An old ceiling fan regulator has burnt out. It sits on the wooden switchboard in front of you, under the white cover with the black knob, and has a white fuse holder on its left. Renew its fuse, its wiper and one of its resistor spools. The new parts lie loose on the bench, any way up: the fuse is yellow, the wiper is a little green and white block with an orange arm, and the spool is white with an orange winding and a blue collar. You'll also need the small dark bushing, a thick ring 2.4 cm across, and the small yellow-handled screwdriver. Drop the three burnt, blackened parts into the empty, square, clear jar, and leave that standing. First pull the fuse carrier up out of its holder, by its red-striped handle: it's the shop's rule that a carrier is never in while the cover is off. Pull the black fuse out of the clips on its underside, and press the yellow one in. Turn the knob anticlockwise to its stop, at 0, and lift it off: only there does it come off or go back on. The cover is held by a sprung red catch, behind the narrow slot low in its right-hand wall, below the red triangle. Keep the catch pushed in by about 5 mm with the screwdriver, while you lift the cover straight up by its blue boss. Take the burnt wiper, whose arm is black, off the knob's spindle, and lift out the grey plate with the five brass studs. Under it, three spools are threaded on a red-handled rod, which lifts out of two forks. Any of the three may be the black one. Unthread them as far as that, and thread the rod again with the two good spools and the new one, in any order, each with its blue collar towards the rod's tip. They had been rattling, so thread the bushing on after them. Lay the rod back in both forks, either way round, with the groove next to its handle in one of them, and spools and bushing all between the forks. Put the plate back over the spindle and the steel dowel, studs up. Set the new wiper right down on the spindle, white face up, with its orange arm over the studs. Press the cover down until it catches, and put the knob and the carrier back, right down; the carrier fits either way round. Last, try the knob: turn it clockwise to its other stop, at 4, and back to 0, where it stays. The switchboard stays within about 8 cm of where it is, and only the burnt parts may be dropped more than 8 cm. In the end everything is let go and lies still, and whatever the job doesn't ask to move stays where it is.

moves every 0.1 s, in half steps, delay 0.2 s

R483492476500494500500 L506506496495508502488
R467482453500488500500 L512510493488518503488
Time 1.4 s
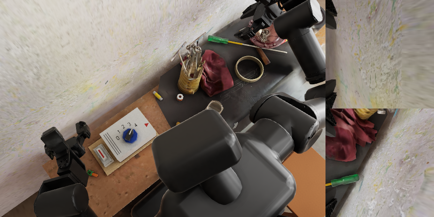C571 R578723417447582522535498594082e634683326 L416726310459560569584496554083e471714205

R458478440500484500500 L515512492485522504489
R473486460500490500500 L507506495490514502493e452474475
R474488458500490500500 L510510494490514502500e448470470
R465486448500488500500 L512514490486518502500
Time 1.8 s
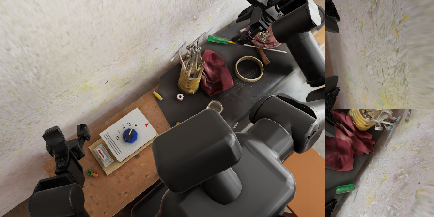C571 R572720409445582518528498596082e635684324 L418727309465564568590501545071e466712203

R457484437500484500500 L514514489483520503500
R471490459500490500500 L509508495489512504500e454466480
R473494460498490499500 L509508495491514505500e449458473
R465494448498488499500 L513516491486520502500
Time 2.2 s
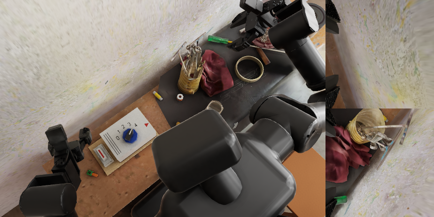C571 R565717399444582513520498598082e636684322 L421729307472570566594507533070e455705199

R456494434500484500500 L514514489483522503500
R471496455500490500500 L508508493490512502500e456458485
R471498455498490499500 L510508494490512502500e455450483
R464500447498488499500 L512516490485518504500
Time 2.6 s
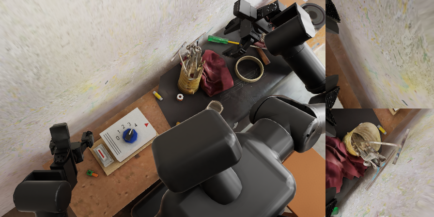C571 R558716389443582508512498599082e636684321 L423732305479575563597510521070e446697196

R456500434500484500500 L513514491485522504500
R471500455500490500500 L506508492489514504500
R471502455499490502500 L506508492489512504500e464452496
R464502447500486500500 L511512492488518503500e459442498
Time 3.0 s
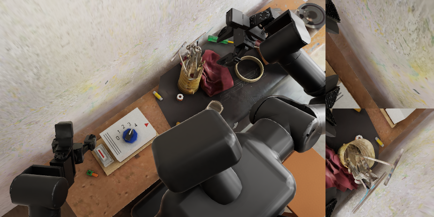C571 R552715380443582504505498600082e636685320 L425734304484579559599513509070e439690194

R456502434498484499500 L509514486485520504500
R472500457498490499500 L506508492489514504500
R471502459500490500500 L508508493489514504500
R463506448500488500500 L511512492487518505500e472458513
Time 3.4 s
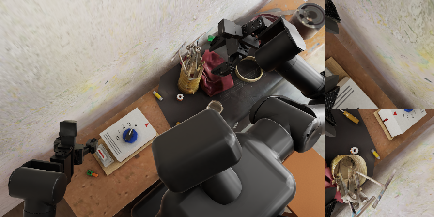C571 R546716370443582499497499600082e636686320 L428736302489584553599515497070e433682195

R456508434500484500500 L513512491485520504500e470454516
R472504457500488500500 L506508492490514502500
R472510457500488500500 L505508494489514504500
R465518449500488500500 L510512489487518505500
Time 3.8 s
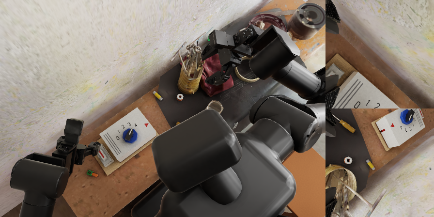C571 R538717360443582493488499599082e634687321 L430738300494588547597516483070e428675198

R458524435498484499500 L515510492485520504500
R474514458498488499500 L509506495490514502500e484472514
R475520461500488500500 L509506495492514503500e483468516
R470532456500488500500 L508512488487516505500
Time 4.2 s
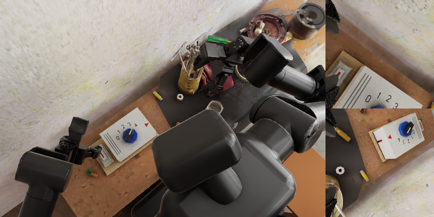C571 R533720351444582489481500598082e633688322 L432740299497592540594516471070e426672201

R465540440497484501500 L512514488484520506500
R476526462500488500500 L511506496492514503500
R476528462500488500500 L509506495492514503500
R472536457500488500500 L511510492488518503500e488470525
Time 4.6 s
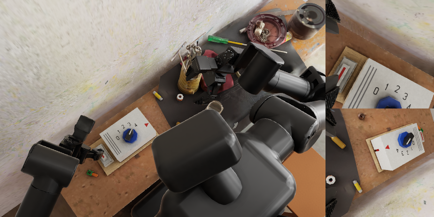C571 R527726343445582484473500596082e631689323 L434742297499595532590515460070e424668205

R471540450498486499500 L513512491485520504500e487468531
R479530465498490499500 L505508494489514504500
R491514482 L509512491487520505500
R497504496 L518516486479528506500
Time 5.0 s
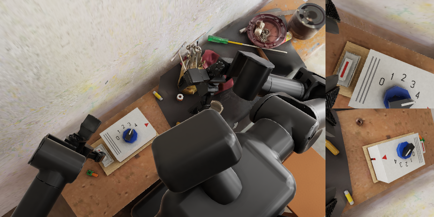C571 R521733334446582479464500593082e630690324 L437744295501597524584512447070e422663211

L520520485477532506500
L514518489481528506500
L507514490487520505500
L504512493489514504500e497474530
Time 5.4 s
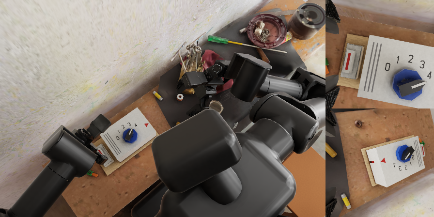C571 R521733334446582479464500593082e629690325 L441747293501599510572506430070e420658218

L502512496492510503500e498478526
L501510498493508501500
L502510496495506502500
L502510496495506502500
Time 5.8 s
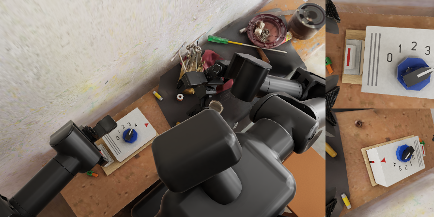C571 R521733334446582479464500593082e629690325 L442749292500600505566503425070e420655223

L502510496495508502500
L501510498495508502500
L501506498
Re504492506
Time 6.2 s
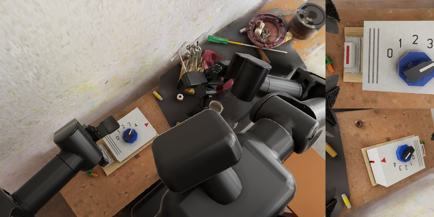C571 R521733334446582479464500593082e629690325 L442752291499600501562501421070e420654226

Re504492506
hold
hold
hold
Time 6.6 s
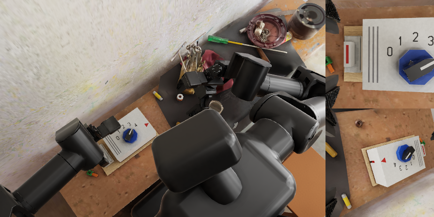C571 R521734334446582479464500593082e629689326 L442752291499600500561500421070e420654227

L498522499
L498540499
L501546494
L502532496
L501526498
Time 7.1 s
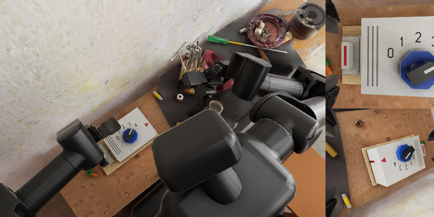C571 R521733334446582479464500593082e629689326 L442756291499600500561501421070e420656227

L500524500
L502522496
L501518498
L503516499
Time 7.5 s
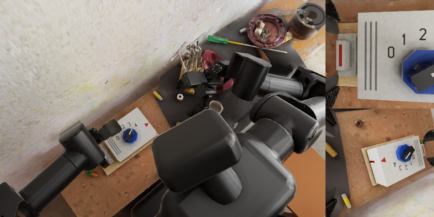C571 R521733334446582479464500593082e629689326 L442761291499600500561501421070e421659228

L503518499
L503518499
L501514498
L500508500500498500460
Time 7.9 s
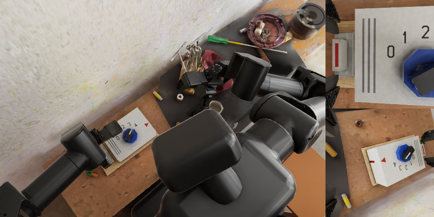C571 R521733334446582479464500593082e629689326 L442765291499600500561500421070e421660228

L500504500500498500460
L502502501500498500460
L502500501500500500460
L502500501500500500460
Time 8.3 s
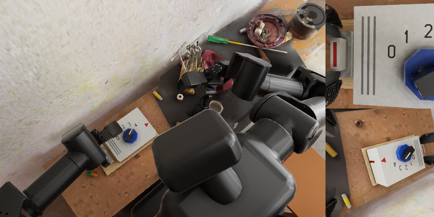C571 R521733334446582479464500593082e629689326 L442766291499600500562500422054e422661228

L502500501501500498460
hold
hold
hold
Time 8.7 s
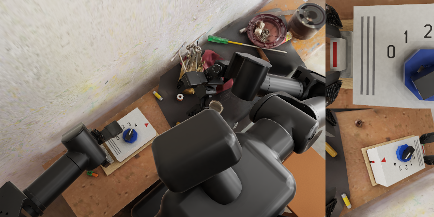C571 R521733334446582479464500593082e629689326 L442766291499600500562500421054e422661228

hold
R492496494486504506460 L500486500
R482492487472508513460 L500470500
R478492489465512516460 L499460502
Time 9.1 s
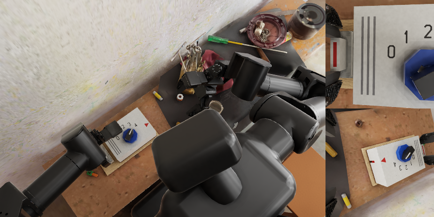C571 R520733333445580476464503593080e629691324 L442765290500600500562500421054e421660228

R478490491465512516460 L501458503
R478492489466514515477 L501446503504500497490
R478490489466514515488 L498432504508500493490
R477490489466516515500 L496430507517498484490
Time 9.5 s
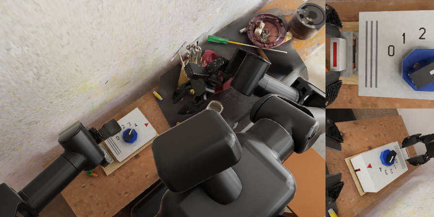C571 R516731330436567464469520593036e626698316 L442758290500600500562499421054e421657226

R476490490465516512500 L497432505524498474490
R476490486464516509500 L496436503526498470490
R475488488466516510500 L496436503527498473490
R473488487464516509500 L498436504527498473490
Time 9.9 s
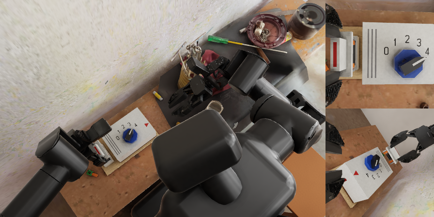C571 R511729327426551456476540588028e620705308 L443746291515598512562500421054e420652212

R473488487463516507500 L499436502525496472490
R473488487463516502500 L496438503525496472490
R471486486462514499500 L499440502525498472490
R469486485463512498500 L504442502523496471490
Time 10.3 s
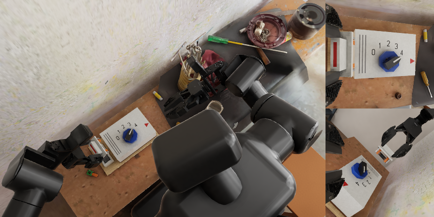C571 R506727323419535454483561577028e612711301 L444733292534589529563501422054e423649194

R468484484463510498500e445520493 L510442503524496469490
R469484482462508495500e482502529 L520446505524498469490
R471488486462506491500 L526452506523498471490
R474492490458502486500e513484569 L540462509523498471490
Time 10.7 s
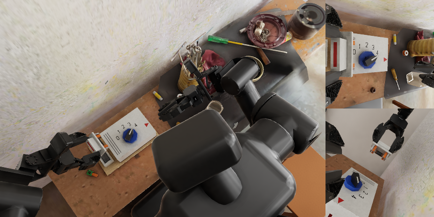C571 R500723319416524452488579560028e602715299 L446721293552574544564501423054e426649184

R470488488453498486500e500488569 L549474508524498469490
R467488486452494485500e483490567 L556488507524498469490
R467492486452492485500e480490564 L556498507521498470490
R468496484455488487500 L558504508522498468490
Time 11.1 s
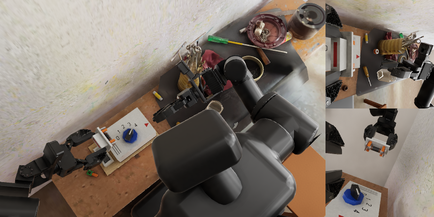C571 R495720315417516447493592539028e602714308 L455712295565552556564502423054e428650181

R471502482461486490500 L560508509522498468490
R482502487478492494500e503482544 L538512503511498481490
R483504485487494496500e508482537 L532514502508500484490
R480500477487492498500 L531508509513500482490
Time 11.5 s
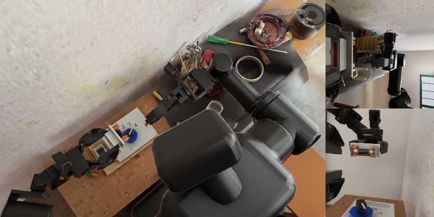C571 R489718312422504438499600508028e598711319 L467713297572528563565501424054e428655183

R476500475485492499500 L538514505512500479490
R485498486491496500500e501488525 L523512502506498487490
R494500495e516480530 L511516501504498491490e502528510
R502502496 L506516501507500490490
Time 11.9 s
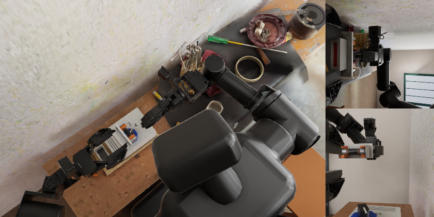C571 R486718309424500435499600501028e598710323 L472713298574516565566501425054e427659187

R501500494 L506520501507500490490
L505516503506500492490
Re513484520 L504512502505500494490
Re515482523 L506512501504500493490
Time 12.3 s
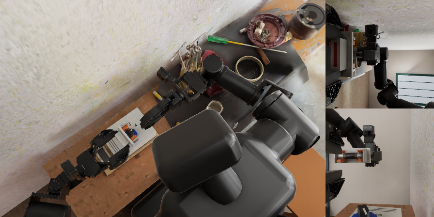C571 R485718309425500434499600500028e600707327 L473716299575508566566501425054e427665190

L504512500504500493490
R500500496 L505512498504500493490
L504510500
L504508500
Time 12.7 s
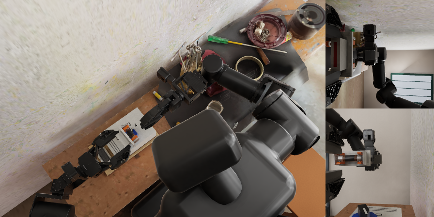C571 R485718309425500434499600500028e602705329 L473718299575502566566501425054e427668192

Re506492510
Re506492510
hold
R500498496
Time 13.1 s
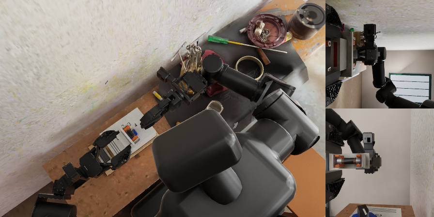C571 R485718309424500434499600500028e602705330 L474719299575501566566500425054e427669193

hold
hold
hold
hold
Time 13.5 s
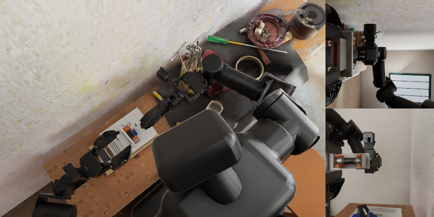C571 R485718309425500434499600500028e602705330 L474719299575501566566500425054e427670193

R482496482
R461494466498502499500
R458494459
R464496465
R478498481500498500472
R493498492500498500472
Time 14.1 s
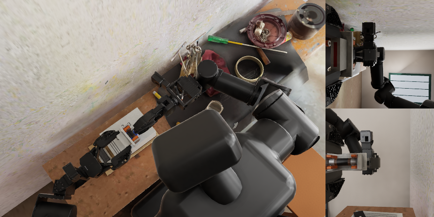C571 R479718303424500435500600500028e599707328 L474719299575501566566500425054e427670193

R500500500500500500479
R500500500500500500486
R500500500500500500486
R500500500500500500486
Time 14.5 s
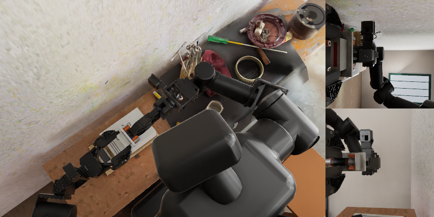C571 R477718301425500434500600500014e598707328 L474719299575501566566500425054e427670193

R512500512
R522500519
R517500520
R514500516
R516500512
R515502514
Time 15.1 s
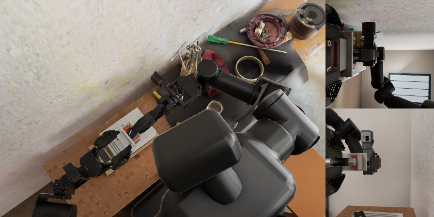C571 R480717304425500434500600500014e600706329 L474719299575501566566500425054e427670194

R513502511
R509502509
R509502509
R509502509
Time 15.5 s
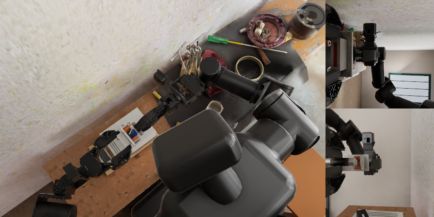C571 R483717306425499434500600500014e601705329 L474719299575501566566500425054e427670194

R509502509
R507504508e510488512
R505504504e508490511
hold
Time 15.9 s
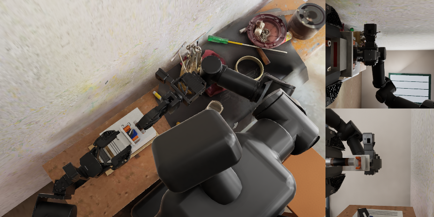C571 R484717307424499434500600499014e602705330 L474719299575501566566500425054e427670193

hold
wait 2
R522474513514500507490
R545452526527500513490
R562458532531500515490
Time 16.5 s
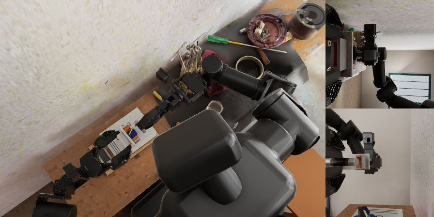C571 R486717308425501434499600503014e606702332 L474719299575501566566500425054e427670193

R566480528529500514490
R561492521523500511490
R560494523523500511490
R564496524527500513490
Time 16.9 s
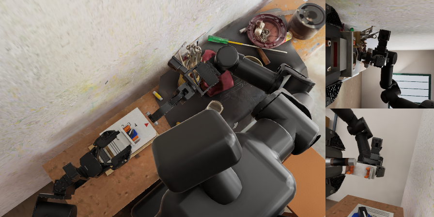C571 R498711314424506435488597523014e616696332 L474719299575501566566500425054e427670193

R557496524523502511490
R560498523523502511490e559458480
R566502523525500512490e561454474
R561500521524500510490
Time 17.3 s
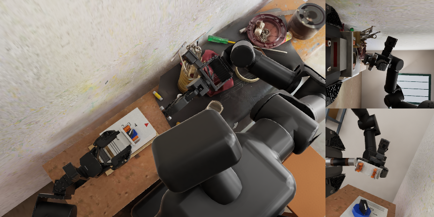C571 R509710319423510437481591538014e625691328 L474719299575501566566500425054e427670193

R561500521524500510490
R566500525525500512490
R560500523522500511490
R560500523522502511490
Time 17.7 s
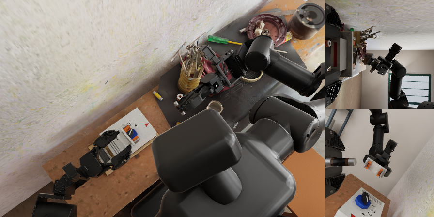C571 R521711323423515438473580553014e636683322 L474719299575501566566500425054e427670193

R566502525525502512490
R559502524523502511490
R559502524523502511490
R563502526525502512490
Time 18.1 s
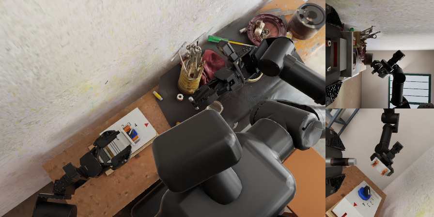C571 R535711329421519442466566567014e643679311 L474719299575501566566500425054e427670193

R559504524522502511490
R558512526523502511490
R562522528525502512490
R557522525522504511490
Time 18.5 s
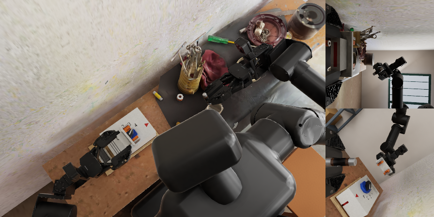C571 R545711333420521444461552576014e646678303 L474719299575501566566500425054e427670193

R547538523522504511490
R541554520525502512490
R531552515522502511490
R517558511522502511490e490516493
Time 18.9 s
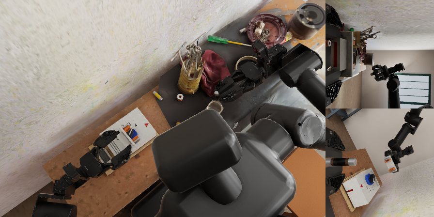C571 R557719337417525449457531585014e645681295 L474719299575501566566500425054e427670193

R508568506524502514490e487520498
R508568502522500511490
R504560502518502509490
R503552504515502510490
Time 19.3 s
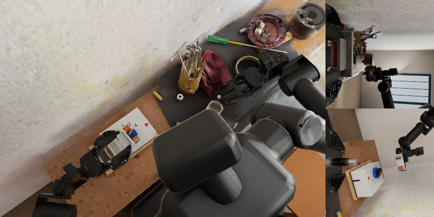C571 R559731338415526454455513589014e642686293 L474719299575501566566500425054e427670193

R502548501512502508490e486516511
R501540503511502505490e496506518
R504526502
R502522501
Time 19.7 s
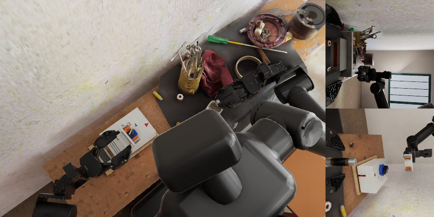C571 R559739339413526457456501590014e639690293 L474719299575501566566500425054e427670193

R501520503
R500516500e505494518
R500512500e508490520
R504514497
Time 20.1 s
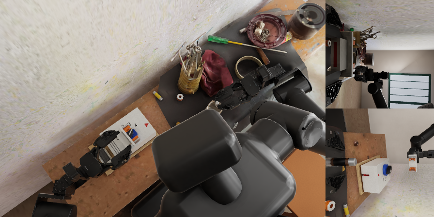C571 R559744339413526458456499590014e638691295 L474719299575501566566500425054e427670193

R504516497
R502512501
R502512501e501496516
R502512501e503494517
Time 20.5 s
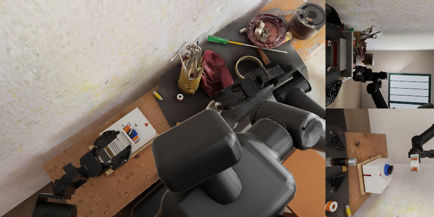C571 R560746339413526457456500590014e639690297 L474719299575501566566500425054e427670193

R503512499
R500506500500500500517
R501502503500500500517
R502502501500500500515
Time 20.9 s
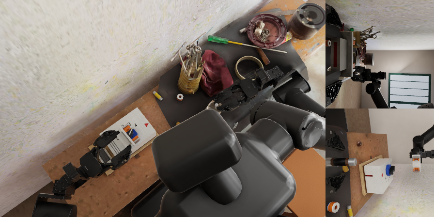C571 R560747339413526457456500590014e639690299 L474719299575501566566500425054e427670193

R502502501500500500507
hold
hold
hold
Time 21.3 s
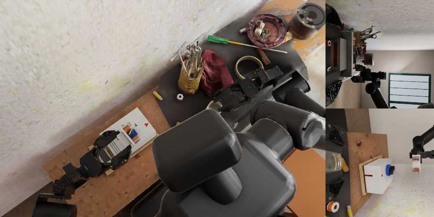C571 R560747339413526457455499590029e639690299 L474719299575501566566500425054e427670193

hold
hold
hold
hold
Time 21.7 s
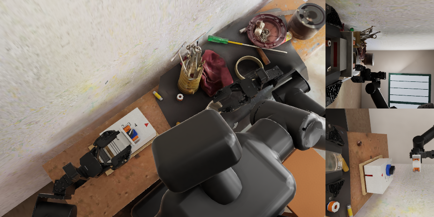C571 R560748339413526457456500590029e639690299 L474719299575501566566500425054e427670193

hold
R488480492499510493500
R478462485496518485500
R460468476496522480500
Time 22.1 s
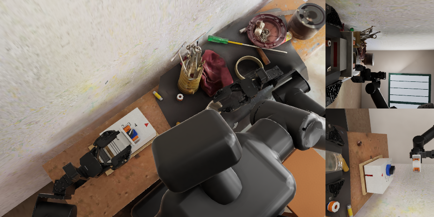C571 R559747340412527460459501591030e640687297 L474719299575501566566500425054e427670193

R445486480495526478500
R436494489495528478500
R434496499496528476500
R432494507496528476500
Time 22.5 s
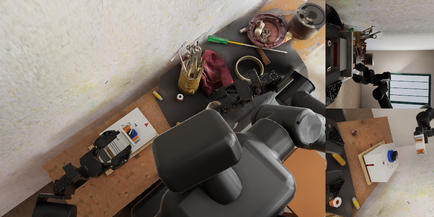C571 R550744338411538475476508597030e646679291 L474719299575501566566500425054e427670193

R433494510496528476500
R434496512497528479500
R431496513497528479500e481538520
R432502516495528478500
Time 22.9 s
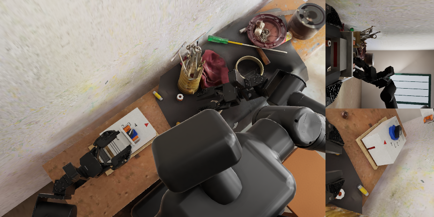C571 R538745341416554493500514599030e647677289 L474719299575501566566500425054e427670193

R430502519497528479500
R433510523498528477500
R433512523497528479500
R434516526499528479500
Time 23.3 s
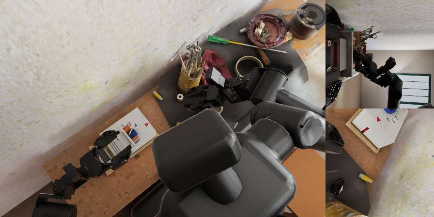C571 R526748345427568509525515596030e639689295 L474719299575501566566500425054e427670193

R435520528499528479500
R437526529496528480500
R441530529494528479500
R454534535495528478500
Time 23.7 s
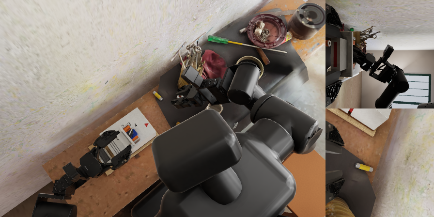C571 R515753350443579521547511587030e614710301 L474719299575501566566500425054e427670193

R462536533495528478500e408518542
R463532526496524480500e414514527
R478520514497514488500
R484516506496508494500
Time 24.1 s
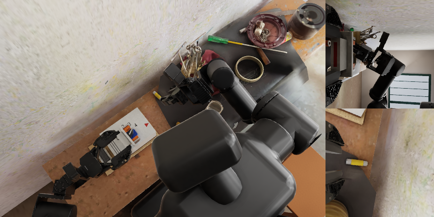C571 R507759356458586528563505577030e596715308 L474719299575501566566500425054e427670193

R489518508498508495500e501494525
R489518508498508495500e511490532
R496516507501504494500
R495512502500502496500
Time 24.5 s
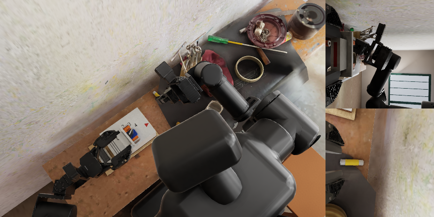C571 R503762358465589529569504572030e589716311 L474719299575501566566500425054e427670193

R496510505500504496500
R494510504e514488531
R494510504499504497500e521484539
R499510506501504494500
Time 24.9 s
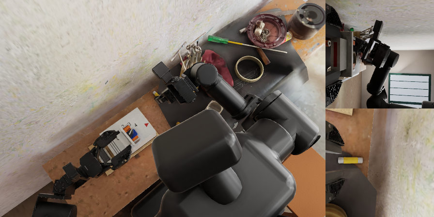C571 R502764358468590530571502570030e589715314 L474719299575501566566500425054e427670193

R496508500
Re508492515
Re513492515
hold
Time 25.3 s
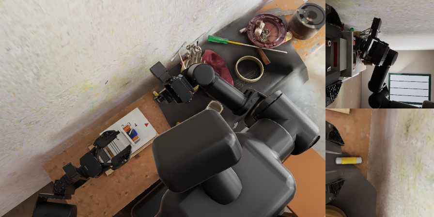C571 R502766359471591530573501569030e591713318 L474719299575501566566500425054e427670193

hold
hold
hold
R494518504
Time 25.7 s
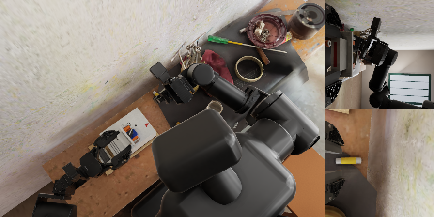C571 R502766359471591530573500569030e592712320 L474719299575501566566500425054e427670193

R488532507500496500500
R488536505
R493526505
R496522505
R497520505e504494511
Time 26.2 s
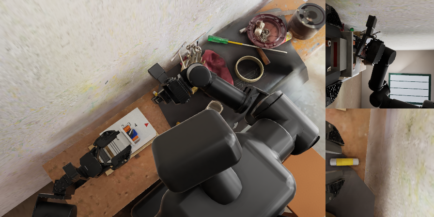C571 R499771360470591530571501570030e591712321 L474719299575501566566500425054e427670193

R498516504e504494511
R498514504
R497512501
R498510504
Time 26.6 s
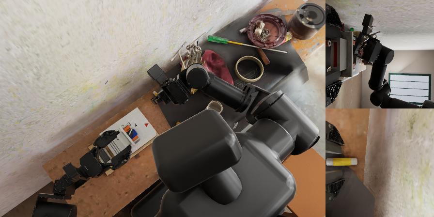C571 R499775361470591530571501570030e591711323 L474719299575501566566500425054e427670193

R498510504
R498510504
R499508502
R499504502
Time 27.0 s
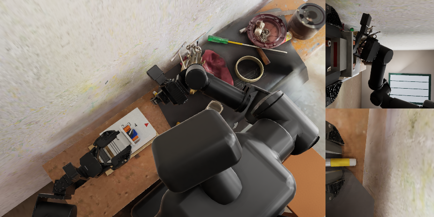C571 R498777362470591530571501570030e591711323 L474719299575501566566500425054e427670193

hold
hold
hold
hold
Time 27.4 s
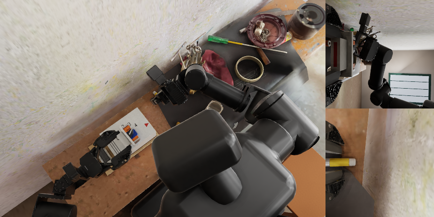C571 R498778362470591530571500570030e591711323 L474719299575501566566500425054e427670193

R500500500500500500470
R500500500500500500470
R500500500500500500477
R500500500500500500487
R500500500500500500487
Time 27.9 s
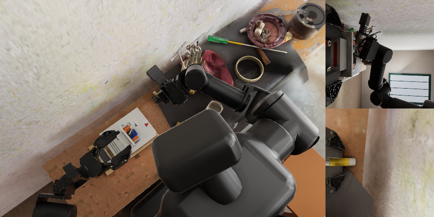C571 R498778362470591530571500570014e591711323 L474719299575501566566500425054e427670193

R500500500500500500487
R499472497501498507490
R498442495501496516490
R496434485499494529490
R495442473498494537490
R500452460495494538490
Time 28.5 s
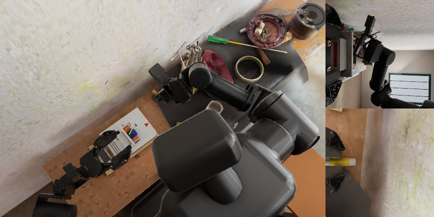C571 R497771361462588529570506572014e596710322 L474719299575501566566500425054e427670193

R498454454493494537490
R497456452490494535490
R497456452487492536490
R498458454485492535490
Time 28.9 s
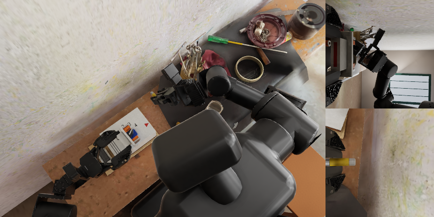C571 R495760353438575523562528574014e611707317 L474719299575501566566500425054e427670193

R500460455484494532490e547484458
R498460454481494531490e536488458
R498458454478494532490
R497458456476496531490
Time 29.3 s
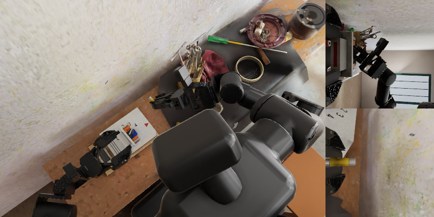C571 R493751344420559511547550573014e622703311 L474719299575501566566500425054e427670193

R497458456475494528490
R495458455472494526490
R496460458471494524490
R496462458469494523490
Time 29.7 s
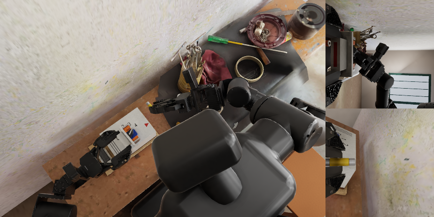C571 R492741334409541498530571564014e626701305 L474719299575501566566500425054e427670193

R496460458467494522490
R496462458467494517490
R495462455465494516490
R495460455464494514490
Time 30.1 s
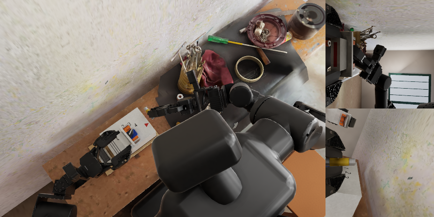C571 R491732325404524486515587547014e627701302 L474719299575501566566500425054e427670193

R495462455463492511490
R493462454463492508490
R491462455461494508490
R485474466473496505490
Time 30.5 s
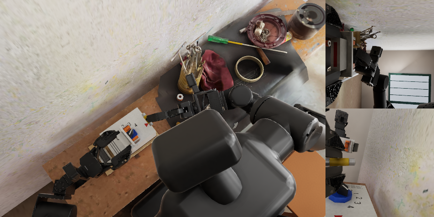C571 R489722315403508476503598520014e626703301 L474719299575501566566500425054e427670193

R483490480486496502490
R486494489491498500490
R489496490493498501490
R491494491
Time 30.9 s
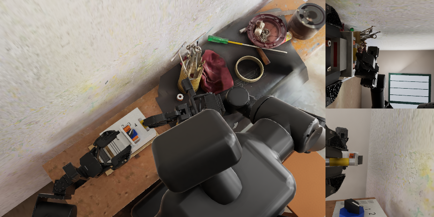C571 R487719311404502474501600506014e624704300 L474719299575501566566500425054e427670193

R490494493496498500490
R490494493496498500490
R490496493495500502490
R493496492
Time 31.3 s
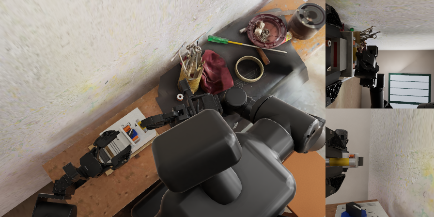C571 R485718309404501472501600503014e622705300 L474719299575501566566500425054e427670193

R495498496
hold
hold
hold
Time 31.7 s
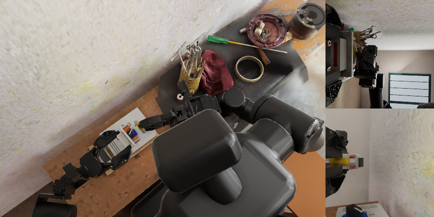C571 R484718308404500473500600501014e621706299 L474719299575501566566500425054e427670193

R487496489496500498490
R477496478
R483494480
R487496485
R484498488
R488496488
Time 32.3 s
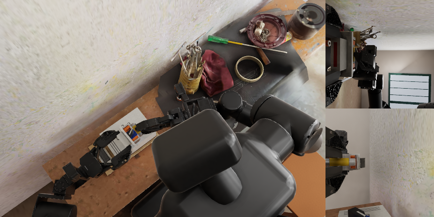C571 R481718305404501473501600500014e619708298 L474719299575501566566500425054e427670193

R491496491
R489500490
R487498489
R493498492
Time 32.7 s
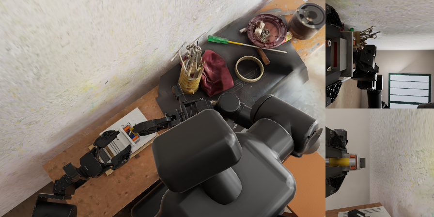C571 R478718304404501473501600500014e617709297 L474719299575501566566500425054e428670193

R495498491
R494498490
R492498489
R491498491
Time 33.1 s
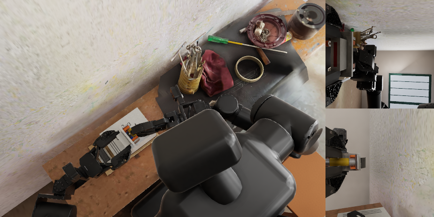C571 R477718302404501473501600500014e616710296 L474719299575501566566500425054e428670193

R493498492
R495496493 L504498500
R497496492 L506496501
R499496493 L506496501
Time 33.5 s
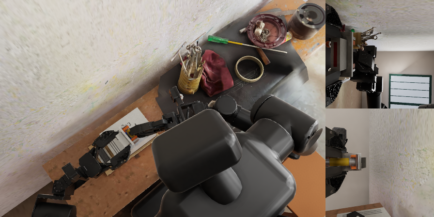C571 R476718302404501473501600500014e615710296 L473720299575501567567500425054e428669193

R499496493 L507496499
R499496493 L507496499
R499496493 L507496499
R499496493 L507496499
R499496493 L507496499
R499496493 L506496501
R499496493 L506496501
R499496493 L507496499
R499496493 L507496499
R499496493 L506496501
R499496493500498500514 L506496501
R499496493500498500514 L507496499
R499494493499498502513 L506496501
R501498498499500502506
hold
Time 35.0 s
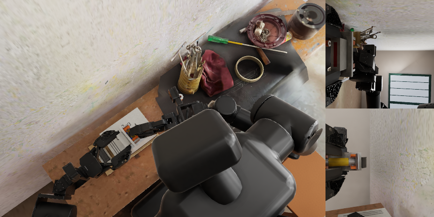C571 R475718301404501473501600500026e615710296 L474719299575501566566500425054e428670193

hold
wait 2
R513500511
R523500520
R528502525
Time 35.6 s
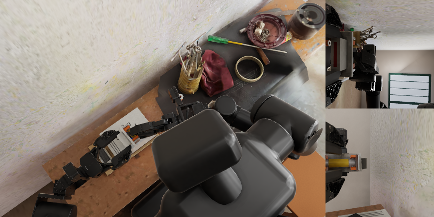C571 R476717301404500473500600499027e615710296 L474719299575501566566500425054e427670193

R517502515
R513502511
R513500511
R514502511
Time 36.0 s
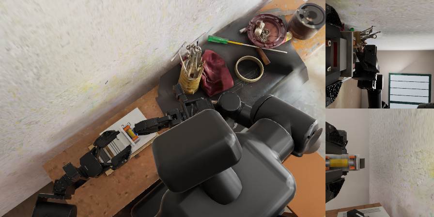C571 R480717305404500473500600499027e618708298 L474719299575501566566500425054e427670193

R513502511
R512502508
R510500507
R510500507
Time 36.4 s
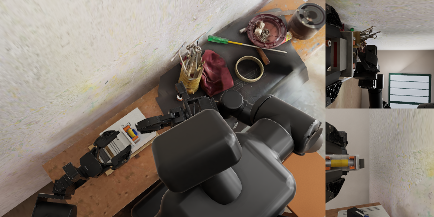C571 R482717307404500473500600499027e620707299 L474719299575501566566500425054e427670193

R510500507
R506500505
R504502502
hold
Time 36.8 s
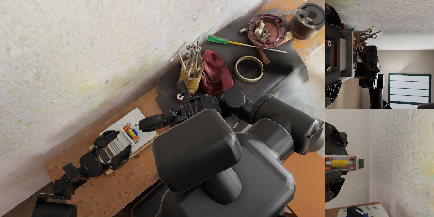C571 R484717308404500473500600499027e621706300 L474719299575501566566500425054e427669193

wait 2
R498504499512488499500 L472502498490498511490
R496506498523476498500 L444504495479498521490
R491506505530472499500 L425498494475496528490
R488506501530472499500 L426494497475498528490
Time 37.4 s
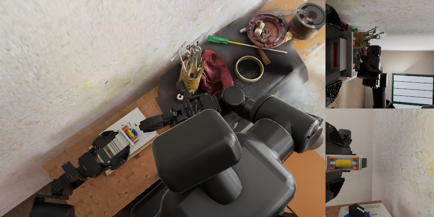C571 R484718307406502467501600504027e620706303 L471720298575508566566498425054e427667192

R488506501530472499506 L428494496475498528490
R491504500531472500506 L428494498475498528490
R491506500530474501505 L428496496475498528490
R489504499529474501500 L426494497477496529490
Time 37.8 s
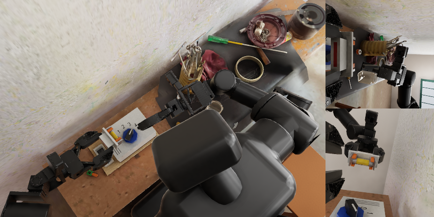C571 R483720307414512451499597525029e613706319 L456721297570534563568497427054e427657186

R489506499528472498500 L428502498477498529490
R490504502530472499500 L430508497474498530490
R490506502530472499500 L436524500473498529490
R491506500529472501500 L440532500475498528490
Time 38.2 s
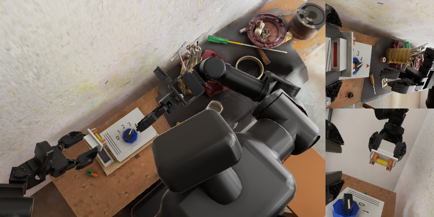C571 R481722307426526438492589546033e602703332 L440723296558561554570497429054e426652186

R489504499529472501500 L450546498475498528490
R490502497530472499500 L455554496473498527490
R490502497530472499500e448458557 L465560499473498527490
R490504497529472501500e452450557 L470564497473498527490e487518545
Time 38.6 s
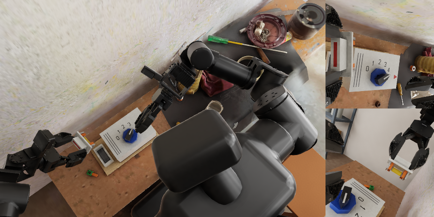C571 R480724307438538432484579559033e593699341 L430730295545578543572498430054e424651191

R493510501530472499500 L475566497473498527490e490522548
R492508498530472499500 L479568497474498525490
R490504497530472499500 L481568498474498525490
R491504496530470499500e448444539 L478572494472498526490
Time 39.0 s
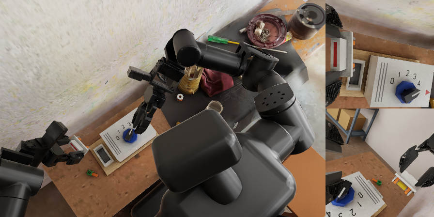C571 R479726307454555430471564571033e581690351 L422744295525593526574499432054e421654202

R493504496529470501500e448436537 L478570496472498526490
R493508501531472500500 L478570496473498527490
R496510500530472499500 L485572495478500523490
R495504493527472500500 L494570495482500518490
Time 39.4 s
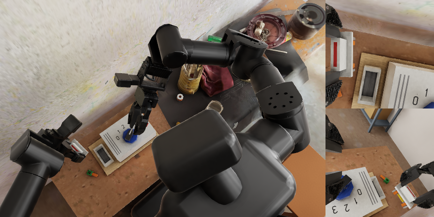C571 R477728307466567434458552575033e572682356 L418756294509599510575500434054e420658214

R496504498518482500500e468454516 L497548492488498510490
R495504496519480498500e464448514 L499534493494500504490
R495510506528476498500 L495528496
R493508501530472499500 L498524495
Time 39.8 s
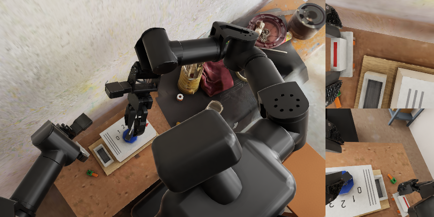C571 R476729306476577441446540574033e563673359 L417766294499600500575501434054e422662225

R496508498530472499500 L498516495
R499504497518482500500 L497510496499500502517
R499500497506494501500e488478501 L497506496499500502517
Re498488504 L498504495500500500515
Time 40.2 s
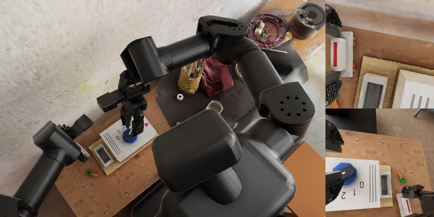C571 R475731307486587453434527570033e554665360 L417770294499600499575500434054e422664226

R498500504 L498504495500500500509
L498504495
L498504495
L498504495
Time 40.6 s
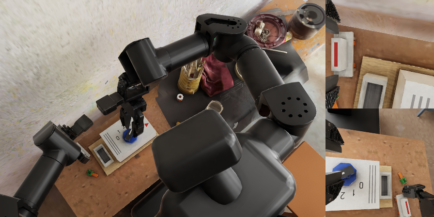C571 R475731307486588455433526570033e553662360 L417770294499600500575500434070e422664226

L498504495
R497504501512488499500 L497502496
R495506502523476498500 L497502496
R493506496528470498500 L497502496
R496508500530472499500 L497502496
R496510500530472499500 L497502496
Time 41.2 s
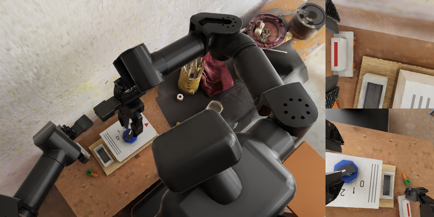C571 R474732307491592463427519565033e548658359 L417770294499600500575500434070e422664226

R496510500530472499500 L499502497
R496510500530472499500e448446470
R497510501530470497500e450446467
R497510505523478498500
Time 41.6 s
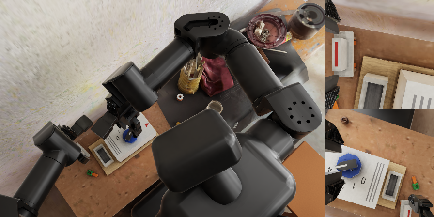C571 R473734307498599483414507551033e537649354 L417770294499600500575500434070e422664226

R499510502514486498500
R502510501512490499500
R498510499511490501500
R500510500509492500500
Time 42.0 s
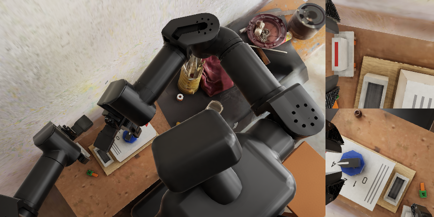C571 R473736308500600495409502541033e531643350 L417770294499600500575500434070e422664226

R501504498504494500500
hold
hold
hold
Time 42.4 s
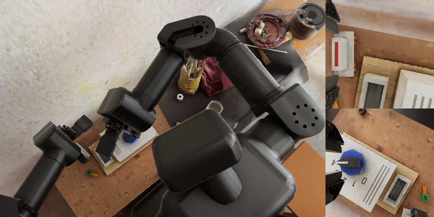C571 R473737308500600500407500537033e529642348 L417770293499600500575500434070e422664226

hold
R498518499
R498532499
R501538498499502497500
R501524498
R498520499
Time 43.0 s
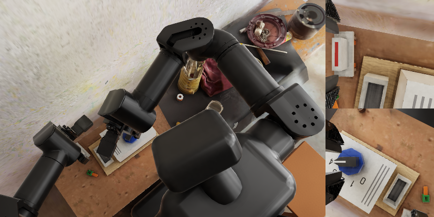C571 R472741308500600500407500537033e529644348 L417770293499600500575500434070e422664226

R498518499
R501518498
R500514500
R498514499
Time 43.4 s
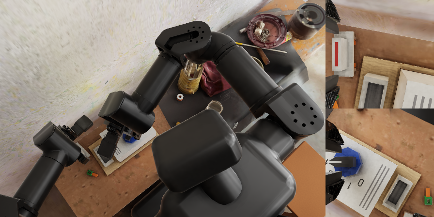C571 R472745308500600500407501537033e528647347 L417770293499600500575500434070e422664226

R498512499
R501512498
R501512498
R501510498
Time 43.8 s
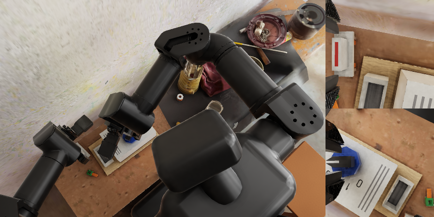C571 R472747308500600499407501537033e528648347 L417770293499600500575500434070e422664226

R498504499500500500467
R498502499500500500467
R498502499500500500474e502510501
R498500499500500500481
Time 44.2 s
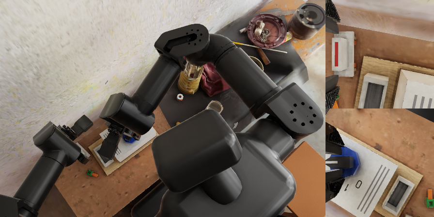C571 R472748308500600499407501537023e528649347 L417770293499600500575500434070e422664226

R501502498500502500481
R501502498499500502481
hold
hold
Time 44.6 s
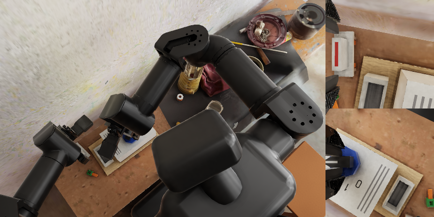C571 R472748308500600500407500538020e528650347 L417770293499600500575500434070e422664226

hold
hold
R498500499500480500490
R498500499500458500490
R502500501500448500490
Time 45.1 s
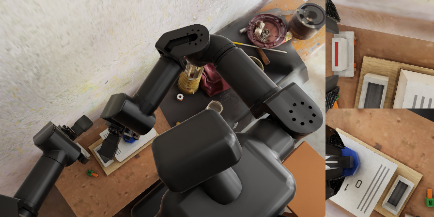C571 R472748308500600499406500533020e529648347 L417770293499600500575500434070e422664226

R502502501502446501490
R502502501502446501490e514490511
R502500501500448500490e517502515
R503502499498450499490
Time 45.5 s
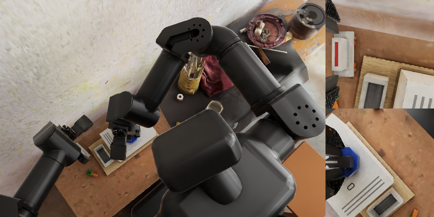C571 R472748308500600500400500500020e530642349 L417770293499600500575500434070e422664226

R500500500501450498490
R502500501501450498490
R502500501500448500490e513514511
R502500501500448500490e516524512
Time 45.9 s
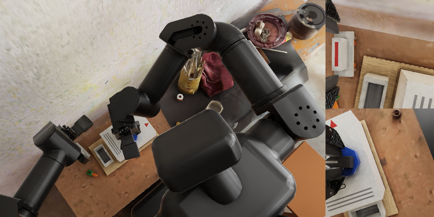C571 R472748308500600500407500464020e532641351 L417770293499600500575500434070e422664226

R503502499498452499490
R500502500499452497490
R502502501501450498490
R502500501500448500490e498522499
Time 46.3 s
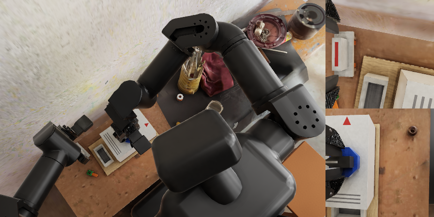C571 R472748308500600500427500432020e534642352 L417770293499600500575500434070e422664226

R502500501500450500490e500532500
R503502499499452497490
R502502501501450498490
R502500501501448498490e485516486
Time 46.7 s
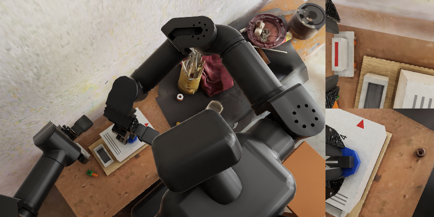C571 R472748308499600500456500410020e533645351 L417770293499600500575500434070e422664226

R502500501501450498490e486524487
R502500501499452497490
R502500501499450497490
R502500501501448498490
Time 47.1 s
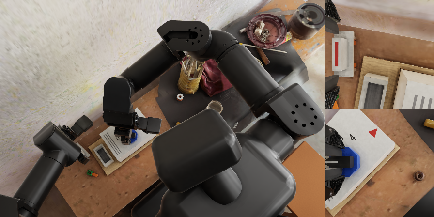C571 R471748308499600500492500400020e529647348 L417770293499600500575500434070e422664226

R502500501500450500490e487524485
R502498501500486500490e503528499
R502496501500522500490
R501480503501520498490
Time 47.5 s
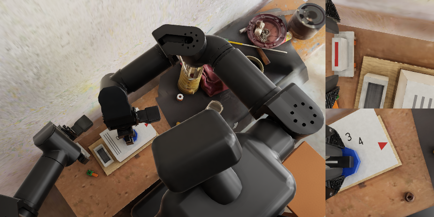C571 R471748308499600500525500403020e526648345 L417770293499600500575500434070e422664226

R501466503
R501456503e505488507
R501456503e509492509
R498474499
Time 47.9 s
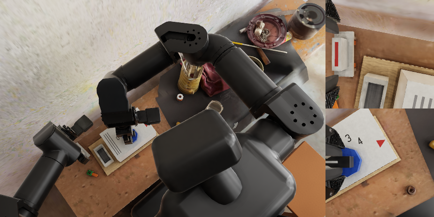C571 R472742308501600501516501401020e527647346 L417770293499600500575500434070e422664226

R497490501
hold
R497498501
R497498501
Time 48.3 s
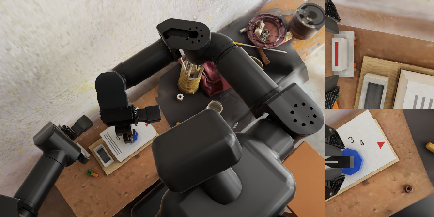C571 R472739308500600500516500401020e529646348 L417770293499600500575500434070e422664226

R497498501
R497498501
R497498501
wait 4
R509490527500508500490
R520480554500514500490
R520480563500514500490
R521492557500514500490
R526498561500516500490e547514532
R528502569500518500490e550516533
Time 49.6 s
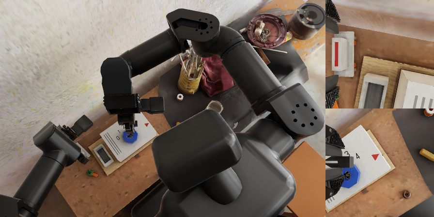C571 R475736317500600500507500400020e534645352 L417770293499600500575500434070e422664226

R521502544498510499490
R519506543500510500490
R522510555500514500490
R528514571500518500490
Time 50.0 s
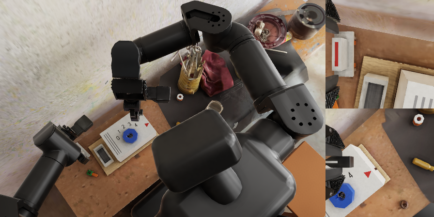C571 R479736329500600500498500400020e542646358 L417770293499600500575500434070e422664226

R520510545498512499490
R516524539498512499490
R517540542498514499490
R525554554501518498490
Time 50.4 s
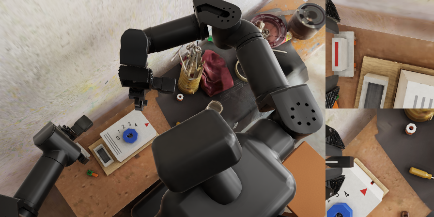C571 R483739340500600500487500401020e549648361 L417770293499600500575500434070e422664226

R516536532500512500490
R513542524498512499490
R509556527498516499490
R517570533501518498490e517548497
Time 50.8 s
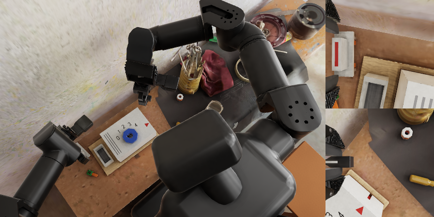C571 R486746348500600500479500402020e553652362 L417770293499600500575500434070e422664226

R515548520500512500490e514538498
R509542509498510499490
R503542508498508499490
R505544507498508499490
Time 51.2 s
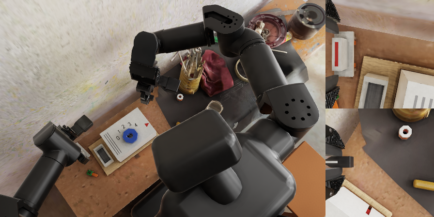C571 R488757353500600500469500405020e555659361 L417770293499600500575500434070e422664226

R506538505500506500490
R505530504
R505524503498504499490
R504514502
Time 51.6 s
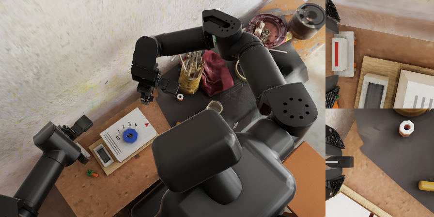C571 R489764354500600500465500406020e555662361 L417770293499600500575500434070e422664226

R502514501
R501514498
R504514497
R503514499
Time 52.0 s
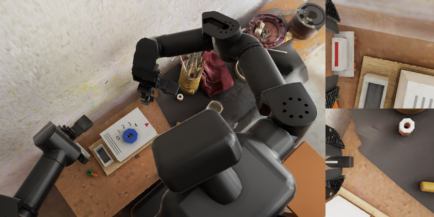C571 R489766355500600500464500407020e555664360 L417770293499600500575500434070e422664226

R503514499
R503512499
R503512499
R501508498501500498515
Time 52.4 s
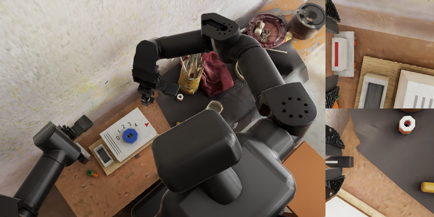C571 R489768355500600500464500407020e554665360 L417770293499600500575500434070e422664226

R503506499501500498515
R503502499500500500513
R503502499500500500506
R503502499
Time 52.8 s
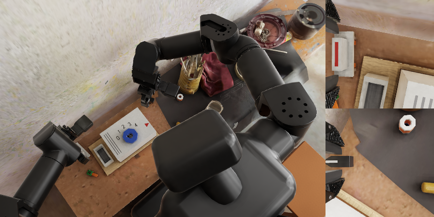C571 R489769354500600500464500407032e554665359 L417770293499600500575500434070e422664226

R503504499
R503504499
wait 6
R510468494497500496500
R520436485497502492500
R536452477496502489500
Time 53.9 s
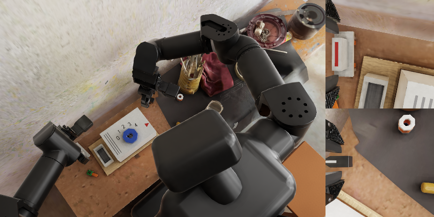C571 R490768353502600499464499407033e555665360 L417770293499600500575500434070e422664226

R549484464495502488500
R562504455494504486500
R539504470497502492500
R539506470497502492500
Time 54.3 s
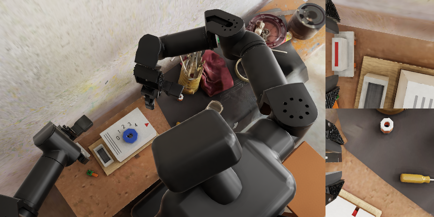C571 R498762348509600496461500408033e558662362 L417770293499600500575500434070e422664226

R552506463495504488500
R563508453494504486500e532522502
R539504470495502491500e522518500
R536504467495502493500
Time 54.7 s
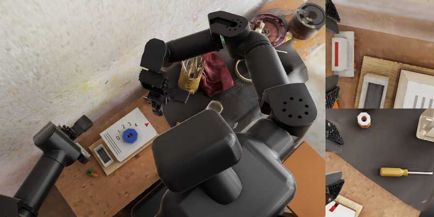C571 R507763341516598493459500409033e562664363 L417770293499600500575500434070e422664226

R547502463494504490500
R556506458495502488500
R542506469495502491500
R530508475497502492500
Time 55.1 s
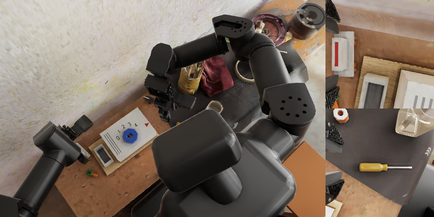C571 R517764333523597489457500410033e567667363 L417770293499600500575500434070e422664226

R528510480497502492500
R525512481496500494500
R520510485e512514497
R517506488499502497500e512514497
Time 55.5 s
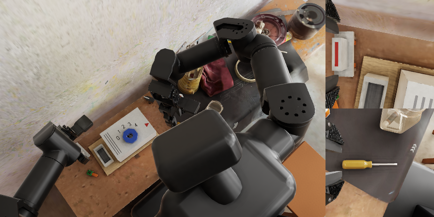C571 R523766329528595486456500410033e569668362 L417770293499600500575500434070e422664226

R512504490
R508504493498502499500
R510504494499500497500
R510502494
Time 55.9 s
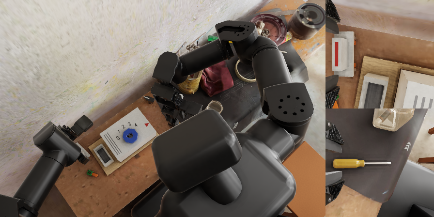C571 R525767327529595485455500411033e571670362 L417770293499600500575500434070e422664226

R508502493499500497500
R508502493
R505502498
hold
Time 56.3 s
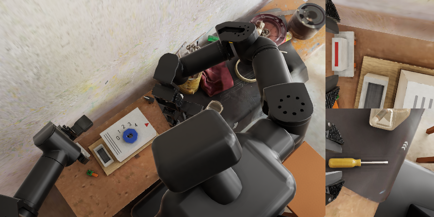C571 R527768326530594485455500411033e571670362 L417770293499600500575500434070e422664226

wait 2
R503516499
R504528497
R503530495
R502522496
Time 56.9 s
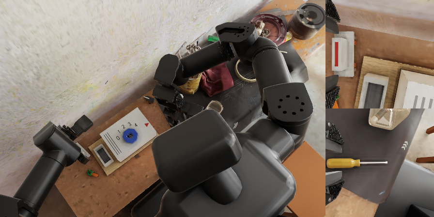C571 R527771326530594485455500411033e571671361 L417770293499600500575500434070e422664226

R502518496
R502514496
R502512496
R503512499
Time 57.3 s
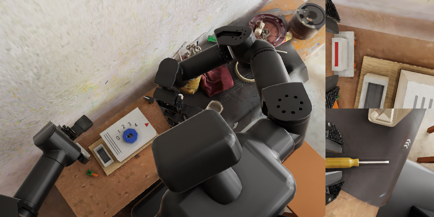C571 R528774325530594485455500411033e571673361 L417770293499600500575500434070e422664226

R504512497
R502510496
R502510496
R501508498
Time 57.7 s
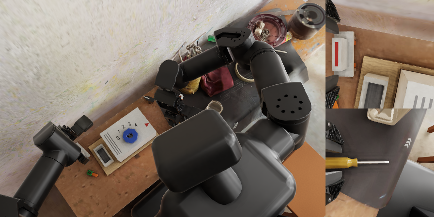C571 R528777325530594485455500411033e570675360 L417770293499600500575500434070e422664226

hold
hold
hold
hold
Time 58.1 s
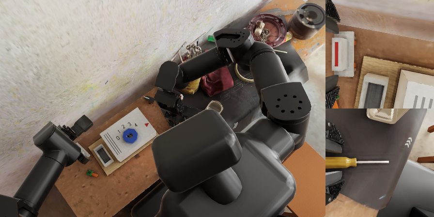C571 R529778325530594485455500411033e570675360 L417770293499600500575500434070e422664226

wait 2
R500500500498500499467
R500500500498500499467
R500498500500500500474
R500498500500500500481
R500498500500500500481
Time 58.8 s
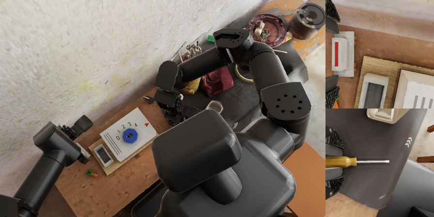C571 R529778325531594484455500411019e570675360 L417770293499600500575500434070e422664226

R499500502500500500481
R499478502501508503490 L510464503
R497458501500514504490 L520430505500504500500
R495464502499520506490 L540432517502506501500
R492480503500522509490 L557456521502506501500
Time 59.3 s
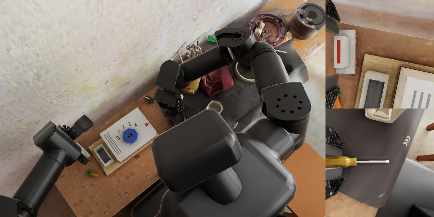C571 R529774325529594483450500413020e573674360 L419764293499600499574500433070e422662226

R496488503500524509490 L572470522501508498500
R498492499499516506490 L548478517503506499500
R496492500499516506490 L547478518502506501500
R495492502499520506490 L557478516
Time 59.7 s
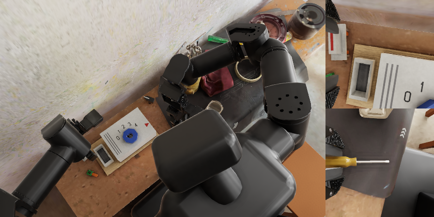C571 R528772325522595479439497421020e581672362 L429758296499600499572500431070e421660228

R496490505498524508490 L574474525501508498500
R497492501499516506490 L550482516501506498500
R496494503500516504490 L550484516503506499500
R492494503499520506490 L559480516502506501500
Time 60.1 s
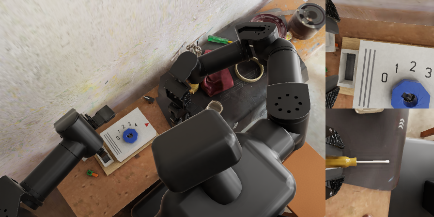C571 R527771326515596476429493430020e587671362 L439754299499600499570500428070e423660233

R493492505498524508490 L576476522501508498500
R496494503499516506490e532502493 L552482516
R496494503500516504490e530504493 L550482516501504498500
R492494503499522506490 L558480517500506500500e515492547
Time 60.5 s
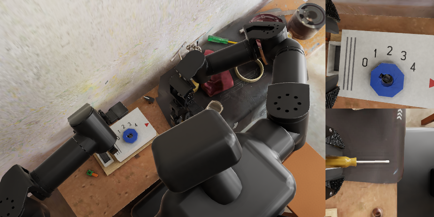C571 R526770327507596474421490440020e593670361 L450750302499600500567501426070e425662240

R492494507498524508490 L575476523501508498500e518466564
R496496503499516506490 L547478518
R496496505499520506490 L543486517502504501500
R490494506498528508490 L558496517502506501500
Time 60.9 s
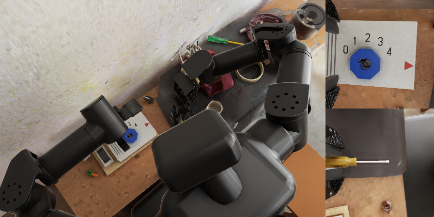C571 R525769328499596474414486451020e599670360 L462747305500600500564500423070e428660249

R495496506499524506490 L557496515500506500500
R493496505500526509490 L524498510
R489494508499534511490 L503500504
R490494511498538513490 Le497470505
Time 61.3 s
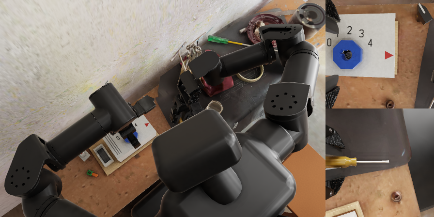C571 R523769329490596474408481467020e605668358 L472746307499600500562501422070e431657257

R489496508498536513490 Le498462508
R492496507499536511490 L495498502
R490496506499538511490 L496498500
R490494506497538512490
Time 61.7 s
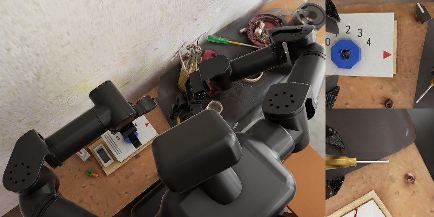C571 R520768332475594478404473492020e612667356 L472746308499600500562501422070e432653258

R492496507497538512490 Le499464506
R490496511499538511490 Le500456509
R491496509499536511490 L493498501
R490496506498536513490e517514484 L495500502
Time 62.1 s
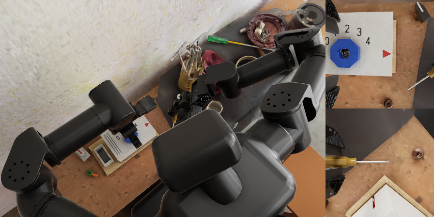C571 R518768335461591488409464522020e617667353 L472746308500600500562501422070e432649259

R491496509498538513490e514518485 Le504470506
R490496506497538512490 Le504462506
R488496505497536512490 L493498501
R488498505498536513490 L494498499
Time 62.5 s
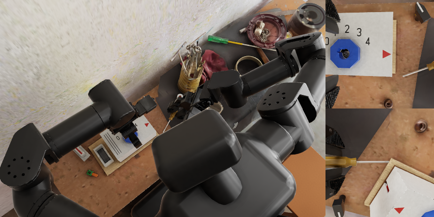C571 R516767337452588497420457542020e619669351 L473746308500600500562500422070e432645260

R488498505499536511490
R493498501499522506490 Le505476504
R491498500498512504490 Le506472505
R492502503498510504490 L495498502
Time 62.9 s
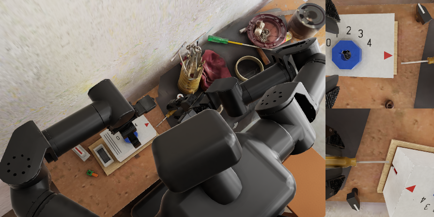C571 R513767338446583510437452561019e618674349 L472746308500600500562500422070e432642260

R489504504500510504490
R493506505501512503490
R491506505501512503490
R492502503499508502490
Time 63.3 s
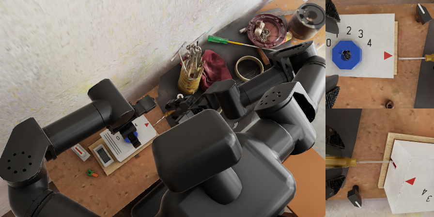C571 R512768339444582513443451565019e617676348 L472746308499600500562501422070e433639261

Le503486504
Le503486504
hold
hold
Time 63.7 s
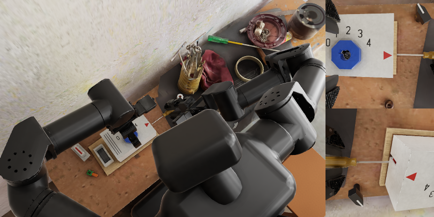C571 R511768339444582515446450568019e616679348 L472746308499600500562501422070e433638261

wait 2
R496500494 L502518501
R492502489 L504532500
R492500489 L505532498
R491498491 L504528497
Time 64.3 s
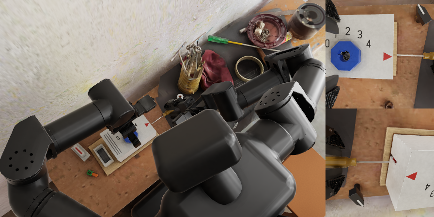C571 R510768339445582516446450568019e616679348 L472747308499600501562501422070e434638262

R490498493 L500524500
R487498489 L501522498
R491498491 L501518498
R494498495 L501512498
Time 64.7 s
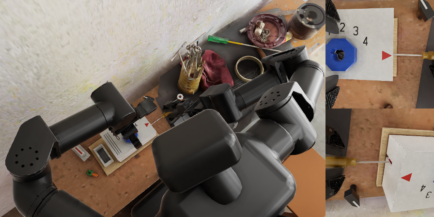C571 R509768338445582516446450568019e614681347 L472753308499600500562501422070e434642263

R494498495 L500506500
R492498494
R490498493
R490498493
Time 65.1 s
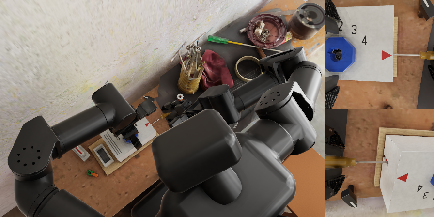C571 R507769336445582516446450568019e613683347 L472754308499600500562501422070e434643263

R490498493
R494498495 L501502498498500499460
R496498498 L501502498498500499460
R496498498 L500500500500500500460
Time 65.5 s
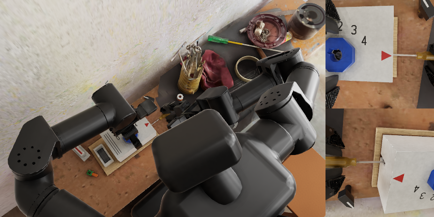C571 R506769336445582516446451568019e611684347 L472755308499600500562501422067e434643263

R496496498 L500500500500500500460
R496496498 L500500500500500500460
R496498498 L500500500500500500460
R497498496
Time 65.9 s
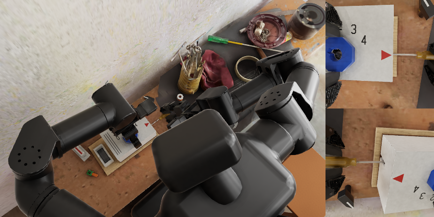C571 R506769336445582516446451568019e611684347 L472755308499600500562500422058e434643263

R497498496
R497498496
R496496498
R496496498
R497498496
R497498496
R497498496
R497498496
R497498496
R496498498
R498498499
hold
L500486500
L500472500
L499450502
L500436504
L500456504
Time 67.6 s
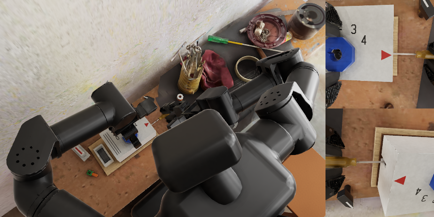C571 R506768335445582516446450568020e611684347 L472752307499600499562500422058e434641263

L500480504
L500496500
hold
hold
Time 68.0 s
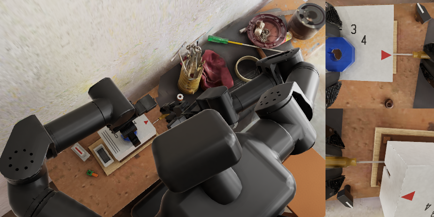C571 R506768335445582516446450568020e612684347 L472745308499600500562500422058e434637262

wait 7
R510500507 L500472500
R520500514 L500444500
R526500519 L499428506
R528502520 L499428506
R531500515502492496490 L491442478
R533496505502482492490 L483458452e480454450
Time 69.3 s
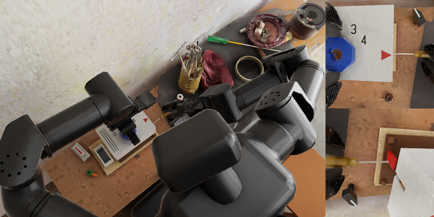C571 R509768337444581515446450568020e615680348 L472735308499600499562500422058e433631260

R526498502501484494490 L484476455e485460457
R517500502501484494490 L482490451
R514504498502480492490 L479500438
R516504503503478490490 L477504424
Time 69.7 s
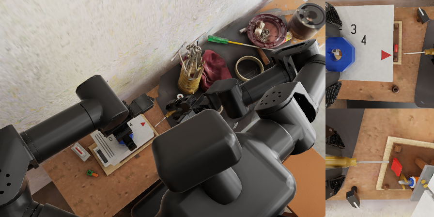C571 R513766337445583508436452561020e619673349 L470727299499600500562501421058e430623251

R517506502503476490490 L478502427
R513504504503476490490 L477500429e479488430
R514506503503478490490 L477502429e482488427
R513504504503478490490 L477502429
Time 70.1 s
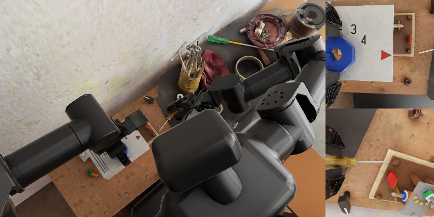C571 R515766336449586500425455549020e620669350 L466727286499600500562500422058e426623240

R514506503503476490490 L478504427
R512504503504476493490 L478504427
R513506504503478490490 L480514428
R514506503503478490490 L481522429
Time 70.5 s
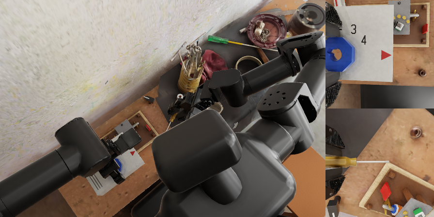C571 R517766334454589492415459534020e620667351 L462727272499600500562500422058e422623225

R510506503502478492490 L481524429e500518413
R509506500502476492490 L482534436e504522419
R510506503503476490490 L484544441
R510504503503478490490 L489550441
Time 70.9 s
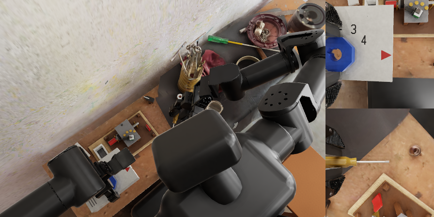C571 R519766333462591485408464518020e619666352 L458731259499600500562501421058e421628209

R508504502502478492490 L492554443
R508504502502476492490 L492560447
R508506502502476492490e488514503 L494562448499502497490
R509506500502476492490e486516502 L496568458e504512482
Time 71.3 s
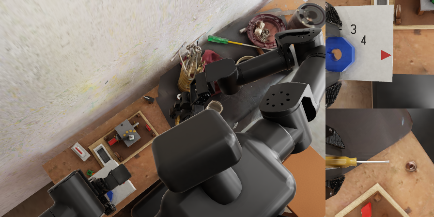C571 R521766331470593479405470500020e616667354 L454741249498600501562502421058e422634196

R510506498503474490490 L501572467e494510513
R506504501502478492490 L496558476
R504504500502476492490 L502544483
R512506499503468488490 L502534492
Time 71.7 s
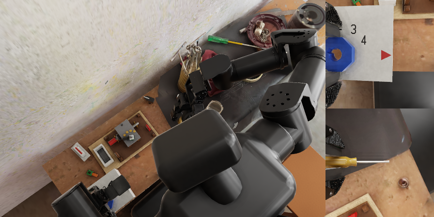C571 R523767330480595475405476482020e612669355 L453753243499600501561502421058e423638192

R511506496503464488490 L500522496
R510506498502464487490 L502514496
R506506501502480492490 L500506500500500500517
R500504504 L500502500500500500517
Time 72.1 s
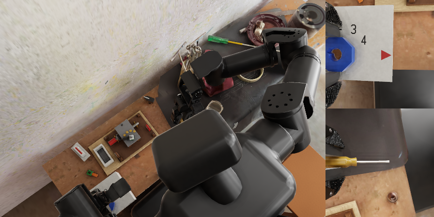C571 R525767327496596473412484456020e606671357 L453759241499600500561501421058e422640194

R502504505 L501502498498500499515
R502502505 L501502498498500499509
R502502505
R502504505 L502502496
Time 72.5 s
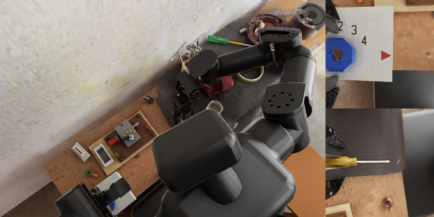C571 R525767327497596473413485453020e603672358 L453759242499600500561501421074e422640195

R502504505 L502502496
R502504505
R506504501501488494490
R512506495501472489490
R509504491501464489490
R510506494502464487490
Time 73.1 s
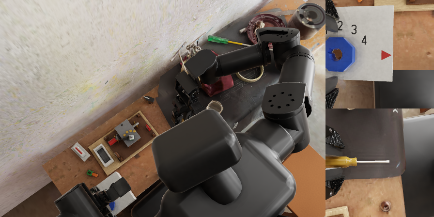C571 R526768327503596474418488445020e599673358 L453759242500600500561500421075e422640195

R509508495502464487490e449524500
R508510493502464487490e448524497
R508512493501464489490
R507512495502464487490
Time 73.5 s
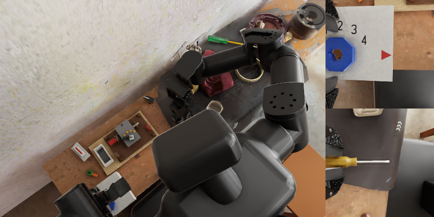C571 R528768325517596477433494426020e590676359 L453759242500600500561500421075e422640195

R504520500501472489490
R502526501501482494490
R503526504503488495490
R502518501502494496490
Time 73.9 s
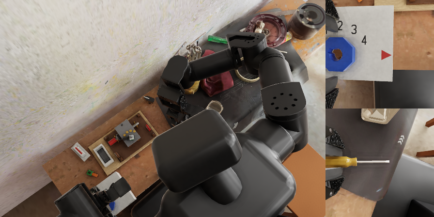C571 R529771324528594483451498413019e580679358 L453759242500600500561500421075e422640195

R500514500
R501514503 Le497494510
R501512498 Le497494510
R503512499
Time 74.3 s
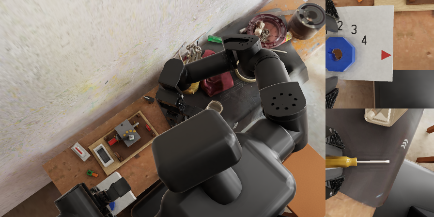C571 R529774325530594485455500411019e576681357 L453759241500600500561500421075e422640195

R503512499
R503510499
R501510498
R501510498
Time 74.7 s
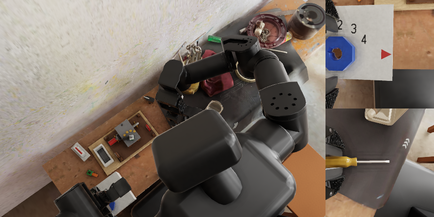C571 R530776325530594485455500411019e576682357 L453759241500600500561500421075e422639196

R503508499498500499515
R503504499498500499515
R500502500500500500513
R500502500500502500506
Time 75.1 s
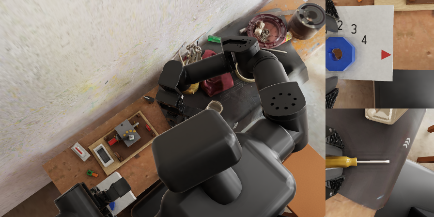C571 R530777325530594484455500411023e576682357 L453759241500600500561500421075e422639196

hold
hold
hold
hold
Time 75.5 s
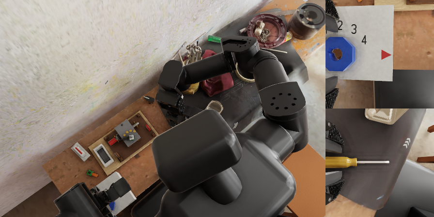C571 R530778324530594484455499411033e576682357 L453759241500600500561500421075e422639196

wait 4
R490468502501494503500
R479436501502490505500
R454436493502484510500
R440454486503482512500
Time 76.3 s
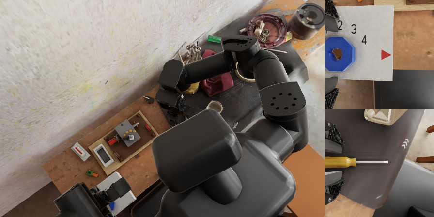C571 R528772324530594485457499410033e574681357 L453759241500600500561500421075e422639196

R438464481501480512500
R437466483502480510500
R433468483504480511500
R435470484503482512500
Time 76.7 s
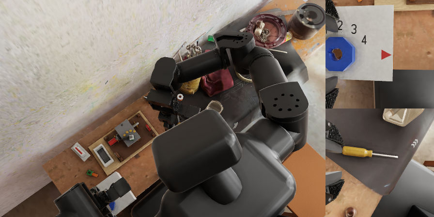C571 R518765322525596489467498406033e569678358 L453759241500600500561500421075e422639196

R435472482501482512500
R433470483502480510500
R434470481504480511500
R436470485504482511500
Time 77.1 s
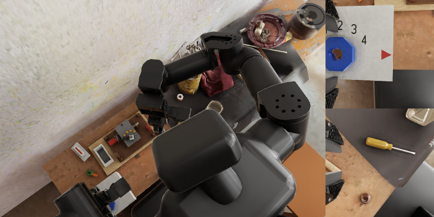C571 R504759317518598493482497402033e557676356 L453759241500600500561500421075e422639196

R435470484503482512500
R434470485503482512500
R435470484502482510500
R439472484502482510500
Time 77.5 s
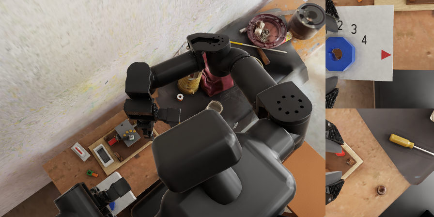C571 R493754314512599497493498400033e548674353 L453759241500600500561500421075e422639196

R446476487502486510500
R460482491501488507500
R466488492502490505500
R470494492502492505500e474482490
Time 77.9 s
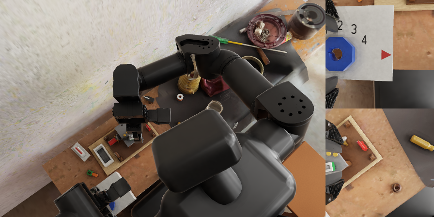C571 R481748311505600498505498400033e539671349 L453759241500600500561500421075e422639196

R475498492502494505500e479482492
R481498498503494504500
R486498497
R487498498502496501500
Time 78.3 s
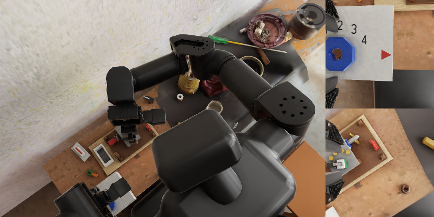C571 R476748310502600499509499400033e535669347 L453759241500600500561500421075e422639196

R487498498501496503500
R487498496
R489498495499496502500e487482498
R491498496e487478498
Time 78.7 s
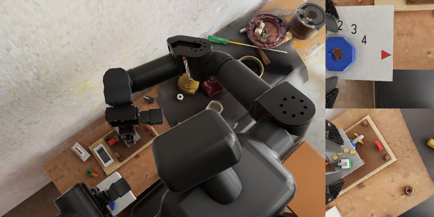C571 R474748309501600500511500401033e533668346 L453759241500600500561500421075e422639196

R495498502
hold
hold
hold
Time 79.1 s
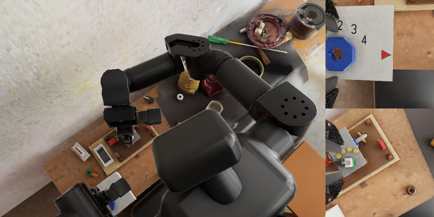C571 R473748309500600499513499401033e531666345 L453759241500600500561500421075e422639196

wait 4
R496518498
R495534497
R499538493
R498524495
R500520496e495496497
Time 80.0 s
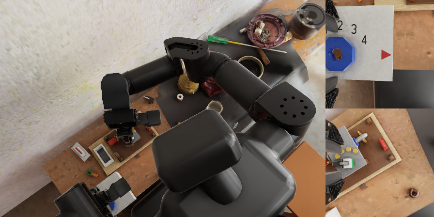C571 R472752309500600500513500401033e531668344 L453759241500600500561500421075e422639196

R501520498e496492500
R503518504
R502514501
R501512498
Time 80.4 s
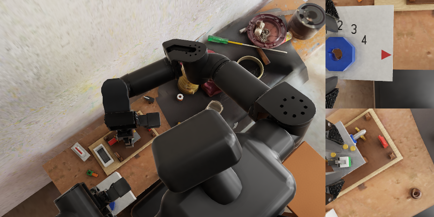C571 R471756308500600500513500401033e530669343 L453759241500600500561500421075e422639196

R501512498
R501512498
R503512499e497492501
R504510497e496488503
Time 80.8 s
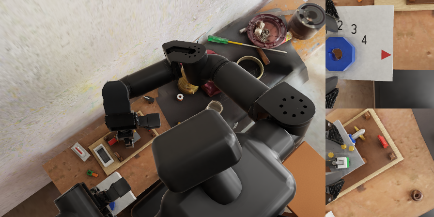C571 R471758308500600500513500401033e530669343 L453759241500600500561500421075e422639196

R501504503502498501467
R500500500502498501467
R501500498500500500474
R500500500500500500481
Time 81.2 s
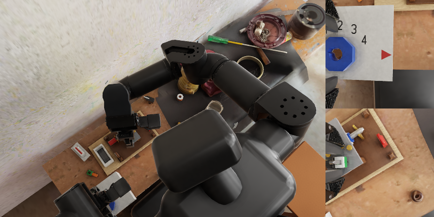C571 R471760308500600500513500401022e530668343 L453759241500600500561500421075e422639196

R500500500500500500481
R501500498500500500481
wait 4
R502480501
R502460501
R500448500
R500450500
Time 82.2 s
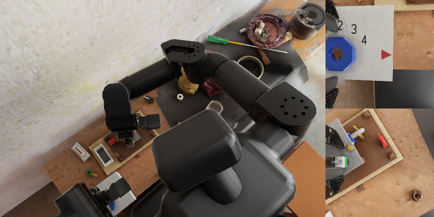C571 R471758308500600500513500401019e530667344 L453759241500600500561500421075e422639196

R526448510502498492490
R551448523503498486490
R566468534505498485490
R568488533505498485490
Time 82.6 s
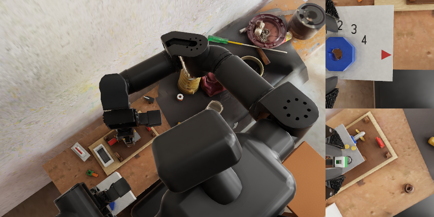C571 R477746309505600500514499401019e531660347 L453759241500600500561500421075e422639196

R573498529504498482490
R546498520503498488490
R545498522503498490490
R560496523503498486490
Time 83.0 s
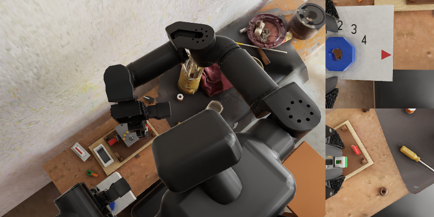C571 R489744314516599503515500401019e534655351 L453759241500600500561500421075e422639196

R572496531503498484490
R544496519503500490490
R546496520503500490490
R558496522503498486490
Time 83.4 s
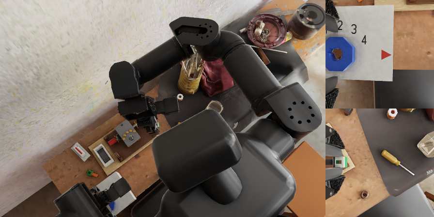C571 R499743318524597504515500401019e537653354 L453759241500600500561500421075e422639196

R573498529503498484490
R547498518503498490490e519502511
R547496518503498488490e519502511
R560496518501500485490
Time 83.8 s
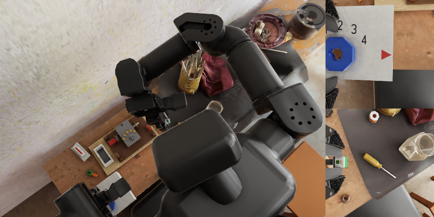C571 R510743322532595506516501401019e541650356 L453759241500600500561500421075e422639196

R573498529502500483490
R546498520503498490490
R545496517503498490490
R559494520503498486490
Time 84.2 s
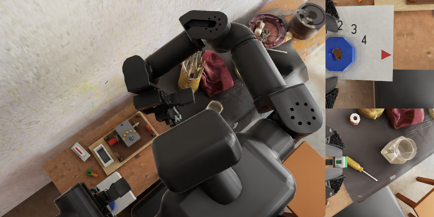C571 R522742326541591508517501401019e545650359 L453759241500600500561500421075e422639196

R573496529503498484490
R547498518501500489490
R547496518501500489490
R558494522503498486490
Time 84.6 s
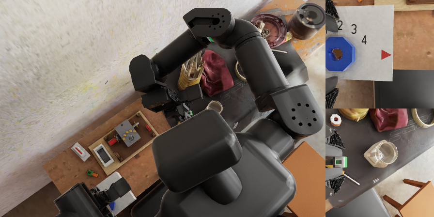C571 R534741330549586509518500402019e548648361 L453759241500600500561500421075e422639196

R573496529504498482490
R545498517503500490490
R547496518501500489490
R558494522503498486490
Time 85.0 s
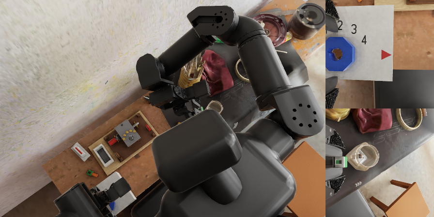C571 R543741333556582511518501402019e551647362 L453759241500600500561500421075e422639196

R574496527503498484490
R548496517501500489490
R542504514501500489490
R541512516501498489490
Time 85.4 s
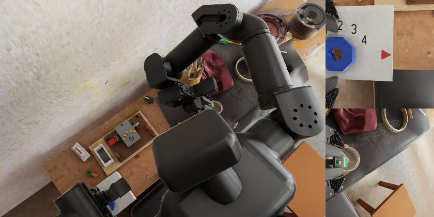C571 R555740337563576513519500402019e554646363 L453759241500600500561500421075e422639196

R547514518502498487490
R536510513502500492490
R517514506
R506520501e493512496
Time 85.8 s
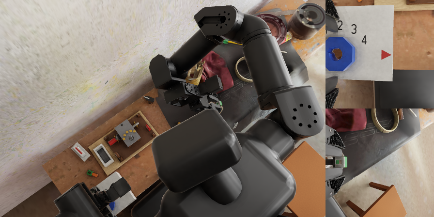C571 R562742340568572514520500402019e556648363 L453759241500600500561500421075e422639196

R500522500e489512495
R499518502
R500516500
R501514498
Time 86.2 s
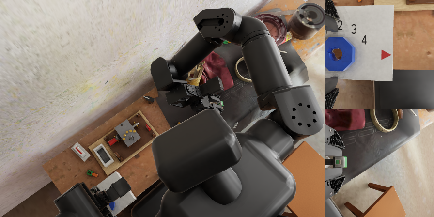C571 R564745341569571514520500402019e556650363 L453759241500600500561500421075e422639196

R498512499
R498510499
R498510499
R500510500
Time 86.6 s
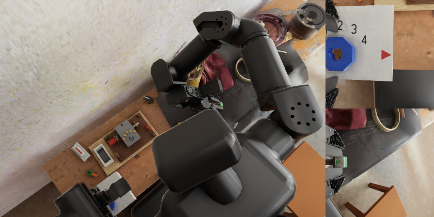C571 R564748341569571514520500402019e555652363 L453759241500600500561500421075e422639196

R500506500500500500515
R500502500500500500515
R500500500500500500513
R500500500500500500507
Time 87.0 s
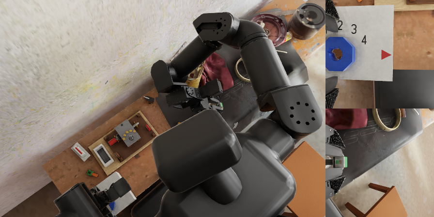C571 R564749341569571514520500402027e555654363 L453759241500600500561500421075e422639196

R497500501
hold
hold
hold
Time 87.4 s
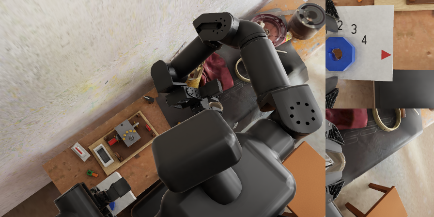C571 R564749341569571514520500402033e555653363 L453759241500600500561500421075e422639196

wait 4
R475482492502510505540
R452462485505518513540
R432472485507520517537
R428492483507520517519
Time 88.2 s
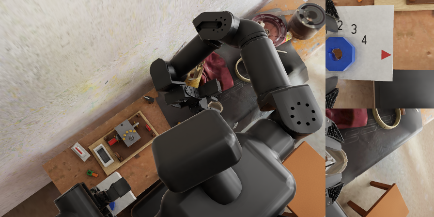C571 R561747340568572511515501401049e555652363 L453759241500600500561500421075e422639196

R433502483506520516508
R431502482506520516500
R428502483506522516500
R430502484506520516500
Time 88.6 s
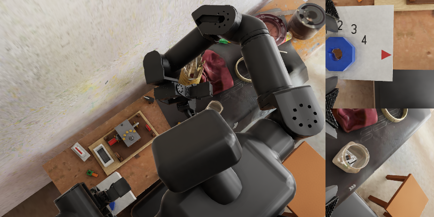C571 R548745336561579505501506400078e554647363 L453759241500600500561500421075e422639196

R430502484507520517500
R427502480507522517500
R432500480506520514500e498508499
R434500481506520514500e498512499
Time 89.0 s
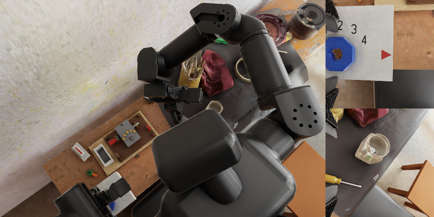C571 R532746332551586500482510402078e552646362 L453759241500600500561500421075e422639196

R431504477504522515500
R434502481504520515500
R432502480506520516500
R430502479506520516500
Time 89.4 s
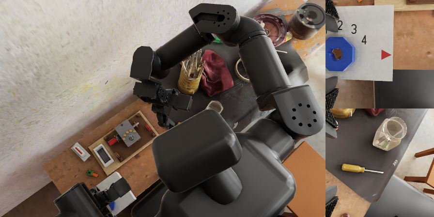C571 R520746328543590497469511405078e551647362 L453759241500600500561500421075e422639196

R434502479506518516500
R434502481506520516500e493516496
R433502478506522516500e494520495
R435502477505520513500
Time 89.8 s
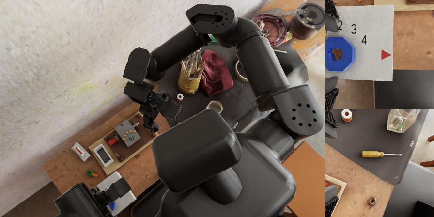C571 R504746324530595496453511412078e548648360 L453759241500600500561500421075e422639196

R434502477505518513500
R430502479506520516500
R434502481506520516500
R434502479504520515500e487524489
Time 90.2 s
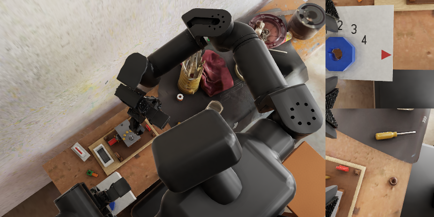C571 R492747321521598496441509420078e546650359 L453759241500600500561500421075e422639196

R437502478505518513500e486530489
R447502481503516512500
R460502485502512510500
R469506490504510506500
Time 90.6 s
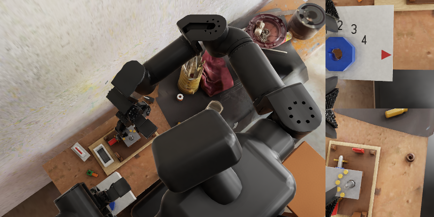C571 R479747317510599497430505429078e542653357 L453759241500600500561500421075e422639196

R474510490502508505500
R478510494502508505500
R483510498502508505500
R485508495501504503500e498522495
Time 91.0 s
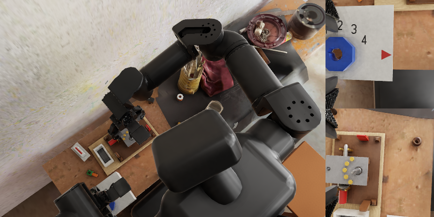C571 R472748315504600498425502434078e540656355 L453759241500600500561500421075e422639196

R489506495501504503500e500522496
R490506493
R491504496501504503500
R491504496
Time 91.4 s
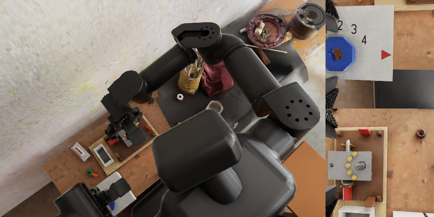C571 R469750314502600499423501436078e539658354 L453759241500600500561500421075e422639196

R492504498501502503500
R495504497
hold
Re503512499
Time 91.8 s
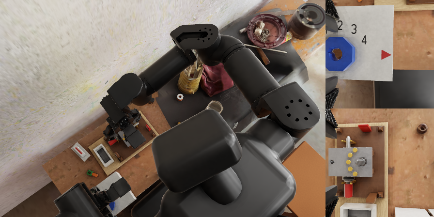C571 R467750314500600500422500438078e539659353 L453759241500600500561500421075e422639196

Re503512499
hold
hold
R500500504
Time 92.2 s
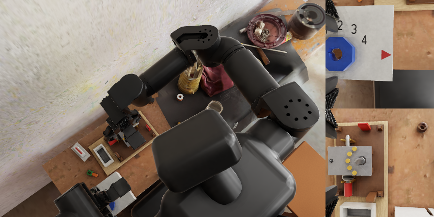C571 R467751313500600500422500437078e539660353 L453759241500600500561500421075e422639196

hold
hold
hold
hold
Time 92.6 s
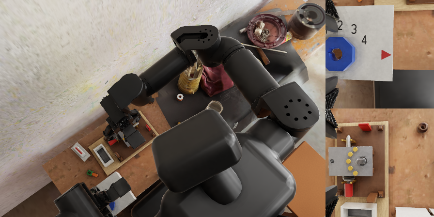C571 R467751313500600500422500438078e539661353 L453759241500600500561500421075e422639196

R502522501
R502542501
R504536497
R504530497
R499528497
R503530499e503530490
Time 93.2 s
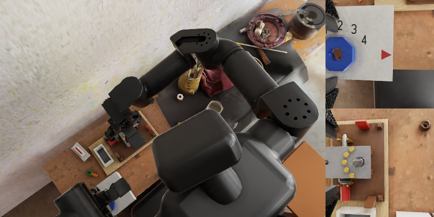C571 R467756314500600500422500438078e539663352 L453759241500600500561500421075e422639196

R501518498e505526494
R502516496
R498514499
R501516498
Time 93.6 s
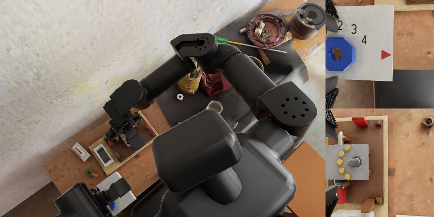C571 R467761314500600500422500438078e539667351 L453759241500600500561500421075e422639196

R502514496
R502512496
R499512497
R499512497e504518493
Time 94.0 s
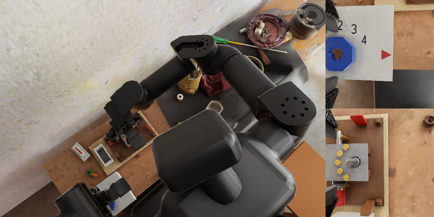C571 R467764314500600500422500438078e539669350 L453759241500600500561500421075e422639196

R501510498e505520494
R500506496498502499460
R500502500500502500460
R500500500500500500460
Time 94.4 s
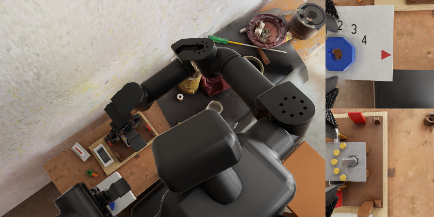C571 R467765314500600500422500438077e539671350 L453759241500600500561500421075e422639196

R501500498500500500460
R501500498500500500460
R501500498500500500460
hold
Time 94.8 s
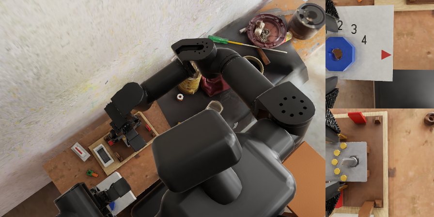C571 R467765314500600500421500438066e540671350 L453759241500600500561500421075e422639196

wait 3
R500472500 L500470509
R500446500 L500438518
R498438499 L498452550504500502460
R494446499 L495480573504500502460
R496452500 L498496577502500501460
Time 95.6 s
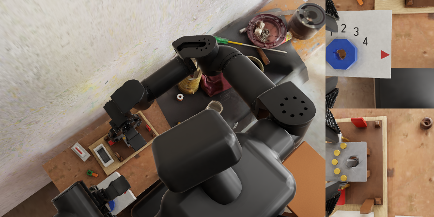C571 R468759314501600500421501438066e540669351 L453753244500600499562499421073e422637197

R514458507499494502490e523494516 L499500575500500500471
R534462517499490502490e539496526 L501504576500500500487
R543468517500488500490 L501504576502502501494
R552482516500484500490 L501504572
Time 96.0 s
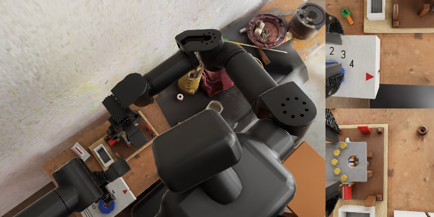C571 R470750315500600500423500436066e543666354 L453752258499600500562500422031e420636211

R560494523499482502490 L499504571
R569504527500484500490 L500504569
R546502516500488500490 L501502547
R543504517500488500490 L501502547
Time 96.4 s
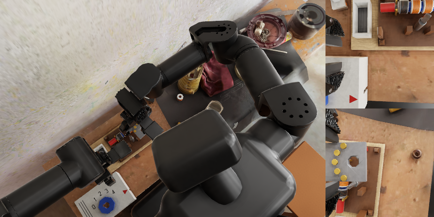C571 R483748320501600500431500428066e555664360 L452752274499600500561501421028e420637226

R555508524501484503490 L501504556e508516544
R569514532500482500490e566504515 L501504572e510518552
R545508517500488500490e543508508 L503504548
R535522519500490500490 L501502547
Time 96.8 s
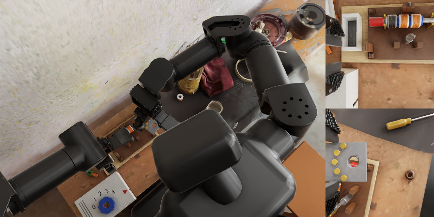C571 R494750324500600500439500420066e564663363 L452753285499600500561501421028e421638235

R538534527500484500490 L501504558
R550546538499484497490 L500504573
R532530527500490500490 L501502547
R519538525500490500490 L501510538
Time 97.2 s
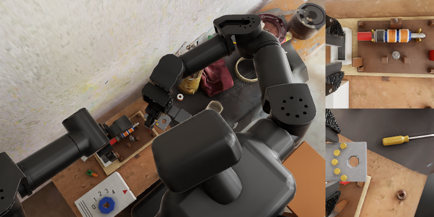C571 R501755328500600500446500416066e571664364 L452753294499600500561501421028e423639242

R511554528500486500490 L500518540
R516566537501484498490 L500522549
R511546523499490497490 L501516534
R506540514499494497490e493522492 L502508514
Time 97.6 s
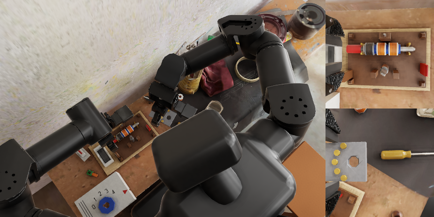C571 R505764334499600500455500411066e573665364 L452756303499600500561501421028e426640249

R500542509500492500490e492526489
R504542506500494500490
R502532505500496500490
R502526505
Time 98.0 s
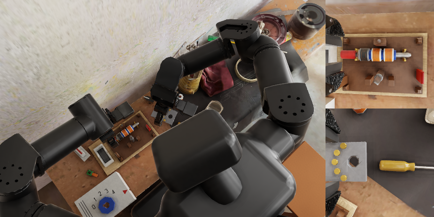C571 R506773337500600500461500408066e571669362 L452757306499600500561501421028e427642252

R501522503499496497490
R501512503
R499510502
R499512502
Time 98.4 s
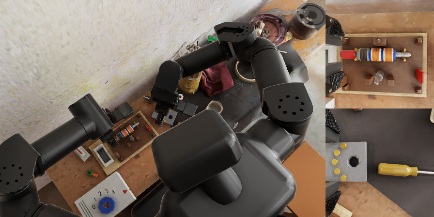C571 R506777338500600500463500407066e570671362 L452757306499600500561501421028e427642252

R500512500
R500512500
R499510502
R498510499
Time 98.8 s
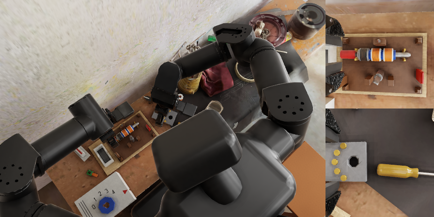C571 R506779338501600500463500407066e569672361 L452757306499600500561501421028e427642252

R497508501
R498506499499500502514
R499502502500500500512
R500500500500502500511
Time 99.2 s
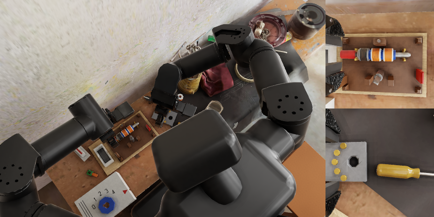C571 R506781338500600500463500407066e569672361 L452757306499600500561501421028e427642252

R499500502500500500506
hold
hold
hold
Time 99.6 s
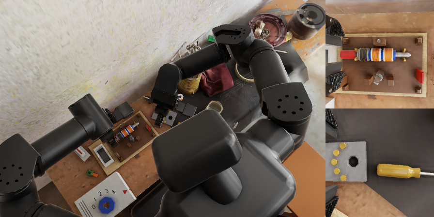C571 R506781338500600500463500407078e569672361 L452757306499600500561501421028e427642252

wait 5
L502520501
L504536502
L504542500
L502530496
L499524497
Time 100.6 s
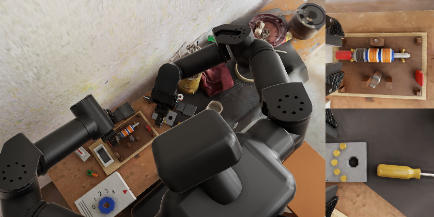C571 R506781338500600500463500407078e569672361 L453761307499600501561501421028e428644253

L498522499
L499520497
L499518497
L497516496
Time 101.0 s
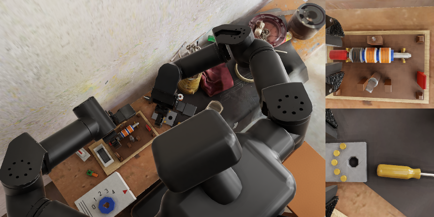C571 R506781338500600500463500407078e569672361 L453766307499600500561501421028e429648254

L497516496
L499518497
L498514499
L499506497500498500473
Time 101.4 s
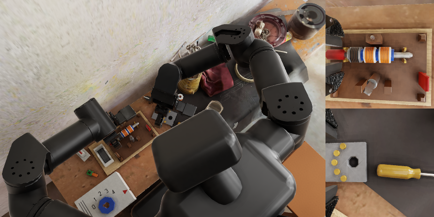C571 R506781338500600500463500407078e569672361 L453769307499600500561501421028e429649255

L496502498500498500473
L499502497500500500480
L499500497500500500482
L499500497500500500482
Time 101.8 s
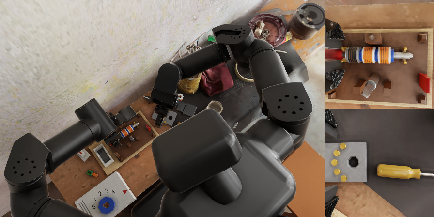C571 R506781338500600500463500407078e569672361 L453770307499600501562501421019e429650255

L497500496498500499482
hold
L496502498
hold
hold
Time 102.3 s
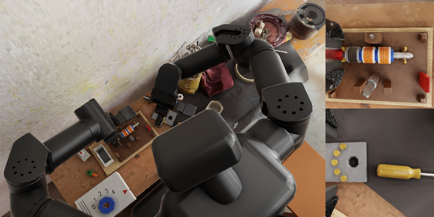C571 R506781338500600500463500407078e569672361 L453770307500600500562500421019e429650255

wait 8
R501474498496508498500 L496488498
R499446497490514497500 L496474498
R489440499484522497466 L500464500
R486448497481528493466 L500462500
R486454497479532492469 L502456501510494494490
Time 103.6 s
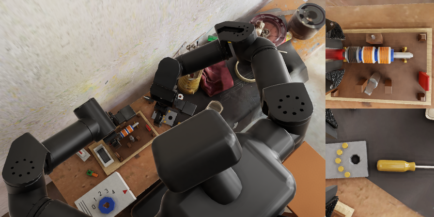C571 R506773336502600492455494411075e570670362 L453766307500600500561500421019e428648253

R482456496478532491482 L504448502518490486490
R480458495478532491495 L509450500526486479490
R480458495478532491500 L513454500529484476490
R479458492478532491500 L517460493528484474490
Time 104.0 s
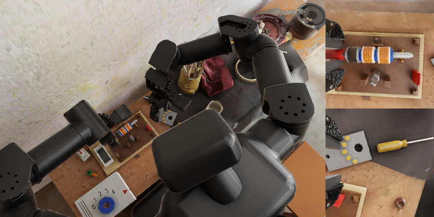C571 R503765334505597476438485423044e570667363 L453759306506600508565502424019e425645245

R478458494478532491500 L519460494530484475490
R481458493479532492500e513508500 L523466489530484475490e490526379
R483460494479532492500e518510500 L529474485530484475490e500532382
R482460487475532492500 L535484484530484475490
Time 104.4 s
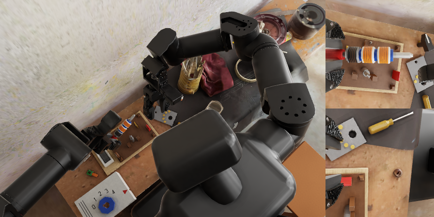C571 R498755331503591458420477445044e570666363 L457751305522592532575505434019e420647220

R482460487476532490500 L536490480528484474490
R484460492478532491500 L537498474527484473490
R484460488478532491500 L537502474526484475490
R485458486476532490500 L537502474527484476490
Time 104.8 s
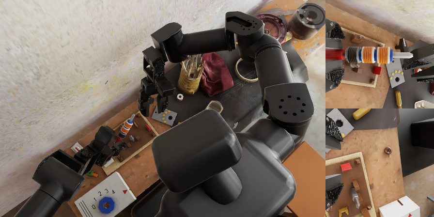C571 R495747329498583444409475466044e573667363 L463748303532580552581505442019e421652202

R483458485476530490500 L539502475528484474490
R485458486476530490500 L523506480515490483490
R483458485476532490500 L506508487501496494490
R485460486476532490500
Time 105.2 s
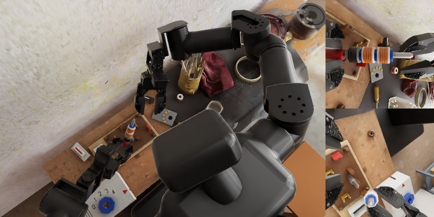C571 R491738326488572432403477492044e578666364 L470748299537562569587501451019e425656189

R484458483476530490500e533506496 L499494502
R484458483478530491500e535506497 L500494504
R482456482475530492500 L500494504
R486460484477528493500 L500494504
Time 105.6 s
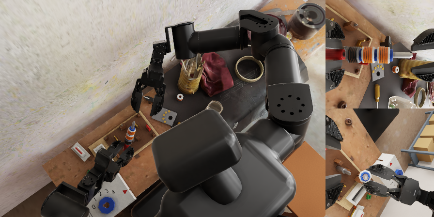C571 R487729323476561424403485518044e583666364 L470749298538562569588500452019e426657188

R487468485481524493500 L500494504
R491474487486518493500 L500494504
R495486491493510496500 L501496503
R495496491495506497500
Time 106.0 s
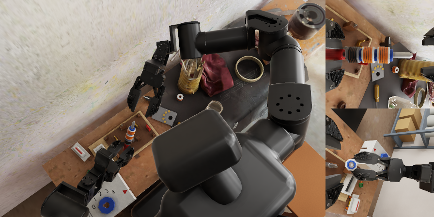C571 R483721320464550422408493538044e588665364 L470749298537562569588500452019e426657188

R495500487495506497500
R494500486495506497500
R496500485494506499500
R496500489495506497500
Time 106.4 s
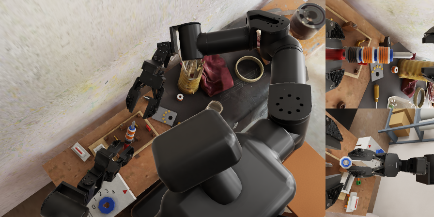C571 R481720318460548422410497544044e589665363 L470748298538562569588500452019e426657188

R499502488496504498500
R496500489496504498500
R496500489496504498500
R499500493
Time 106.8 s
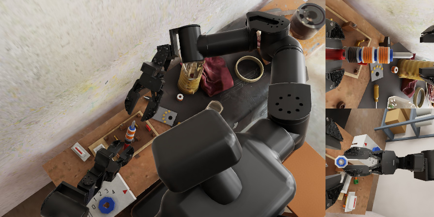C571 R480720316458546422412498547044e590666363 L470748298538562569588500452019e426657188

R502500496
hold
hold
R494520486
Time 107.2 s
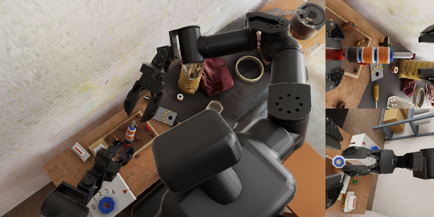C571 R479720315457546422412499548044e589666363 L470748298538562569588500452019e426657188

R488538474
R492532476
R494526481
R492526485
R494526481
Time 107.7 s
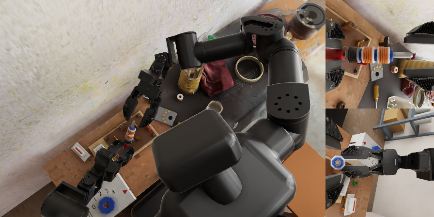C571 R477725312457545422412499548044e587669362 L470748298538562569588500452019e426657188

R496518489
R495514491
R497514492
R498514490
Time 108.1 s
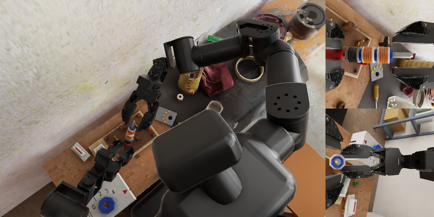C571 R476729309457545422412499548044e585671362 L470748298538562569588500452019e426657188

R497512492
R497510492
R498510495
R498510495
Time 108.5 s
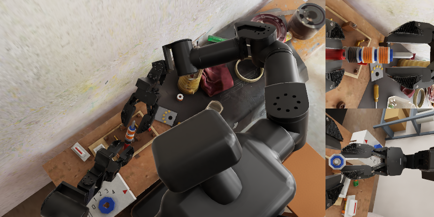C571 R475731307457545422412499548044e584672361 L470748298538562569588500452019e426657188

R498510495
R500506496499500497460
R501502498499500497460
R501502498500500500463
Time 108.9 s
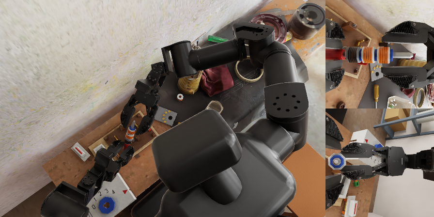C571 R475732307457545422412500548040e583673361 L470748298538562569588500452019e426657188

R500500500500498500473
R501500498500498500473
R500500500500500500473
hold
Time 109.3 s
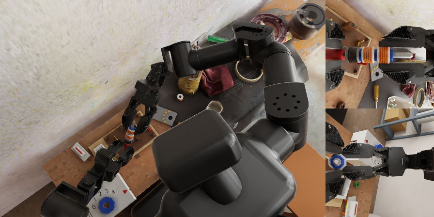C571 R475733307458546422412500548027e583673361 L470748298538562569588500452019e426657188

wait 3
R509480513
R516460526
R518448536
R516450535
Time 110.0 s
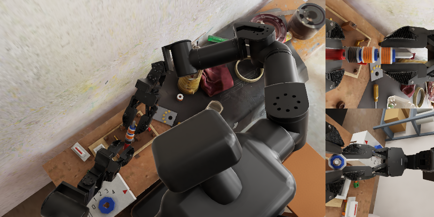C571 R476731308458545422412501548027e584672362 L471748298538561569588500452019e426657188

R516450535
R516448535
R532476527508500497490
R546506516514500494490
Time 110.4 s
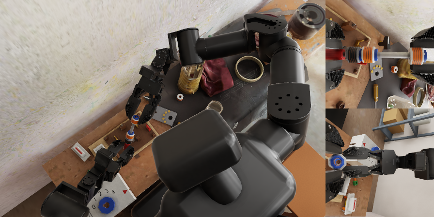C571 R480719316458545422412501548028e590666363 L471748298538561569588500452019e426657188

R549536495516500490490e537496493
R542552483518500491490e529506492
R539556475516498490490
R542558478516498490490
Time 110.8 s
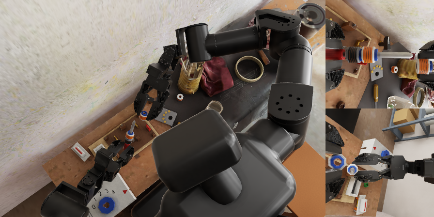C571 R488724317460555427412500548028e596663363 L471748298538562569588500452019e426657188

R542560478516500490490
R543560476516500490490
R543558476516498490490
R544560477516498490490
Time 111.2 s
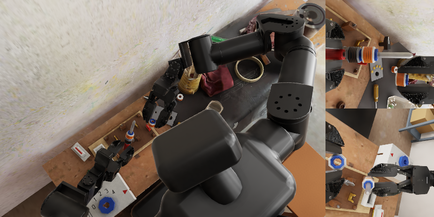C571 R496737313464568436412499548028e600664362 L470748298538562569588500452019e426657188

R543558476514500489490
R543558476514500489490
R543560476516500490490e507524490
R544560475516500490490e505528489
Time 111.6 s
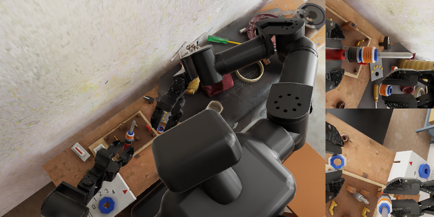C571 R504749310469577445412499548028e601666361 L470748298538562569588500452019e426657188

R543558472514500489490
R541558475516498490490
R541558475514498489490
R526534479508498493490
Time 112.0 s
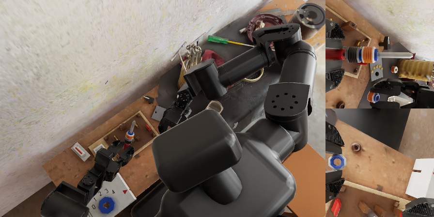C571 R512761307474586455412499548028e601670359 L470748298538562569588500452019e426657188

R515532487504500495490
R507536495506500496490
R514540494505500494490
R509532495504500495490e495522491
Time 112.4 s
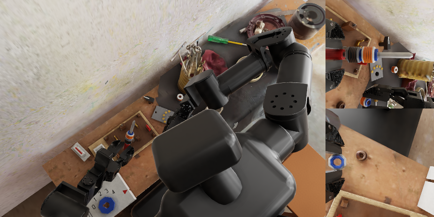C571 R516769304478589460412500548028e599673358 L470748298538562569588500452019e426657188

R507528499e498520490
R504520495503500499490
R503516499
R502514496
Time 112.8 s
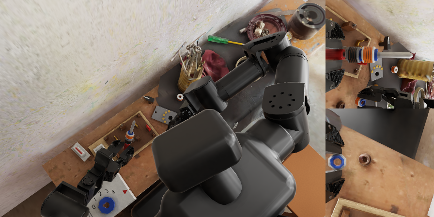C571 R517774304479590463412500548028e598676357 L470748298538562569588500452019e426657188

R500514500
R500512500
R502512501
R501510498
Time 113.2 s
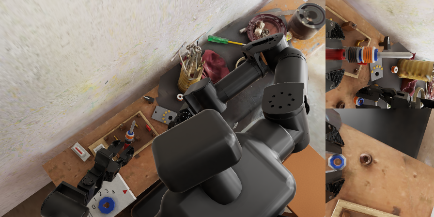C571 R517776304479591463412500548028e598677357 L470748298538562569588500452019e426657188

R500510500
R500506500500500500517
R500504500500500500517
R500502500500500500515
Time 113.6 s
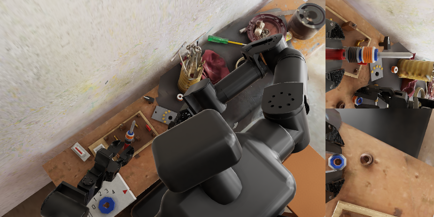C571 R517778304479591463412500548028e597678357 L470748298538562569588500452019e426657188

R500502500500500500507
hold
hold
hold
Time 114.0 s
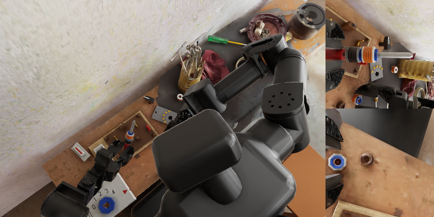C571 R517778304479590463412500548043e598677357 L470748298538562569588500452019e426657188

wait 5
R499466506495500502500
R498430513491500505500
R470406525484500510500
R447402527477500515500
R432404538476502517500
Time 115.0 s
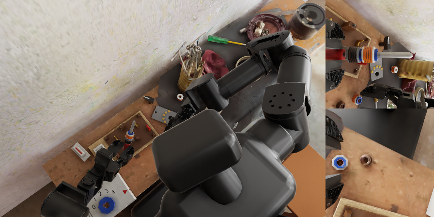C571 R517767304478587455412502547043e601673358 L470748298538562569588500452019e426657188

R433410541477502515500
R431410537477502515500e499498502
R431410537477502515500e493504501
R431410533474502516500
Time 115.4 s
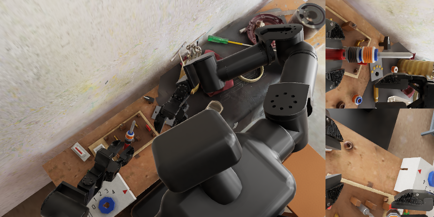C571 R505751309470576442412501547043e602669359 L470748298538562569588500452019e426657188

R432410534476502517500
R431410536477502515500
R432410534475502515500
R448440519483502512500
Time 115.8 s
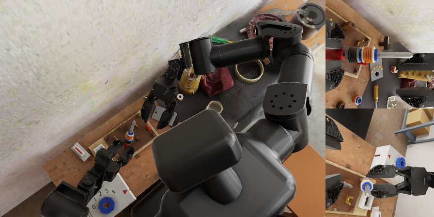C571 R492733314463560429412501547043e599670360 L470748298538562569588500452019e426657188

R468474507493502505500
R480488495495500502500e488518497
R484490497e491516496
R487492498496502503500
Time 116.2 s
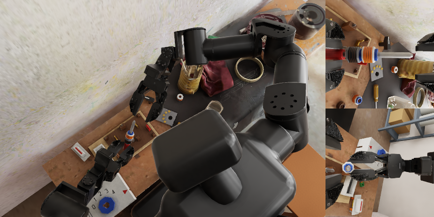C571 R483722316459549423412500547043e594672360 L470748298538562569588500452019e426657188

R490494497
R490494497496500503500
R490494497
R492494498
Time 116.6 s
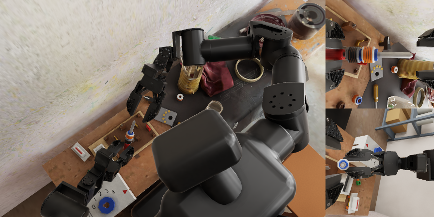C571 R481721315458547423412500548043e593674360 L470748298538562569588500452019e426657188

R495494497497500501500
R496496498
hold
hold
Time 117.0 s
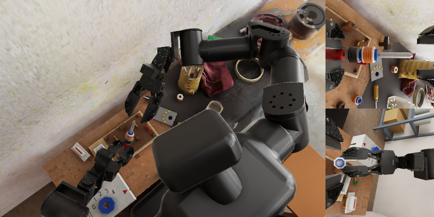C571 R480720315457546422412500548043e592674360 L470748298538562569588500452019e426657188

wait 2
R490522484
R482546469
R488544470
R489538477
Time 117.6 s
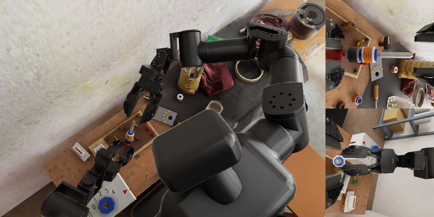C571 R478723313457545422412499548043e590676359 L470748298538562569588500452019e426657188

R485536480
R488536474
R493528483
R495522488
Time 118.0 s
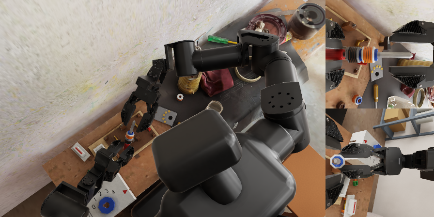C571 R475730308457545422412500548043e587680358 L470748298538562569588500452019e426657188

R495520488
R496518489e495518488
R497514492e496516489
R496510494
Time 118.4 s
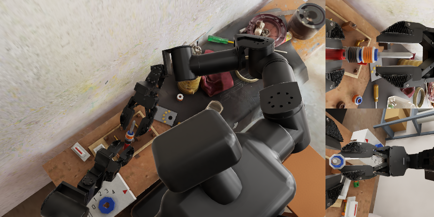C571 R474734305457545422412500548043e585682356 L470748298538562569588500452019e426657188

R495508496
R495510496
R497510496
R498510495
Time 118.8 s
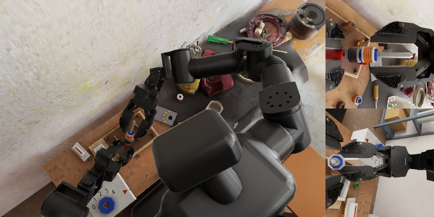C571 R473736304457545422412500548043e584685355 L470748298538562569588500452019e426657188

R499506497498500499460
R501504498498500499460
R502502501500500500464
R500500500500500500473
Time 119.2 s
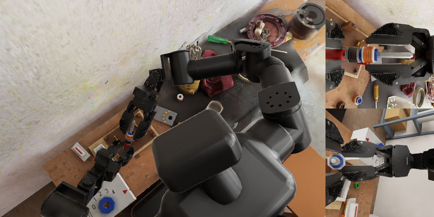C571 R473738303457545421412500548027e583685355 L470748298538562569588500452019e426657188

R500500500500500500473
R500502500500500500473
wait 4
R511474519
R522448537
R524430552
R523430549
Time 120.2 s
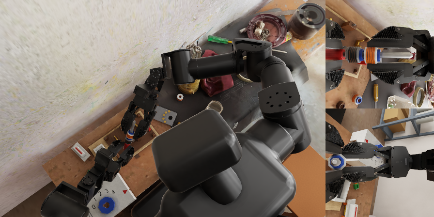C571 R474735305458544421412501548028e585684355 L471748298538561569588500452019e426657188

R524430547
R524430547
R535468533510500498490
R549504517517500493490e545480500
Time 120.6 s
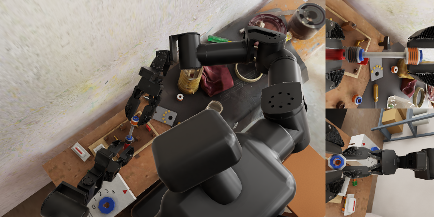C571 R480720315458544421412501548028e592676359 L471748298538562569588500452019e426657188

R553536492518500491490e541494493
R544548479515500492490
R544556473516498490490
R529536481510498494490
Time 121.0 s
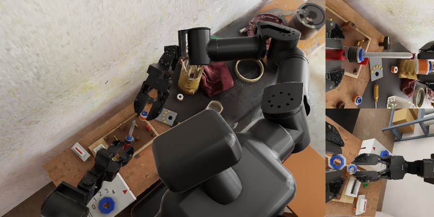C571 R488724317459554427412500548028e598673359 L470748298538562569588500452019e426657188

R526536479510500494490
R527550476515500492490
R537560465516498490490
R524536474510498494490
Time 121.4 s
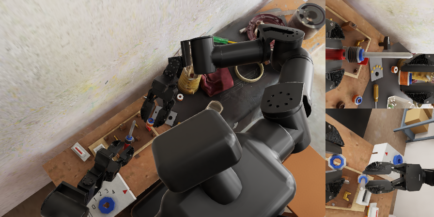C571 R493733314462563432412500548028e601673358 L470748298538562569588500452019e426657188

R518536471510500494490
R514548467514500494490
R520556450514498489490
R515534465510498494490
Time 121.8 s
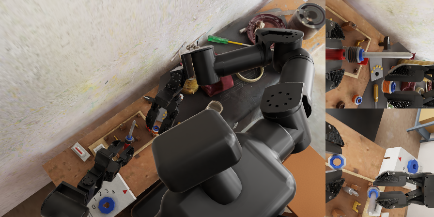C571 R498743309466571439413499548028e602674357 L470748298538562569588500452019e426657188

R508532461509498495490e486530489
R504544460514500494490e474540485
R505550440513500491490
R506530461510498494490
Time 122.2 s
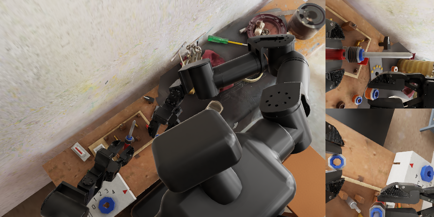C571 R500753300470579447412499548028e598680355 L470748298538562569588500452019e426657188

R506532461510498494490
R501544461515500492490
R503548444513498491490
R503532462510498494490
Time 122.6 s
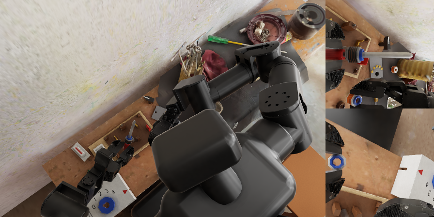C571 R500760294474585453412500548028e592685353 L470748298538562569588500452019e426657188

R504534478507500495490
R501538489508500497490
R503540488506500496490
R504532493504500495490
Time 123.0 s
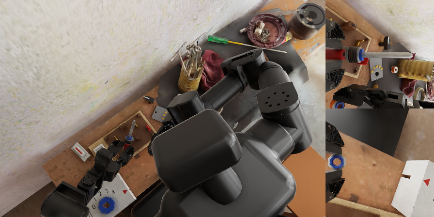C571 R500768287477588459412500548028e583691350 L470748298538562569588500452019e426657188

R503526495
R500520496504500497490
R501516498
R500512500
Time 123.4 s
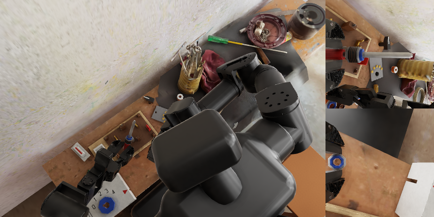C571 R501774285480590462412500548028e581694348 L470748298538562569588500452019e426657188

R500512504e508508493
R501512503e508508493
R501510498
R500508500
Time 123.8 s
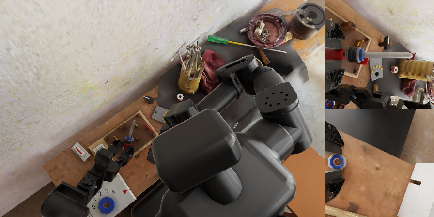C571 R501776285480591462412500547028e580695347 L470748298538562569588500452019e426657188

R498508499
R499506502502500501517
R499502502502500501517
R500500500500500500515
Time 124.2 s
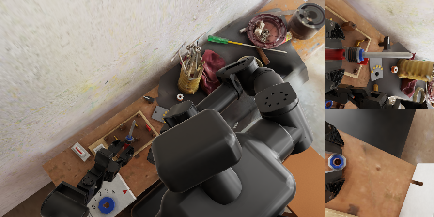C571 R501778285480591463412500548028e580696346 L470748298538562569588500452019e426657188

R500498500500500500507
hold
hold
hold
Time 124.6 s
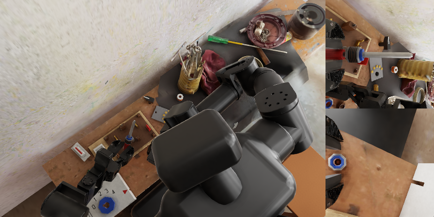C571 R501778285480591463412500548043e581695347 L470748298538562569588500452019e426657188

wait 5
R502464514494500504500
R505430527490500506500
R498416564483502512500
R495420580477500515500
R488426601477504515500
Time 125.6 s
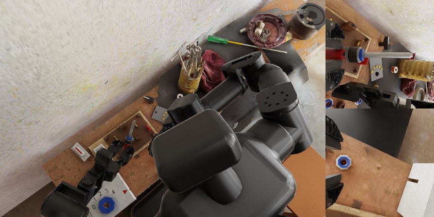C571 R502767288478586454411502546043e588690350 L470748298538562569588500452019e426657188

R485426599477504515500
R472418589476504517500
R463414580477504515500e521480503
R451406563477502515500e501496503
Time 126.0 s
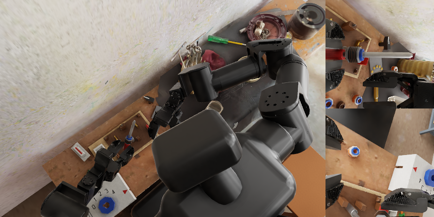C571 R500753304470575441412501547043e600681354 L470748298538562569588500452019e426657188

R448406552474502516500
R440404540474502516500
R439404539477504515500
R438424514480502515500
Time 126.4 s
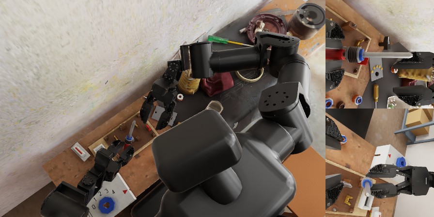C571 R492734314463559429412501547043e600679355 L470748298538562569588500452019e426657188

R440450495483502512500
R465478490490500506500
R487494500e492514494
R498500504e500510496
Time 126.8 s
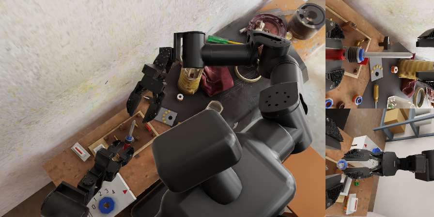C571 R481721315458545422412500548043e593681356 L470748298538562569588500452019e426657188

hold
hold
hold
hold
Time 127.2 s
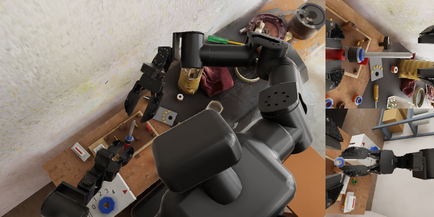C571 R480720315457545422412499548043e592683355 L470748298538562569588500452019e426657188

R492524485
R482548469
R487540472
R487542472
R481548471
R488542470
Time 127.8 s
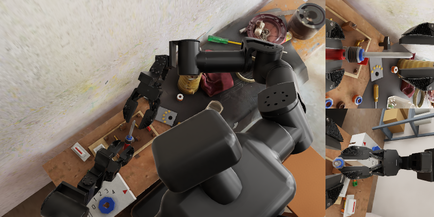C571 R476728311457545422412499548043e589687353 L470748298538562569588500452019e426657188

R488536479496500498500
R487534480
R489534477
R492526485
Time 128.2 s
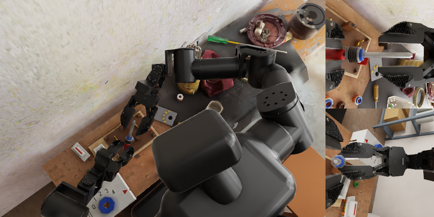C571 R474734306457544421412500548043e586690351 L470748298538562569588500452019e426657188

R493520488
R494518490
R494516490
R495514491e495514487
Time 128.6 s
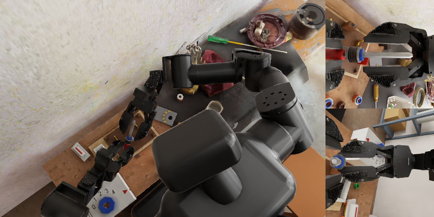C571 R472739302457544421412500548043e584693349 L470748298538562569588500452019e426657188

R496512494e497514488
R496508494
R495508496
R495510496
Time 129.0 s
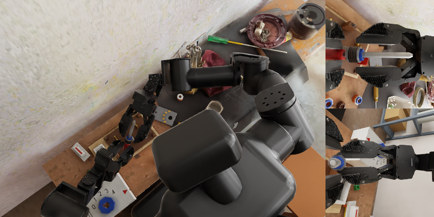C571 R472742300457544421412500548043e583695347 L470748298538562569588500452019e426657188

R497510496
R499506497500500500460
R498502499500500500460
R498502499500500500464
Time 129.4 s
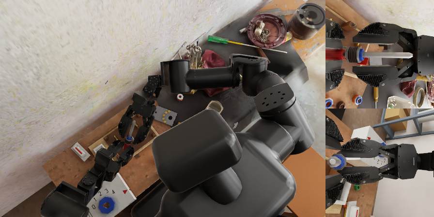C571 R471743300457544421412500548039e583696346 L470748298538562569588500452019e426657188

R500502500500500500473
R500502500500500500473
R500500500500500500473
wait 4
R509476518
R518452536
R523436549
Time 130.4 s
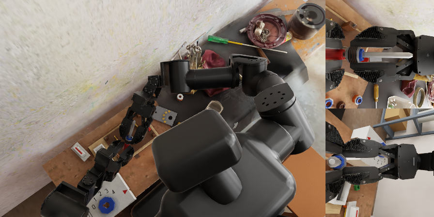C571 R471742300457544421412501548028e583695347 L471748298538561569588500452019e426657188

R522436546
R522436546
R522436546
R522436546
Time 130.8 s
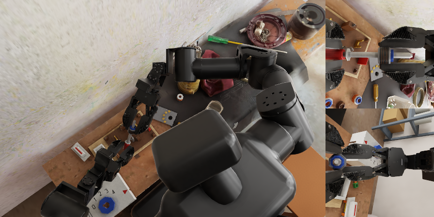C571 R476731308458544421412501548028e588689351 L471748299538561569588500452019e426657188

R522436546
R536452544502512501490e556476503
R549468542502524501490e588472492
R539488521500518500490
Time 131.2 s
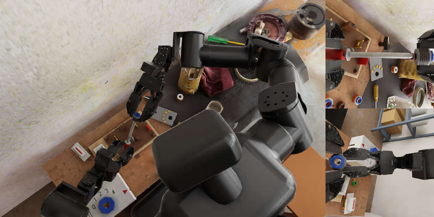C571 R481719317456544422413501549028e594683354 L470748299538561569588500452019e426657188

R541506511500518500490
R555518511499526502490
R556522512500524500490
R557520506500524500490
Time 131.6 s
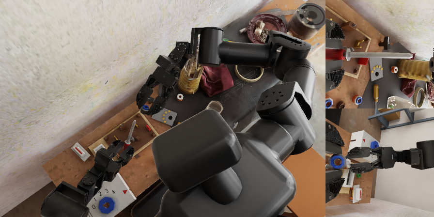C571 R491718324442544432424499565028e611675352 L470748299538562569588500452019e426657188

R563520508500530500490
R558522508499524497490
R556522503498522499490
R562522510497530501490
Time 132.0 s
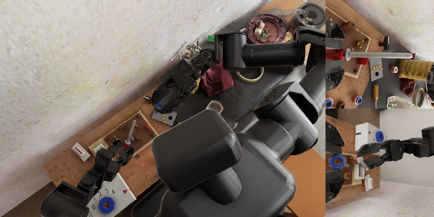C571 R502722326430544444437499578028e625661349 L470748299538562569588500452019e426657188

R560526505496524498490
R559526502497524496490
R562524510498530499490
R559524507498524499490
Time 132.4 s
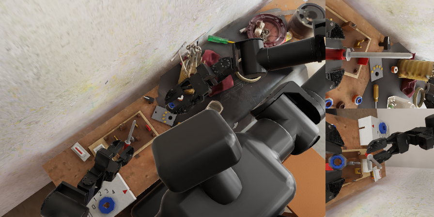C571 R511725329421543456451499587028e631648347 L470748299538562569588500452019e426657188

R560526505498524499490
R565526514498530499490
R560526509497526496490
R560526509499526497490
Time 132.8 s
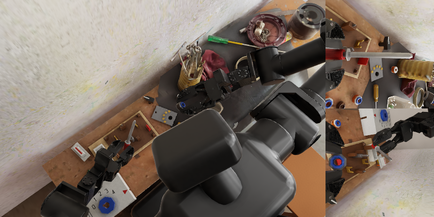C571 R522729331413542473469498595028e632638346 L470748299538562569588500452019e426657188

R565524514500530500490
R560526509496524498490
R561526512496524498490
R565526518500530500490
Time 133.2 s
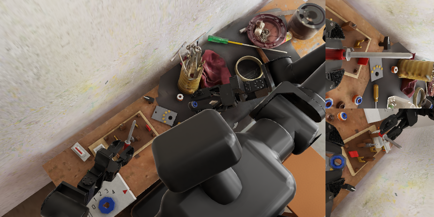C571 R533733334410542490488499599028e632636345 L470748299538562569588500452019e426657188

R560526509499526497490
R558526508498526499490
R560522514500528500490
R558526508498526499490
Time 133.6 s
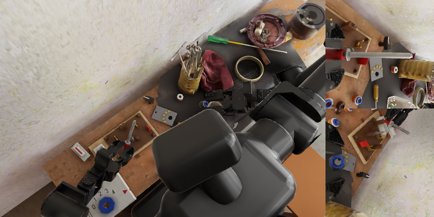C571 R545737338409541509510499600028e634638344 L470748299538562569588500452019e426657188

R546526507498520499490
R533526505498516499490
R528524507498514499490
R522518504500510500490
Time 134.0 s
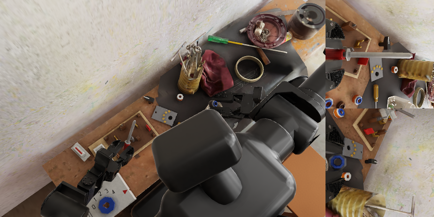C571 R554742340412542522524500597028e635643343 L470748299538562569588500452019e426657188

R519516502500508500490
R514514503500506500490
R509508500
R504508500
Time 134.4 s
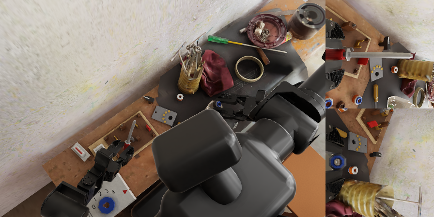C571 R558745341414542528531500595028e636647342 L470748299538562569588500452019e426657188

R502508501
R500510500
R499512502
R499508502
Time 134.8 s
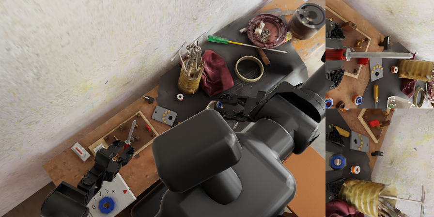C571 R559747340414542529531500595028e636649342 L470748299538562569588500452019e426657188

R501506503
R501504503
R499504502500502500517
R499500502500502500517
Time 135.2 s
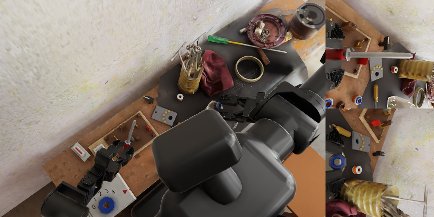C571 R559748340414542528531500595028e636650341 L470748299538562569588500452019e426657188

R499500502500500500515
R499500502500500500507
hold
hold
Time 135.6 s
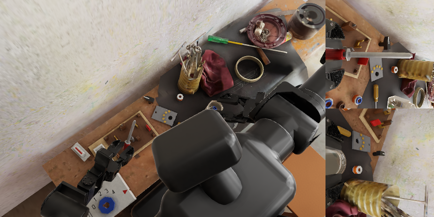C571 R559748340414542529532500595043e636650341 L470748299538562569588500452019e426657188

hold
hold
hold
hold
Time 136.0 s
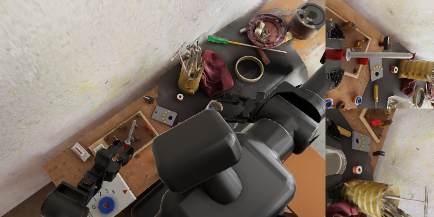C571 R559748340414542529532500595043e636650341 L470748299538562569588500452019e426657188

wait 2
R489480504500512500500
R479462507500522500500
R458468504497530501500
R448486506497536501500
R439492506496538503500
R437494507498538504500
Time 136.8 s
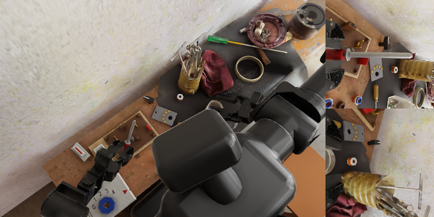C571 R553744344423543547552499586043e636651341 L470748299538562569588500452019e426657188

R437494510498538504500
R437494510498538504500
R438498512499538502500
R439504510498538504500
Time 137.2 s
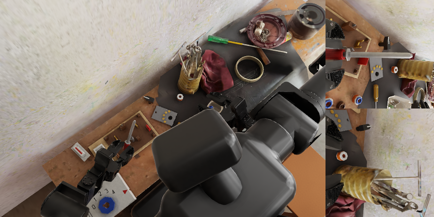C571 R544745346437544565571499570043e635662339 L470748299538562569588500452019e426657188

R444516510498538504500
R450528511499538502500
R461538512500538500500e459610424
R468544511500538500500e458604408
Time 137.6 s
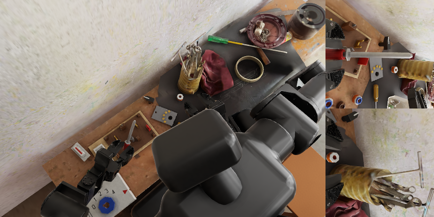C571 R533747349457544579588500547043e629683332 L470748299538562569588500452019e426657188

R484552510498542499500
R482554509498542499500
R486552506498538499500e443572383
R493548505499532497500
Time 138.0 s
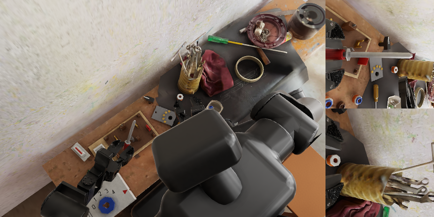C571 R527756351480544587598501521043e619703317 L470748299538562569588500452019e426657188

R499540506499526497500
R498522504501514498500e473518442
R499516506500510500500e480512446
R505522504498512499500
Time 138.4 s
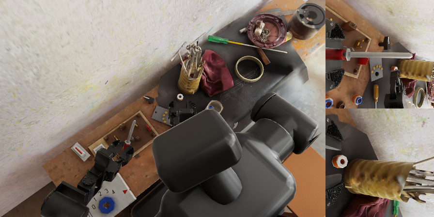C571 R524763352498545589600501502043e608713300 L470748299538562569588500452019e426657188

R503518508498512499500
R499514506500508500500e477506456
R497510505500506500500e479506447
R506516501498508499500
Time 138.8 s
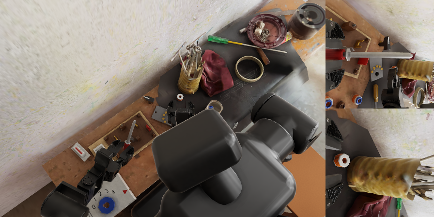C571 R524766353504545589600501495043e604715292 L470748299538562569588500452019e426657188

R505512504501508498500
R498510504500506500500
R498508504e484502474
R499504502e490500475
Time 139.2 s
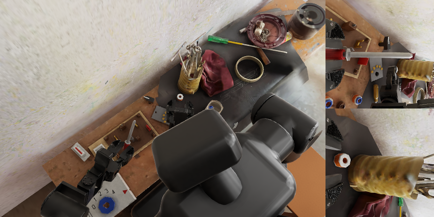C571 R524769354509545589600500490043e600716286 L470748299538562569588500452019e426657188

R504506497
hold
hold
hold
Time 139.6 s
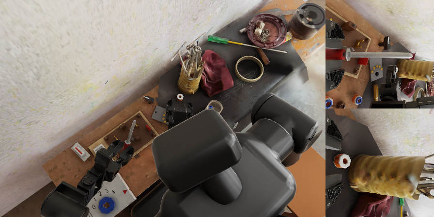C571 R524769354509545589599500489043e599716283 L470748299538562569588500452019e426657188

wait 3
R502510510
R502520519
R502520523
R500514518
R499510515
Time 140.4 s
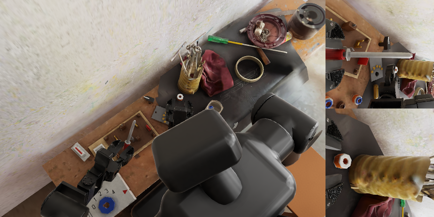C571 R524772356509545589599500490043e598716284 L470748299538562569588500452019e426657188

R498510513
R499508511
R500506509
R502506510
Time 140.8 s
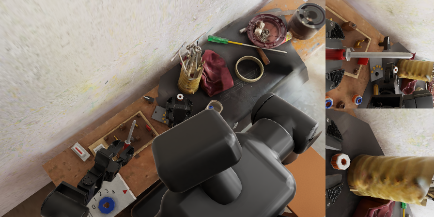C571 R524774359509545589599500490043e597717285 L470748299538562569588500452019e426657188

R501506512
R502506510
R501504507
R500502504
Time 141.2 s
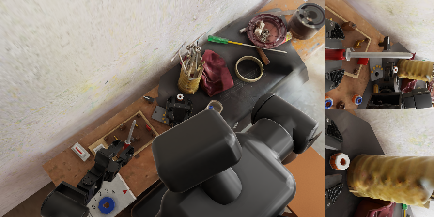C571 R524776361509545589599500489043e597717285 L470748299538562569588500452019e426657188

hold
hold
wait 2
R500500500500502500460
R500500500500502500460
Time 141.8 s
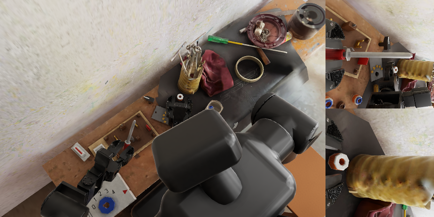C571 R524776361509545589599500489043e596717286 L470748299538562569588500452019e426657188

R500500500500500500464
R500500500500500500471
R500498500500500500471
R500498500500500500471
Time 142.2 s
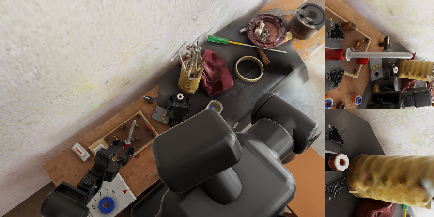C571 R524776361510545589599500489029e596717286 L470748299538562569588500452019e425656189

R501472498505498494490 L512492503487504500490
R502448496508496488490 L524484505472506498490
R500444487515490483490 L534466517470510497490
R502452479520488477490 L531468518470510499490
R506466465522486473490e510494474 L530470517470510499490
R505468462523486471490e511494463 L530470517470510499490
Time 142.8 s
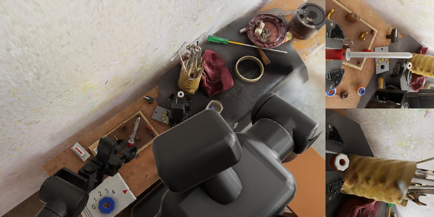C571 R525767361511536593599491492029e598716286 L475746298541573554586488451019e423654197

R510478456518488471490 L527472518469508500490
R511476459520488472490 L527472518469508500490
R509476458523488471490e515490469 L528472516469508500490
R507476459523486471490e512490461 L525474517469508500490
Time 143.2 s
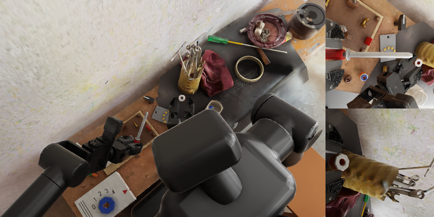C571 R526760354507519598596472498029e601715282 L481742300545583533583475450019e419649215

R510480456518488471490 L528476516468508498490e516484604
R510476461521488470490 L529476514468508498490e524486601
R503470462523488471490 L519484511481504498490
R500468464522488473490e516488468 L507494508
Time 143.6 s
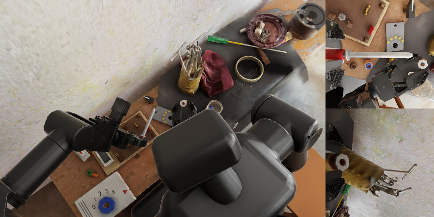C571 R527754346500501600588453500029e604714277 L487737301547588509580462453019e421644235

R494466466520486472490e514486462
R497470470518490471490
R488464479523490471490
R477460482522488473490
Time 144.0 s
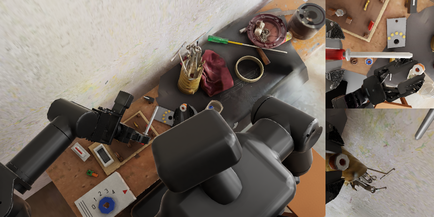C571 R526746339488484598575434498029e607712274 L488736303548588505579459454019e423643241

R471462490522486473490e505496498
R468460498524486474490e504498500
R470468503522490473490
R468468507522488473490
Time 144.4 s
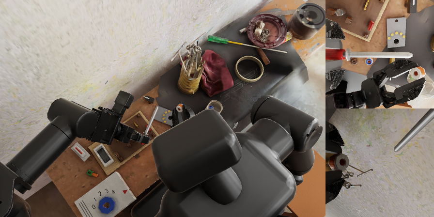C571 R521739337476473593563423494029e608711274 L488736303548588504579459454019e423643241

R464466509522488473490
R463468511525488472490
R462468510524488474490
R463470511524486474490
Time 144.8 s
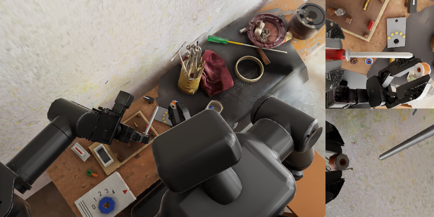C571 R515733338462465586547413485029e609712279 L488736303548588504579459454019e423643241

R478480505514492485490
R480482504511494487490
R477480502514492485490
R478478505514492485490
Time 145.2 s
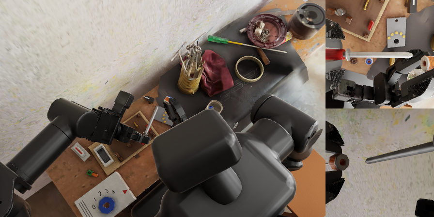C571 R509729340450461577534409476029e610713286 L488736303548588504579459454019e423643241

R486488502509496491490
R489490495507496495490
R488494492505496494490
R488496492505496494490
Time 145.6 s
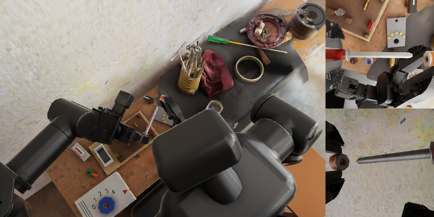C571 R505726341444460572528409470029e610713290 L488736303548588504579459454019e423643241

R490496493505498494490
R492498494505498494490
R493498492504498495490
R493498492504498495490
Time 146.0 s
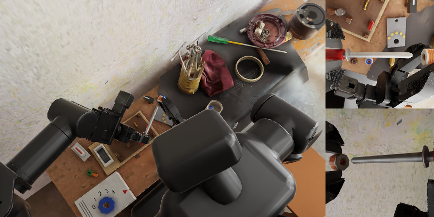C571 R502725339440460569524408467029e610713292 L488736303548588504579459454019e423643241

R494498495
R496498498
Re499500511
hold
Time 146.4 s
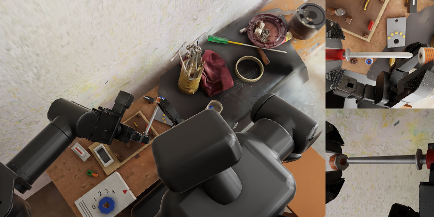C571 R501725339439460568522409466029e609713293 L488736303548588504579459454019e423643241

hold
hold
hold
hold
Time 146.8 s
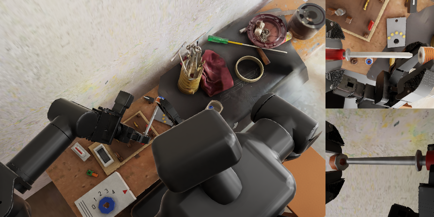C571 R501725339439460568522409466029e609713294 L488736303548588504579459454019e423643241

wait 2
R498506495496502498490
R496510489493504496490
R494508484494502499490
R494506484
R494506486
R494508486
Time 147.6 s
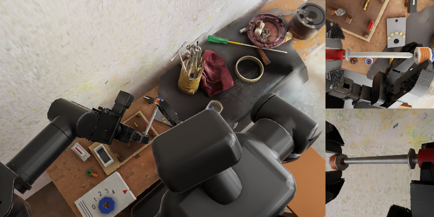C571 R500725337439462570521408468029e608714292 L488736303548588504579459454019e423643241

R495506487
R497504492
R497504492
R496504489
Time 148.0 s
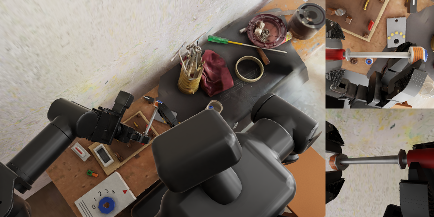C571 R499726335439462570521407468029e607714290 L488736303548588504579459454019e423643241

R495504487
R495504487
R497504492
R498502495
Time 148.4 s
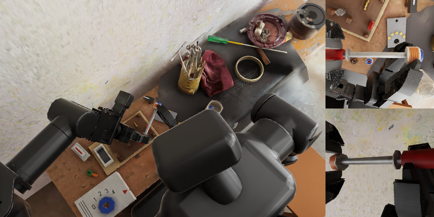C571 R499727333439463570521407469029e606714289 L488736303548588504579459454019e423643241

hold
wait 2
R491506478
R481512457
R478514449
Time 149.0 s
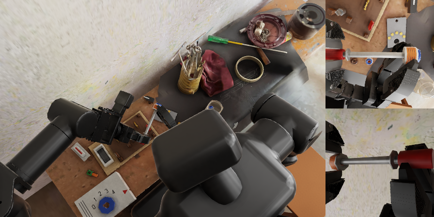C571 R498727332439462570521407468029e605715288 L488736303548588504579459454019e423643241

R481512457
R485510466
R492506480
R494504486e486504502
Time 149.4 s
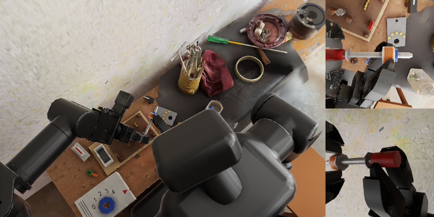C571 R494729324439463570521407469029e600716283 L488736303548588504579459454019e423643241

R494504484e485504504
R491504482
R492504485
R494504490
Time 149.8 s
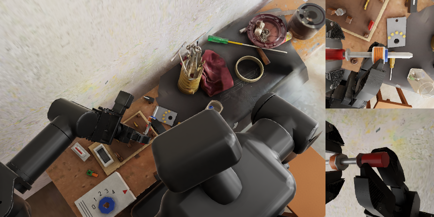C571 R493730320439463570521407469029e598716282 L488736302548588504579459454019e423643241

R495502491
R495502491
R494502490
R495502491
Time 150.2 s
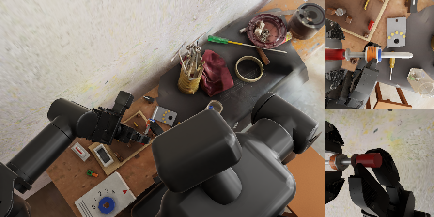C571 R492731318439463570521407468029e596716281 L488736302548588504579459454019e423643241

R496502494
Re495502506
Re494502508
hold
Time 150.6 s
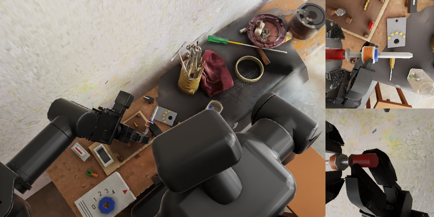C571 R491731317439463570521407469029e595716280 L488736303548588504579459454019e423643241

hold
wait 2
R501498503500500500515
R501498503500500500515
R500500500500500500513
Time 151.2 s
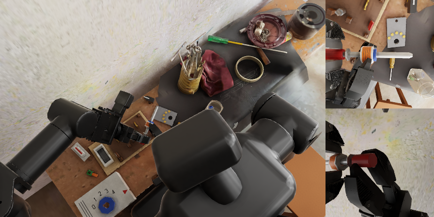C571 R491731316439463570521407469030e595717281 L488736303548588504579459454019e423643241

R500502500500500500507
hold
hold
hold
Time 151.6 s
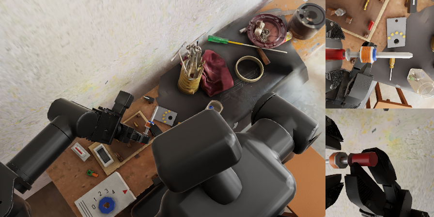C571 R491730317439462570521407469043e595717281 L488736303548588504579459454019e423643241

hold
R514510485495498502500
R527520468488496505500
R528526474476492508500
R521526488468490511500
R517522502465490512500
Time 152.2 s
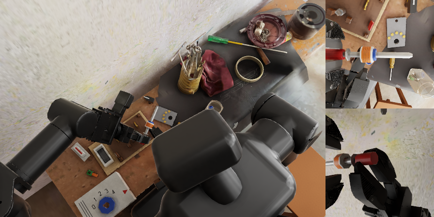C571 R494733313439465571524406475043e598716279 L488736303548588504579459454019e423643241

R513522504463488511500
R511522510463488508500e543488534
R510520512463488507500e542488538
R505516512465488508500
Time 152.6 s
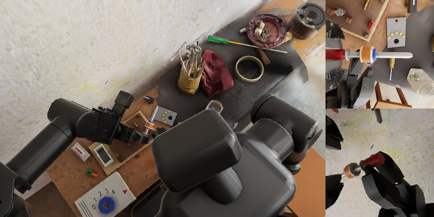C571 R497740313435479573532405501043e607713282 L488736303548588504579459454019e423643241

R505518512464488505500
R510520512463488502500
R514520509462488499500
R515520505463490498500
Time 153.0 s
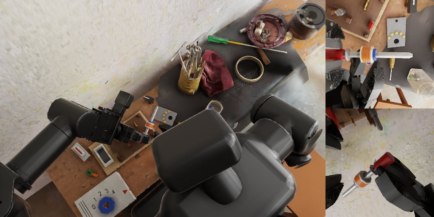C571 R499746315428499570533411532043e616709290 L488736303548588504579459454019e423643241

R514518503464490496500
R516516499465488494500
R519514498466488492500
R520514496465488490500
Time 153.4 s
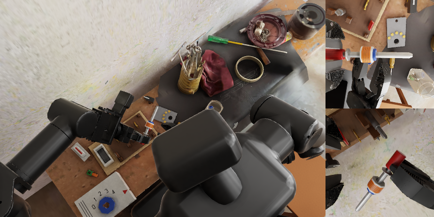C571 R502751315423519561526422557043e625704297 L488736303548588504579459454019e423643241

R521512494465488490500
R521510494468490489500
R521510494469490487500e529468523
R520510492469488482500
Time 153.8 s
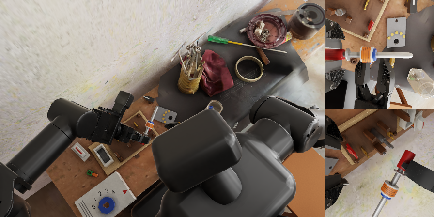C571 R506756313421540547514438577043e631697304 L488736303548588504579459454019e423643241

R521512493469488481500
R521508494471490482500
R521508494474490481500
R520508492476488477500
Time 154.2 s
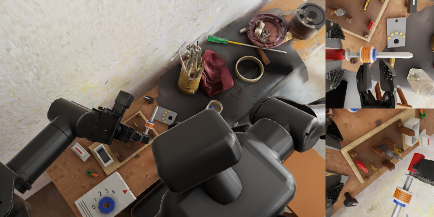C571 R510759311424558530501455589043e635692308 L488736303548588504579459454019e423643241

R519508494476488475500
R517506497476488475500
R517508497479490474500
R513508500483490476500
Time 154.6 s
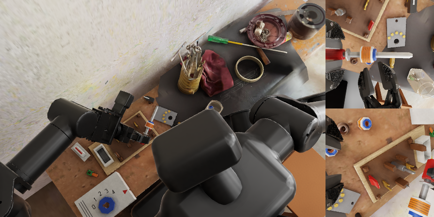C571 R515763307435575511486475596043e634691314 L488736303548588504579459454019e423643241

R509506495484490479500
R506504501488494483500
R500504500493496488500
R500508500495496491500
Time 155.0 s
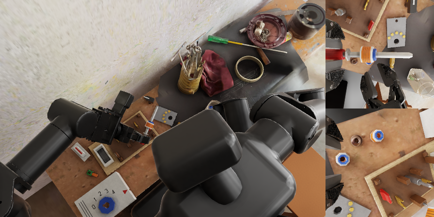C571 R520765306449586495476491597043e627696318 L488736303548588504579459454019e423643241

R501510498497496492500
R501512498495496491500
R500510496495496493500
R501510498497498492500
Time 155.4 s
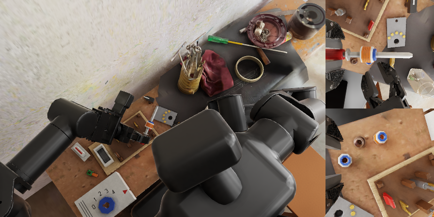C571 R520767305456589490473497596043e621699321 L488736303548588504579459454019e423643241

R502508496496498494500
R499504497
hold
hold
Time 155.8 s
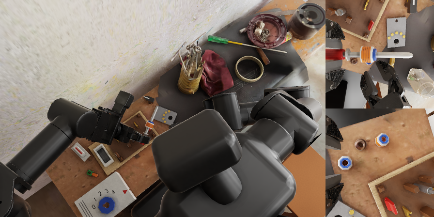C571 R520769305459590488472500596043e618701322 L488736303548588504579459454019e423643241

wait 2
R496516500
R492528498
R492530498
R493520496
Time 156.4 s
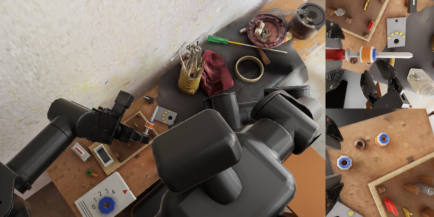C571 R519770305459590487471500596043e618701323 L488736303548588504579459454019e423643241

R494516499
R494516499
R494514499
R494510499
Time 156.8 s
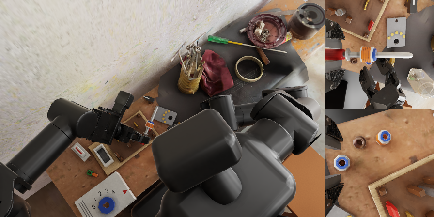C571 R518775305459590487471501596043e617701322 L488736303548588504579459454019e423643241

R496510500
R496510500
R496510500
R494506499
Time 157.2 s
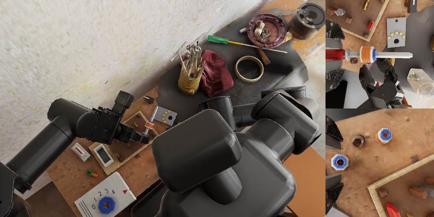C571 R518777305459590487471501596043e617702322 L488736303548588504579459454019e423643241

R496502500
hold
hold
hold
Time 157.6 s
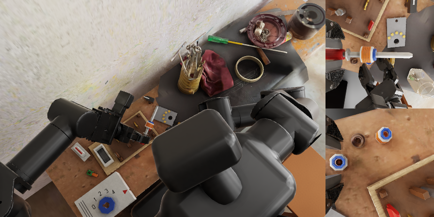C571 R517778304459590487471501596043e616702322 L488736303548588504579459454019e423643241

R498500499502502501460
R500500500500502500460
R502500496498500499464
R501500498500500500473
R503500499500500500473
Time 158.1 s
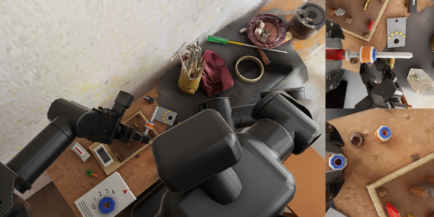C571 R517778305459590488472500596027e616703322 L488736303548588504579459454019e423643241

R503500499500500500473
R500470500498498504490 L495498506513498495490
R498440504495494506490 L489498514527496491490
R496444505496494507490 L488500510524496492490
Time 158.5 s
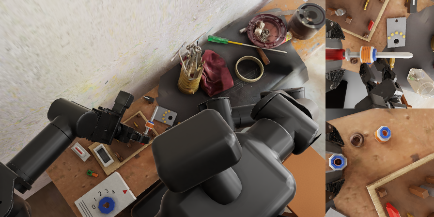C571 R517777305459590488472500596027e617702322 L488735303548587506579459454019e422644240

R488448521497492512490 L494500508520498492490
R482442529492488516490 L494498513523498489490
R478438540493490519490 L489500514525496490490
R478440540491490518490 L488500510525496490490
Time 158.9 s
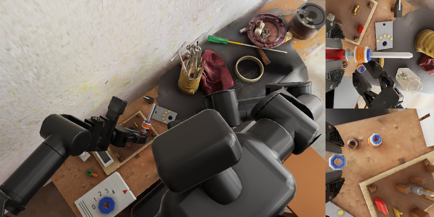C571 R515767306454587481466503594027e620697326 L486735306553582521577463449019e420647228

R478442540491488518490 L490500511523496489490
R479446548494488517490 L488504510523496489490
R481446544492488516490 L488504512523498489490
R478444545492488516490 L486504511523500489490
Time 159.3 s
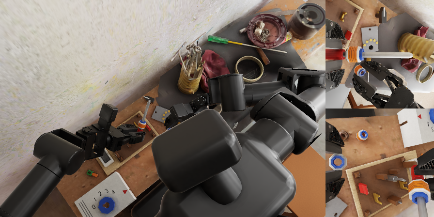C571 R510754313445578471458504591027e625688332 L484734309558572537576467444019e419652217

R478446545492490516490 L485504513524500492490
R478444545491490518490 L481510515523500494490
R477444547491488518490 L480512517523502494490
R479446548494488517490 L478512518523502494490e509534486
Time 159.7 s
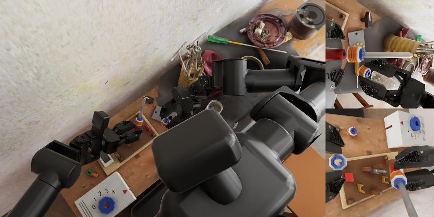C571 R506742320439568460449504586027e626683336 L482734313563561549574473438019e420656209

R478446545494490517490 L481526515520506501490e508534497
R481450540493492514490 L484534514516508508490
R482458533494492513490 L489530513514508509490
R485466526495494511490 L490524511510508507490
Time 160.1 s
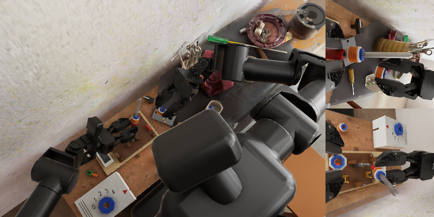C571 R502731328435558451441503581027e625681339 L478737316565552555571482432019e422662208

R489478519496496507490 L495520506506506505490
R487484514496496507490e486518497 L499520502503504508490
R486486511496496507490 L501522498501504512490
R486488511496496507490 L500522500501504512490
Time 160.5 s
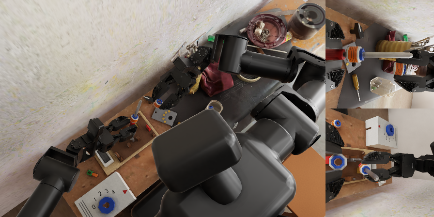C571 R499725332434552446437501578027e622683340 L476741319565551556569490428019e422664210

R488490510497498505490 L500516500502504510490
R490494506 L500514500500502509490
R494494504498498504490 L497512501501502507490
R492492503498496504490 L502508501501504507490
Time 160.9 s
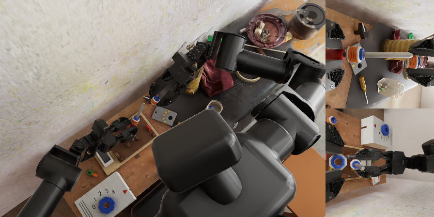C571 R496723334433548444436500577027e619686340 L476745318563556554568496426019e422665212

R491494505496496503490 L500510500501502507490
R493494505 L500510500501502507490
R496498503 L502506501
hold
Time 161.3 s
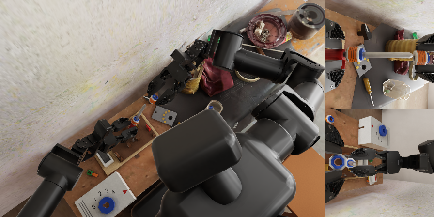C571 R495722335433546441434500575027e617687340 L476747318561558554567499426019e422665212

hold
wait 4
R491494491
R483488485
R477482480501498498490
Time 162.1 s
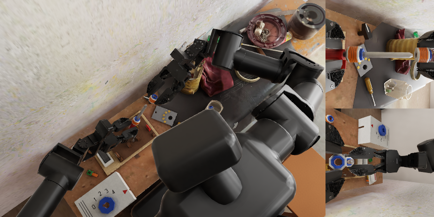C571 R494722335433546441434500575028e617688340 L476748318560559554566500425019e422665213

R478484481
R485488486
R493500492
R494508495
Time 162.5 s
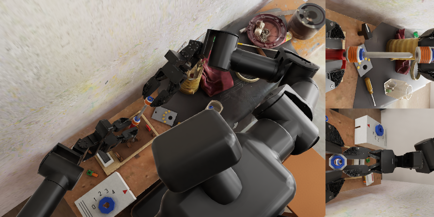C571 R490719331434546441434501575028e614689342 L476748319560559554566500425019e422665213

R494512495
R494512495
R493510496
R496506498
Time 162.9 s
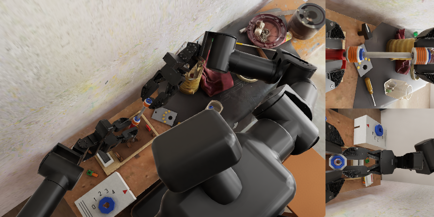C571 R489720330434546441434501575028e613690341 L476748319560559554566500425019e422665213

R496506500
R496508498
R495508497
R495508497
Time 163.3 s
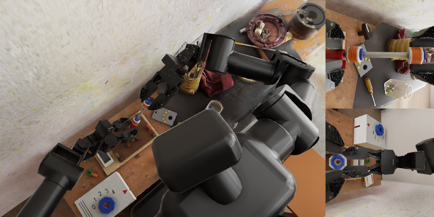C571 R488722329434546441434501575028e612691341 L476748318560559554566500425019e422665213

R496506498
hold
hold
hold
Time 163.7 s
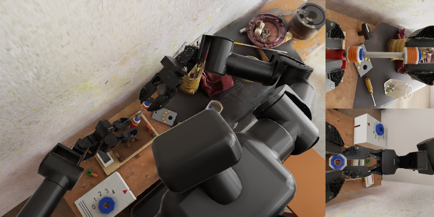C571 R488723329434546441434501575028e611692340 L476748318560559554566500425019e422665213

hold
R489520490
R478538481
R476542475
R481536480
R486528484
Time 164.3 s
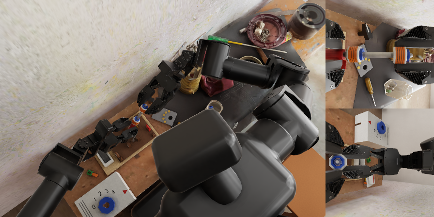C571 R485728326434546441434501575028e609694339 L476748319560559554566500425019e422665213

R491516491
R492512494
R493514492
R493514492
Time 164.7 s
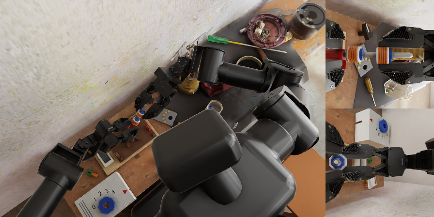C571 R482733324434546441434501575028e607697338 L476748319560559554566500425019e422665213

R495512493
R494510495
R494508495
R495508496
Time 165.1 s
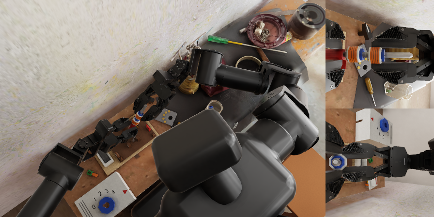C571 R481735323434546441434501575028e606698337 L476748318560559554566500425019e422665213

R495508496
R495506496
R497502496
hold
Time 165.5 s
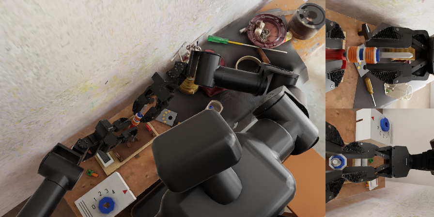C571 R480737322434546441434501575028e605699337 L476748318560559554566500425019e422665213

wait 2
R500500500500500500517
R500500500500500500517
R500500500500500500515
R500500500500500500507
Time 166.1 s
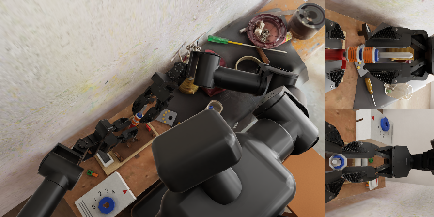C571 R480737322434546441434501575032e604699336 L476748318560559554566500425019e422665213

hold
hold
hold
hold
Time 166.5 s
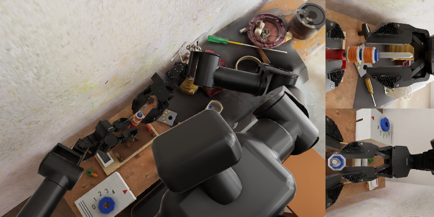C571 R480737322434546441434501575043e605699337 L476748318560559554566500425019e422665213

R511478510
R523456520
R530446530
R531448528
R531448528
R531448528
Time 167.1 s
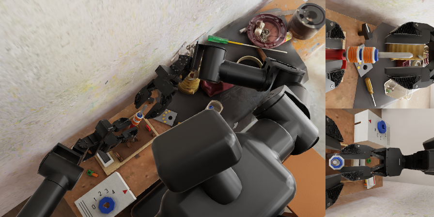C571 R484729325434546441434501575043e608695339 L476748318560559554566500425019e422665213

R513454506507496495500
R493460483514492489500
R495474451516490490500
R508492433516490490500
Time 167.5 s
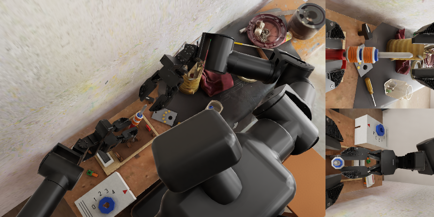C571 R488720328436550441433501574043e611690342 L476748318560559554566500425019e422665213

R520504423514488489500
R514502449510492494500
R515518456510492494500e492508498
R518540453513492491500e491510496
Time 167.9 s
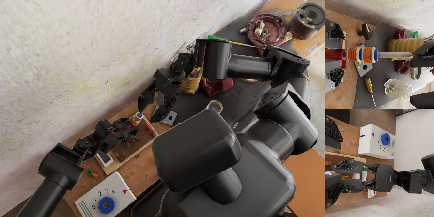C571 R489718316444560443428499570043e607689346 L476748318560559554566500425019e422665213

R522544437512488488500
R517530457508492493500
R514536467508492493500
R517554470512492490500
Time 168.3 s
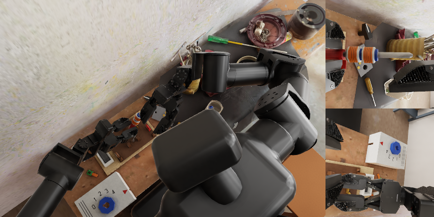C571 R492725307451568445424498565043e605690346 L476748318560559554566500425019e422665213

R519564460512490488500
R514542471508492493500
R515544474508492493500
R514558476513492491500
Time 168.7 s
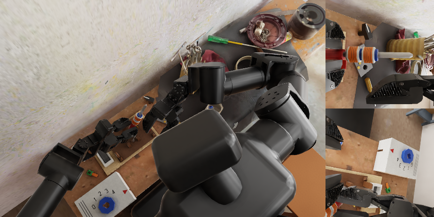C571 R495735302458575448421498561043e603691346 L476748318560559554566500425019e422665213

R519570465512490488500
R516548477507494490500
R517548479509494491500
R514558480513492491500
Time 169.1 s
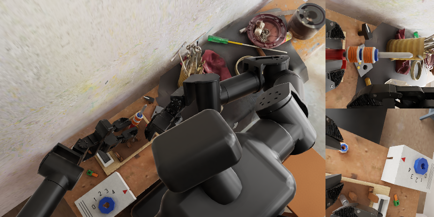C571 R498746296465581452418497556043e599693346 L476748318560559554566500425019e422665213

R519564469511490487500
R515548478509494491500
R510540485508496493500
R506538487505496494500
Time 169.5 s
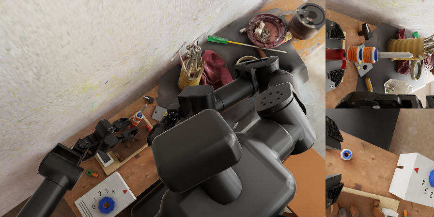C571 R500756292472586457415498552043e594695345 L476748318560559554566500425019e422665213

R505534489504496495500
R505528494504498495500
R504522493504498497500
R503518495504498497500
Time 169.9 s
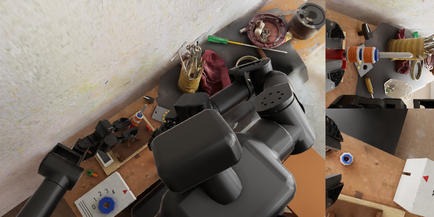C571 R502764289477589460413499550043e590697344 L476748318560559554566500425019e422665213

R504516497
R504512497504498497500
R503512499
R502510496e498508490
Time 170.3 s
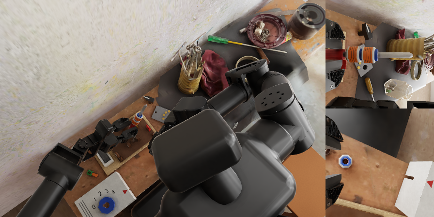C571 R502767288478590462413500549043e588698344 L476748318560559554566500425019e422665213

R501512498e500508491
R503510495501500498500
R503506499
hold
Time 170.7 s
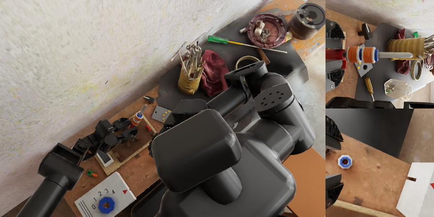C571 R502769287479590463412500548043e588698343 L476748318560559554566500425019e422665213

hold
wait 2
R498516499
R495528496
R495530491498498499500
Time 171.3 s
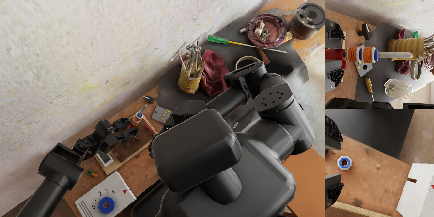C571 R502769288479591463412499548043e587699343 L476748318560559554566500425019e422665213

R497522492
R498518495
R499516493
R499514493
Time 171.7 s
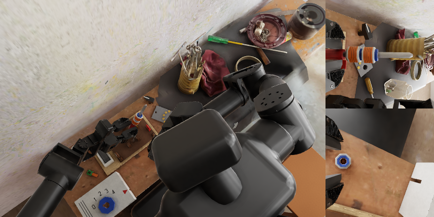C571 R501774287480591463412500548043e587700341 L476748318560559554566500425019e422665213

R499512493
R499512493
R499510493
R498510495
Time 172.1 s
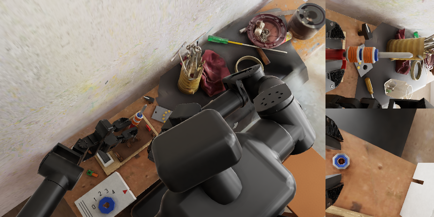C571 R501777286480591463412500547043e586701341 L476748318560559554566500425019e422665213

R498508495
R500504496
R500502496
hold
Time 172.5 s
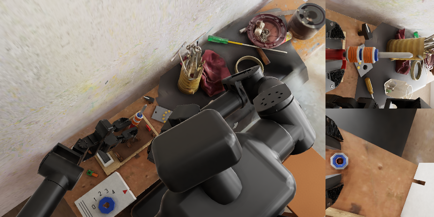C571 R501778286480591463412500547043e586701340 L476748318560559554566500425019e422665213

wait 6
R500500500500500500460
R500500500500500500460
R500500500500500500464
R500500500500500500473
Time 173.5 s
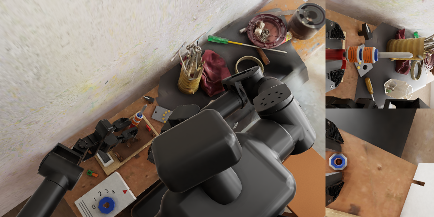C571 R501778285480590462412500547032e586701340 L476748318560559554566500425019e422665213

R500500500500500500473
R500500500500500500473
R502466505496502503490
R502432510496504505490
R505416540488508510490
R509420564481512515490
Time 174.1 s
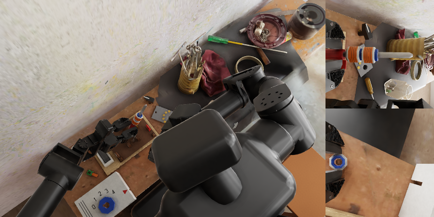C571 R501775286479590461412500548027e589700341 L476748318560559554566500425019e422665213

R514430594483516516490
R513430591482516518490
R511430592482516518490
R510432594483516516490
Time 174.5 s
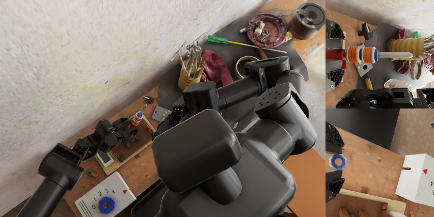C571 R504759298468582452416499555028e604691345 L476748318560559554566500425019e422665213

R502432592484516514490
R496430589484514514490e542454500
R487424585483514516490e530466499
R482422582483516516490
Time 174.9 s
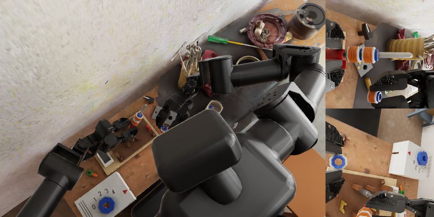C571 R505745314454570445422498563028e617679347 L476748318560559554566500425019e422665213

R472420575483516516490
R467418568484514514490
R460438554485512513490
R453454542487512514490
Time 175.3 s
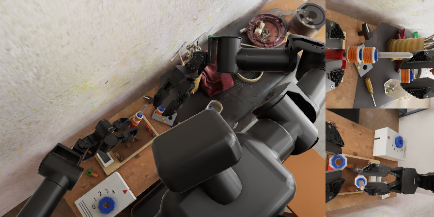C571 R501729328441556442429499571028e620674347 L476748318560559554566500425019e422665213

R472478522492508507490
R490490511
R498496504
hold
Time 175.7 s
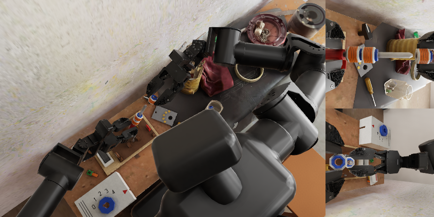C571 R494722334434547442434500575028e618676348 L476748318560559554566500425019e422665213

hold
R492494494
R485490486
R479486479
R480486477
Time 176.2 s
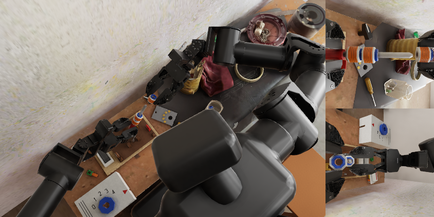C571 R493721334434548443435500576028e618677348 L476748318560559554566500425019e422665213

R487492485
R494500490
R494508495
R492512494
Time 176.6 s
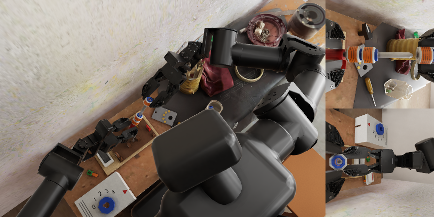C571 R490719331434547442434500575028e615679348 L476748318560559554566500425019e422665213

R494512495
R495512496
R497508496
R497506496
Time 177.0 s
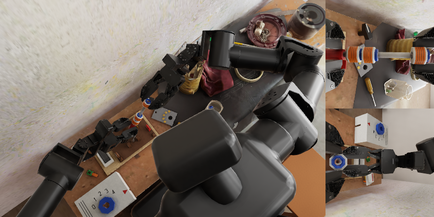C571 R489721330434547442434500575028e615680348 L476748318560559554566500425019e422665213

R495508496
R495510496
R494510495
R496506498
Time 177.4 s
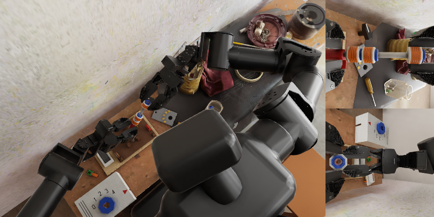C571 R488723329434548442434500575028e614681348 L476748318560559554566500425019e422665213

hold
hold
hold
hold
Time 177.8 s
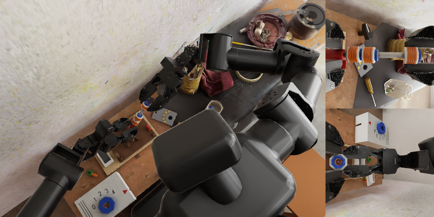C571 R488723329434547442434500575028e613682347 L476748318560559554566500425019e422665213

R492514494
R486526487
R484528483
R491516491
R492512494
R492512494
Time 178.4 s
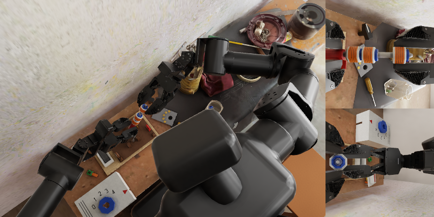C571 R485728327434548442434500575028e611685347 L476748319560559554566500425019e422665213

R493514492
R494512495
R494510495
R494508495
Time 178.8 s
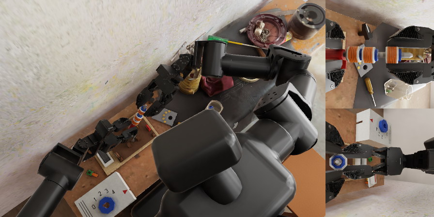C571 R484730326434548442434500575028e610686346 L476748319560559554566500425019e422665213

R495508496
R495508496
R495506496
R497502496
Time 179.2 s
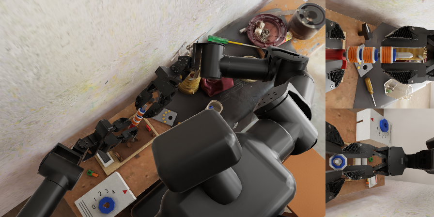C571 R483732325434548442434500575028e609688346 L476748319560559554566500425019e422665213

hold
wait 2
R500500500500500500517
R500500500500500500517
R500500500500500500515
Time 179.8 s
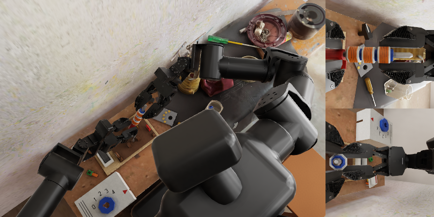C571 R482732324434547442434500575028e609688345 L476748319560559554566500425019e422665213

R500500500500500500507
hold
hold
hold
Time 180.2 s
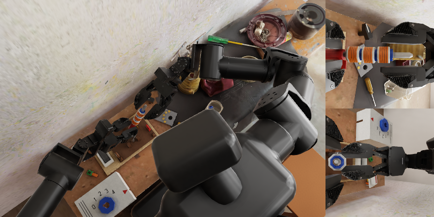C571 R482732324434547442434500575043e609688345 L476748319560559554566500425019e422665213

hold
R513478511
R523458520
R529446527
R530448526
R548476521507500495500
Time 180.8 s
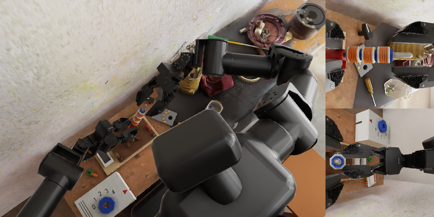C571 R485727327434547442434500575043e612684347 L476748319560559554566500425019e422665213

R565504516513500486500
R549510504510498489500
R541524498510498489500
R546544491511500486500
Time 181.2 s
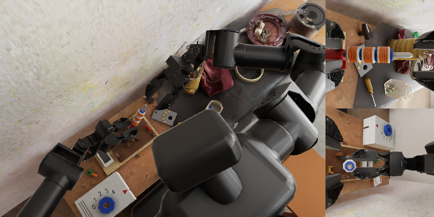C571 R495723331436554445434499576043e619675348 L476748319560559554566500425019e422665213

R556556490513500482500
R541540489508498488500
R539540488508498488500e514490494
R546548489511500486500e515490492
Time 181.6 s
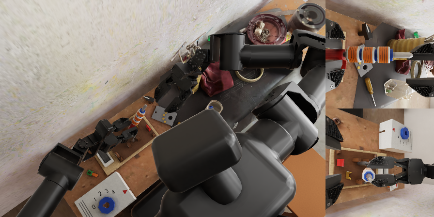C571 R504732331442564450434499575043e623669348 L476748319560559554566500425019e422665213

R553554483513500482500
R537538487509500486500
R529538472508500488500
R529548463511500486500
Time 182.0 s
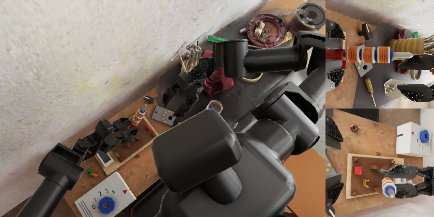C571 R512741329449574456434499575043e626668347 L476748319560559554566500425019e422665213

R534554448511498483500
R521534461505498489500
R509528453508498488500
R502534445513500486500
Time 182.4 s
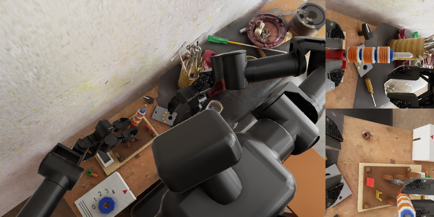C571 R518750323456581462434500575043e624672346 L476748319560559554566500425019e422665213

R498534421510498485500
R500522445505498489500
R494518444507498490500
R490526442513498486500
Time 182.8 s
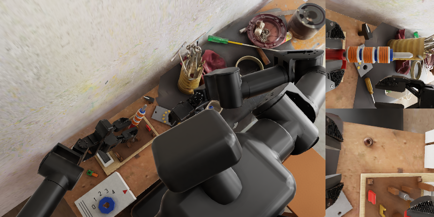C571 R518757312464588469434500575043e616683344 L476748319560559554566500425019e422665213

R489524421510496485500
R495518442506496487500
R493518459506498492500
R494520471506500492500
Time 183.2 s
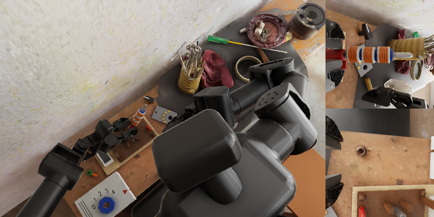C571 R517761303472593476435500576043e604693343 L476748319560559554566500425019e422665213

R497520470504498493500
R496518480505500494500
R499514484505500494500
R505512480504500493500e498556426
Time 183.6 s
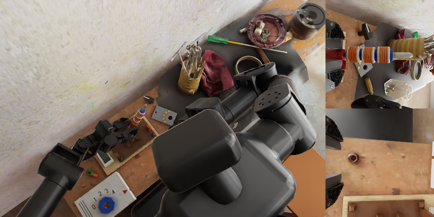C571 R515765298475595479434500575043e595699340 L476748319560559554566500425019e422665213

R509512478504502491500e498552426
R512516475503502490500e495542437
R512516470502500492500e494530453
R510518476499498493500
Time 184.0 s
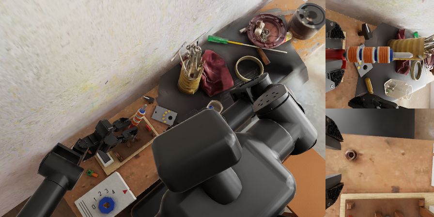C571 R513766297477596483435498576043e594705333 L476748319560559554566500425019e422665213

R503512488
R501506494
R502502496e503508484
Re505508485
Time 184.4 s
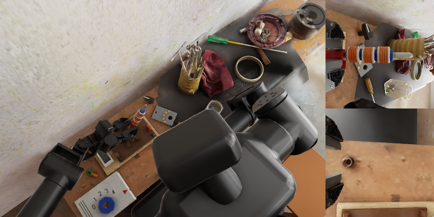C571 R514768294480596482434500575043e593709328 L476748319560559554566500425019e422665213

R504504497
hold
hold
hold
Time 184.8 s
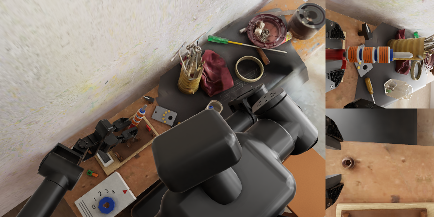C571 R514768293480596482434500575043e594709326 L476748319560559554566500425019e422665213

R497516496
R494528495
R494532495
R495522497e515516456
R497518496e518516453
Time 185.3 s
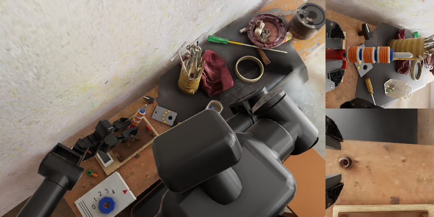C571 R513772293480596482434500575043e595710323 L476748319560559554566500425019e422665213

R504520493
R503516499
R500512500
R499512497e509508469
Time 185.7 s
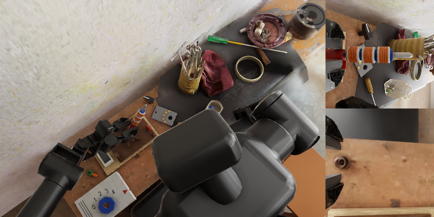C571 R513775292480596482434500575043e597713316 L476748319560559554566500425019e422665213

R499512497e509510464
R503514495
R501510498
hold
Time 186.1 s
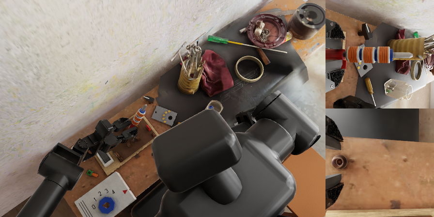C571 R512778292480596482434500575043e599714312 L476748319560559554566500425019e422665213

hold
hold
hold
R500500500500500500460
R500500500500500500460
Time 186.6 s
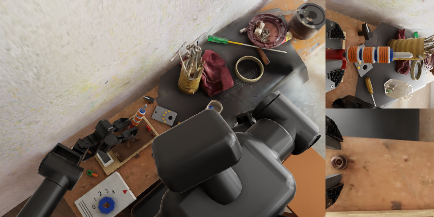C571 R512778292480596482434500575043e599714312 L476748319560559554566500425019e422665213

R500500500500500500464
R500500500500500500477
R500500500500500500477
R500500500500500500477
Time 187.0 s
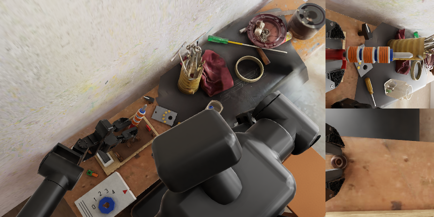C571 R512778292480596482434500575023e599713312 L476748319560559554566500425019e422665213

R500460504498500504490
R500420509494500508490
R495394529488500516490
R496388545485500522490e550472529
R491388564484502523490e557468524
R490392566482502523490
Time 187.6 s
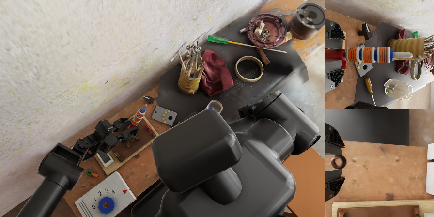C571 R512764294474593475433501575024e603711317 L476748319560559554566500425019e422665213

R479398583486504524490
R471404591486504524490
R463414598486504524490
R459420602487504522490
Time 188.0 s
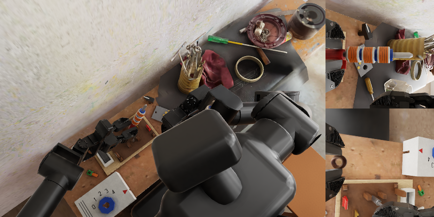C571 R510743306461584462433502574024e610706321 L476748319560559554566500425019e422665213

R457428602485506522490e474496534
R455428602485504522490e468490547
R465454581490504515490
R475478548496504509490
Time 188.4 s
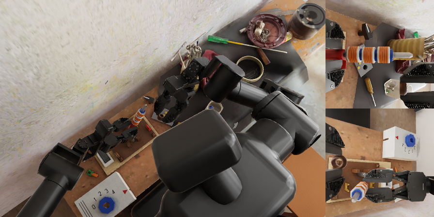C571 R502727323448571452433501574024e607706323 L476748319560559554566500425019e422665213

R484490519496500505490e495490520
R489492514496500503490e502486523
R491496518499500502490
R491496509
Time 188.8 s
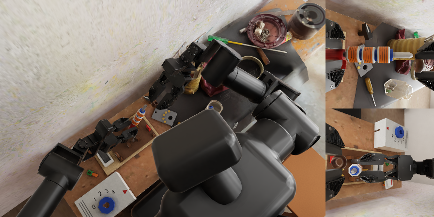C571 R497722331443565450434500575024e604705328 L476748319560559554566500425019e422665213

R494496508498500504490
R493496505
R494498508e505490513
R492496507499500502490e505488518
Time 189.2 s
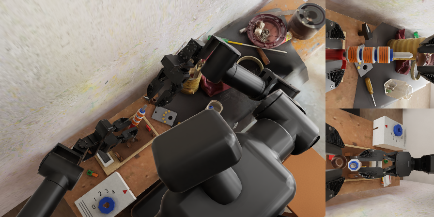C571 R495722333442563449434500575024e603704330 L476748319560559554566500425019e422665213

R498500508
hold
hold
hold
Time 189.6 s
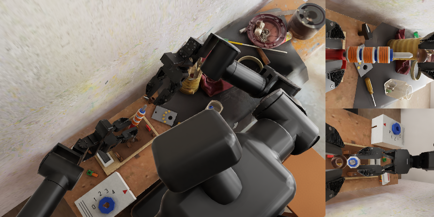C571 R494721334441562449434500575024e603703332 L476748319560559554566500425019e422665213

R492496494
R484494488
R479492483498500499490
R480492481
R485498486
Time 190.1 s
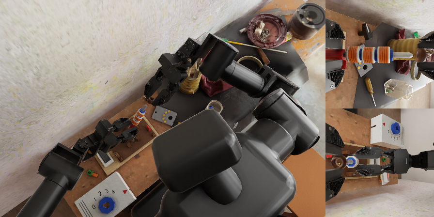C571 R492721333442563448434501575024e602703332 L476748319560559554566500425019e422665213

R489504490
R492510494e497498505
R492510494e498498504
R495510496
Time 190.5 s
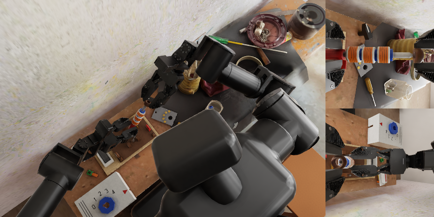C571 R490721331441562448434501575024e600704333 L476748319560559554566500425019e422665213

R497506496
R496506498
R495508496
R494510495
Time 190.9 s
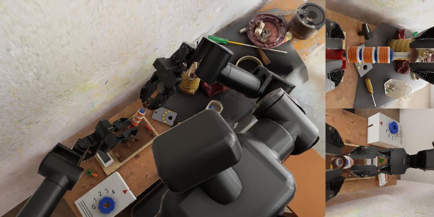C571 R489722330442562448434501575024e600704333 L476748318560559554566500425019e422665213

R494510495
R497506496
hold
hold
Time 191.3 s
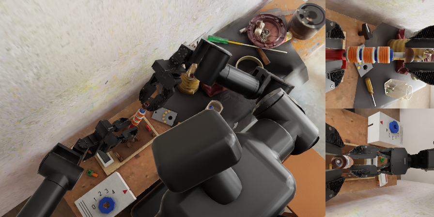C571 R488724329442562448434501575024e599704332 L476748318560559554566500425019e422665213

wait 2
R497508496
R494512495
R494514495
R494510495
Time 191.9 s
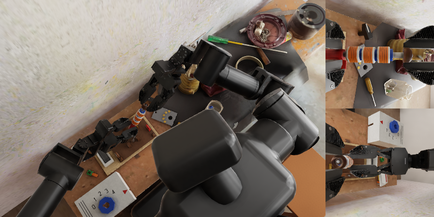C571 R487725329441562448434500575024e599704332 L476748318560559554566500425019e422665213

R495510496
R495510496
R495510496
R497508496
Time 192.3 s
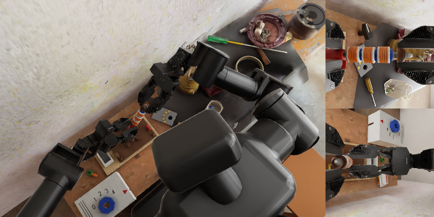C571 R486727328441562448434500575024e599705331 L476748318560559554566500425019e422665213

R499506497
hold
hold
hold
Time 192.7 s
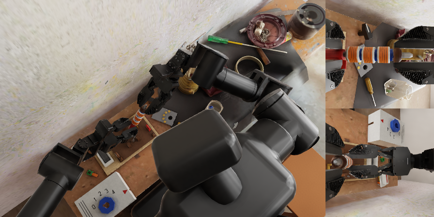C571 R486728327441562448434500575024e599705331 L476748318560559554566500425019e422665213

hold
R500500500501500498519
R500500500501500498519
R500500500500500500517
R500498500500500500508
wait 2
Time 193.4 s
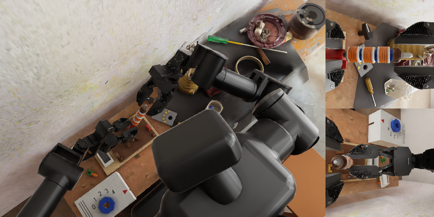C571 R486728327442563448434501575040e598705331 L476748318560559554566500425019e422665213

R499496502
R499496502
R512472512
R526450524
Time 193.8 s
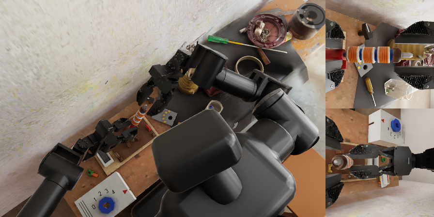C571 R486728327442563448434501575041e599705331 L476748318560559554566500425019e422665213

R518458522
R517476520507490504500
R525482517512480503500
R525500526516474503536 L480502517490500511490
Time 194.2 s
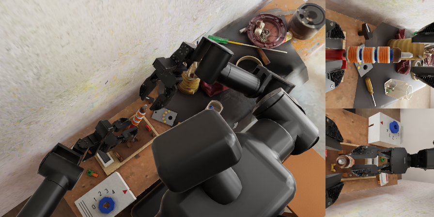C571 R490722330443563447432500573041e600702334 L476748318560559554566500425019e422664214

R520518519519468502536 L462502537481502522490
R518530513517466502530 L449492542480504528490
R518530513519466502513e506468534 L440492533481502531490
R517532515519468502500e506466534 L433498510479502530490
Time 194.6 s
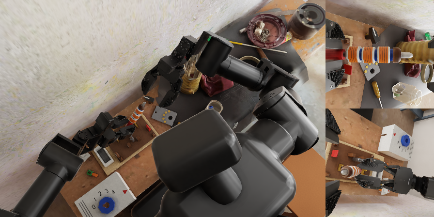C571 R495724333454569444418490556074e602698339 L470749323553571545565500424019e421661220

R517532515519468502500 L435496493478502527490
R517532511519466502500 L433500478477502529490
R516532512519466502500 L435502473479502530490
R516532512519466502500e489474528 L450508462479504530490e502482519
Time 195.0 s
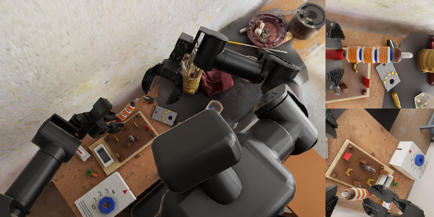C571 R498729335464574444408483536078e601694344 L459749323540585534565500424019e420655228

R516532512519468502500e490470531 L459514451477504529490e502488519
R518532513519468502500 L493524450476502526490
R516532512519466502500 L518530453477502529490
R514532511519466502500 L529542459479504525490
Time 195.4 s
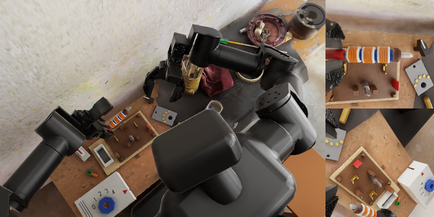C571 R501736338475581447403477511078e599690348 L449751314521596519563501423019e421651233

R512530508516466503500e481480522 L525550468481504520490
R512530508516466503500e481476524 L512536479488502512490
R516532512519466502500 L504516491496502505490
R514534509519468502500 L495502497
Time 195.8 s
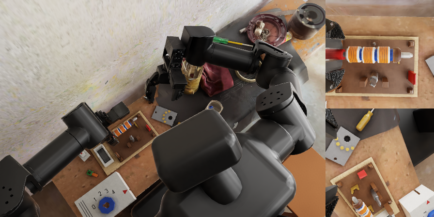C571 R505743340486588454405475480078e594689351 L454759307506600505561500421019e424652243

R509534504519468502500 L495502497
R507532504519466502500e478486514 L496502498
R506532501518466504500e479484516 L496502498
R507532504519466502500 L496502498
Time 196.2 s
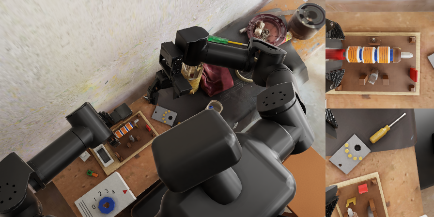C571 R507750341493593463412477459078e591687352 L454759307505600505561501421019e424653244

R507534499519466502500 L496502498
R499532493518466504500 L496502498
R497532492516466503500 L496502498
R495532488516466503500e472500502 L496502498
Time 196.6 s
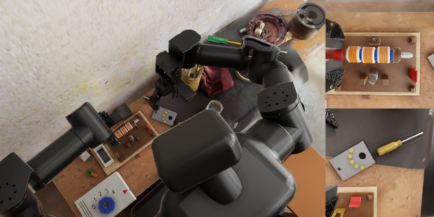C571 R508757342499597476425483436078e586686354 L454759307505600505561501421019e424653244

R495532488518466504500e475500501
R495528488519466502500
R494524486514470503500
R495516488510478503500
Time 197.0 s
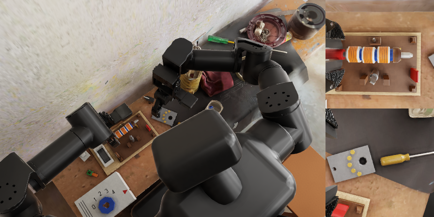C571 R507764340501599489443491418078e582687353 L454759307505600505561501421019e424653244

R496514494506486501500
R496512494504490502500
R498512495504492502500
R499510497504492502500
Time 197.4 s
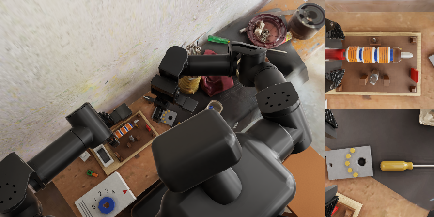C571 R506768339501600496456497410078e579689352 L453759307505600505561501421019e424653244

R498508495502492501500
R498510495503492499500
R499510497504492500500
R499506497
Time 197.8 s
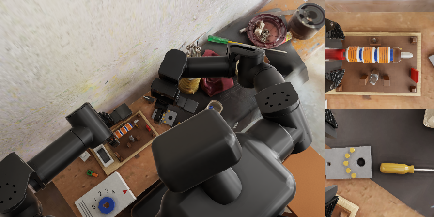C571 R506770339500600499460499408078e578690351 L453759307505600505561501421019e424653244

hold
hold
hold
hold
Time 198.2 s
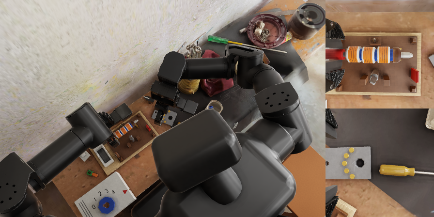C571 R506771339500600500463501407078e577690351 L453759307505600505561501421019e425653245

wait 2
L498506499495498506490
L496512498489498513490
L506520501492502507490
L507524504
L501518498
L504510497
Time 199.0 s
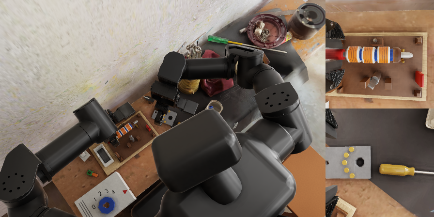C571 R506771338500600500463500407078e577690351 L452763307499600500562501421019e427654249

L502506501
L504512502
L504516502
L503518499
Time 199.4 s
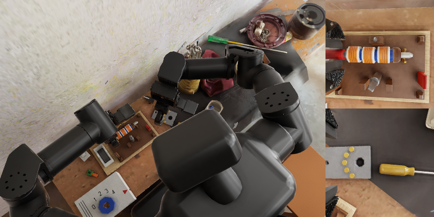C571 R506771338500600500463500407078e577690351 L453765307499600500562501421019e427656250

L503516499
L503516499
L503516499
L501514498
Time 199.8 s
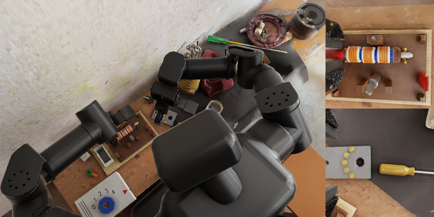C571 R506771338500600500463500407078e577690351 L453767307499600500562500421019e428657250

L500508500
hold
hold
hold
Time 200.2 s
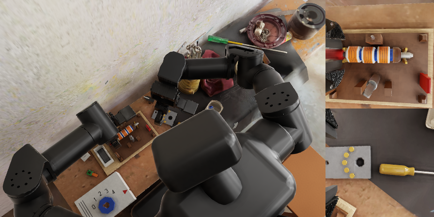C571 R506771338500600500463500407078e577690351 L453769307499600500562500421019e428658250

hold
L503500499500500500514
L503500499500500500509
L502500501500500500508
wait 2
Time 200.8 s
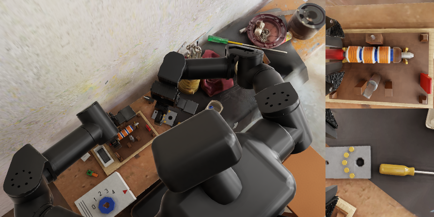C571 R506771338500600500463500407078e577690351 L453770307499600500562501421026e428658250

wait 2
R498522499 L502472496499506497500
R499544497500498500500 L499446493500514496500
R504552497 L485440486504524493500
R504548500 L476450473503532490500
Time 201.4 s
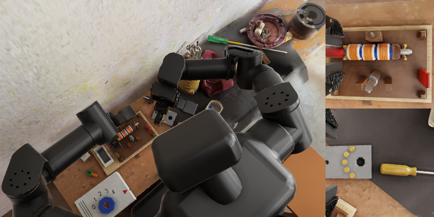C571 R506774338500600501463500407078e577691350 L453767306501600499559499419027e427656249

R502526501 L467462457501534489500
R502508501 L465468454503534490500
L463478448503534490500
L465486445501534489500
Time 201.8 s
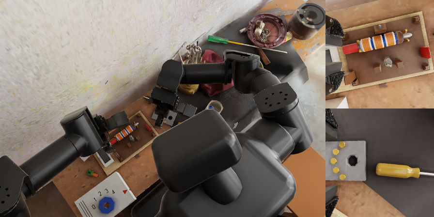C571 R506781338500600500464500407078e576694348 L450757301509600500539497408027e422645239

L465494445501534489500
L462498446501532489500
L460502445501532489500
L462506446501532489500e497514447
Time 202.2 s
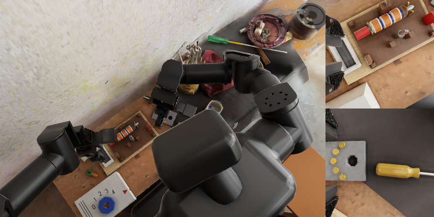C571 R506781338500600500464500407078e576694348 L443755289518598498511496401027e419641224

L464514447502532487500e499520462
L468522451502532487500
L478516467499518493500
L485520472498516495500
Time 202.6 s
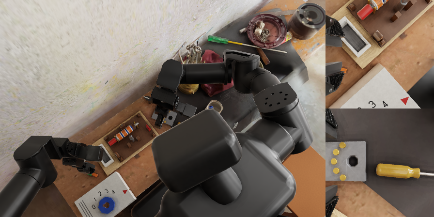C571 R506781338500600500464500407078e576694348 L437756281525597495489498401027e419642217

Re501492507 L487524476502520492500
Re501492507 L484526474501520494500
L491516482500512496500
L496516489499508497500
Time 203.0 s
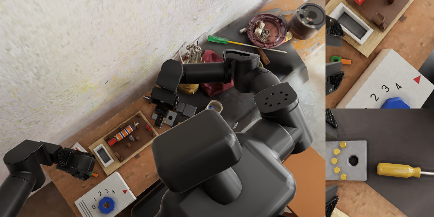C571 R506781338500600500464500407078e575693349 L434760276528596492475499403027e419645218

L498518490499508497500
L498518490499508497500
L500514491499506497500
L499512493501506498500
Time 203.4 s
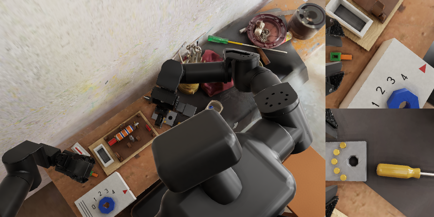C571 R506781338500600500464500407078e575693349 L433763273530595489468499405027e419647220

L499512493501506498500
L499510493499504497500
L500510496499504497500
L500510496
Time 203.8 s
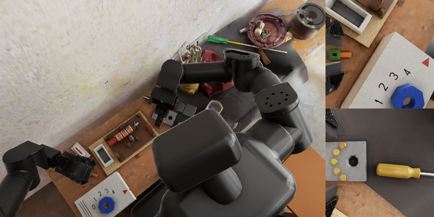C571 R506781338500600500464500407078e575693349 L432766272530595488464500407027e419648221

L499506497
hold
hold
hold
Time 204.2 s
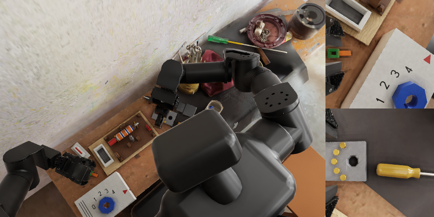C571 R506781338500600500464500407078e575693349 L432767271531594488463500407027e419649222

hold
R500500500500500500460
R500500500500500500460
R500500500500500500460
R500502500500500500460
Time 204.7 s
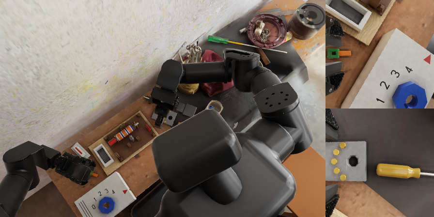C571 R506781338500600500464500407070e575693349 L432767271531594488463500407027e419649223

R500500500500500500460
R500500500500500500460
R498462499500506500490
R495422497500510500490
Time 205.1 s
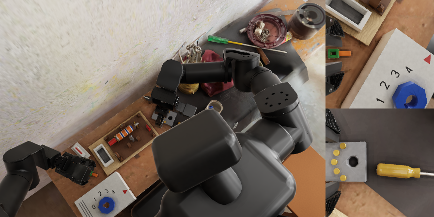C571 R506781338500600500464500407066e576692350 L432767271531594488463500407027e419649223

R473396491501518503490
R460390483501524503490
R446396469501526503490
R437402465501528503490
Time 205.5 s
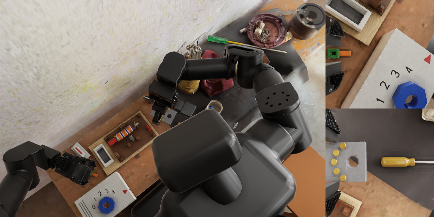C571 R504766336501600500454500411066e576690351 L432767271531594488463500407027e419649223

R432434458499522502490e449478509
R434466461501518503490e445476509
R440482464503516499490
R460488472500510500490
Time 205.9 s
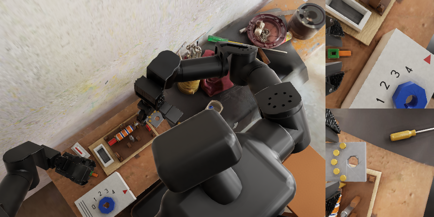C571 R492750329500600499438500421066e570687352 L432767271531594488463500407027e419649223

R457494474500510500490
R449500473500514500490e450480498
R443498461500514500490e443474499
R457498479503512499490
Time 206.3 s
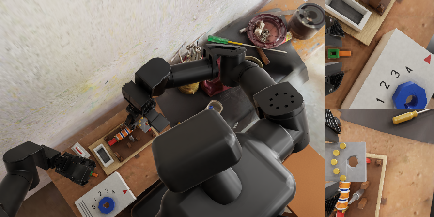C571 R482748323500600500431500428066e561686351 L432767271531594488463500407027e419649223

R466508479500510500490
R472512484500508500490e470482497
R478512485500506500490e472476502
R483508494503504499490
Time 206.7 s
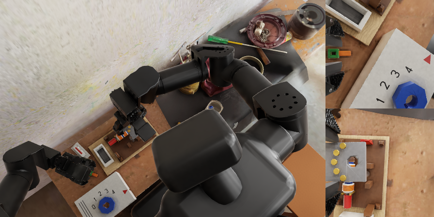C571 R474749317500600499425499434066e552684350 L432767271531594488463500407027e419649223

R486508493501504498490
R488506492
R489504495500504500490e484478506
R491506496e485474508
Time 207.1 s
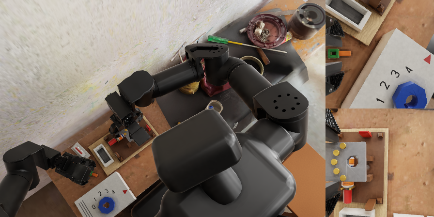C571 R470750315500600500423500436066e548681349 L432767271531594488463500407027e419649223

R491504500
R492504494500502500490
R492502494
R495502497e492488503
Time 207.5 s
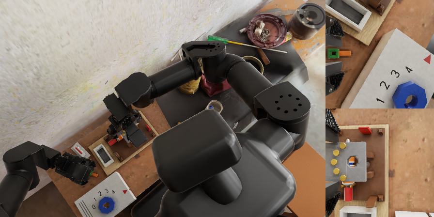C571 R468751315500600500422500438066e546678350 L432767271531594488463500407027e419649223

Re494488504
hold
hold
hold
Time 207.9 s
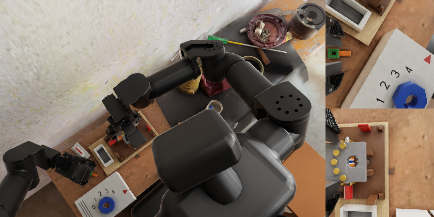C571 R468752314500600500422500438066e545677350 L432767271531594488463500407027e419649223

R497504496
R496510494
R498520495
R501528498
R503536499e494502495
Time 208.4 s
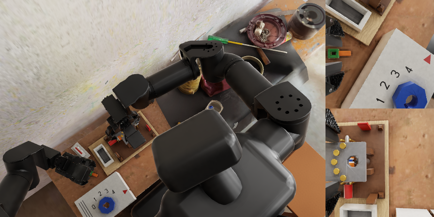C571 R467753314500600500421500438066e544677349 L432767271531594488463500407027e419649223

R503538499e492502494
R502532501
R502518501
R504516497
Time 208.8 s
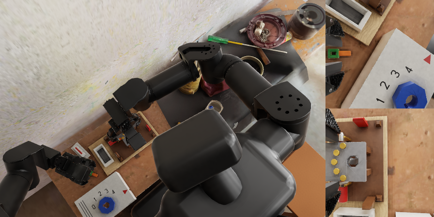C571 R467759314500600499421500438066e544678349 L432767271531594488463500407027e419649223

R501518498
R501518498
R501510498
R501508498
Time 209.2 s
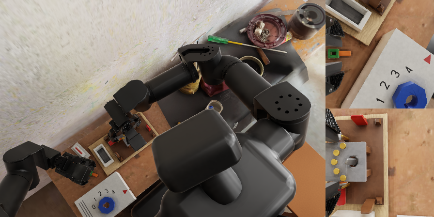C571 R467762314500600500421500438066e544679348 L432767271531594488463500407027e419649223

R501510498
R501514498
R501514498
R501512498
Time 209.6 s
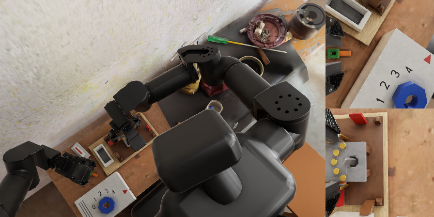C571 R467764314500600500421500438066e543679348 L432767271531594488463500407027e419649223

R501506498
hold
hold
hold
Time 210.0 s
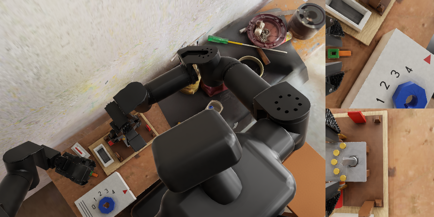C571 R467766314500600500421500438066e543680347 L432767271531594488463500407027e419650223

L504516500500498500500
L509528500500496500500
L508530497500494500500
L505522498
L504518497
L503514499
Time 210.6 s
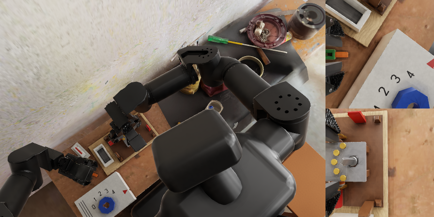C571 R467766314500600500421500438066e543680347 L434772271532594489466501406027e419652223

L503514499
L503514499
L503514499
L503514499
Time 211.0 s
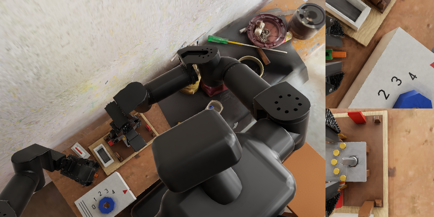C571 R467766314500600500421500438066e543680347 L434774271532594489466501406027e420653224

L500508500
hold
hold
hold
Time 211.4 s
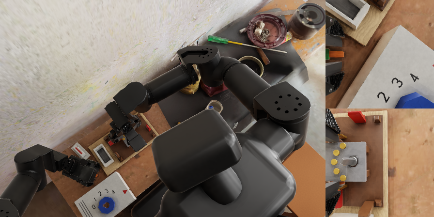C571 R467766314500600500421500438066e543680347 L435777271532594489466500406027e420654225

hold
R501502498501500498514 L499500502500500500473
R501502498501500498512 L500500500500500500473
R501502498498500499511 L502500501500500500480
R501498503500500500506 L502500501500500500491
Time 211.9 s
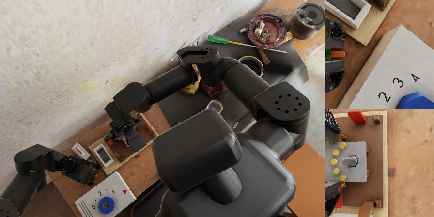C571 R467766313501600500422500438071e543680347 L435777271532594489466500406010e420654225

R501498503 L502500501500500500491
R501498503 L502500501500500500491
R500498504
R500498504
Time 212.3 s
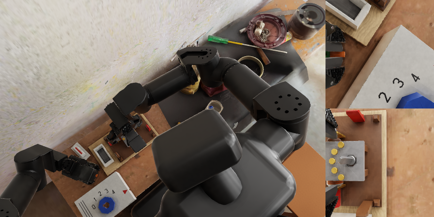C571 R467766313501600500422500438078e544680348 L435777271532594489466500406010e420654225

R500480504499498506500 L502474501499496493491
R498460504499494515500 L504448502498490486491
R496458503498490526500 L501442512497482479491
R499468497497486534500 L506452521496478471491
R507476499497484534500 L510464525495478469491
R510478494497484534500 L516470526496478467491
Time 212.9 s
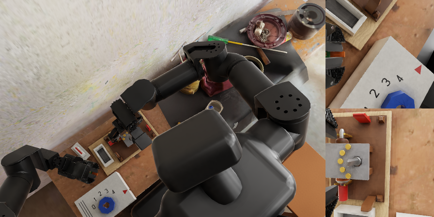C571 R467760314487599499426490434078e550679351 L437768272544589490474502403010e420654224

R509476495497484534460 L520472528496476467491
R512478495495484533460 L520474528495476469491
R512480497497484534460 L520474528493476468491
R514480498497484534473 L522474528494478466491
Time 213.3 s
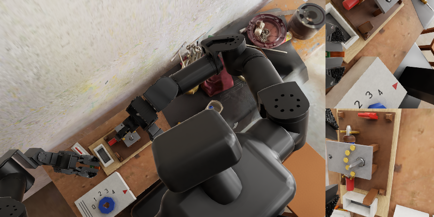C571 R467755314460591493441469426061e567678357 L441760278567574497493503400010e422661228

R515480496498484532490 L522474528496478467491
R514482498498484532500 L524474529496476467491
R515482496496484531500e573502496 L521474530496476467491
R516484499496486531500e571502492 L522474528494476466491
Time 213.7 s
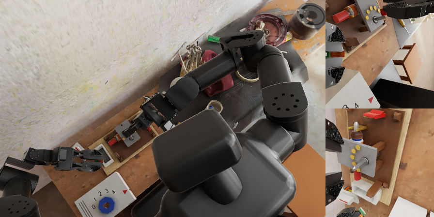C571 R468752314442580487457456421034e580677359 L446754284581558505507499400010e424668229

R513482500497486534500 L522472528493476468491
R513482502497486534500 L522470528495478469491
R515484501496486531500 L522470528496478467491
R514484503496488531500 L522470528494476466491
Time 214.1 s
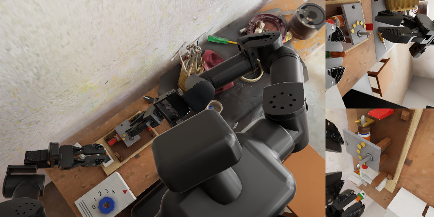C571 R470747314425563478479447418034e593677358 L450749290591538518523492403010e426674228

R513486504498488532500 L520470528494476466491
R515488505498486532500 L517470528496478467491
R514488507498486532500 L520470528496478467491
R514490509498488532500 L522470528494478466491
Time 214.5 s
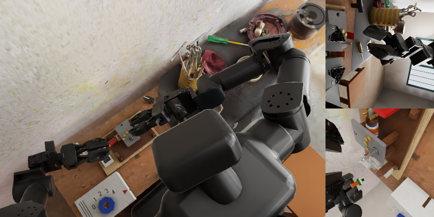C571 R472742313415542468502442418034e601677356 L455742296593517532535482408010e427677225

R512488508498488532500 L520470528494476466491
R511488505498488532500 L520470528496476467491e506516470
R506488505497488530500 L517472524495480469491e508516470
R506492505497490525500 L514474522498482472491
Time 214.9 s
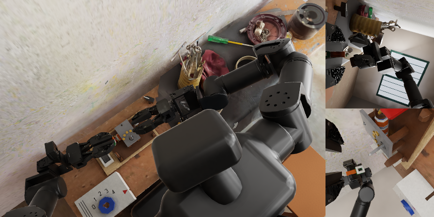C571 R475738313411517457528445421034e603681353 L460735303587495548544467416010e428679221

R504492506499492520500 L509480518497484479491
R500498504501496512500 L505490509497492488491
R492498503501498507500 L503492508498494490491
R490496497500498509500 L502490510500492491491
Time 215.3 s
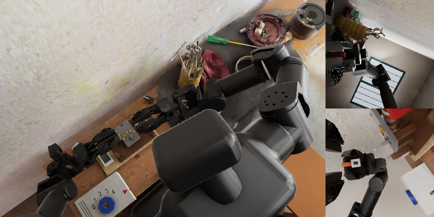C571 R476736313413504451540448424034e601685351 L462732306581483557546458422010e429681217

R490494497500498509500 L505490507498492490491
R492498498 L502492505497492492491
R491498500500498504500 L501492507499494493491
R492496498499498506500e494516490 L501492507499494493491
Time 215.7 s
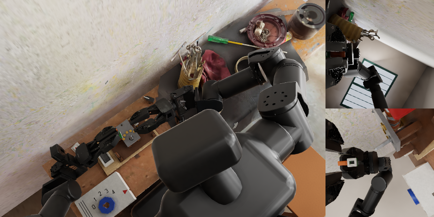C571 R475736312414500449544450425034e599687350 L463730308577479560547455424010e429682216

R492496498499498506500 L503492508500494491490
R494498499 L502494505499496493491
R495498502
R496498503
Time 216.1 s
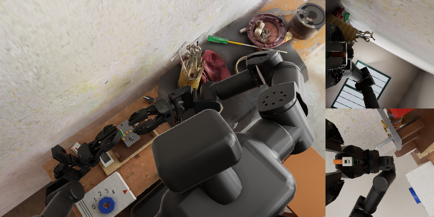C571 R473735311415497448547451426034e598689349 L464728309573475563547452426010e429682215

R498498504
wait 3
R485498495
R475496488
R473494482
R481496489
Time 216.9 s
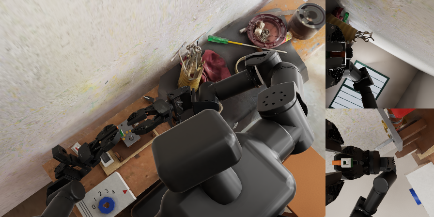C571 R471735311415497448547451426034e597690349 L464728310573475564547451426010e430682215

R485498490
R486498493
R487498494
R489500495
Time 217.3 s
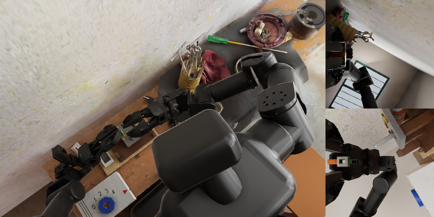C571 R467734308415496448547451426034e594691348 L464728310573475564547451426010e430682215

R489500495
R489500495
R489498495
R491500496
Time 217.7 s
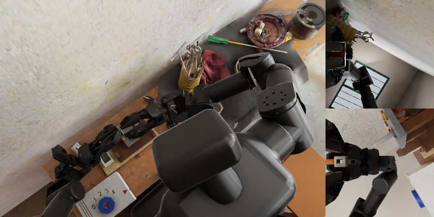C571 R465734307415496448547451426034e592692348 L464728310573475564547451426010e430682215

R496500500500502500465
R497500501500502500465
R500498500500500500473
R500500500500500500481
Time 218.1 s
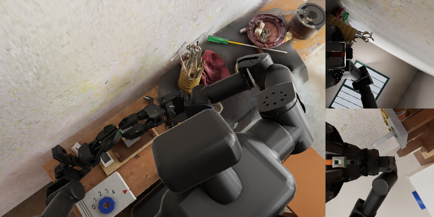C571 R464734307414496448546451426023e591692348 L464728310573475564547451427010e430682215

R501500498500500500481
R501498498500500500481
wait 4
L501500498500500500517
L500500500500500500517
L500502500500500500514
L500502500500500500507
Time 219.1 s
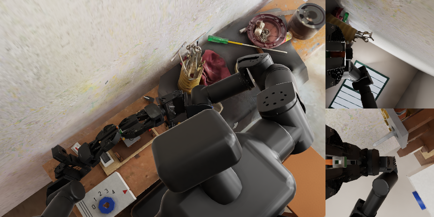C571 R464734307414496449546451426019e592692348 L464728310573475564547451426015e430682215

hold
hold
hold
hold
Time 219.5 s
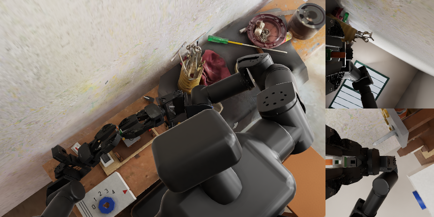C571 R464734306414496449546451426019e592692348 L464728310573475564547451426025e429682215

L485508481496502507500
L467514464492502516500
R508504506507500490490 L466516452489504528540
R517506511512498479490 L479514452486508533540
R516500508518498473490 L490510453483510534540
R509498500520498472490 L492510452482508536523
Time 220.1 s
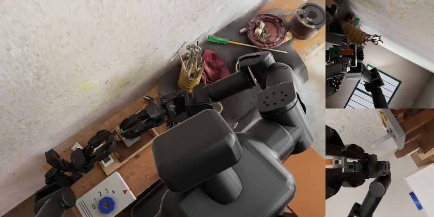C571 R466735307414503449544451424019e593690350 L459731303577489563552454428042e427676210

R505498494521496470490 L495508451484508537512
R504500495521496470490 L496506449485508535505
R503498495521496470490 L495504451485508535500
R503500495521496470490 L495506451485508535500
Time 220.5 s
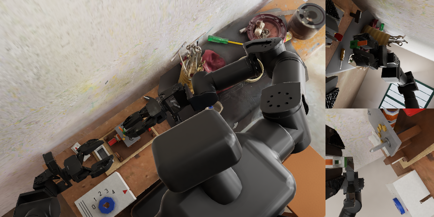C571 R468738309418529450533454418019e596680356 L458734293580516557558459430074e424664200

R503500495521494470490 L494506453485508535500
R500500496521496470490 L495506451485508535500
R498500495523496471490 L494504453485508535500
R498502495523496471490 L494504453485508535500
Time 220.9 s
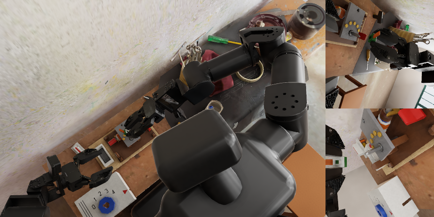C571 R469740308429554455525460412019e590673360 L457737282576542549563466430074e426655188

R500502496521496470490 L495502455487510536500
R498502499521496470490 L494504457487510536500
R496504503524496469490e414488498 L494504457487508536500
R496506503524496469490e410488492 L493504454486508538500
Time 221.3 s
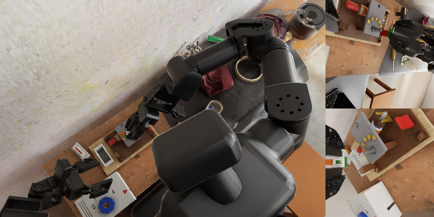C571 R470742307445575464518468407019e577668363 L457739272566565538566474429074e430650178

R497504501521498470490 L495504455486508538500
R497506505523498471490 L495504455487508536500
R499510506524498469490 L495504455487508536500
R499510506522498468490 L496504454485510535500
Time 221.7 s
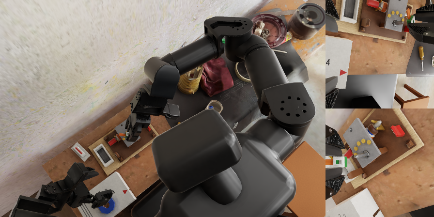C571 R471743307464590476514480403019e559664361 L455741262548584526567483428074e435649171

R499510506522498468490 L499506453485510535500
R498510508525498468490 L501508452485508535500
R498508508516498481490 L503504470490506520500e496492503
R497512510511500487490 L505504476492506516500e492494507
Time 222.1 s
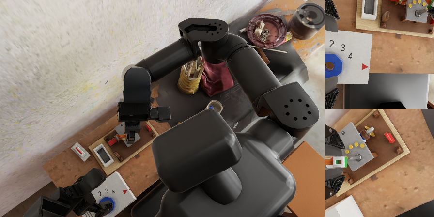C571 R472745307486598490513491401019e541659355 L453742252526596514566493425074e437649168

R503518508510500485490 L496506471490506520500
R499516502511498486490 L503506470490506520500
R499510506509500491490e477510478 L503504484495504511500
R498504504e494514490 L508510488496504507500
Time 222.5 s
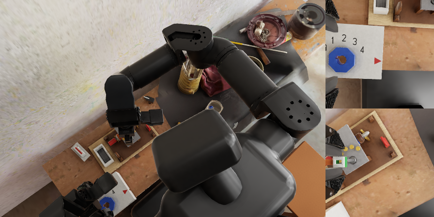C571 R472748307497600498513498401019e531656349 L452743246512599506564497423074e436648169

L502514487496502509500
R500498496 L506514487496502507500
L504510491497502505500
L504510493497502505500
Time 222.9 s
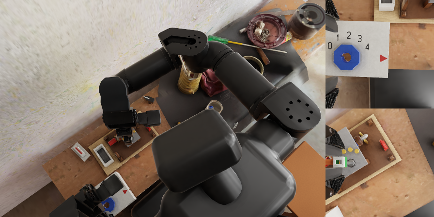C571 R472749308500600501513501401019e529657346 L453745244505600503563499422074e434650172

L504510493497502505500
L504510493497502505500
L502508492497502505500
Re503512499 L503504495
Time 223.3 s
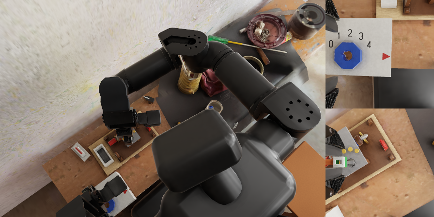C571 R472748308500600501513501401019e529657346 L453747242501600501562500422074e433651174

Re503512499 L504502497
L503502499
hold
hold
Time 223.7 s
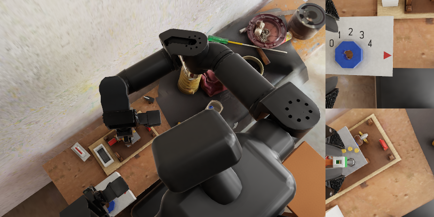C571 R472748308500600501514501401019e529658346 L453747242499600500561501421074e432652175

hold
R500504500
R501506498
R501516498
R500526500
R501530498
R499528497
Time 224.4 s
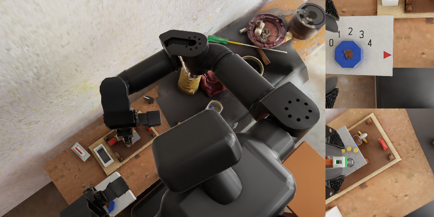C571 R472750308500600501513501401019e529659346 L453748242499600500561501421074e432652175

R501526498
R501516498
R501514498
R501514498
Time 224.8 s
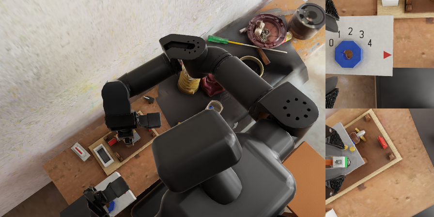C571 R472755308500600500513500401019e529663345 L453748241499600500561501421074e432652175

R501512498
R501512498
R500512500
R501512498
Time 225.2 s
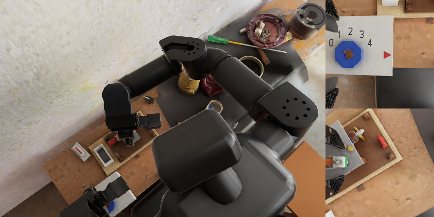C571 R472758308500600500513500401019e529664344 L453748241499600500561501421074e432652175

R501510498
R501506498
hold
hold
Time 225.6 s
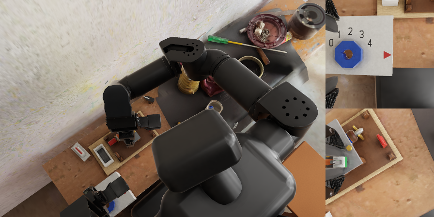C571 R472759308500600501513501401019e529665344 L453748241499600500561501421074e432652175

hold
R500502500498500499515
R500500500498500499515
R500500500501500498513
R498500499500500500506
hold
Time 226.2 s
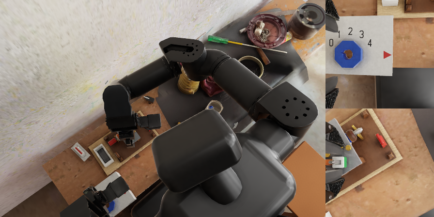C571 R472760308501600500513500401029e529665344 L453748241499600500561501421074e432652175

hold
hold
hold
R500468500500504500500 L502524501
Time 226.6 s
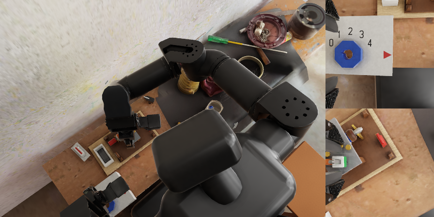C571 R472760308501600500513500401033e529664344 L453748241499600500561501421074e432652176

R501438503501506498500 L502548501
R495444506502506501500 L502544496
R502456528502510501500 L500538496
R515458547501516498500 L498540499
R511464550503514499500 L499536497
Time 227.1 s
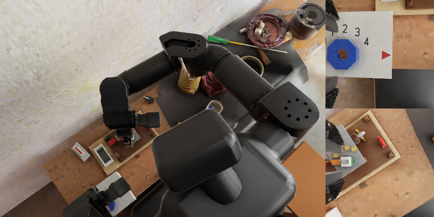C571 R472751308502600499509499400033e530660346 L453755242499600501561501421074e430654178

R515480552503512499500e532498525 L502518496
R522492560501514498500e540508528 L501506498
R524496565498516499500
R522496564498516499500
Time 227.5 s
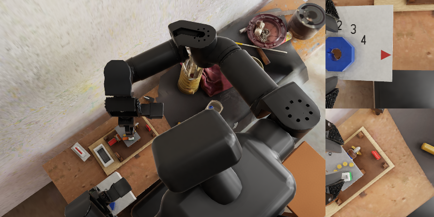C571 R476745319503600500499500400033e535657352 L453760242499600500561501421074e429656180

R523498567499516497500
R521498566501516498500
R520498568501516498500
R521500570501516498500
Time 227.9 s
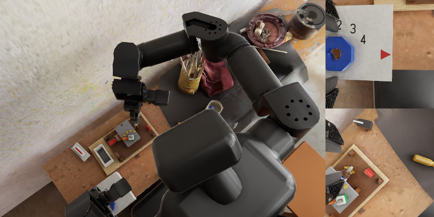C571 R481745332504600499488500401033e543657356 L453760242499600500561501421074e429656181

R521502570501516498500
R521510566500516500500
R519518562500516500500
R518520553499514497500
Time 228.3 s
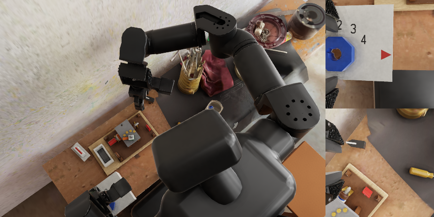C571 R485746345505600499478500403033e548657359 L453760242499600500561501421074e429656181

R512512535499510497500
R505520518500508500500
R502528505500506500500
R504530502
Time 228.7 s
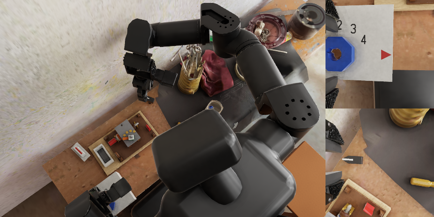C571 R488749354506600498470500405033e551658360 L453760242499600500561501421074e429656181

R501522503500504500500
R498518499500504500500
R498514499
R500512500500504500500
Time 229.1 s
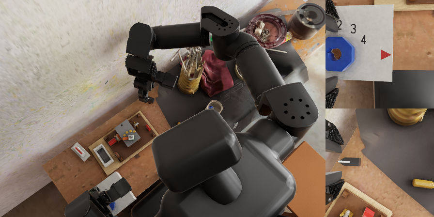C571 R489754354506600498467500406033e551661360 L453760242499600500561501421074e429656181

R497512501
R499512502e492494498
R499510502500502500500e492492498
R500506504
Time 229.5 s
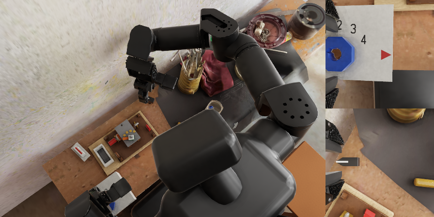C571 R489757354506600497465500406033e551662360 L453760242499600500561501421074e429656181

hold
hold
hold
hold
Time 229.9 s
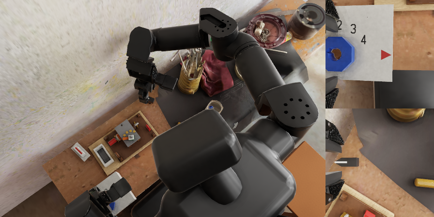C571 R489758355506600498465500407033e551661360 L453760242499600500561501421074e429656181

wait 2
L500500500500500500460
L500500500500500500460
L500500500500500500460
L500500500500500500460
L500500500500500500460
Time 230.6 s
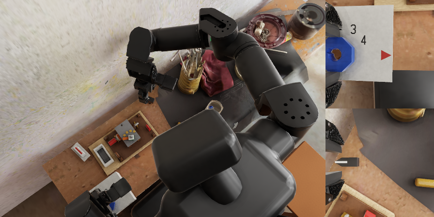C571 R489758355506600498464500407033e551661359 L453760242499600500561501421058e429656181

L500500500500500500460
L501464503505500494490
L503430508508500488490
L499410533519500480490
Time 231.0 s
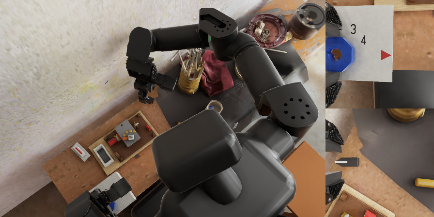C571 R489758355506600498464500407033e551661359 L454759241500600500561500421058e430655179

L501408556526500475490
L500410573525498476490
L500412587522498477490
L504438589515500487490
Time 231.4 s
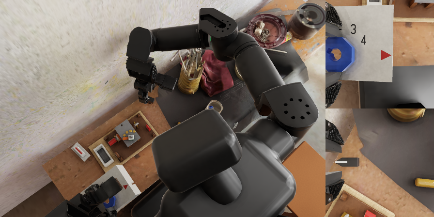C571 R489758355506600498464500407033e551661359 L457743248518598512561499421058e438648167

L503462581508500497490
L511474574505500498490
L504482551
L503490553500500504490
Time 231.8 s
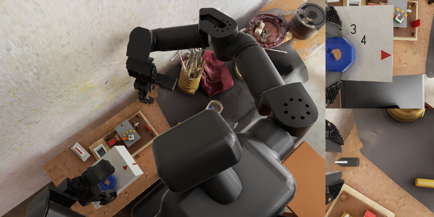C571 R489758355506600498464500407033e551661359 L459733264526594520562499421058e432647174

L509496564494500508490
L513494578495504511490
L507494554496502507490e472514589
L508494553493502510490e479518603
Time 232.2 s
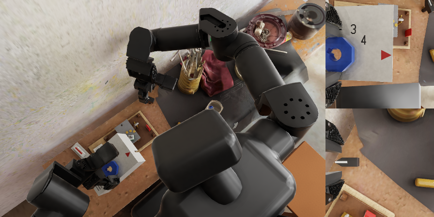C571 R489758355506600498464500407033e551661359 L460732275523596518562500422058e424647191

L512500562489500514490
L517496570489502517490
L512496553492502512490
L510496543493502510490
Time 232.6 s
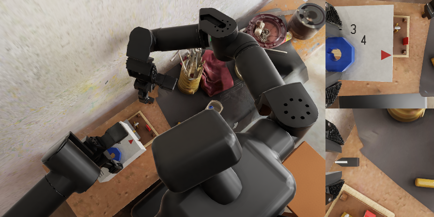C571 R489758355506600498464500407033e551661359 L461731286514598512562500422058e419650215

L505498536492500512490e512480584
L507498532493500510490e514474576
L501496525494500508490
L498498521495500506490
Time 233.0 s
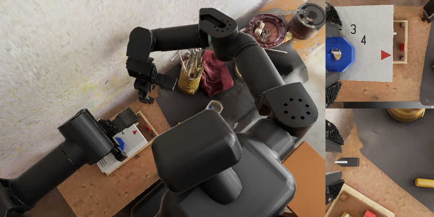C571 R489758355506600498464500407033e551661359 L464731294507600506562500421058e421650234

L501498516495500506490
L500498513496500507490e512472535
L502498514497500505490e511468532
L497498516497500505490
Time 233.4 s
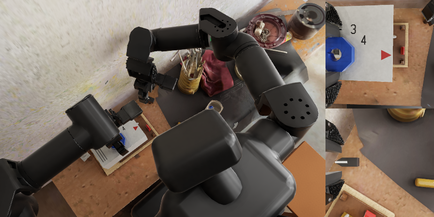C571 R489758355506600498464500407033e551661359 L464731298503600502562500421058e423647243

L496498513
L499498506
Le503482508
Le504484506
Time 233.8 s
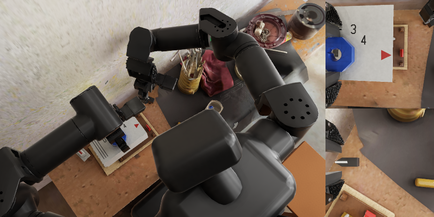C571 R489758355506600498464500407033e551661359 L464731301500600501562500421058e425643248

L496498500
L496500500
L496500500
hold
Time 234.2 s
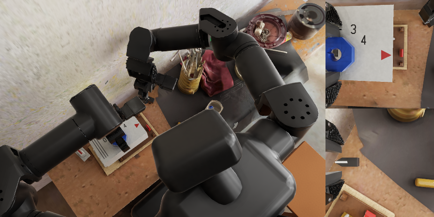C571 R489758355506600498464500407033e551661359 L464731301500600501562501421058e426642249

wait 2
L512498512
L527498527
L540498533e526492551
L540498533e529482550
L523504522
L511512514
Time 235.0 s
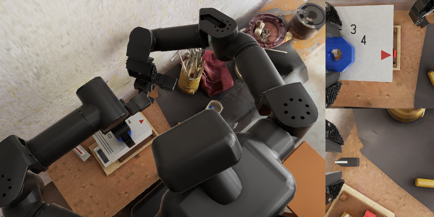C571 R489758355506600498464500407033e551661359 L470731305500600501562501421058e428642254

L505522504e509486513
L504530500e510482512
L495544497
L495558497
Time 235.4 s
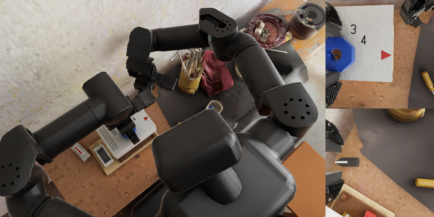C571 R489758355506600498464500407033e551661359 L473734308501600501561501421058e431641258

L499564497
L502556496e510508516
L501544498e510498516
L498532499
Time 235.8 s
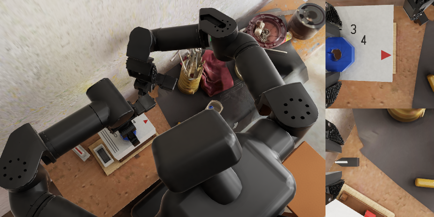C571 R489758355506600498464500407033e551661359 L472744308500600501562501421058e432643259

L498526499
L501516498
L499516497
L498516499e506498510
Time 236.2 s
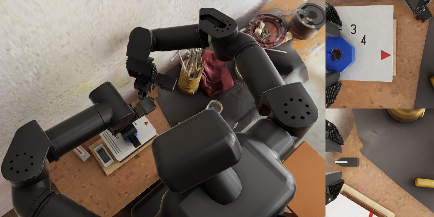C571 R489758355506600498464500407033e551661359 L472751308500600501562501421058e433644261

L499518497e508498511
L499516497
L498516499
L498516499
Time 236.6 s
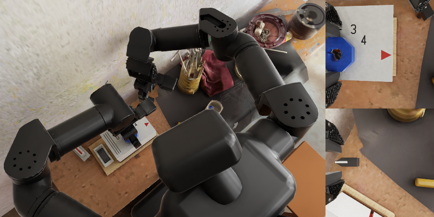C571 R489758355506600498464500407033e551661359 L472753308500600501562501421058e433644261

L498512499
L498508499
L498508499
L498508499
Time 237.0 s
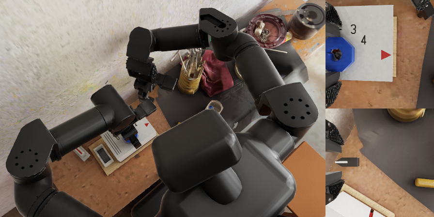C571 R489758355506600498464500407033e551661359 L472755308500600501562501421058e433645262

L498506499
L498506499
L498508499
L498508499
L498506499
L498506499
L498508499
L498508499
L498506499
L498506499
L498508499499498502517
L498508499499498502517
L499506497499500502515
L500502496498500499508
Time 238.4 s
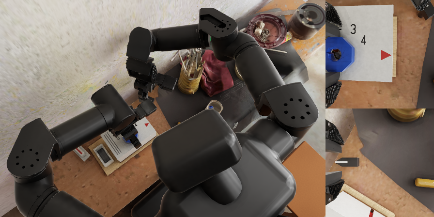C571 R489758355506600498464500407033e551661359 L472755308499600501562501422066e434645262

hold
hold
hold
hold
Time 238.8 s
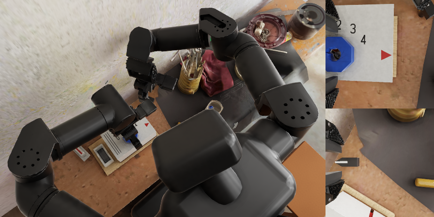C571 R489758355506600498464500407033e551661359 L472756308500600500562500422074e433645262

L482474496
L469446491500496500500
L444458491501494503500
L435486488502494501500
L426506482502494501500
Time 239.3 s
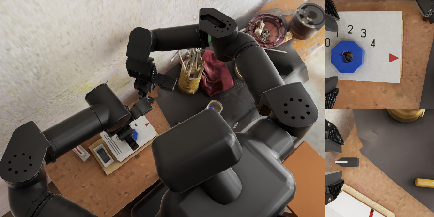C571 R489758355506600498464500407033e551661359 L468750307500600500563500423074e431641259

L454504484
L456504485499496502500
L445506484498496499500
L425508481499492502500
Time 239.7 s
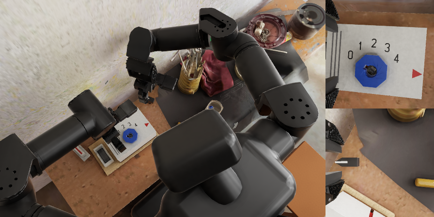C571 R489758355506600498464500407033e551661359 L456750304500600501566501425074e427639251

L452504488
L455504487500496500500
L443506485501496498500
L421508479499492502500
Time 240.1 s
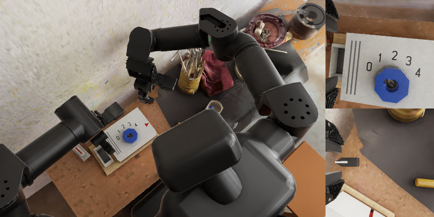C571 R489758355506600498464500407033e551661359 L446751301499600500569500427074e424638245

L453506486e491508473
L454504489500496500500e491510473
L451506487501496498500
L439508484500494500500
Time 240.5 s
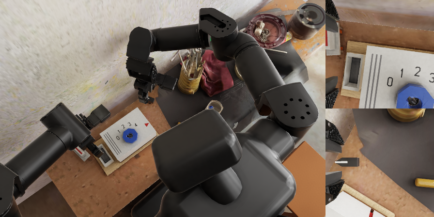C571 R489758355506600498464500407033e551661359 L434752298499600500571500430074e422637239

L453506486499494502500
L462510491
L472512493
L477514493500496500500
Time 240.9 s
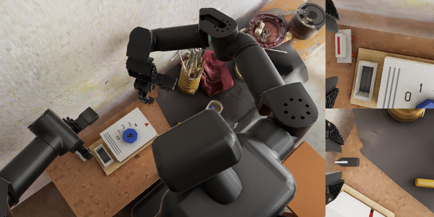C571 R489758355506600498464500407033e551661359 L425753296499600500573500432074e421638235

L484514492
L486512493
L487510494
L489510495
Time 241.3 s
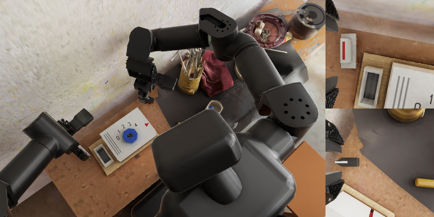C571 R489758355506600498464500407033e551661359 L420756295499600500574501433074e421639234

L489510495
L489510495500498500500
L493506496
L498504499
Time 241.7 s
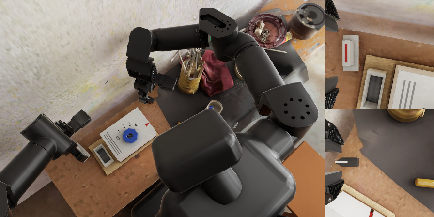C571 R489758355506600498464500407033e551661359 L418757294499600500575501434074e421640233

L500502500
hold
L499520502
L501538503
L504542502
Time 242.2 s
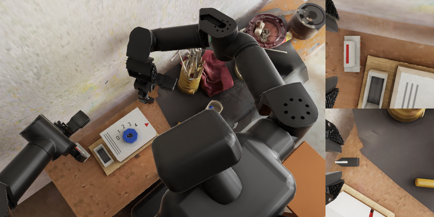C571 R489758355506600498464500407033e551661359 L417758294499600500575501434074e421641233

L504530500
L502524501
L501520503
L501518503
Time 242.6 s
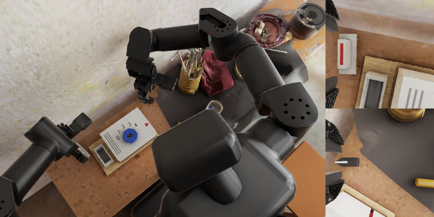C571 R489758355506600498464500407033e551661359 L417765294499600500575501434074e421644235

L501516503
L501516503
L503516504
L503516504
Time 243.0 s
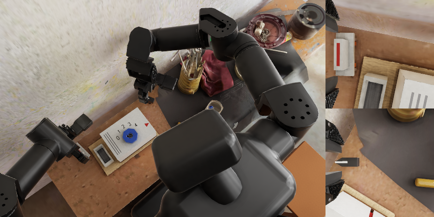C571 R489758355506600498464500407033e551661359 L417768294499600500575501434074e421646236

L501510503
L501502503
hold
hold
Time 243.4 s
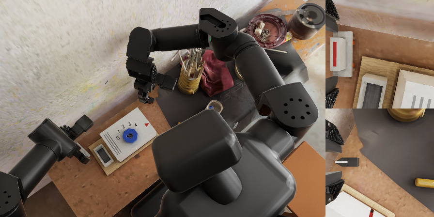C571 R489758355506600498464500407033e551661359 L417770294499600500575501434074e421648237

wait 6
L500500500500500500460
L500500500500500500460
L500500500500500500460
L500502500500500500460
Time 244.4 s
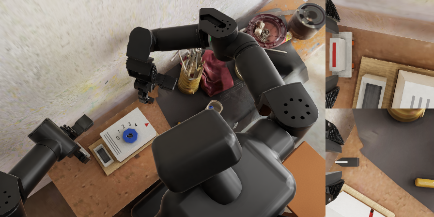C571 R489758355506600498464500407033e551661359 L417770294499600500575501434063e421648237

L500502500500500500460
L500500500498500499460
L500500500498500499460
L503466499500502500490
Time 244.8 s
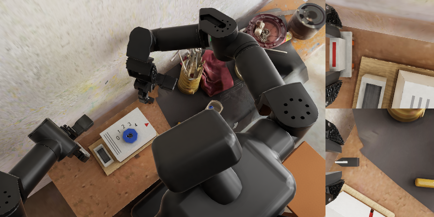C571 R489758355506600498464500407033e551661359 L417770294499600500575501434054e421647237

L505432498500504500490
L526410497502510501490
L546408493502514501490
L566442488501514498490
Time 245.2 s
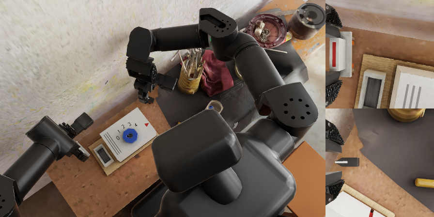C571 R489758355506600498464500407033e551661359 L419762294499600500573500432054e421643235

L563474490500512500490
L559492489498510499490
L545492495500508500490e498508499
L534500499e498514499
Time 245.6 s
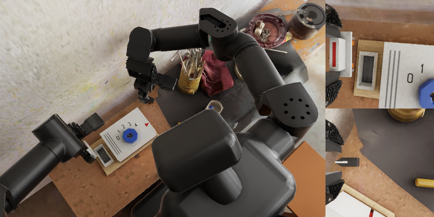C571 R489758355506600498464500407033e551661359 L432752292499600500566500425054e421637232

L528510498501504498490
L525514494
L520510496500504500490
L517508497
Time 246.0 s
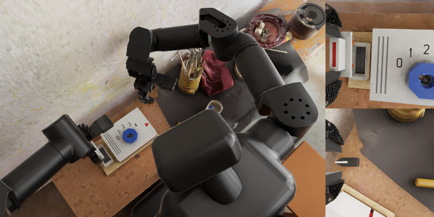C571 R489758355506600498464500407033e551661359 L437753291499600500564501423054e421638233

L514508498
L514508498500502500490
L515508496
L512506497
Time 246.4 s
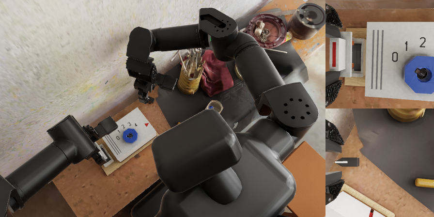C571 R489758355506600498464500407033e551661359 L440755291499600500563501422054e421640234

L508504497
hold
hold
hold
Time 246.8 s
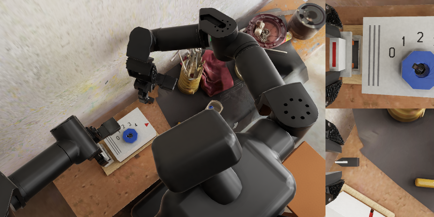C571 R489758355506600498464500407033e551661359 L442755291499600500562501422054e421640235

hold
L502506501
L503514504498502499490
L501522503
L498528499
L498522495
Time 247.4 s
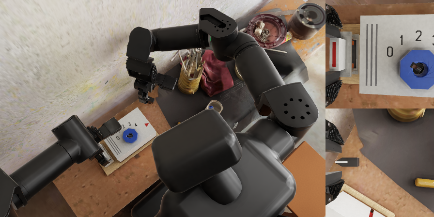C571 R489758355506600498464500407033e551661359 L443757291499600500562500421054e421641235

L497510496
L497510501
L497518501
L499522497
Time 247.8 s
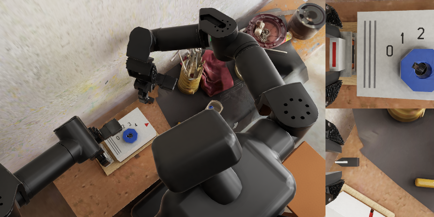C571 R489758355506600498464500407033e551661359 L443760291500600500562500421054e421643236

L500520500
L500516500
L500516500
L500516500
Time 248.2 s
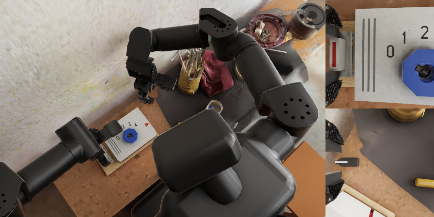C571 R489758355506600498464500407033e551661359 L442764291499600499562500421054e422645237

L500516500
L500512500
L500508500
L500506500
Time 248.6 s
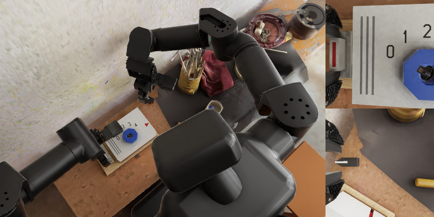C571 R489758355506600498464500407033e551661359 L442766291499600499562500421054e422647238

L500506500
L500506500
L500506500
L500506500
L500506500
L500506500
L500506500
L500506500
L500506500
L500506500
L500506500
R500520500 L500506500
R498536499 L500506500
R501540498 L500506500
R501530498499502497500 L500506500
R502524501 L500506500
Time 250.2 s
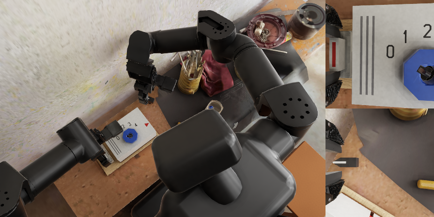C571 R489763355506600498465500406033e550663358 L442766291499600499562500421054e422647238

R503522499 L500506500
R504520500 L500506500
R501516498 L500506500
R501514498 L500506500
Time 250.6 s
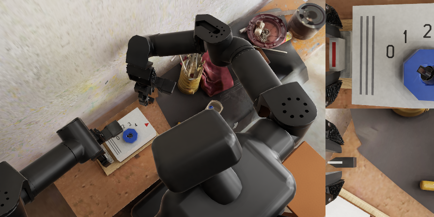C571 R489767355507600498464500407033e548665357 L442766291499600499562500421054e422647238

R503512499 L500506500
R503512499 L500506500
R503512499 L500506500
R503510499 L500506500
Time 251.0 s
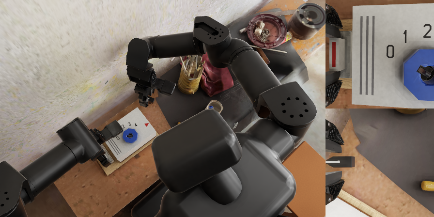C571 R489769355507600498464500407033e548666356 L442766291499600499562500421054e422647238

R503506499 L500506500
L500506500
L500506500
L500506500
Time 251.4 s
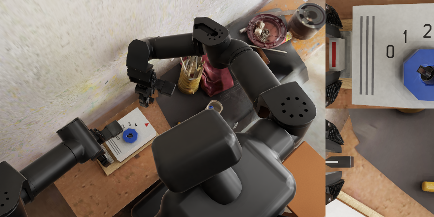C571 R489770355507600498464500407033e548667356 L442766291499600499562500421054e422647238

L500506500
L500506500
L500506500
L500506500
L500506500
L500506500
L500506500
L500506500
L500506500
R500500500500500500467 L500506500502500501517
R500500500500500500467 L500506500502500501517
R499500502500500500474 L500506500500500500515
R500500500500500500481 L498502499500500500508
R500500500500500500481
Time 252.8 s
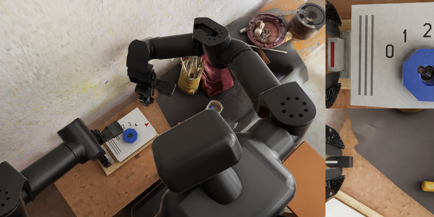C571 R489770355507600498464500407019e548667356 L442767291499600500562501421065e422647238

R500500500500500500481
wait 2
R499466497500496500490 L495468491502498496500
R498430495500492500490 L492434485506496492500
R489402486501484503490 L475418465513494486500
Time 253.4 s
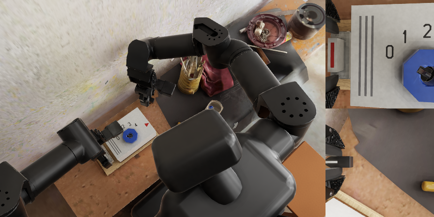C571 R489769354507600497464500407020e548666356 L443766291500600500562500421070e421646235

R484394474501478503490 L465422443518492482500
R480394459499476502490 L456430425518490482500
R479398456502476501490 L457430428520490481500
R474416439502474501490 L457432428520488481500
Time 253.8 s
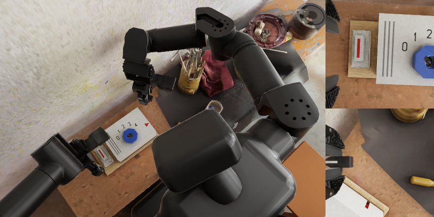C571 R488751350507600498474500403020e548658359 L438752282510599509565500424070e420640213

R471430423502474501490 L458432431519488480500
R473460422502478501490 L464440442518490482500
R473484431502480501490 L467448453516492486500
R477496433500482500490 L467454457515492487500
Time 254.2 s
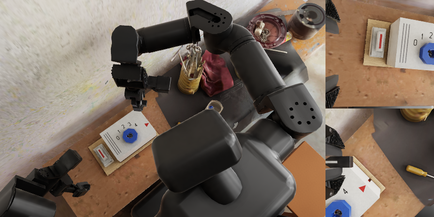C571 R482736336507600499491500400020e542649357 L431738267523595522569500428070e430646178

R476494430500484500490 L476470477510494494500
R477496438500486500490 L486488493e510496489
R481498444500486500490 L497496501e497486501
R484498459500490500490
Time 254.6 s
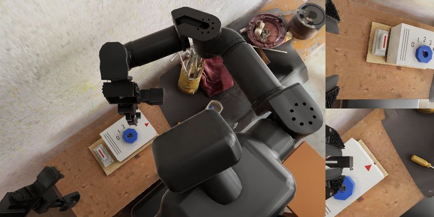C571 R477735322507600500503500400020e534648352 L427732260529591530572500431070e441656165

R489504468500492500490
R491510478
R493512479500496500490
R493510483500496500490
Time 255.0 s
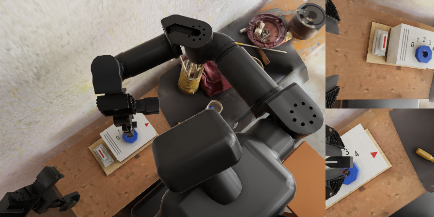C571 R474735314507600501510500400020e529648347 L427731260529591530572500431070e441654165

R494506486
R496504489500496500490
R498504490
R498504490
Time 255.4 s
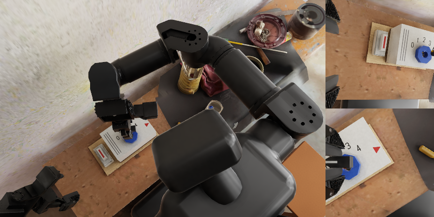C571 R473737311507600501512500401020e527649345 L426731260529591530572500431070e440654165

R495504491500498500490
R495504491
R498502495
R499500497
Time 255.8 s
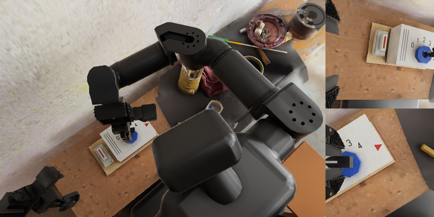C571 R472738309507600502514501401020e525650344 L426731260529591530572500431070e440654165

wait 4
R496506498
R494510495
R497520496
R499526497
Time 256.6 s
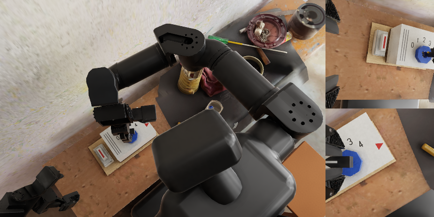C571 R472739308507600502514501401020e525651344 L426731260529591530572500431070e440654165

R501518498
R502504496
R500508500
R500518500
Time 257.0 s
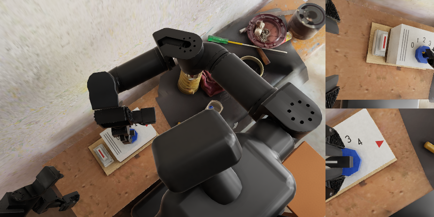C571 R472743308507600502513501401020e524654342 L426731260529591530572500431070e440654165

R501522498
R500518500
R502514501
R502508501
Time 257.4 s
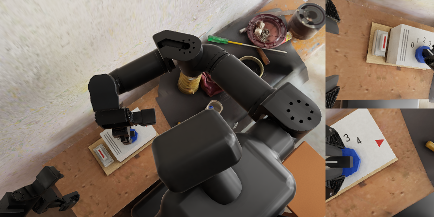C571 R472746308507600501514500401020e524656342 L426731260529591530572500431070e440654165

R500508500
R500508500
R500510500
R499510502
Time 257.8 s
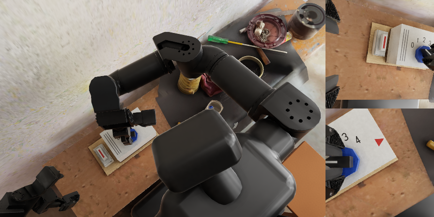C571 R472748308507600502514501401020e524657342 L426731260529591530572500431070e440654165

R499510502
R500508500
R500506500
R500506500
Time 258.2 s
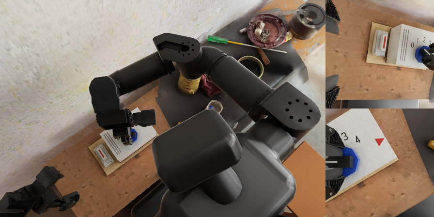C571 R472749308507600501514500401020e525658342 L426731260529591530572500431070e440654165

R500506500
R500508500
R500508500
R500506500
R500506500
R500508500
R500506500
R500506500
R500506500
R500506500
R500506500500516500490
R500506500500532500490
R500506500499538502490
R500506500502540501490
R500506500500540500490
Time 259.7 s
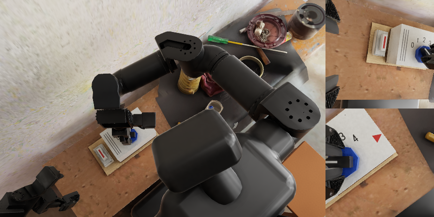C571 R472749308507600500500500400020e526658344 L426731260529591530572500431070e440654165

R500504500500540500490e533532518
R501504498500540500490e536538518
R501504498499540502490
R501504498499540502490
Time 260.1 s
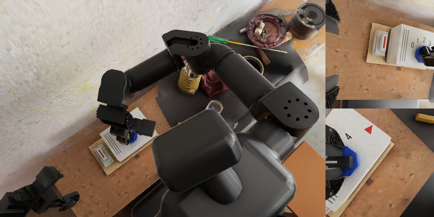C571 R472749308507600498472501404020e532661348 L426731260529591530572500431070e440654165

R501504498500540500490
R499504497500538500490
R499504497499538502490
R499504497499540502490
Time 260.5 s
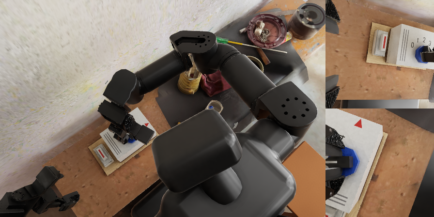C571 R472749308507600497447501415020e538666351 L426731260529591530572500431070e440654165

R499502497499540502490
R499502497499540502490
R499502497499538502490
R499502497499538502490
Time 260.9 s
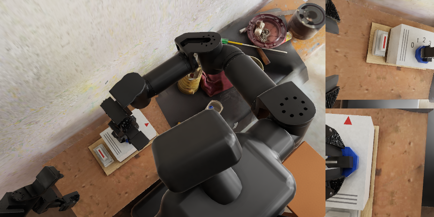C571 R472749308505600495423501437020e542669352 L426731260529591530572500431070e440654165

R499502497499538502490
R499502497499538502490
R499502497500540500490
R499502497500540500490
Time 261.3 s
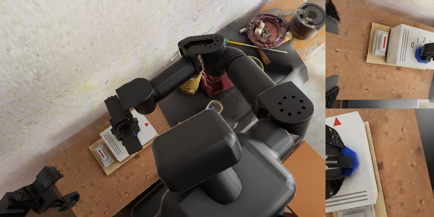C571 R472749308503600494408501460020e545673352 L426731260529591530572500431070e440654165

R499502497499538502490
R499502497499538502490
R499504497499538502490
R499504497499538502490
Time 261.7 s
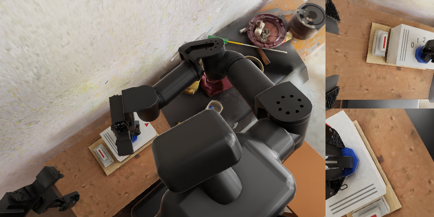C571 R472749308502600493401501484020e545676351 L426731260529591530572500431070e440654165

R497502496499538502490e488502492
R497502496500538500490e484498492
R496502498502536501490
R496504498501538503490
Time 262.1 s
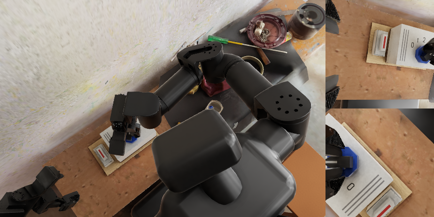C571 R472749308500600492401501513020e544678349 L426731260529591530572500431070e440654165

R496504498501538503490
R496502498499538502490
R496502498500538500490
R496504498502522501490
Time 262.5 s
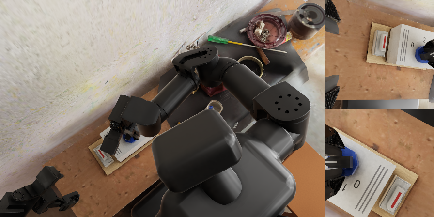C571 R472749308498600493408501539020e541680346 L426731260529591530572500431070e440654165

R496502500502506501490
R496502500
R496502500
R496502500
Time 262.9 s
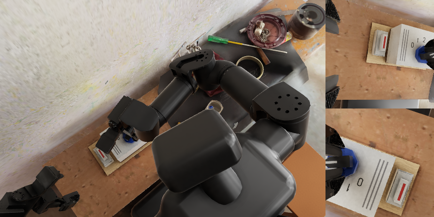C571 R472749308497600493414501551020e540681344 L426731260529591530572500431070e440654165

R496502500
R496502500
R496502500
R496502500
R496502500
R496502500
R496502500
R496502500
R496502500501482503490
R496502500501466503490
R497502501501460503490
R497502501501462503490
R497502501502462501490
R499502502500460500490e508474520
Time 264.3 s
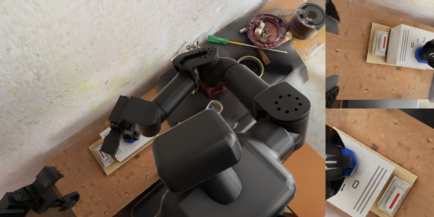C571 R472749307498600493405501532020e542679347 L426731260529591530572500431070e440654165

R498502504500460500490e508474520
R498502504501460503490
R498502504501460503490
R496502503502460501490
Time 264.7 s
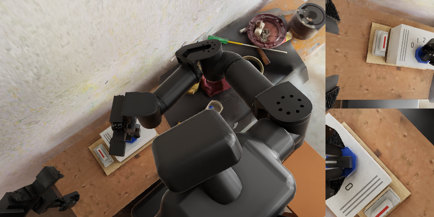C571 R472749307500600492400501504020e544675350 L426731260529591530572500431070e440654165

R496502503500462500490
R498502504500462500490
R498502504499462502490
R498502504501462503490
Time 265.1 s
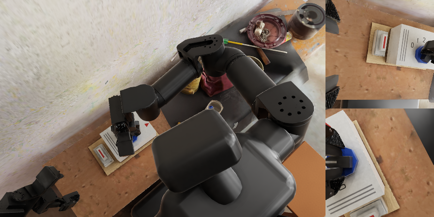C571 R472749307503600493403501475020e544672352 L426731260529591530572500431070e440654165

R496502503501462503490
R496502503500462500490
R496502503500462500490
R496502503500462500490
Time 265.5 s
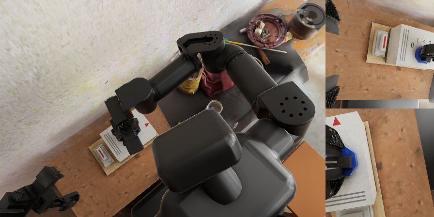C571 R472749307504600494414500450020e543669353 L426731260529591530572500431070e440654165

R496502503502460501490
R496502503501462503490
R496502503499462502490e485498490
R496502503500462500490e482500487
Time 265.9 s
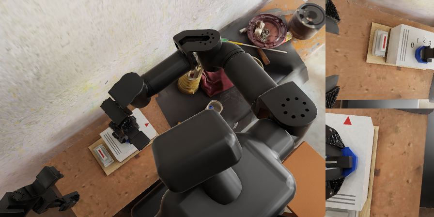C571 R472749308506600495434500425020e540665352 L426731260529591530572500431070e440654165

R496502503500462500490
R496502503500462500490
R496502503500462500490
R496502503502462501490
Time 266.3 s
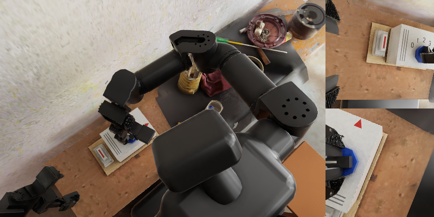C571 R472749308507600497458500409020e536664350 L426731260529591530572500431070e440654165

R496502503501462503490e477500482
R496502503500462500490e478504481
R497502501500464500490
R496502503500464500490
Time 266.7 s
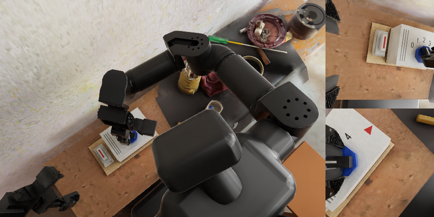C571 R472749308507600499482500402020e531662347 L426731260529591530572500431070e440654165

R497502501500462500490
R499502502500462500490
R499500502500464500490
R497500501500464500490
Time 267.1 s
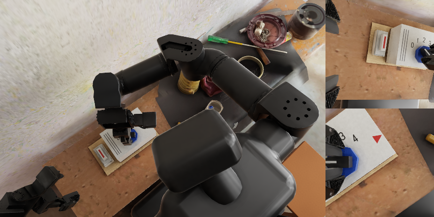C571 R472749308507600501510500400020e526662342 L426731260529591530572500431070e440654165

R497502501500478500490
R497500501503492499490
hold
hold
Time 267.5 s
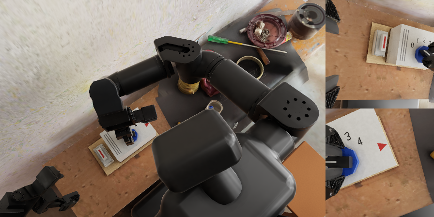C571 R472749308506600501528500404020e524661340 L426731260529591530572500431070e440654165

hold
hold
R499500502500510500490
R499500502500522500490
R499500502500516500515
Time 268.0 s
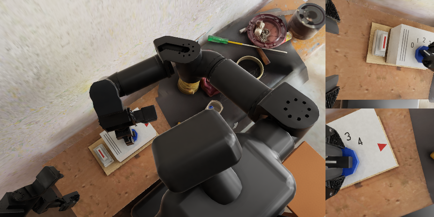C571 R472749308505600502528500404020e524660340 L426731260529591530572500431070e440654165

R499500502500506500515
R500500500500500500513
R500500500500500500506
hold
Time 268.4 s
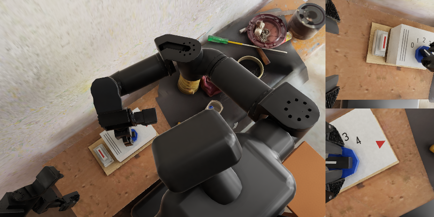C571 R472749308506600502519500402030e525660342 L426731260529591530572500431070e440654165

hold
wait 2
R506468501499504502500
R513438502499508502500
R534444517500512504540
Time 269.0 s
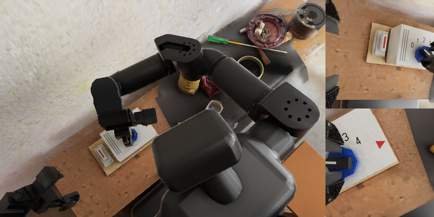C571 R472747307506600501518500402033e527658344 L426731260529591530572500431070e440654165

R557466521502516505540
R562482519501516503540
R564484511498514504524
R564486515498516504512
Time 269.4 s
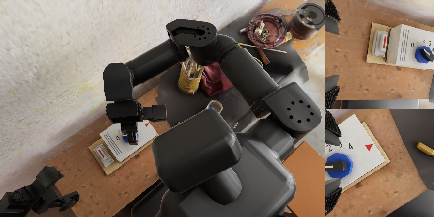C571 R479739311503600501508501400064e535654352 L426731260529591530572500431070e440654165

R562488515498514504505
R538492503499508502500
R532494502499506502500
R531494504499508502500
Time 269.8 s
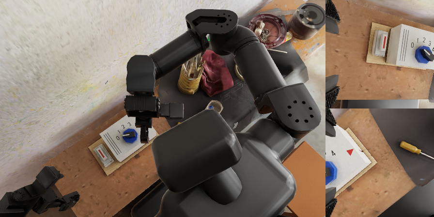C571 R491736314501600501498501400083e550653360 L426731260529591530572500431070e440654165

R531494509499508502500
R525496503499506502500
R521496503
R517498502500504500500
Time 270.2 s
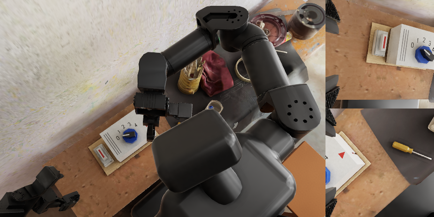C571 R496735315500600501493501400083e556653363 L426731260529591530572500431070e440654165

R512498503
R511498501497504501500
R512498503
R513498502499504502500
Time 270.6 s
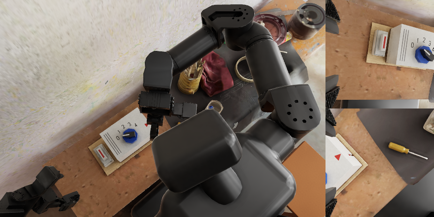C571 R500735316499600501490500400083e560653364 L426731260529591530572500431070e440654165

R511498501
R506498501
hold
hold
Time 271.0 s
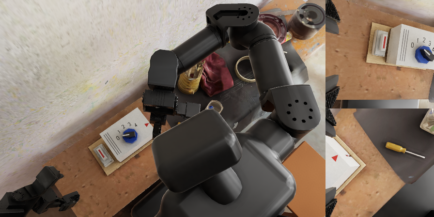C571 R501735316498600500489500401083e562653365 L426731260529591530572500431070e440654165

hold
hold
hold
hold
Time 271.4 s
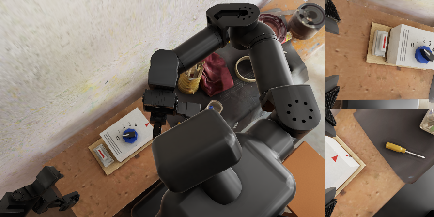C571 R501735317498600500489500401083e563653365 L426731260529591530572500431070e440654165

hold
hold
hold
hold
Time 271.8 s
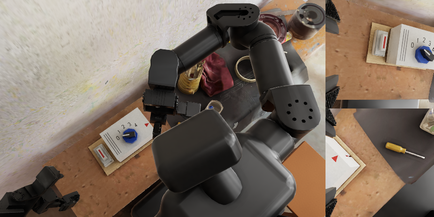C571 R501734317498600500489500401083e563653365 L426731260529591530572500431070e440654165

hold
hold
hold
hold
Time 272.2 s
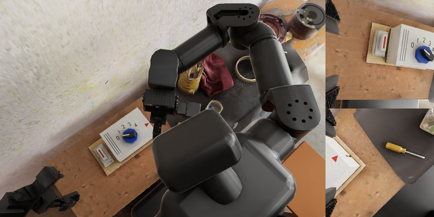C571 R501734317498600500489500401083e563653365 L426731260529591530572500431070e440654165

done
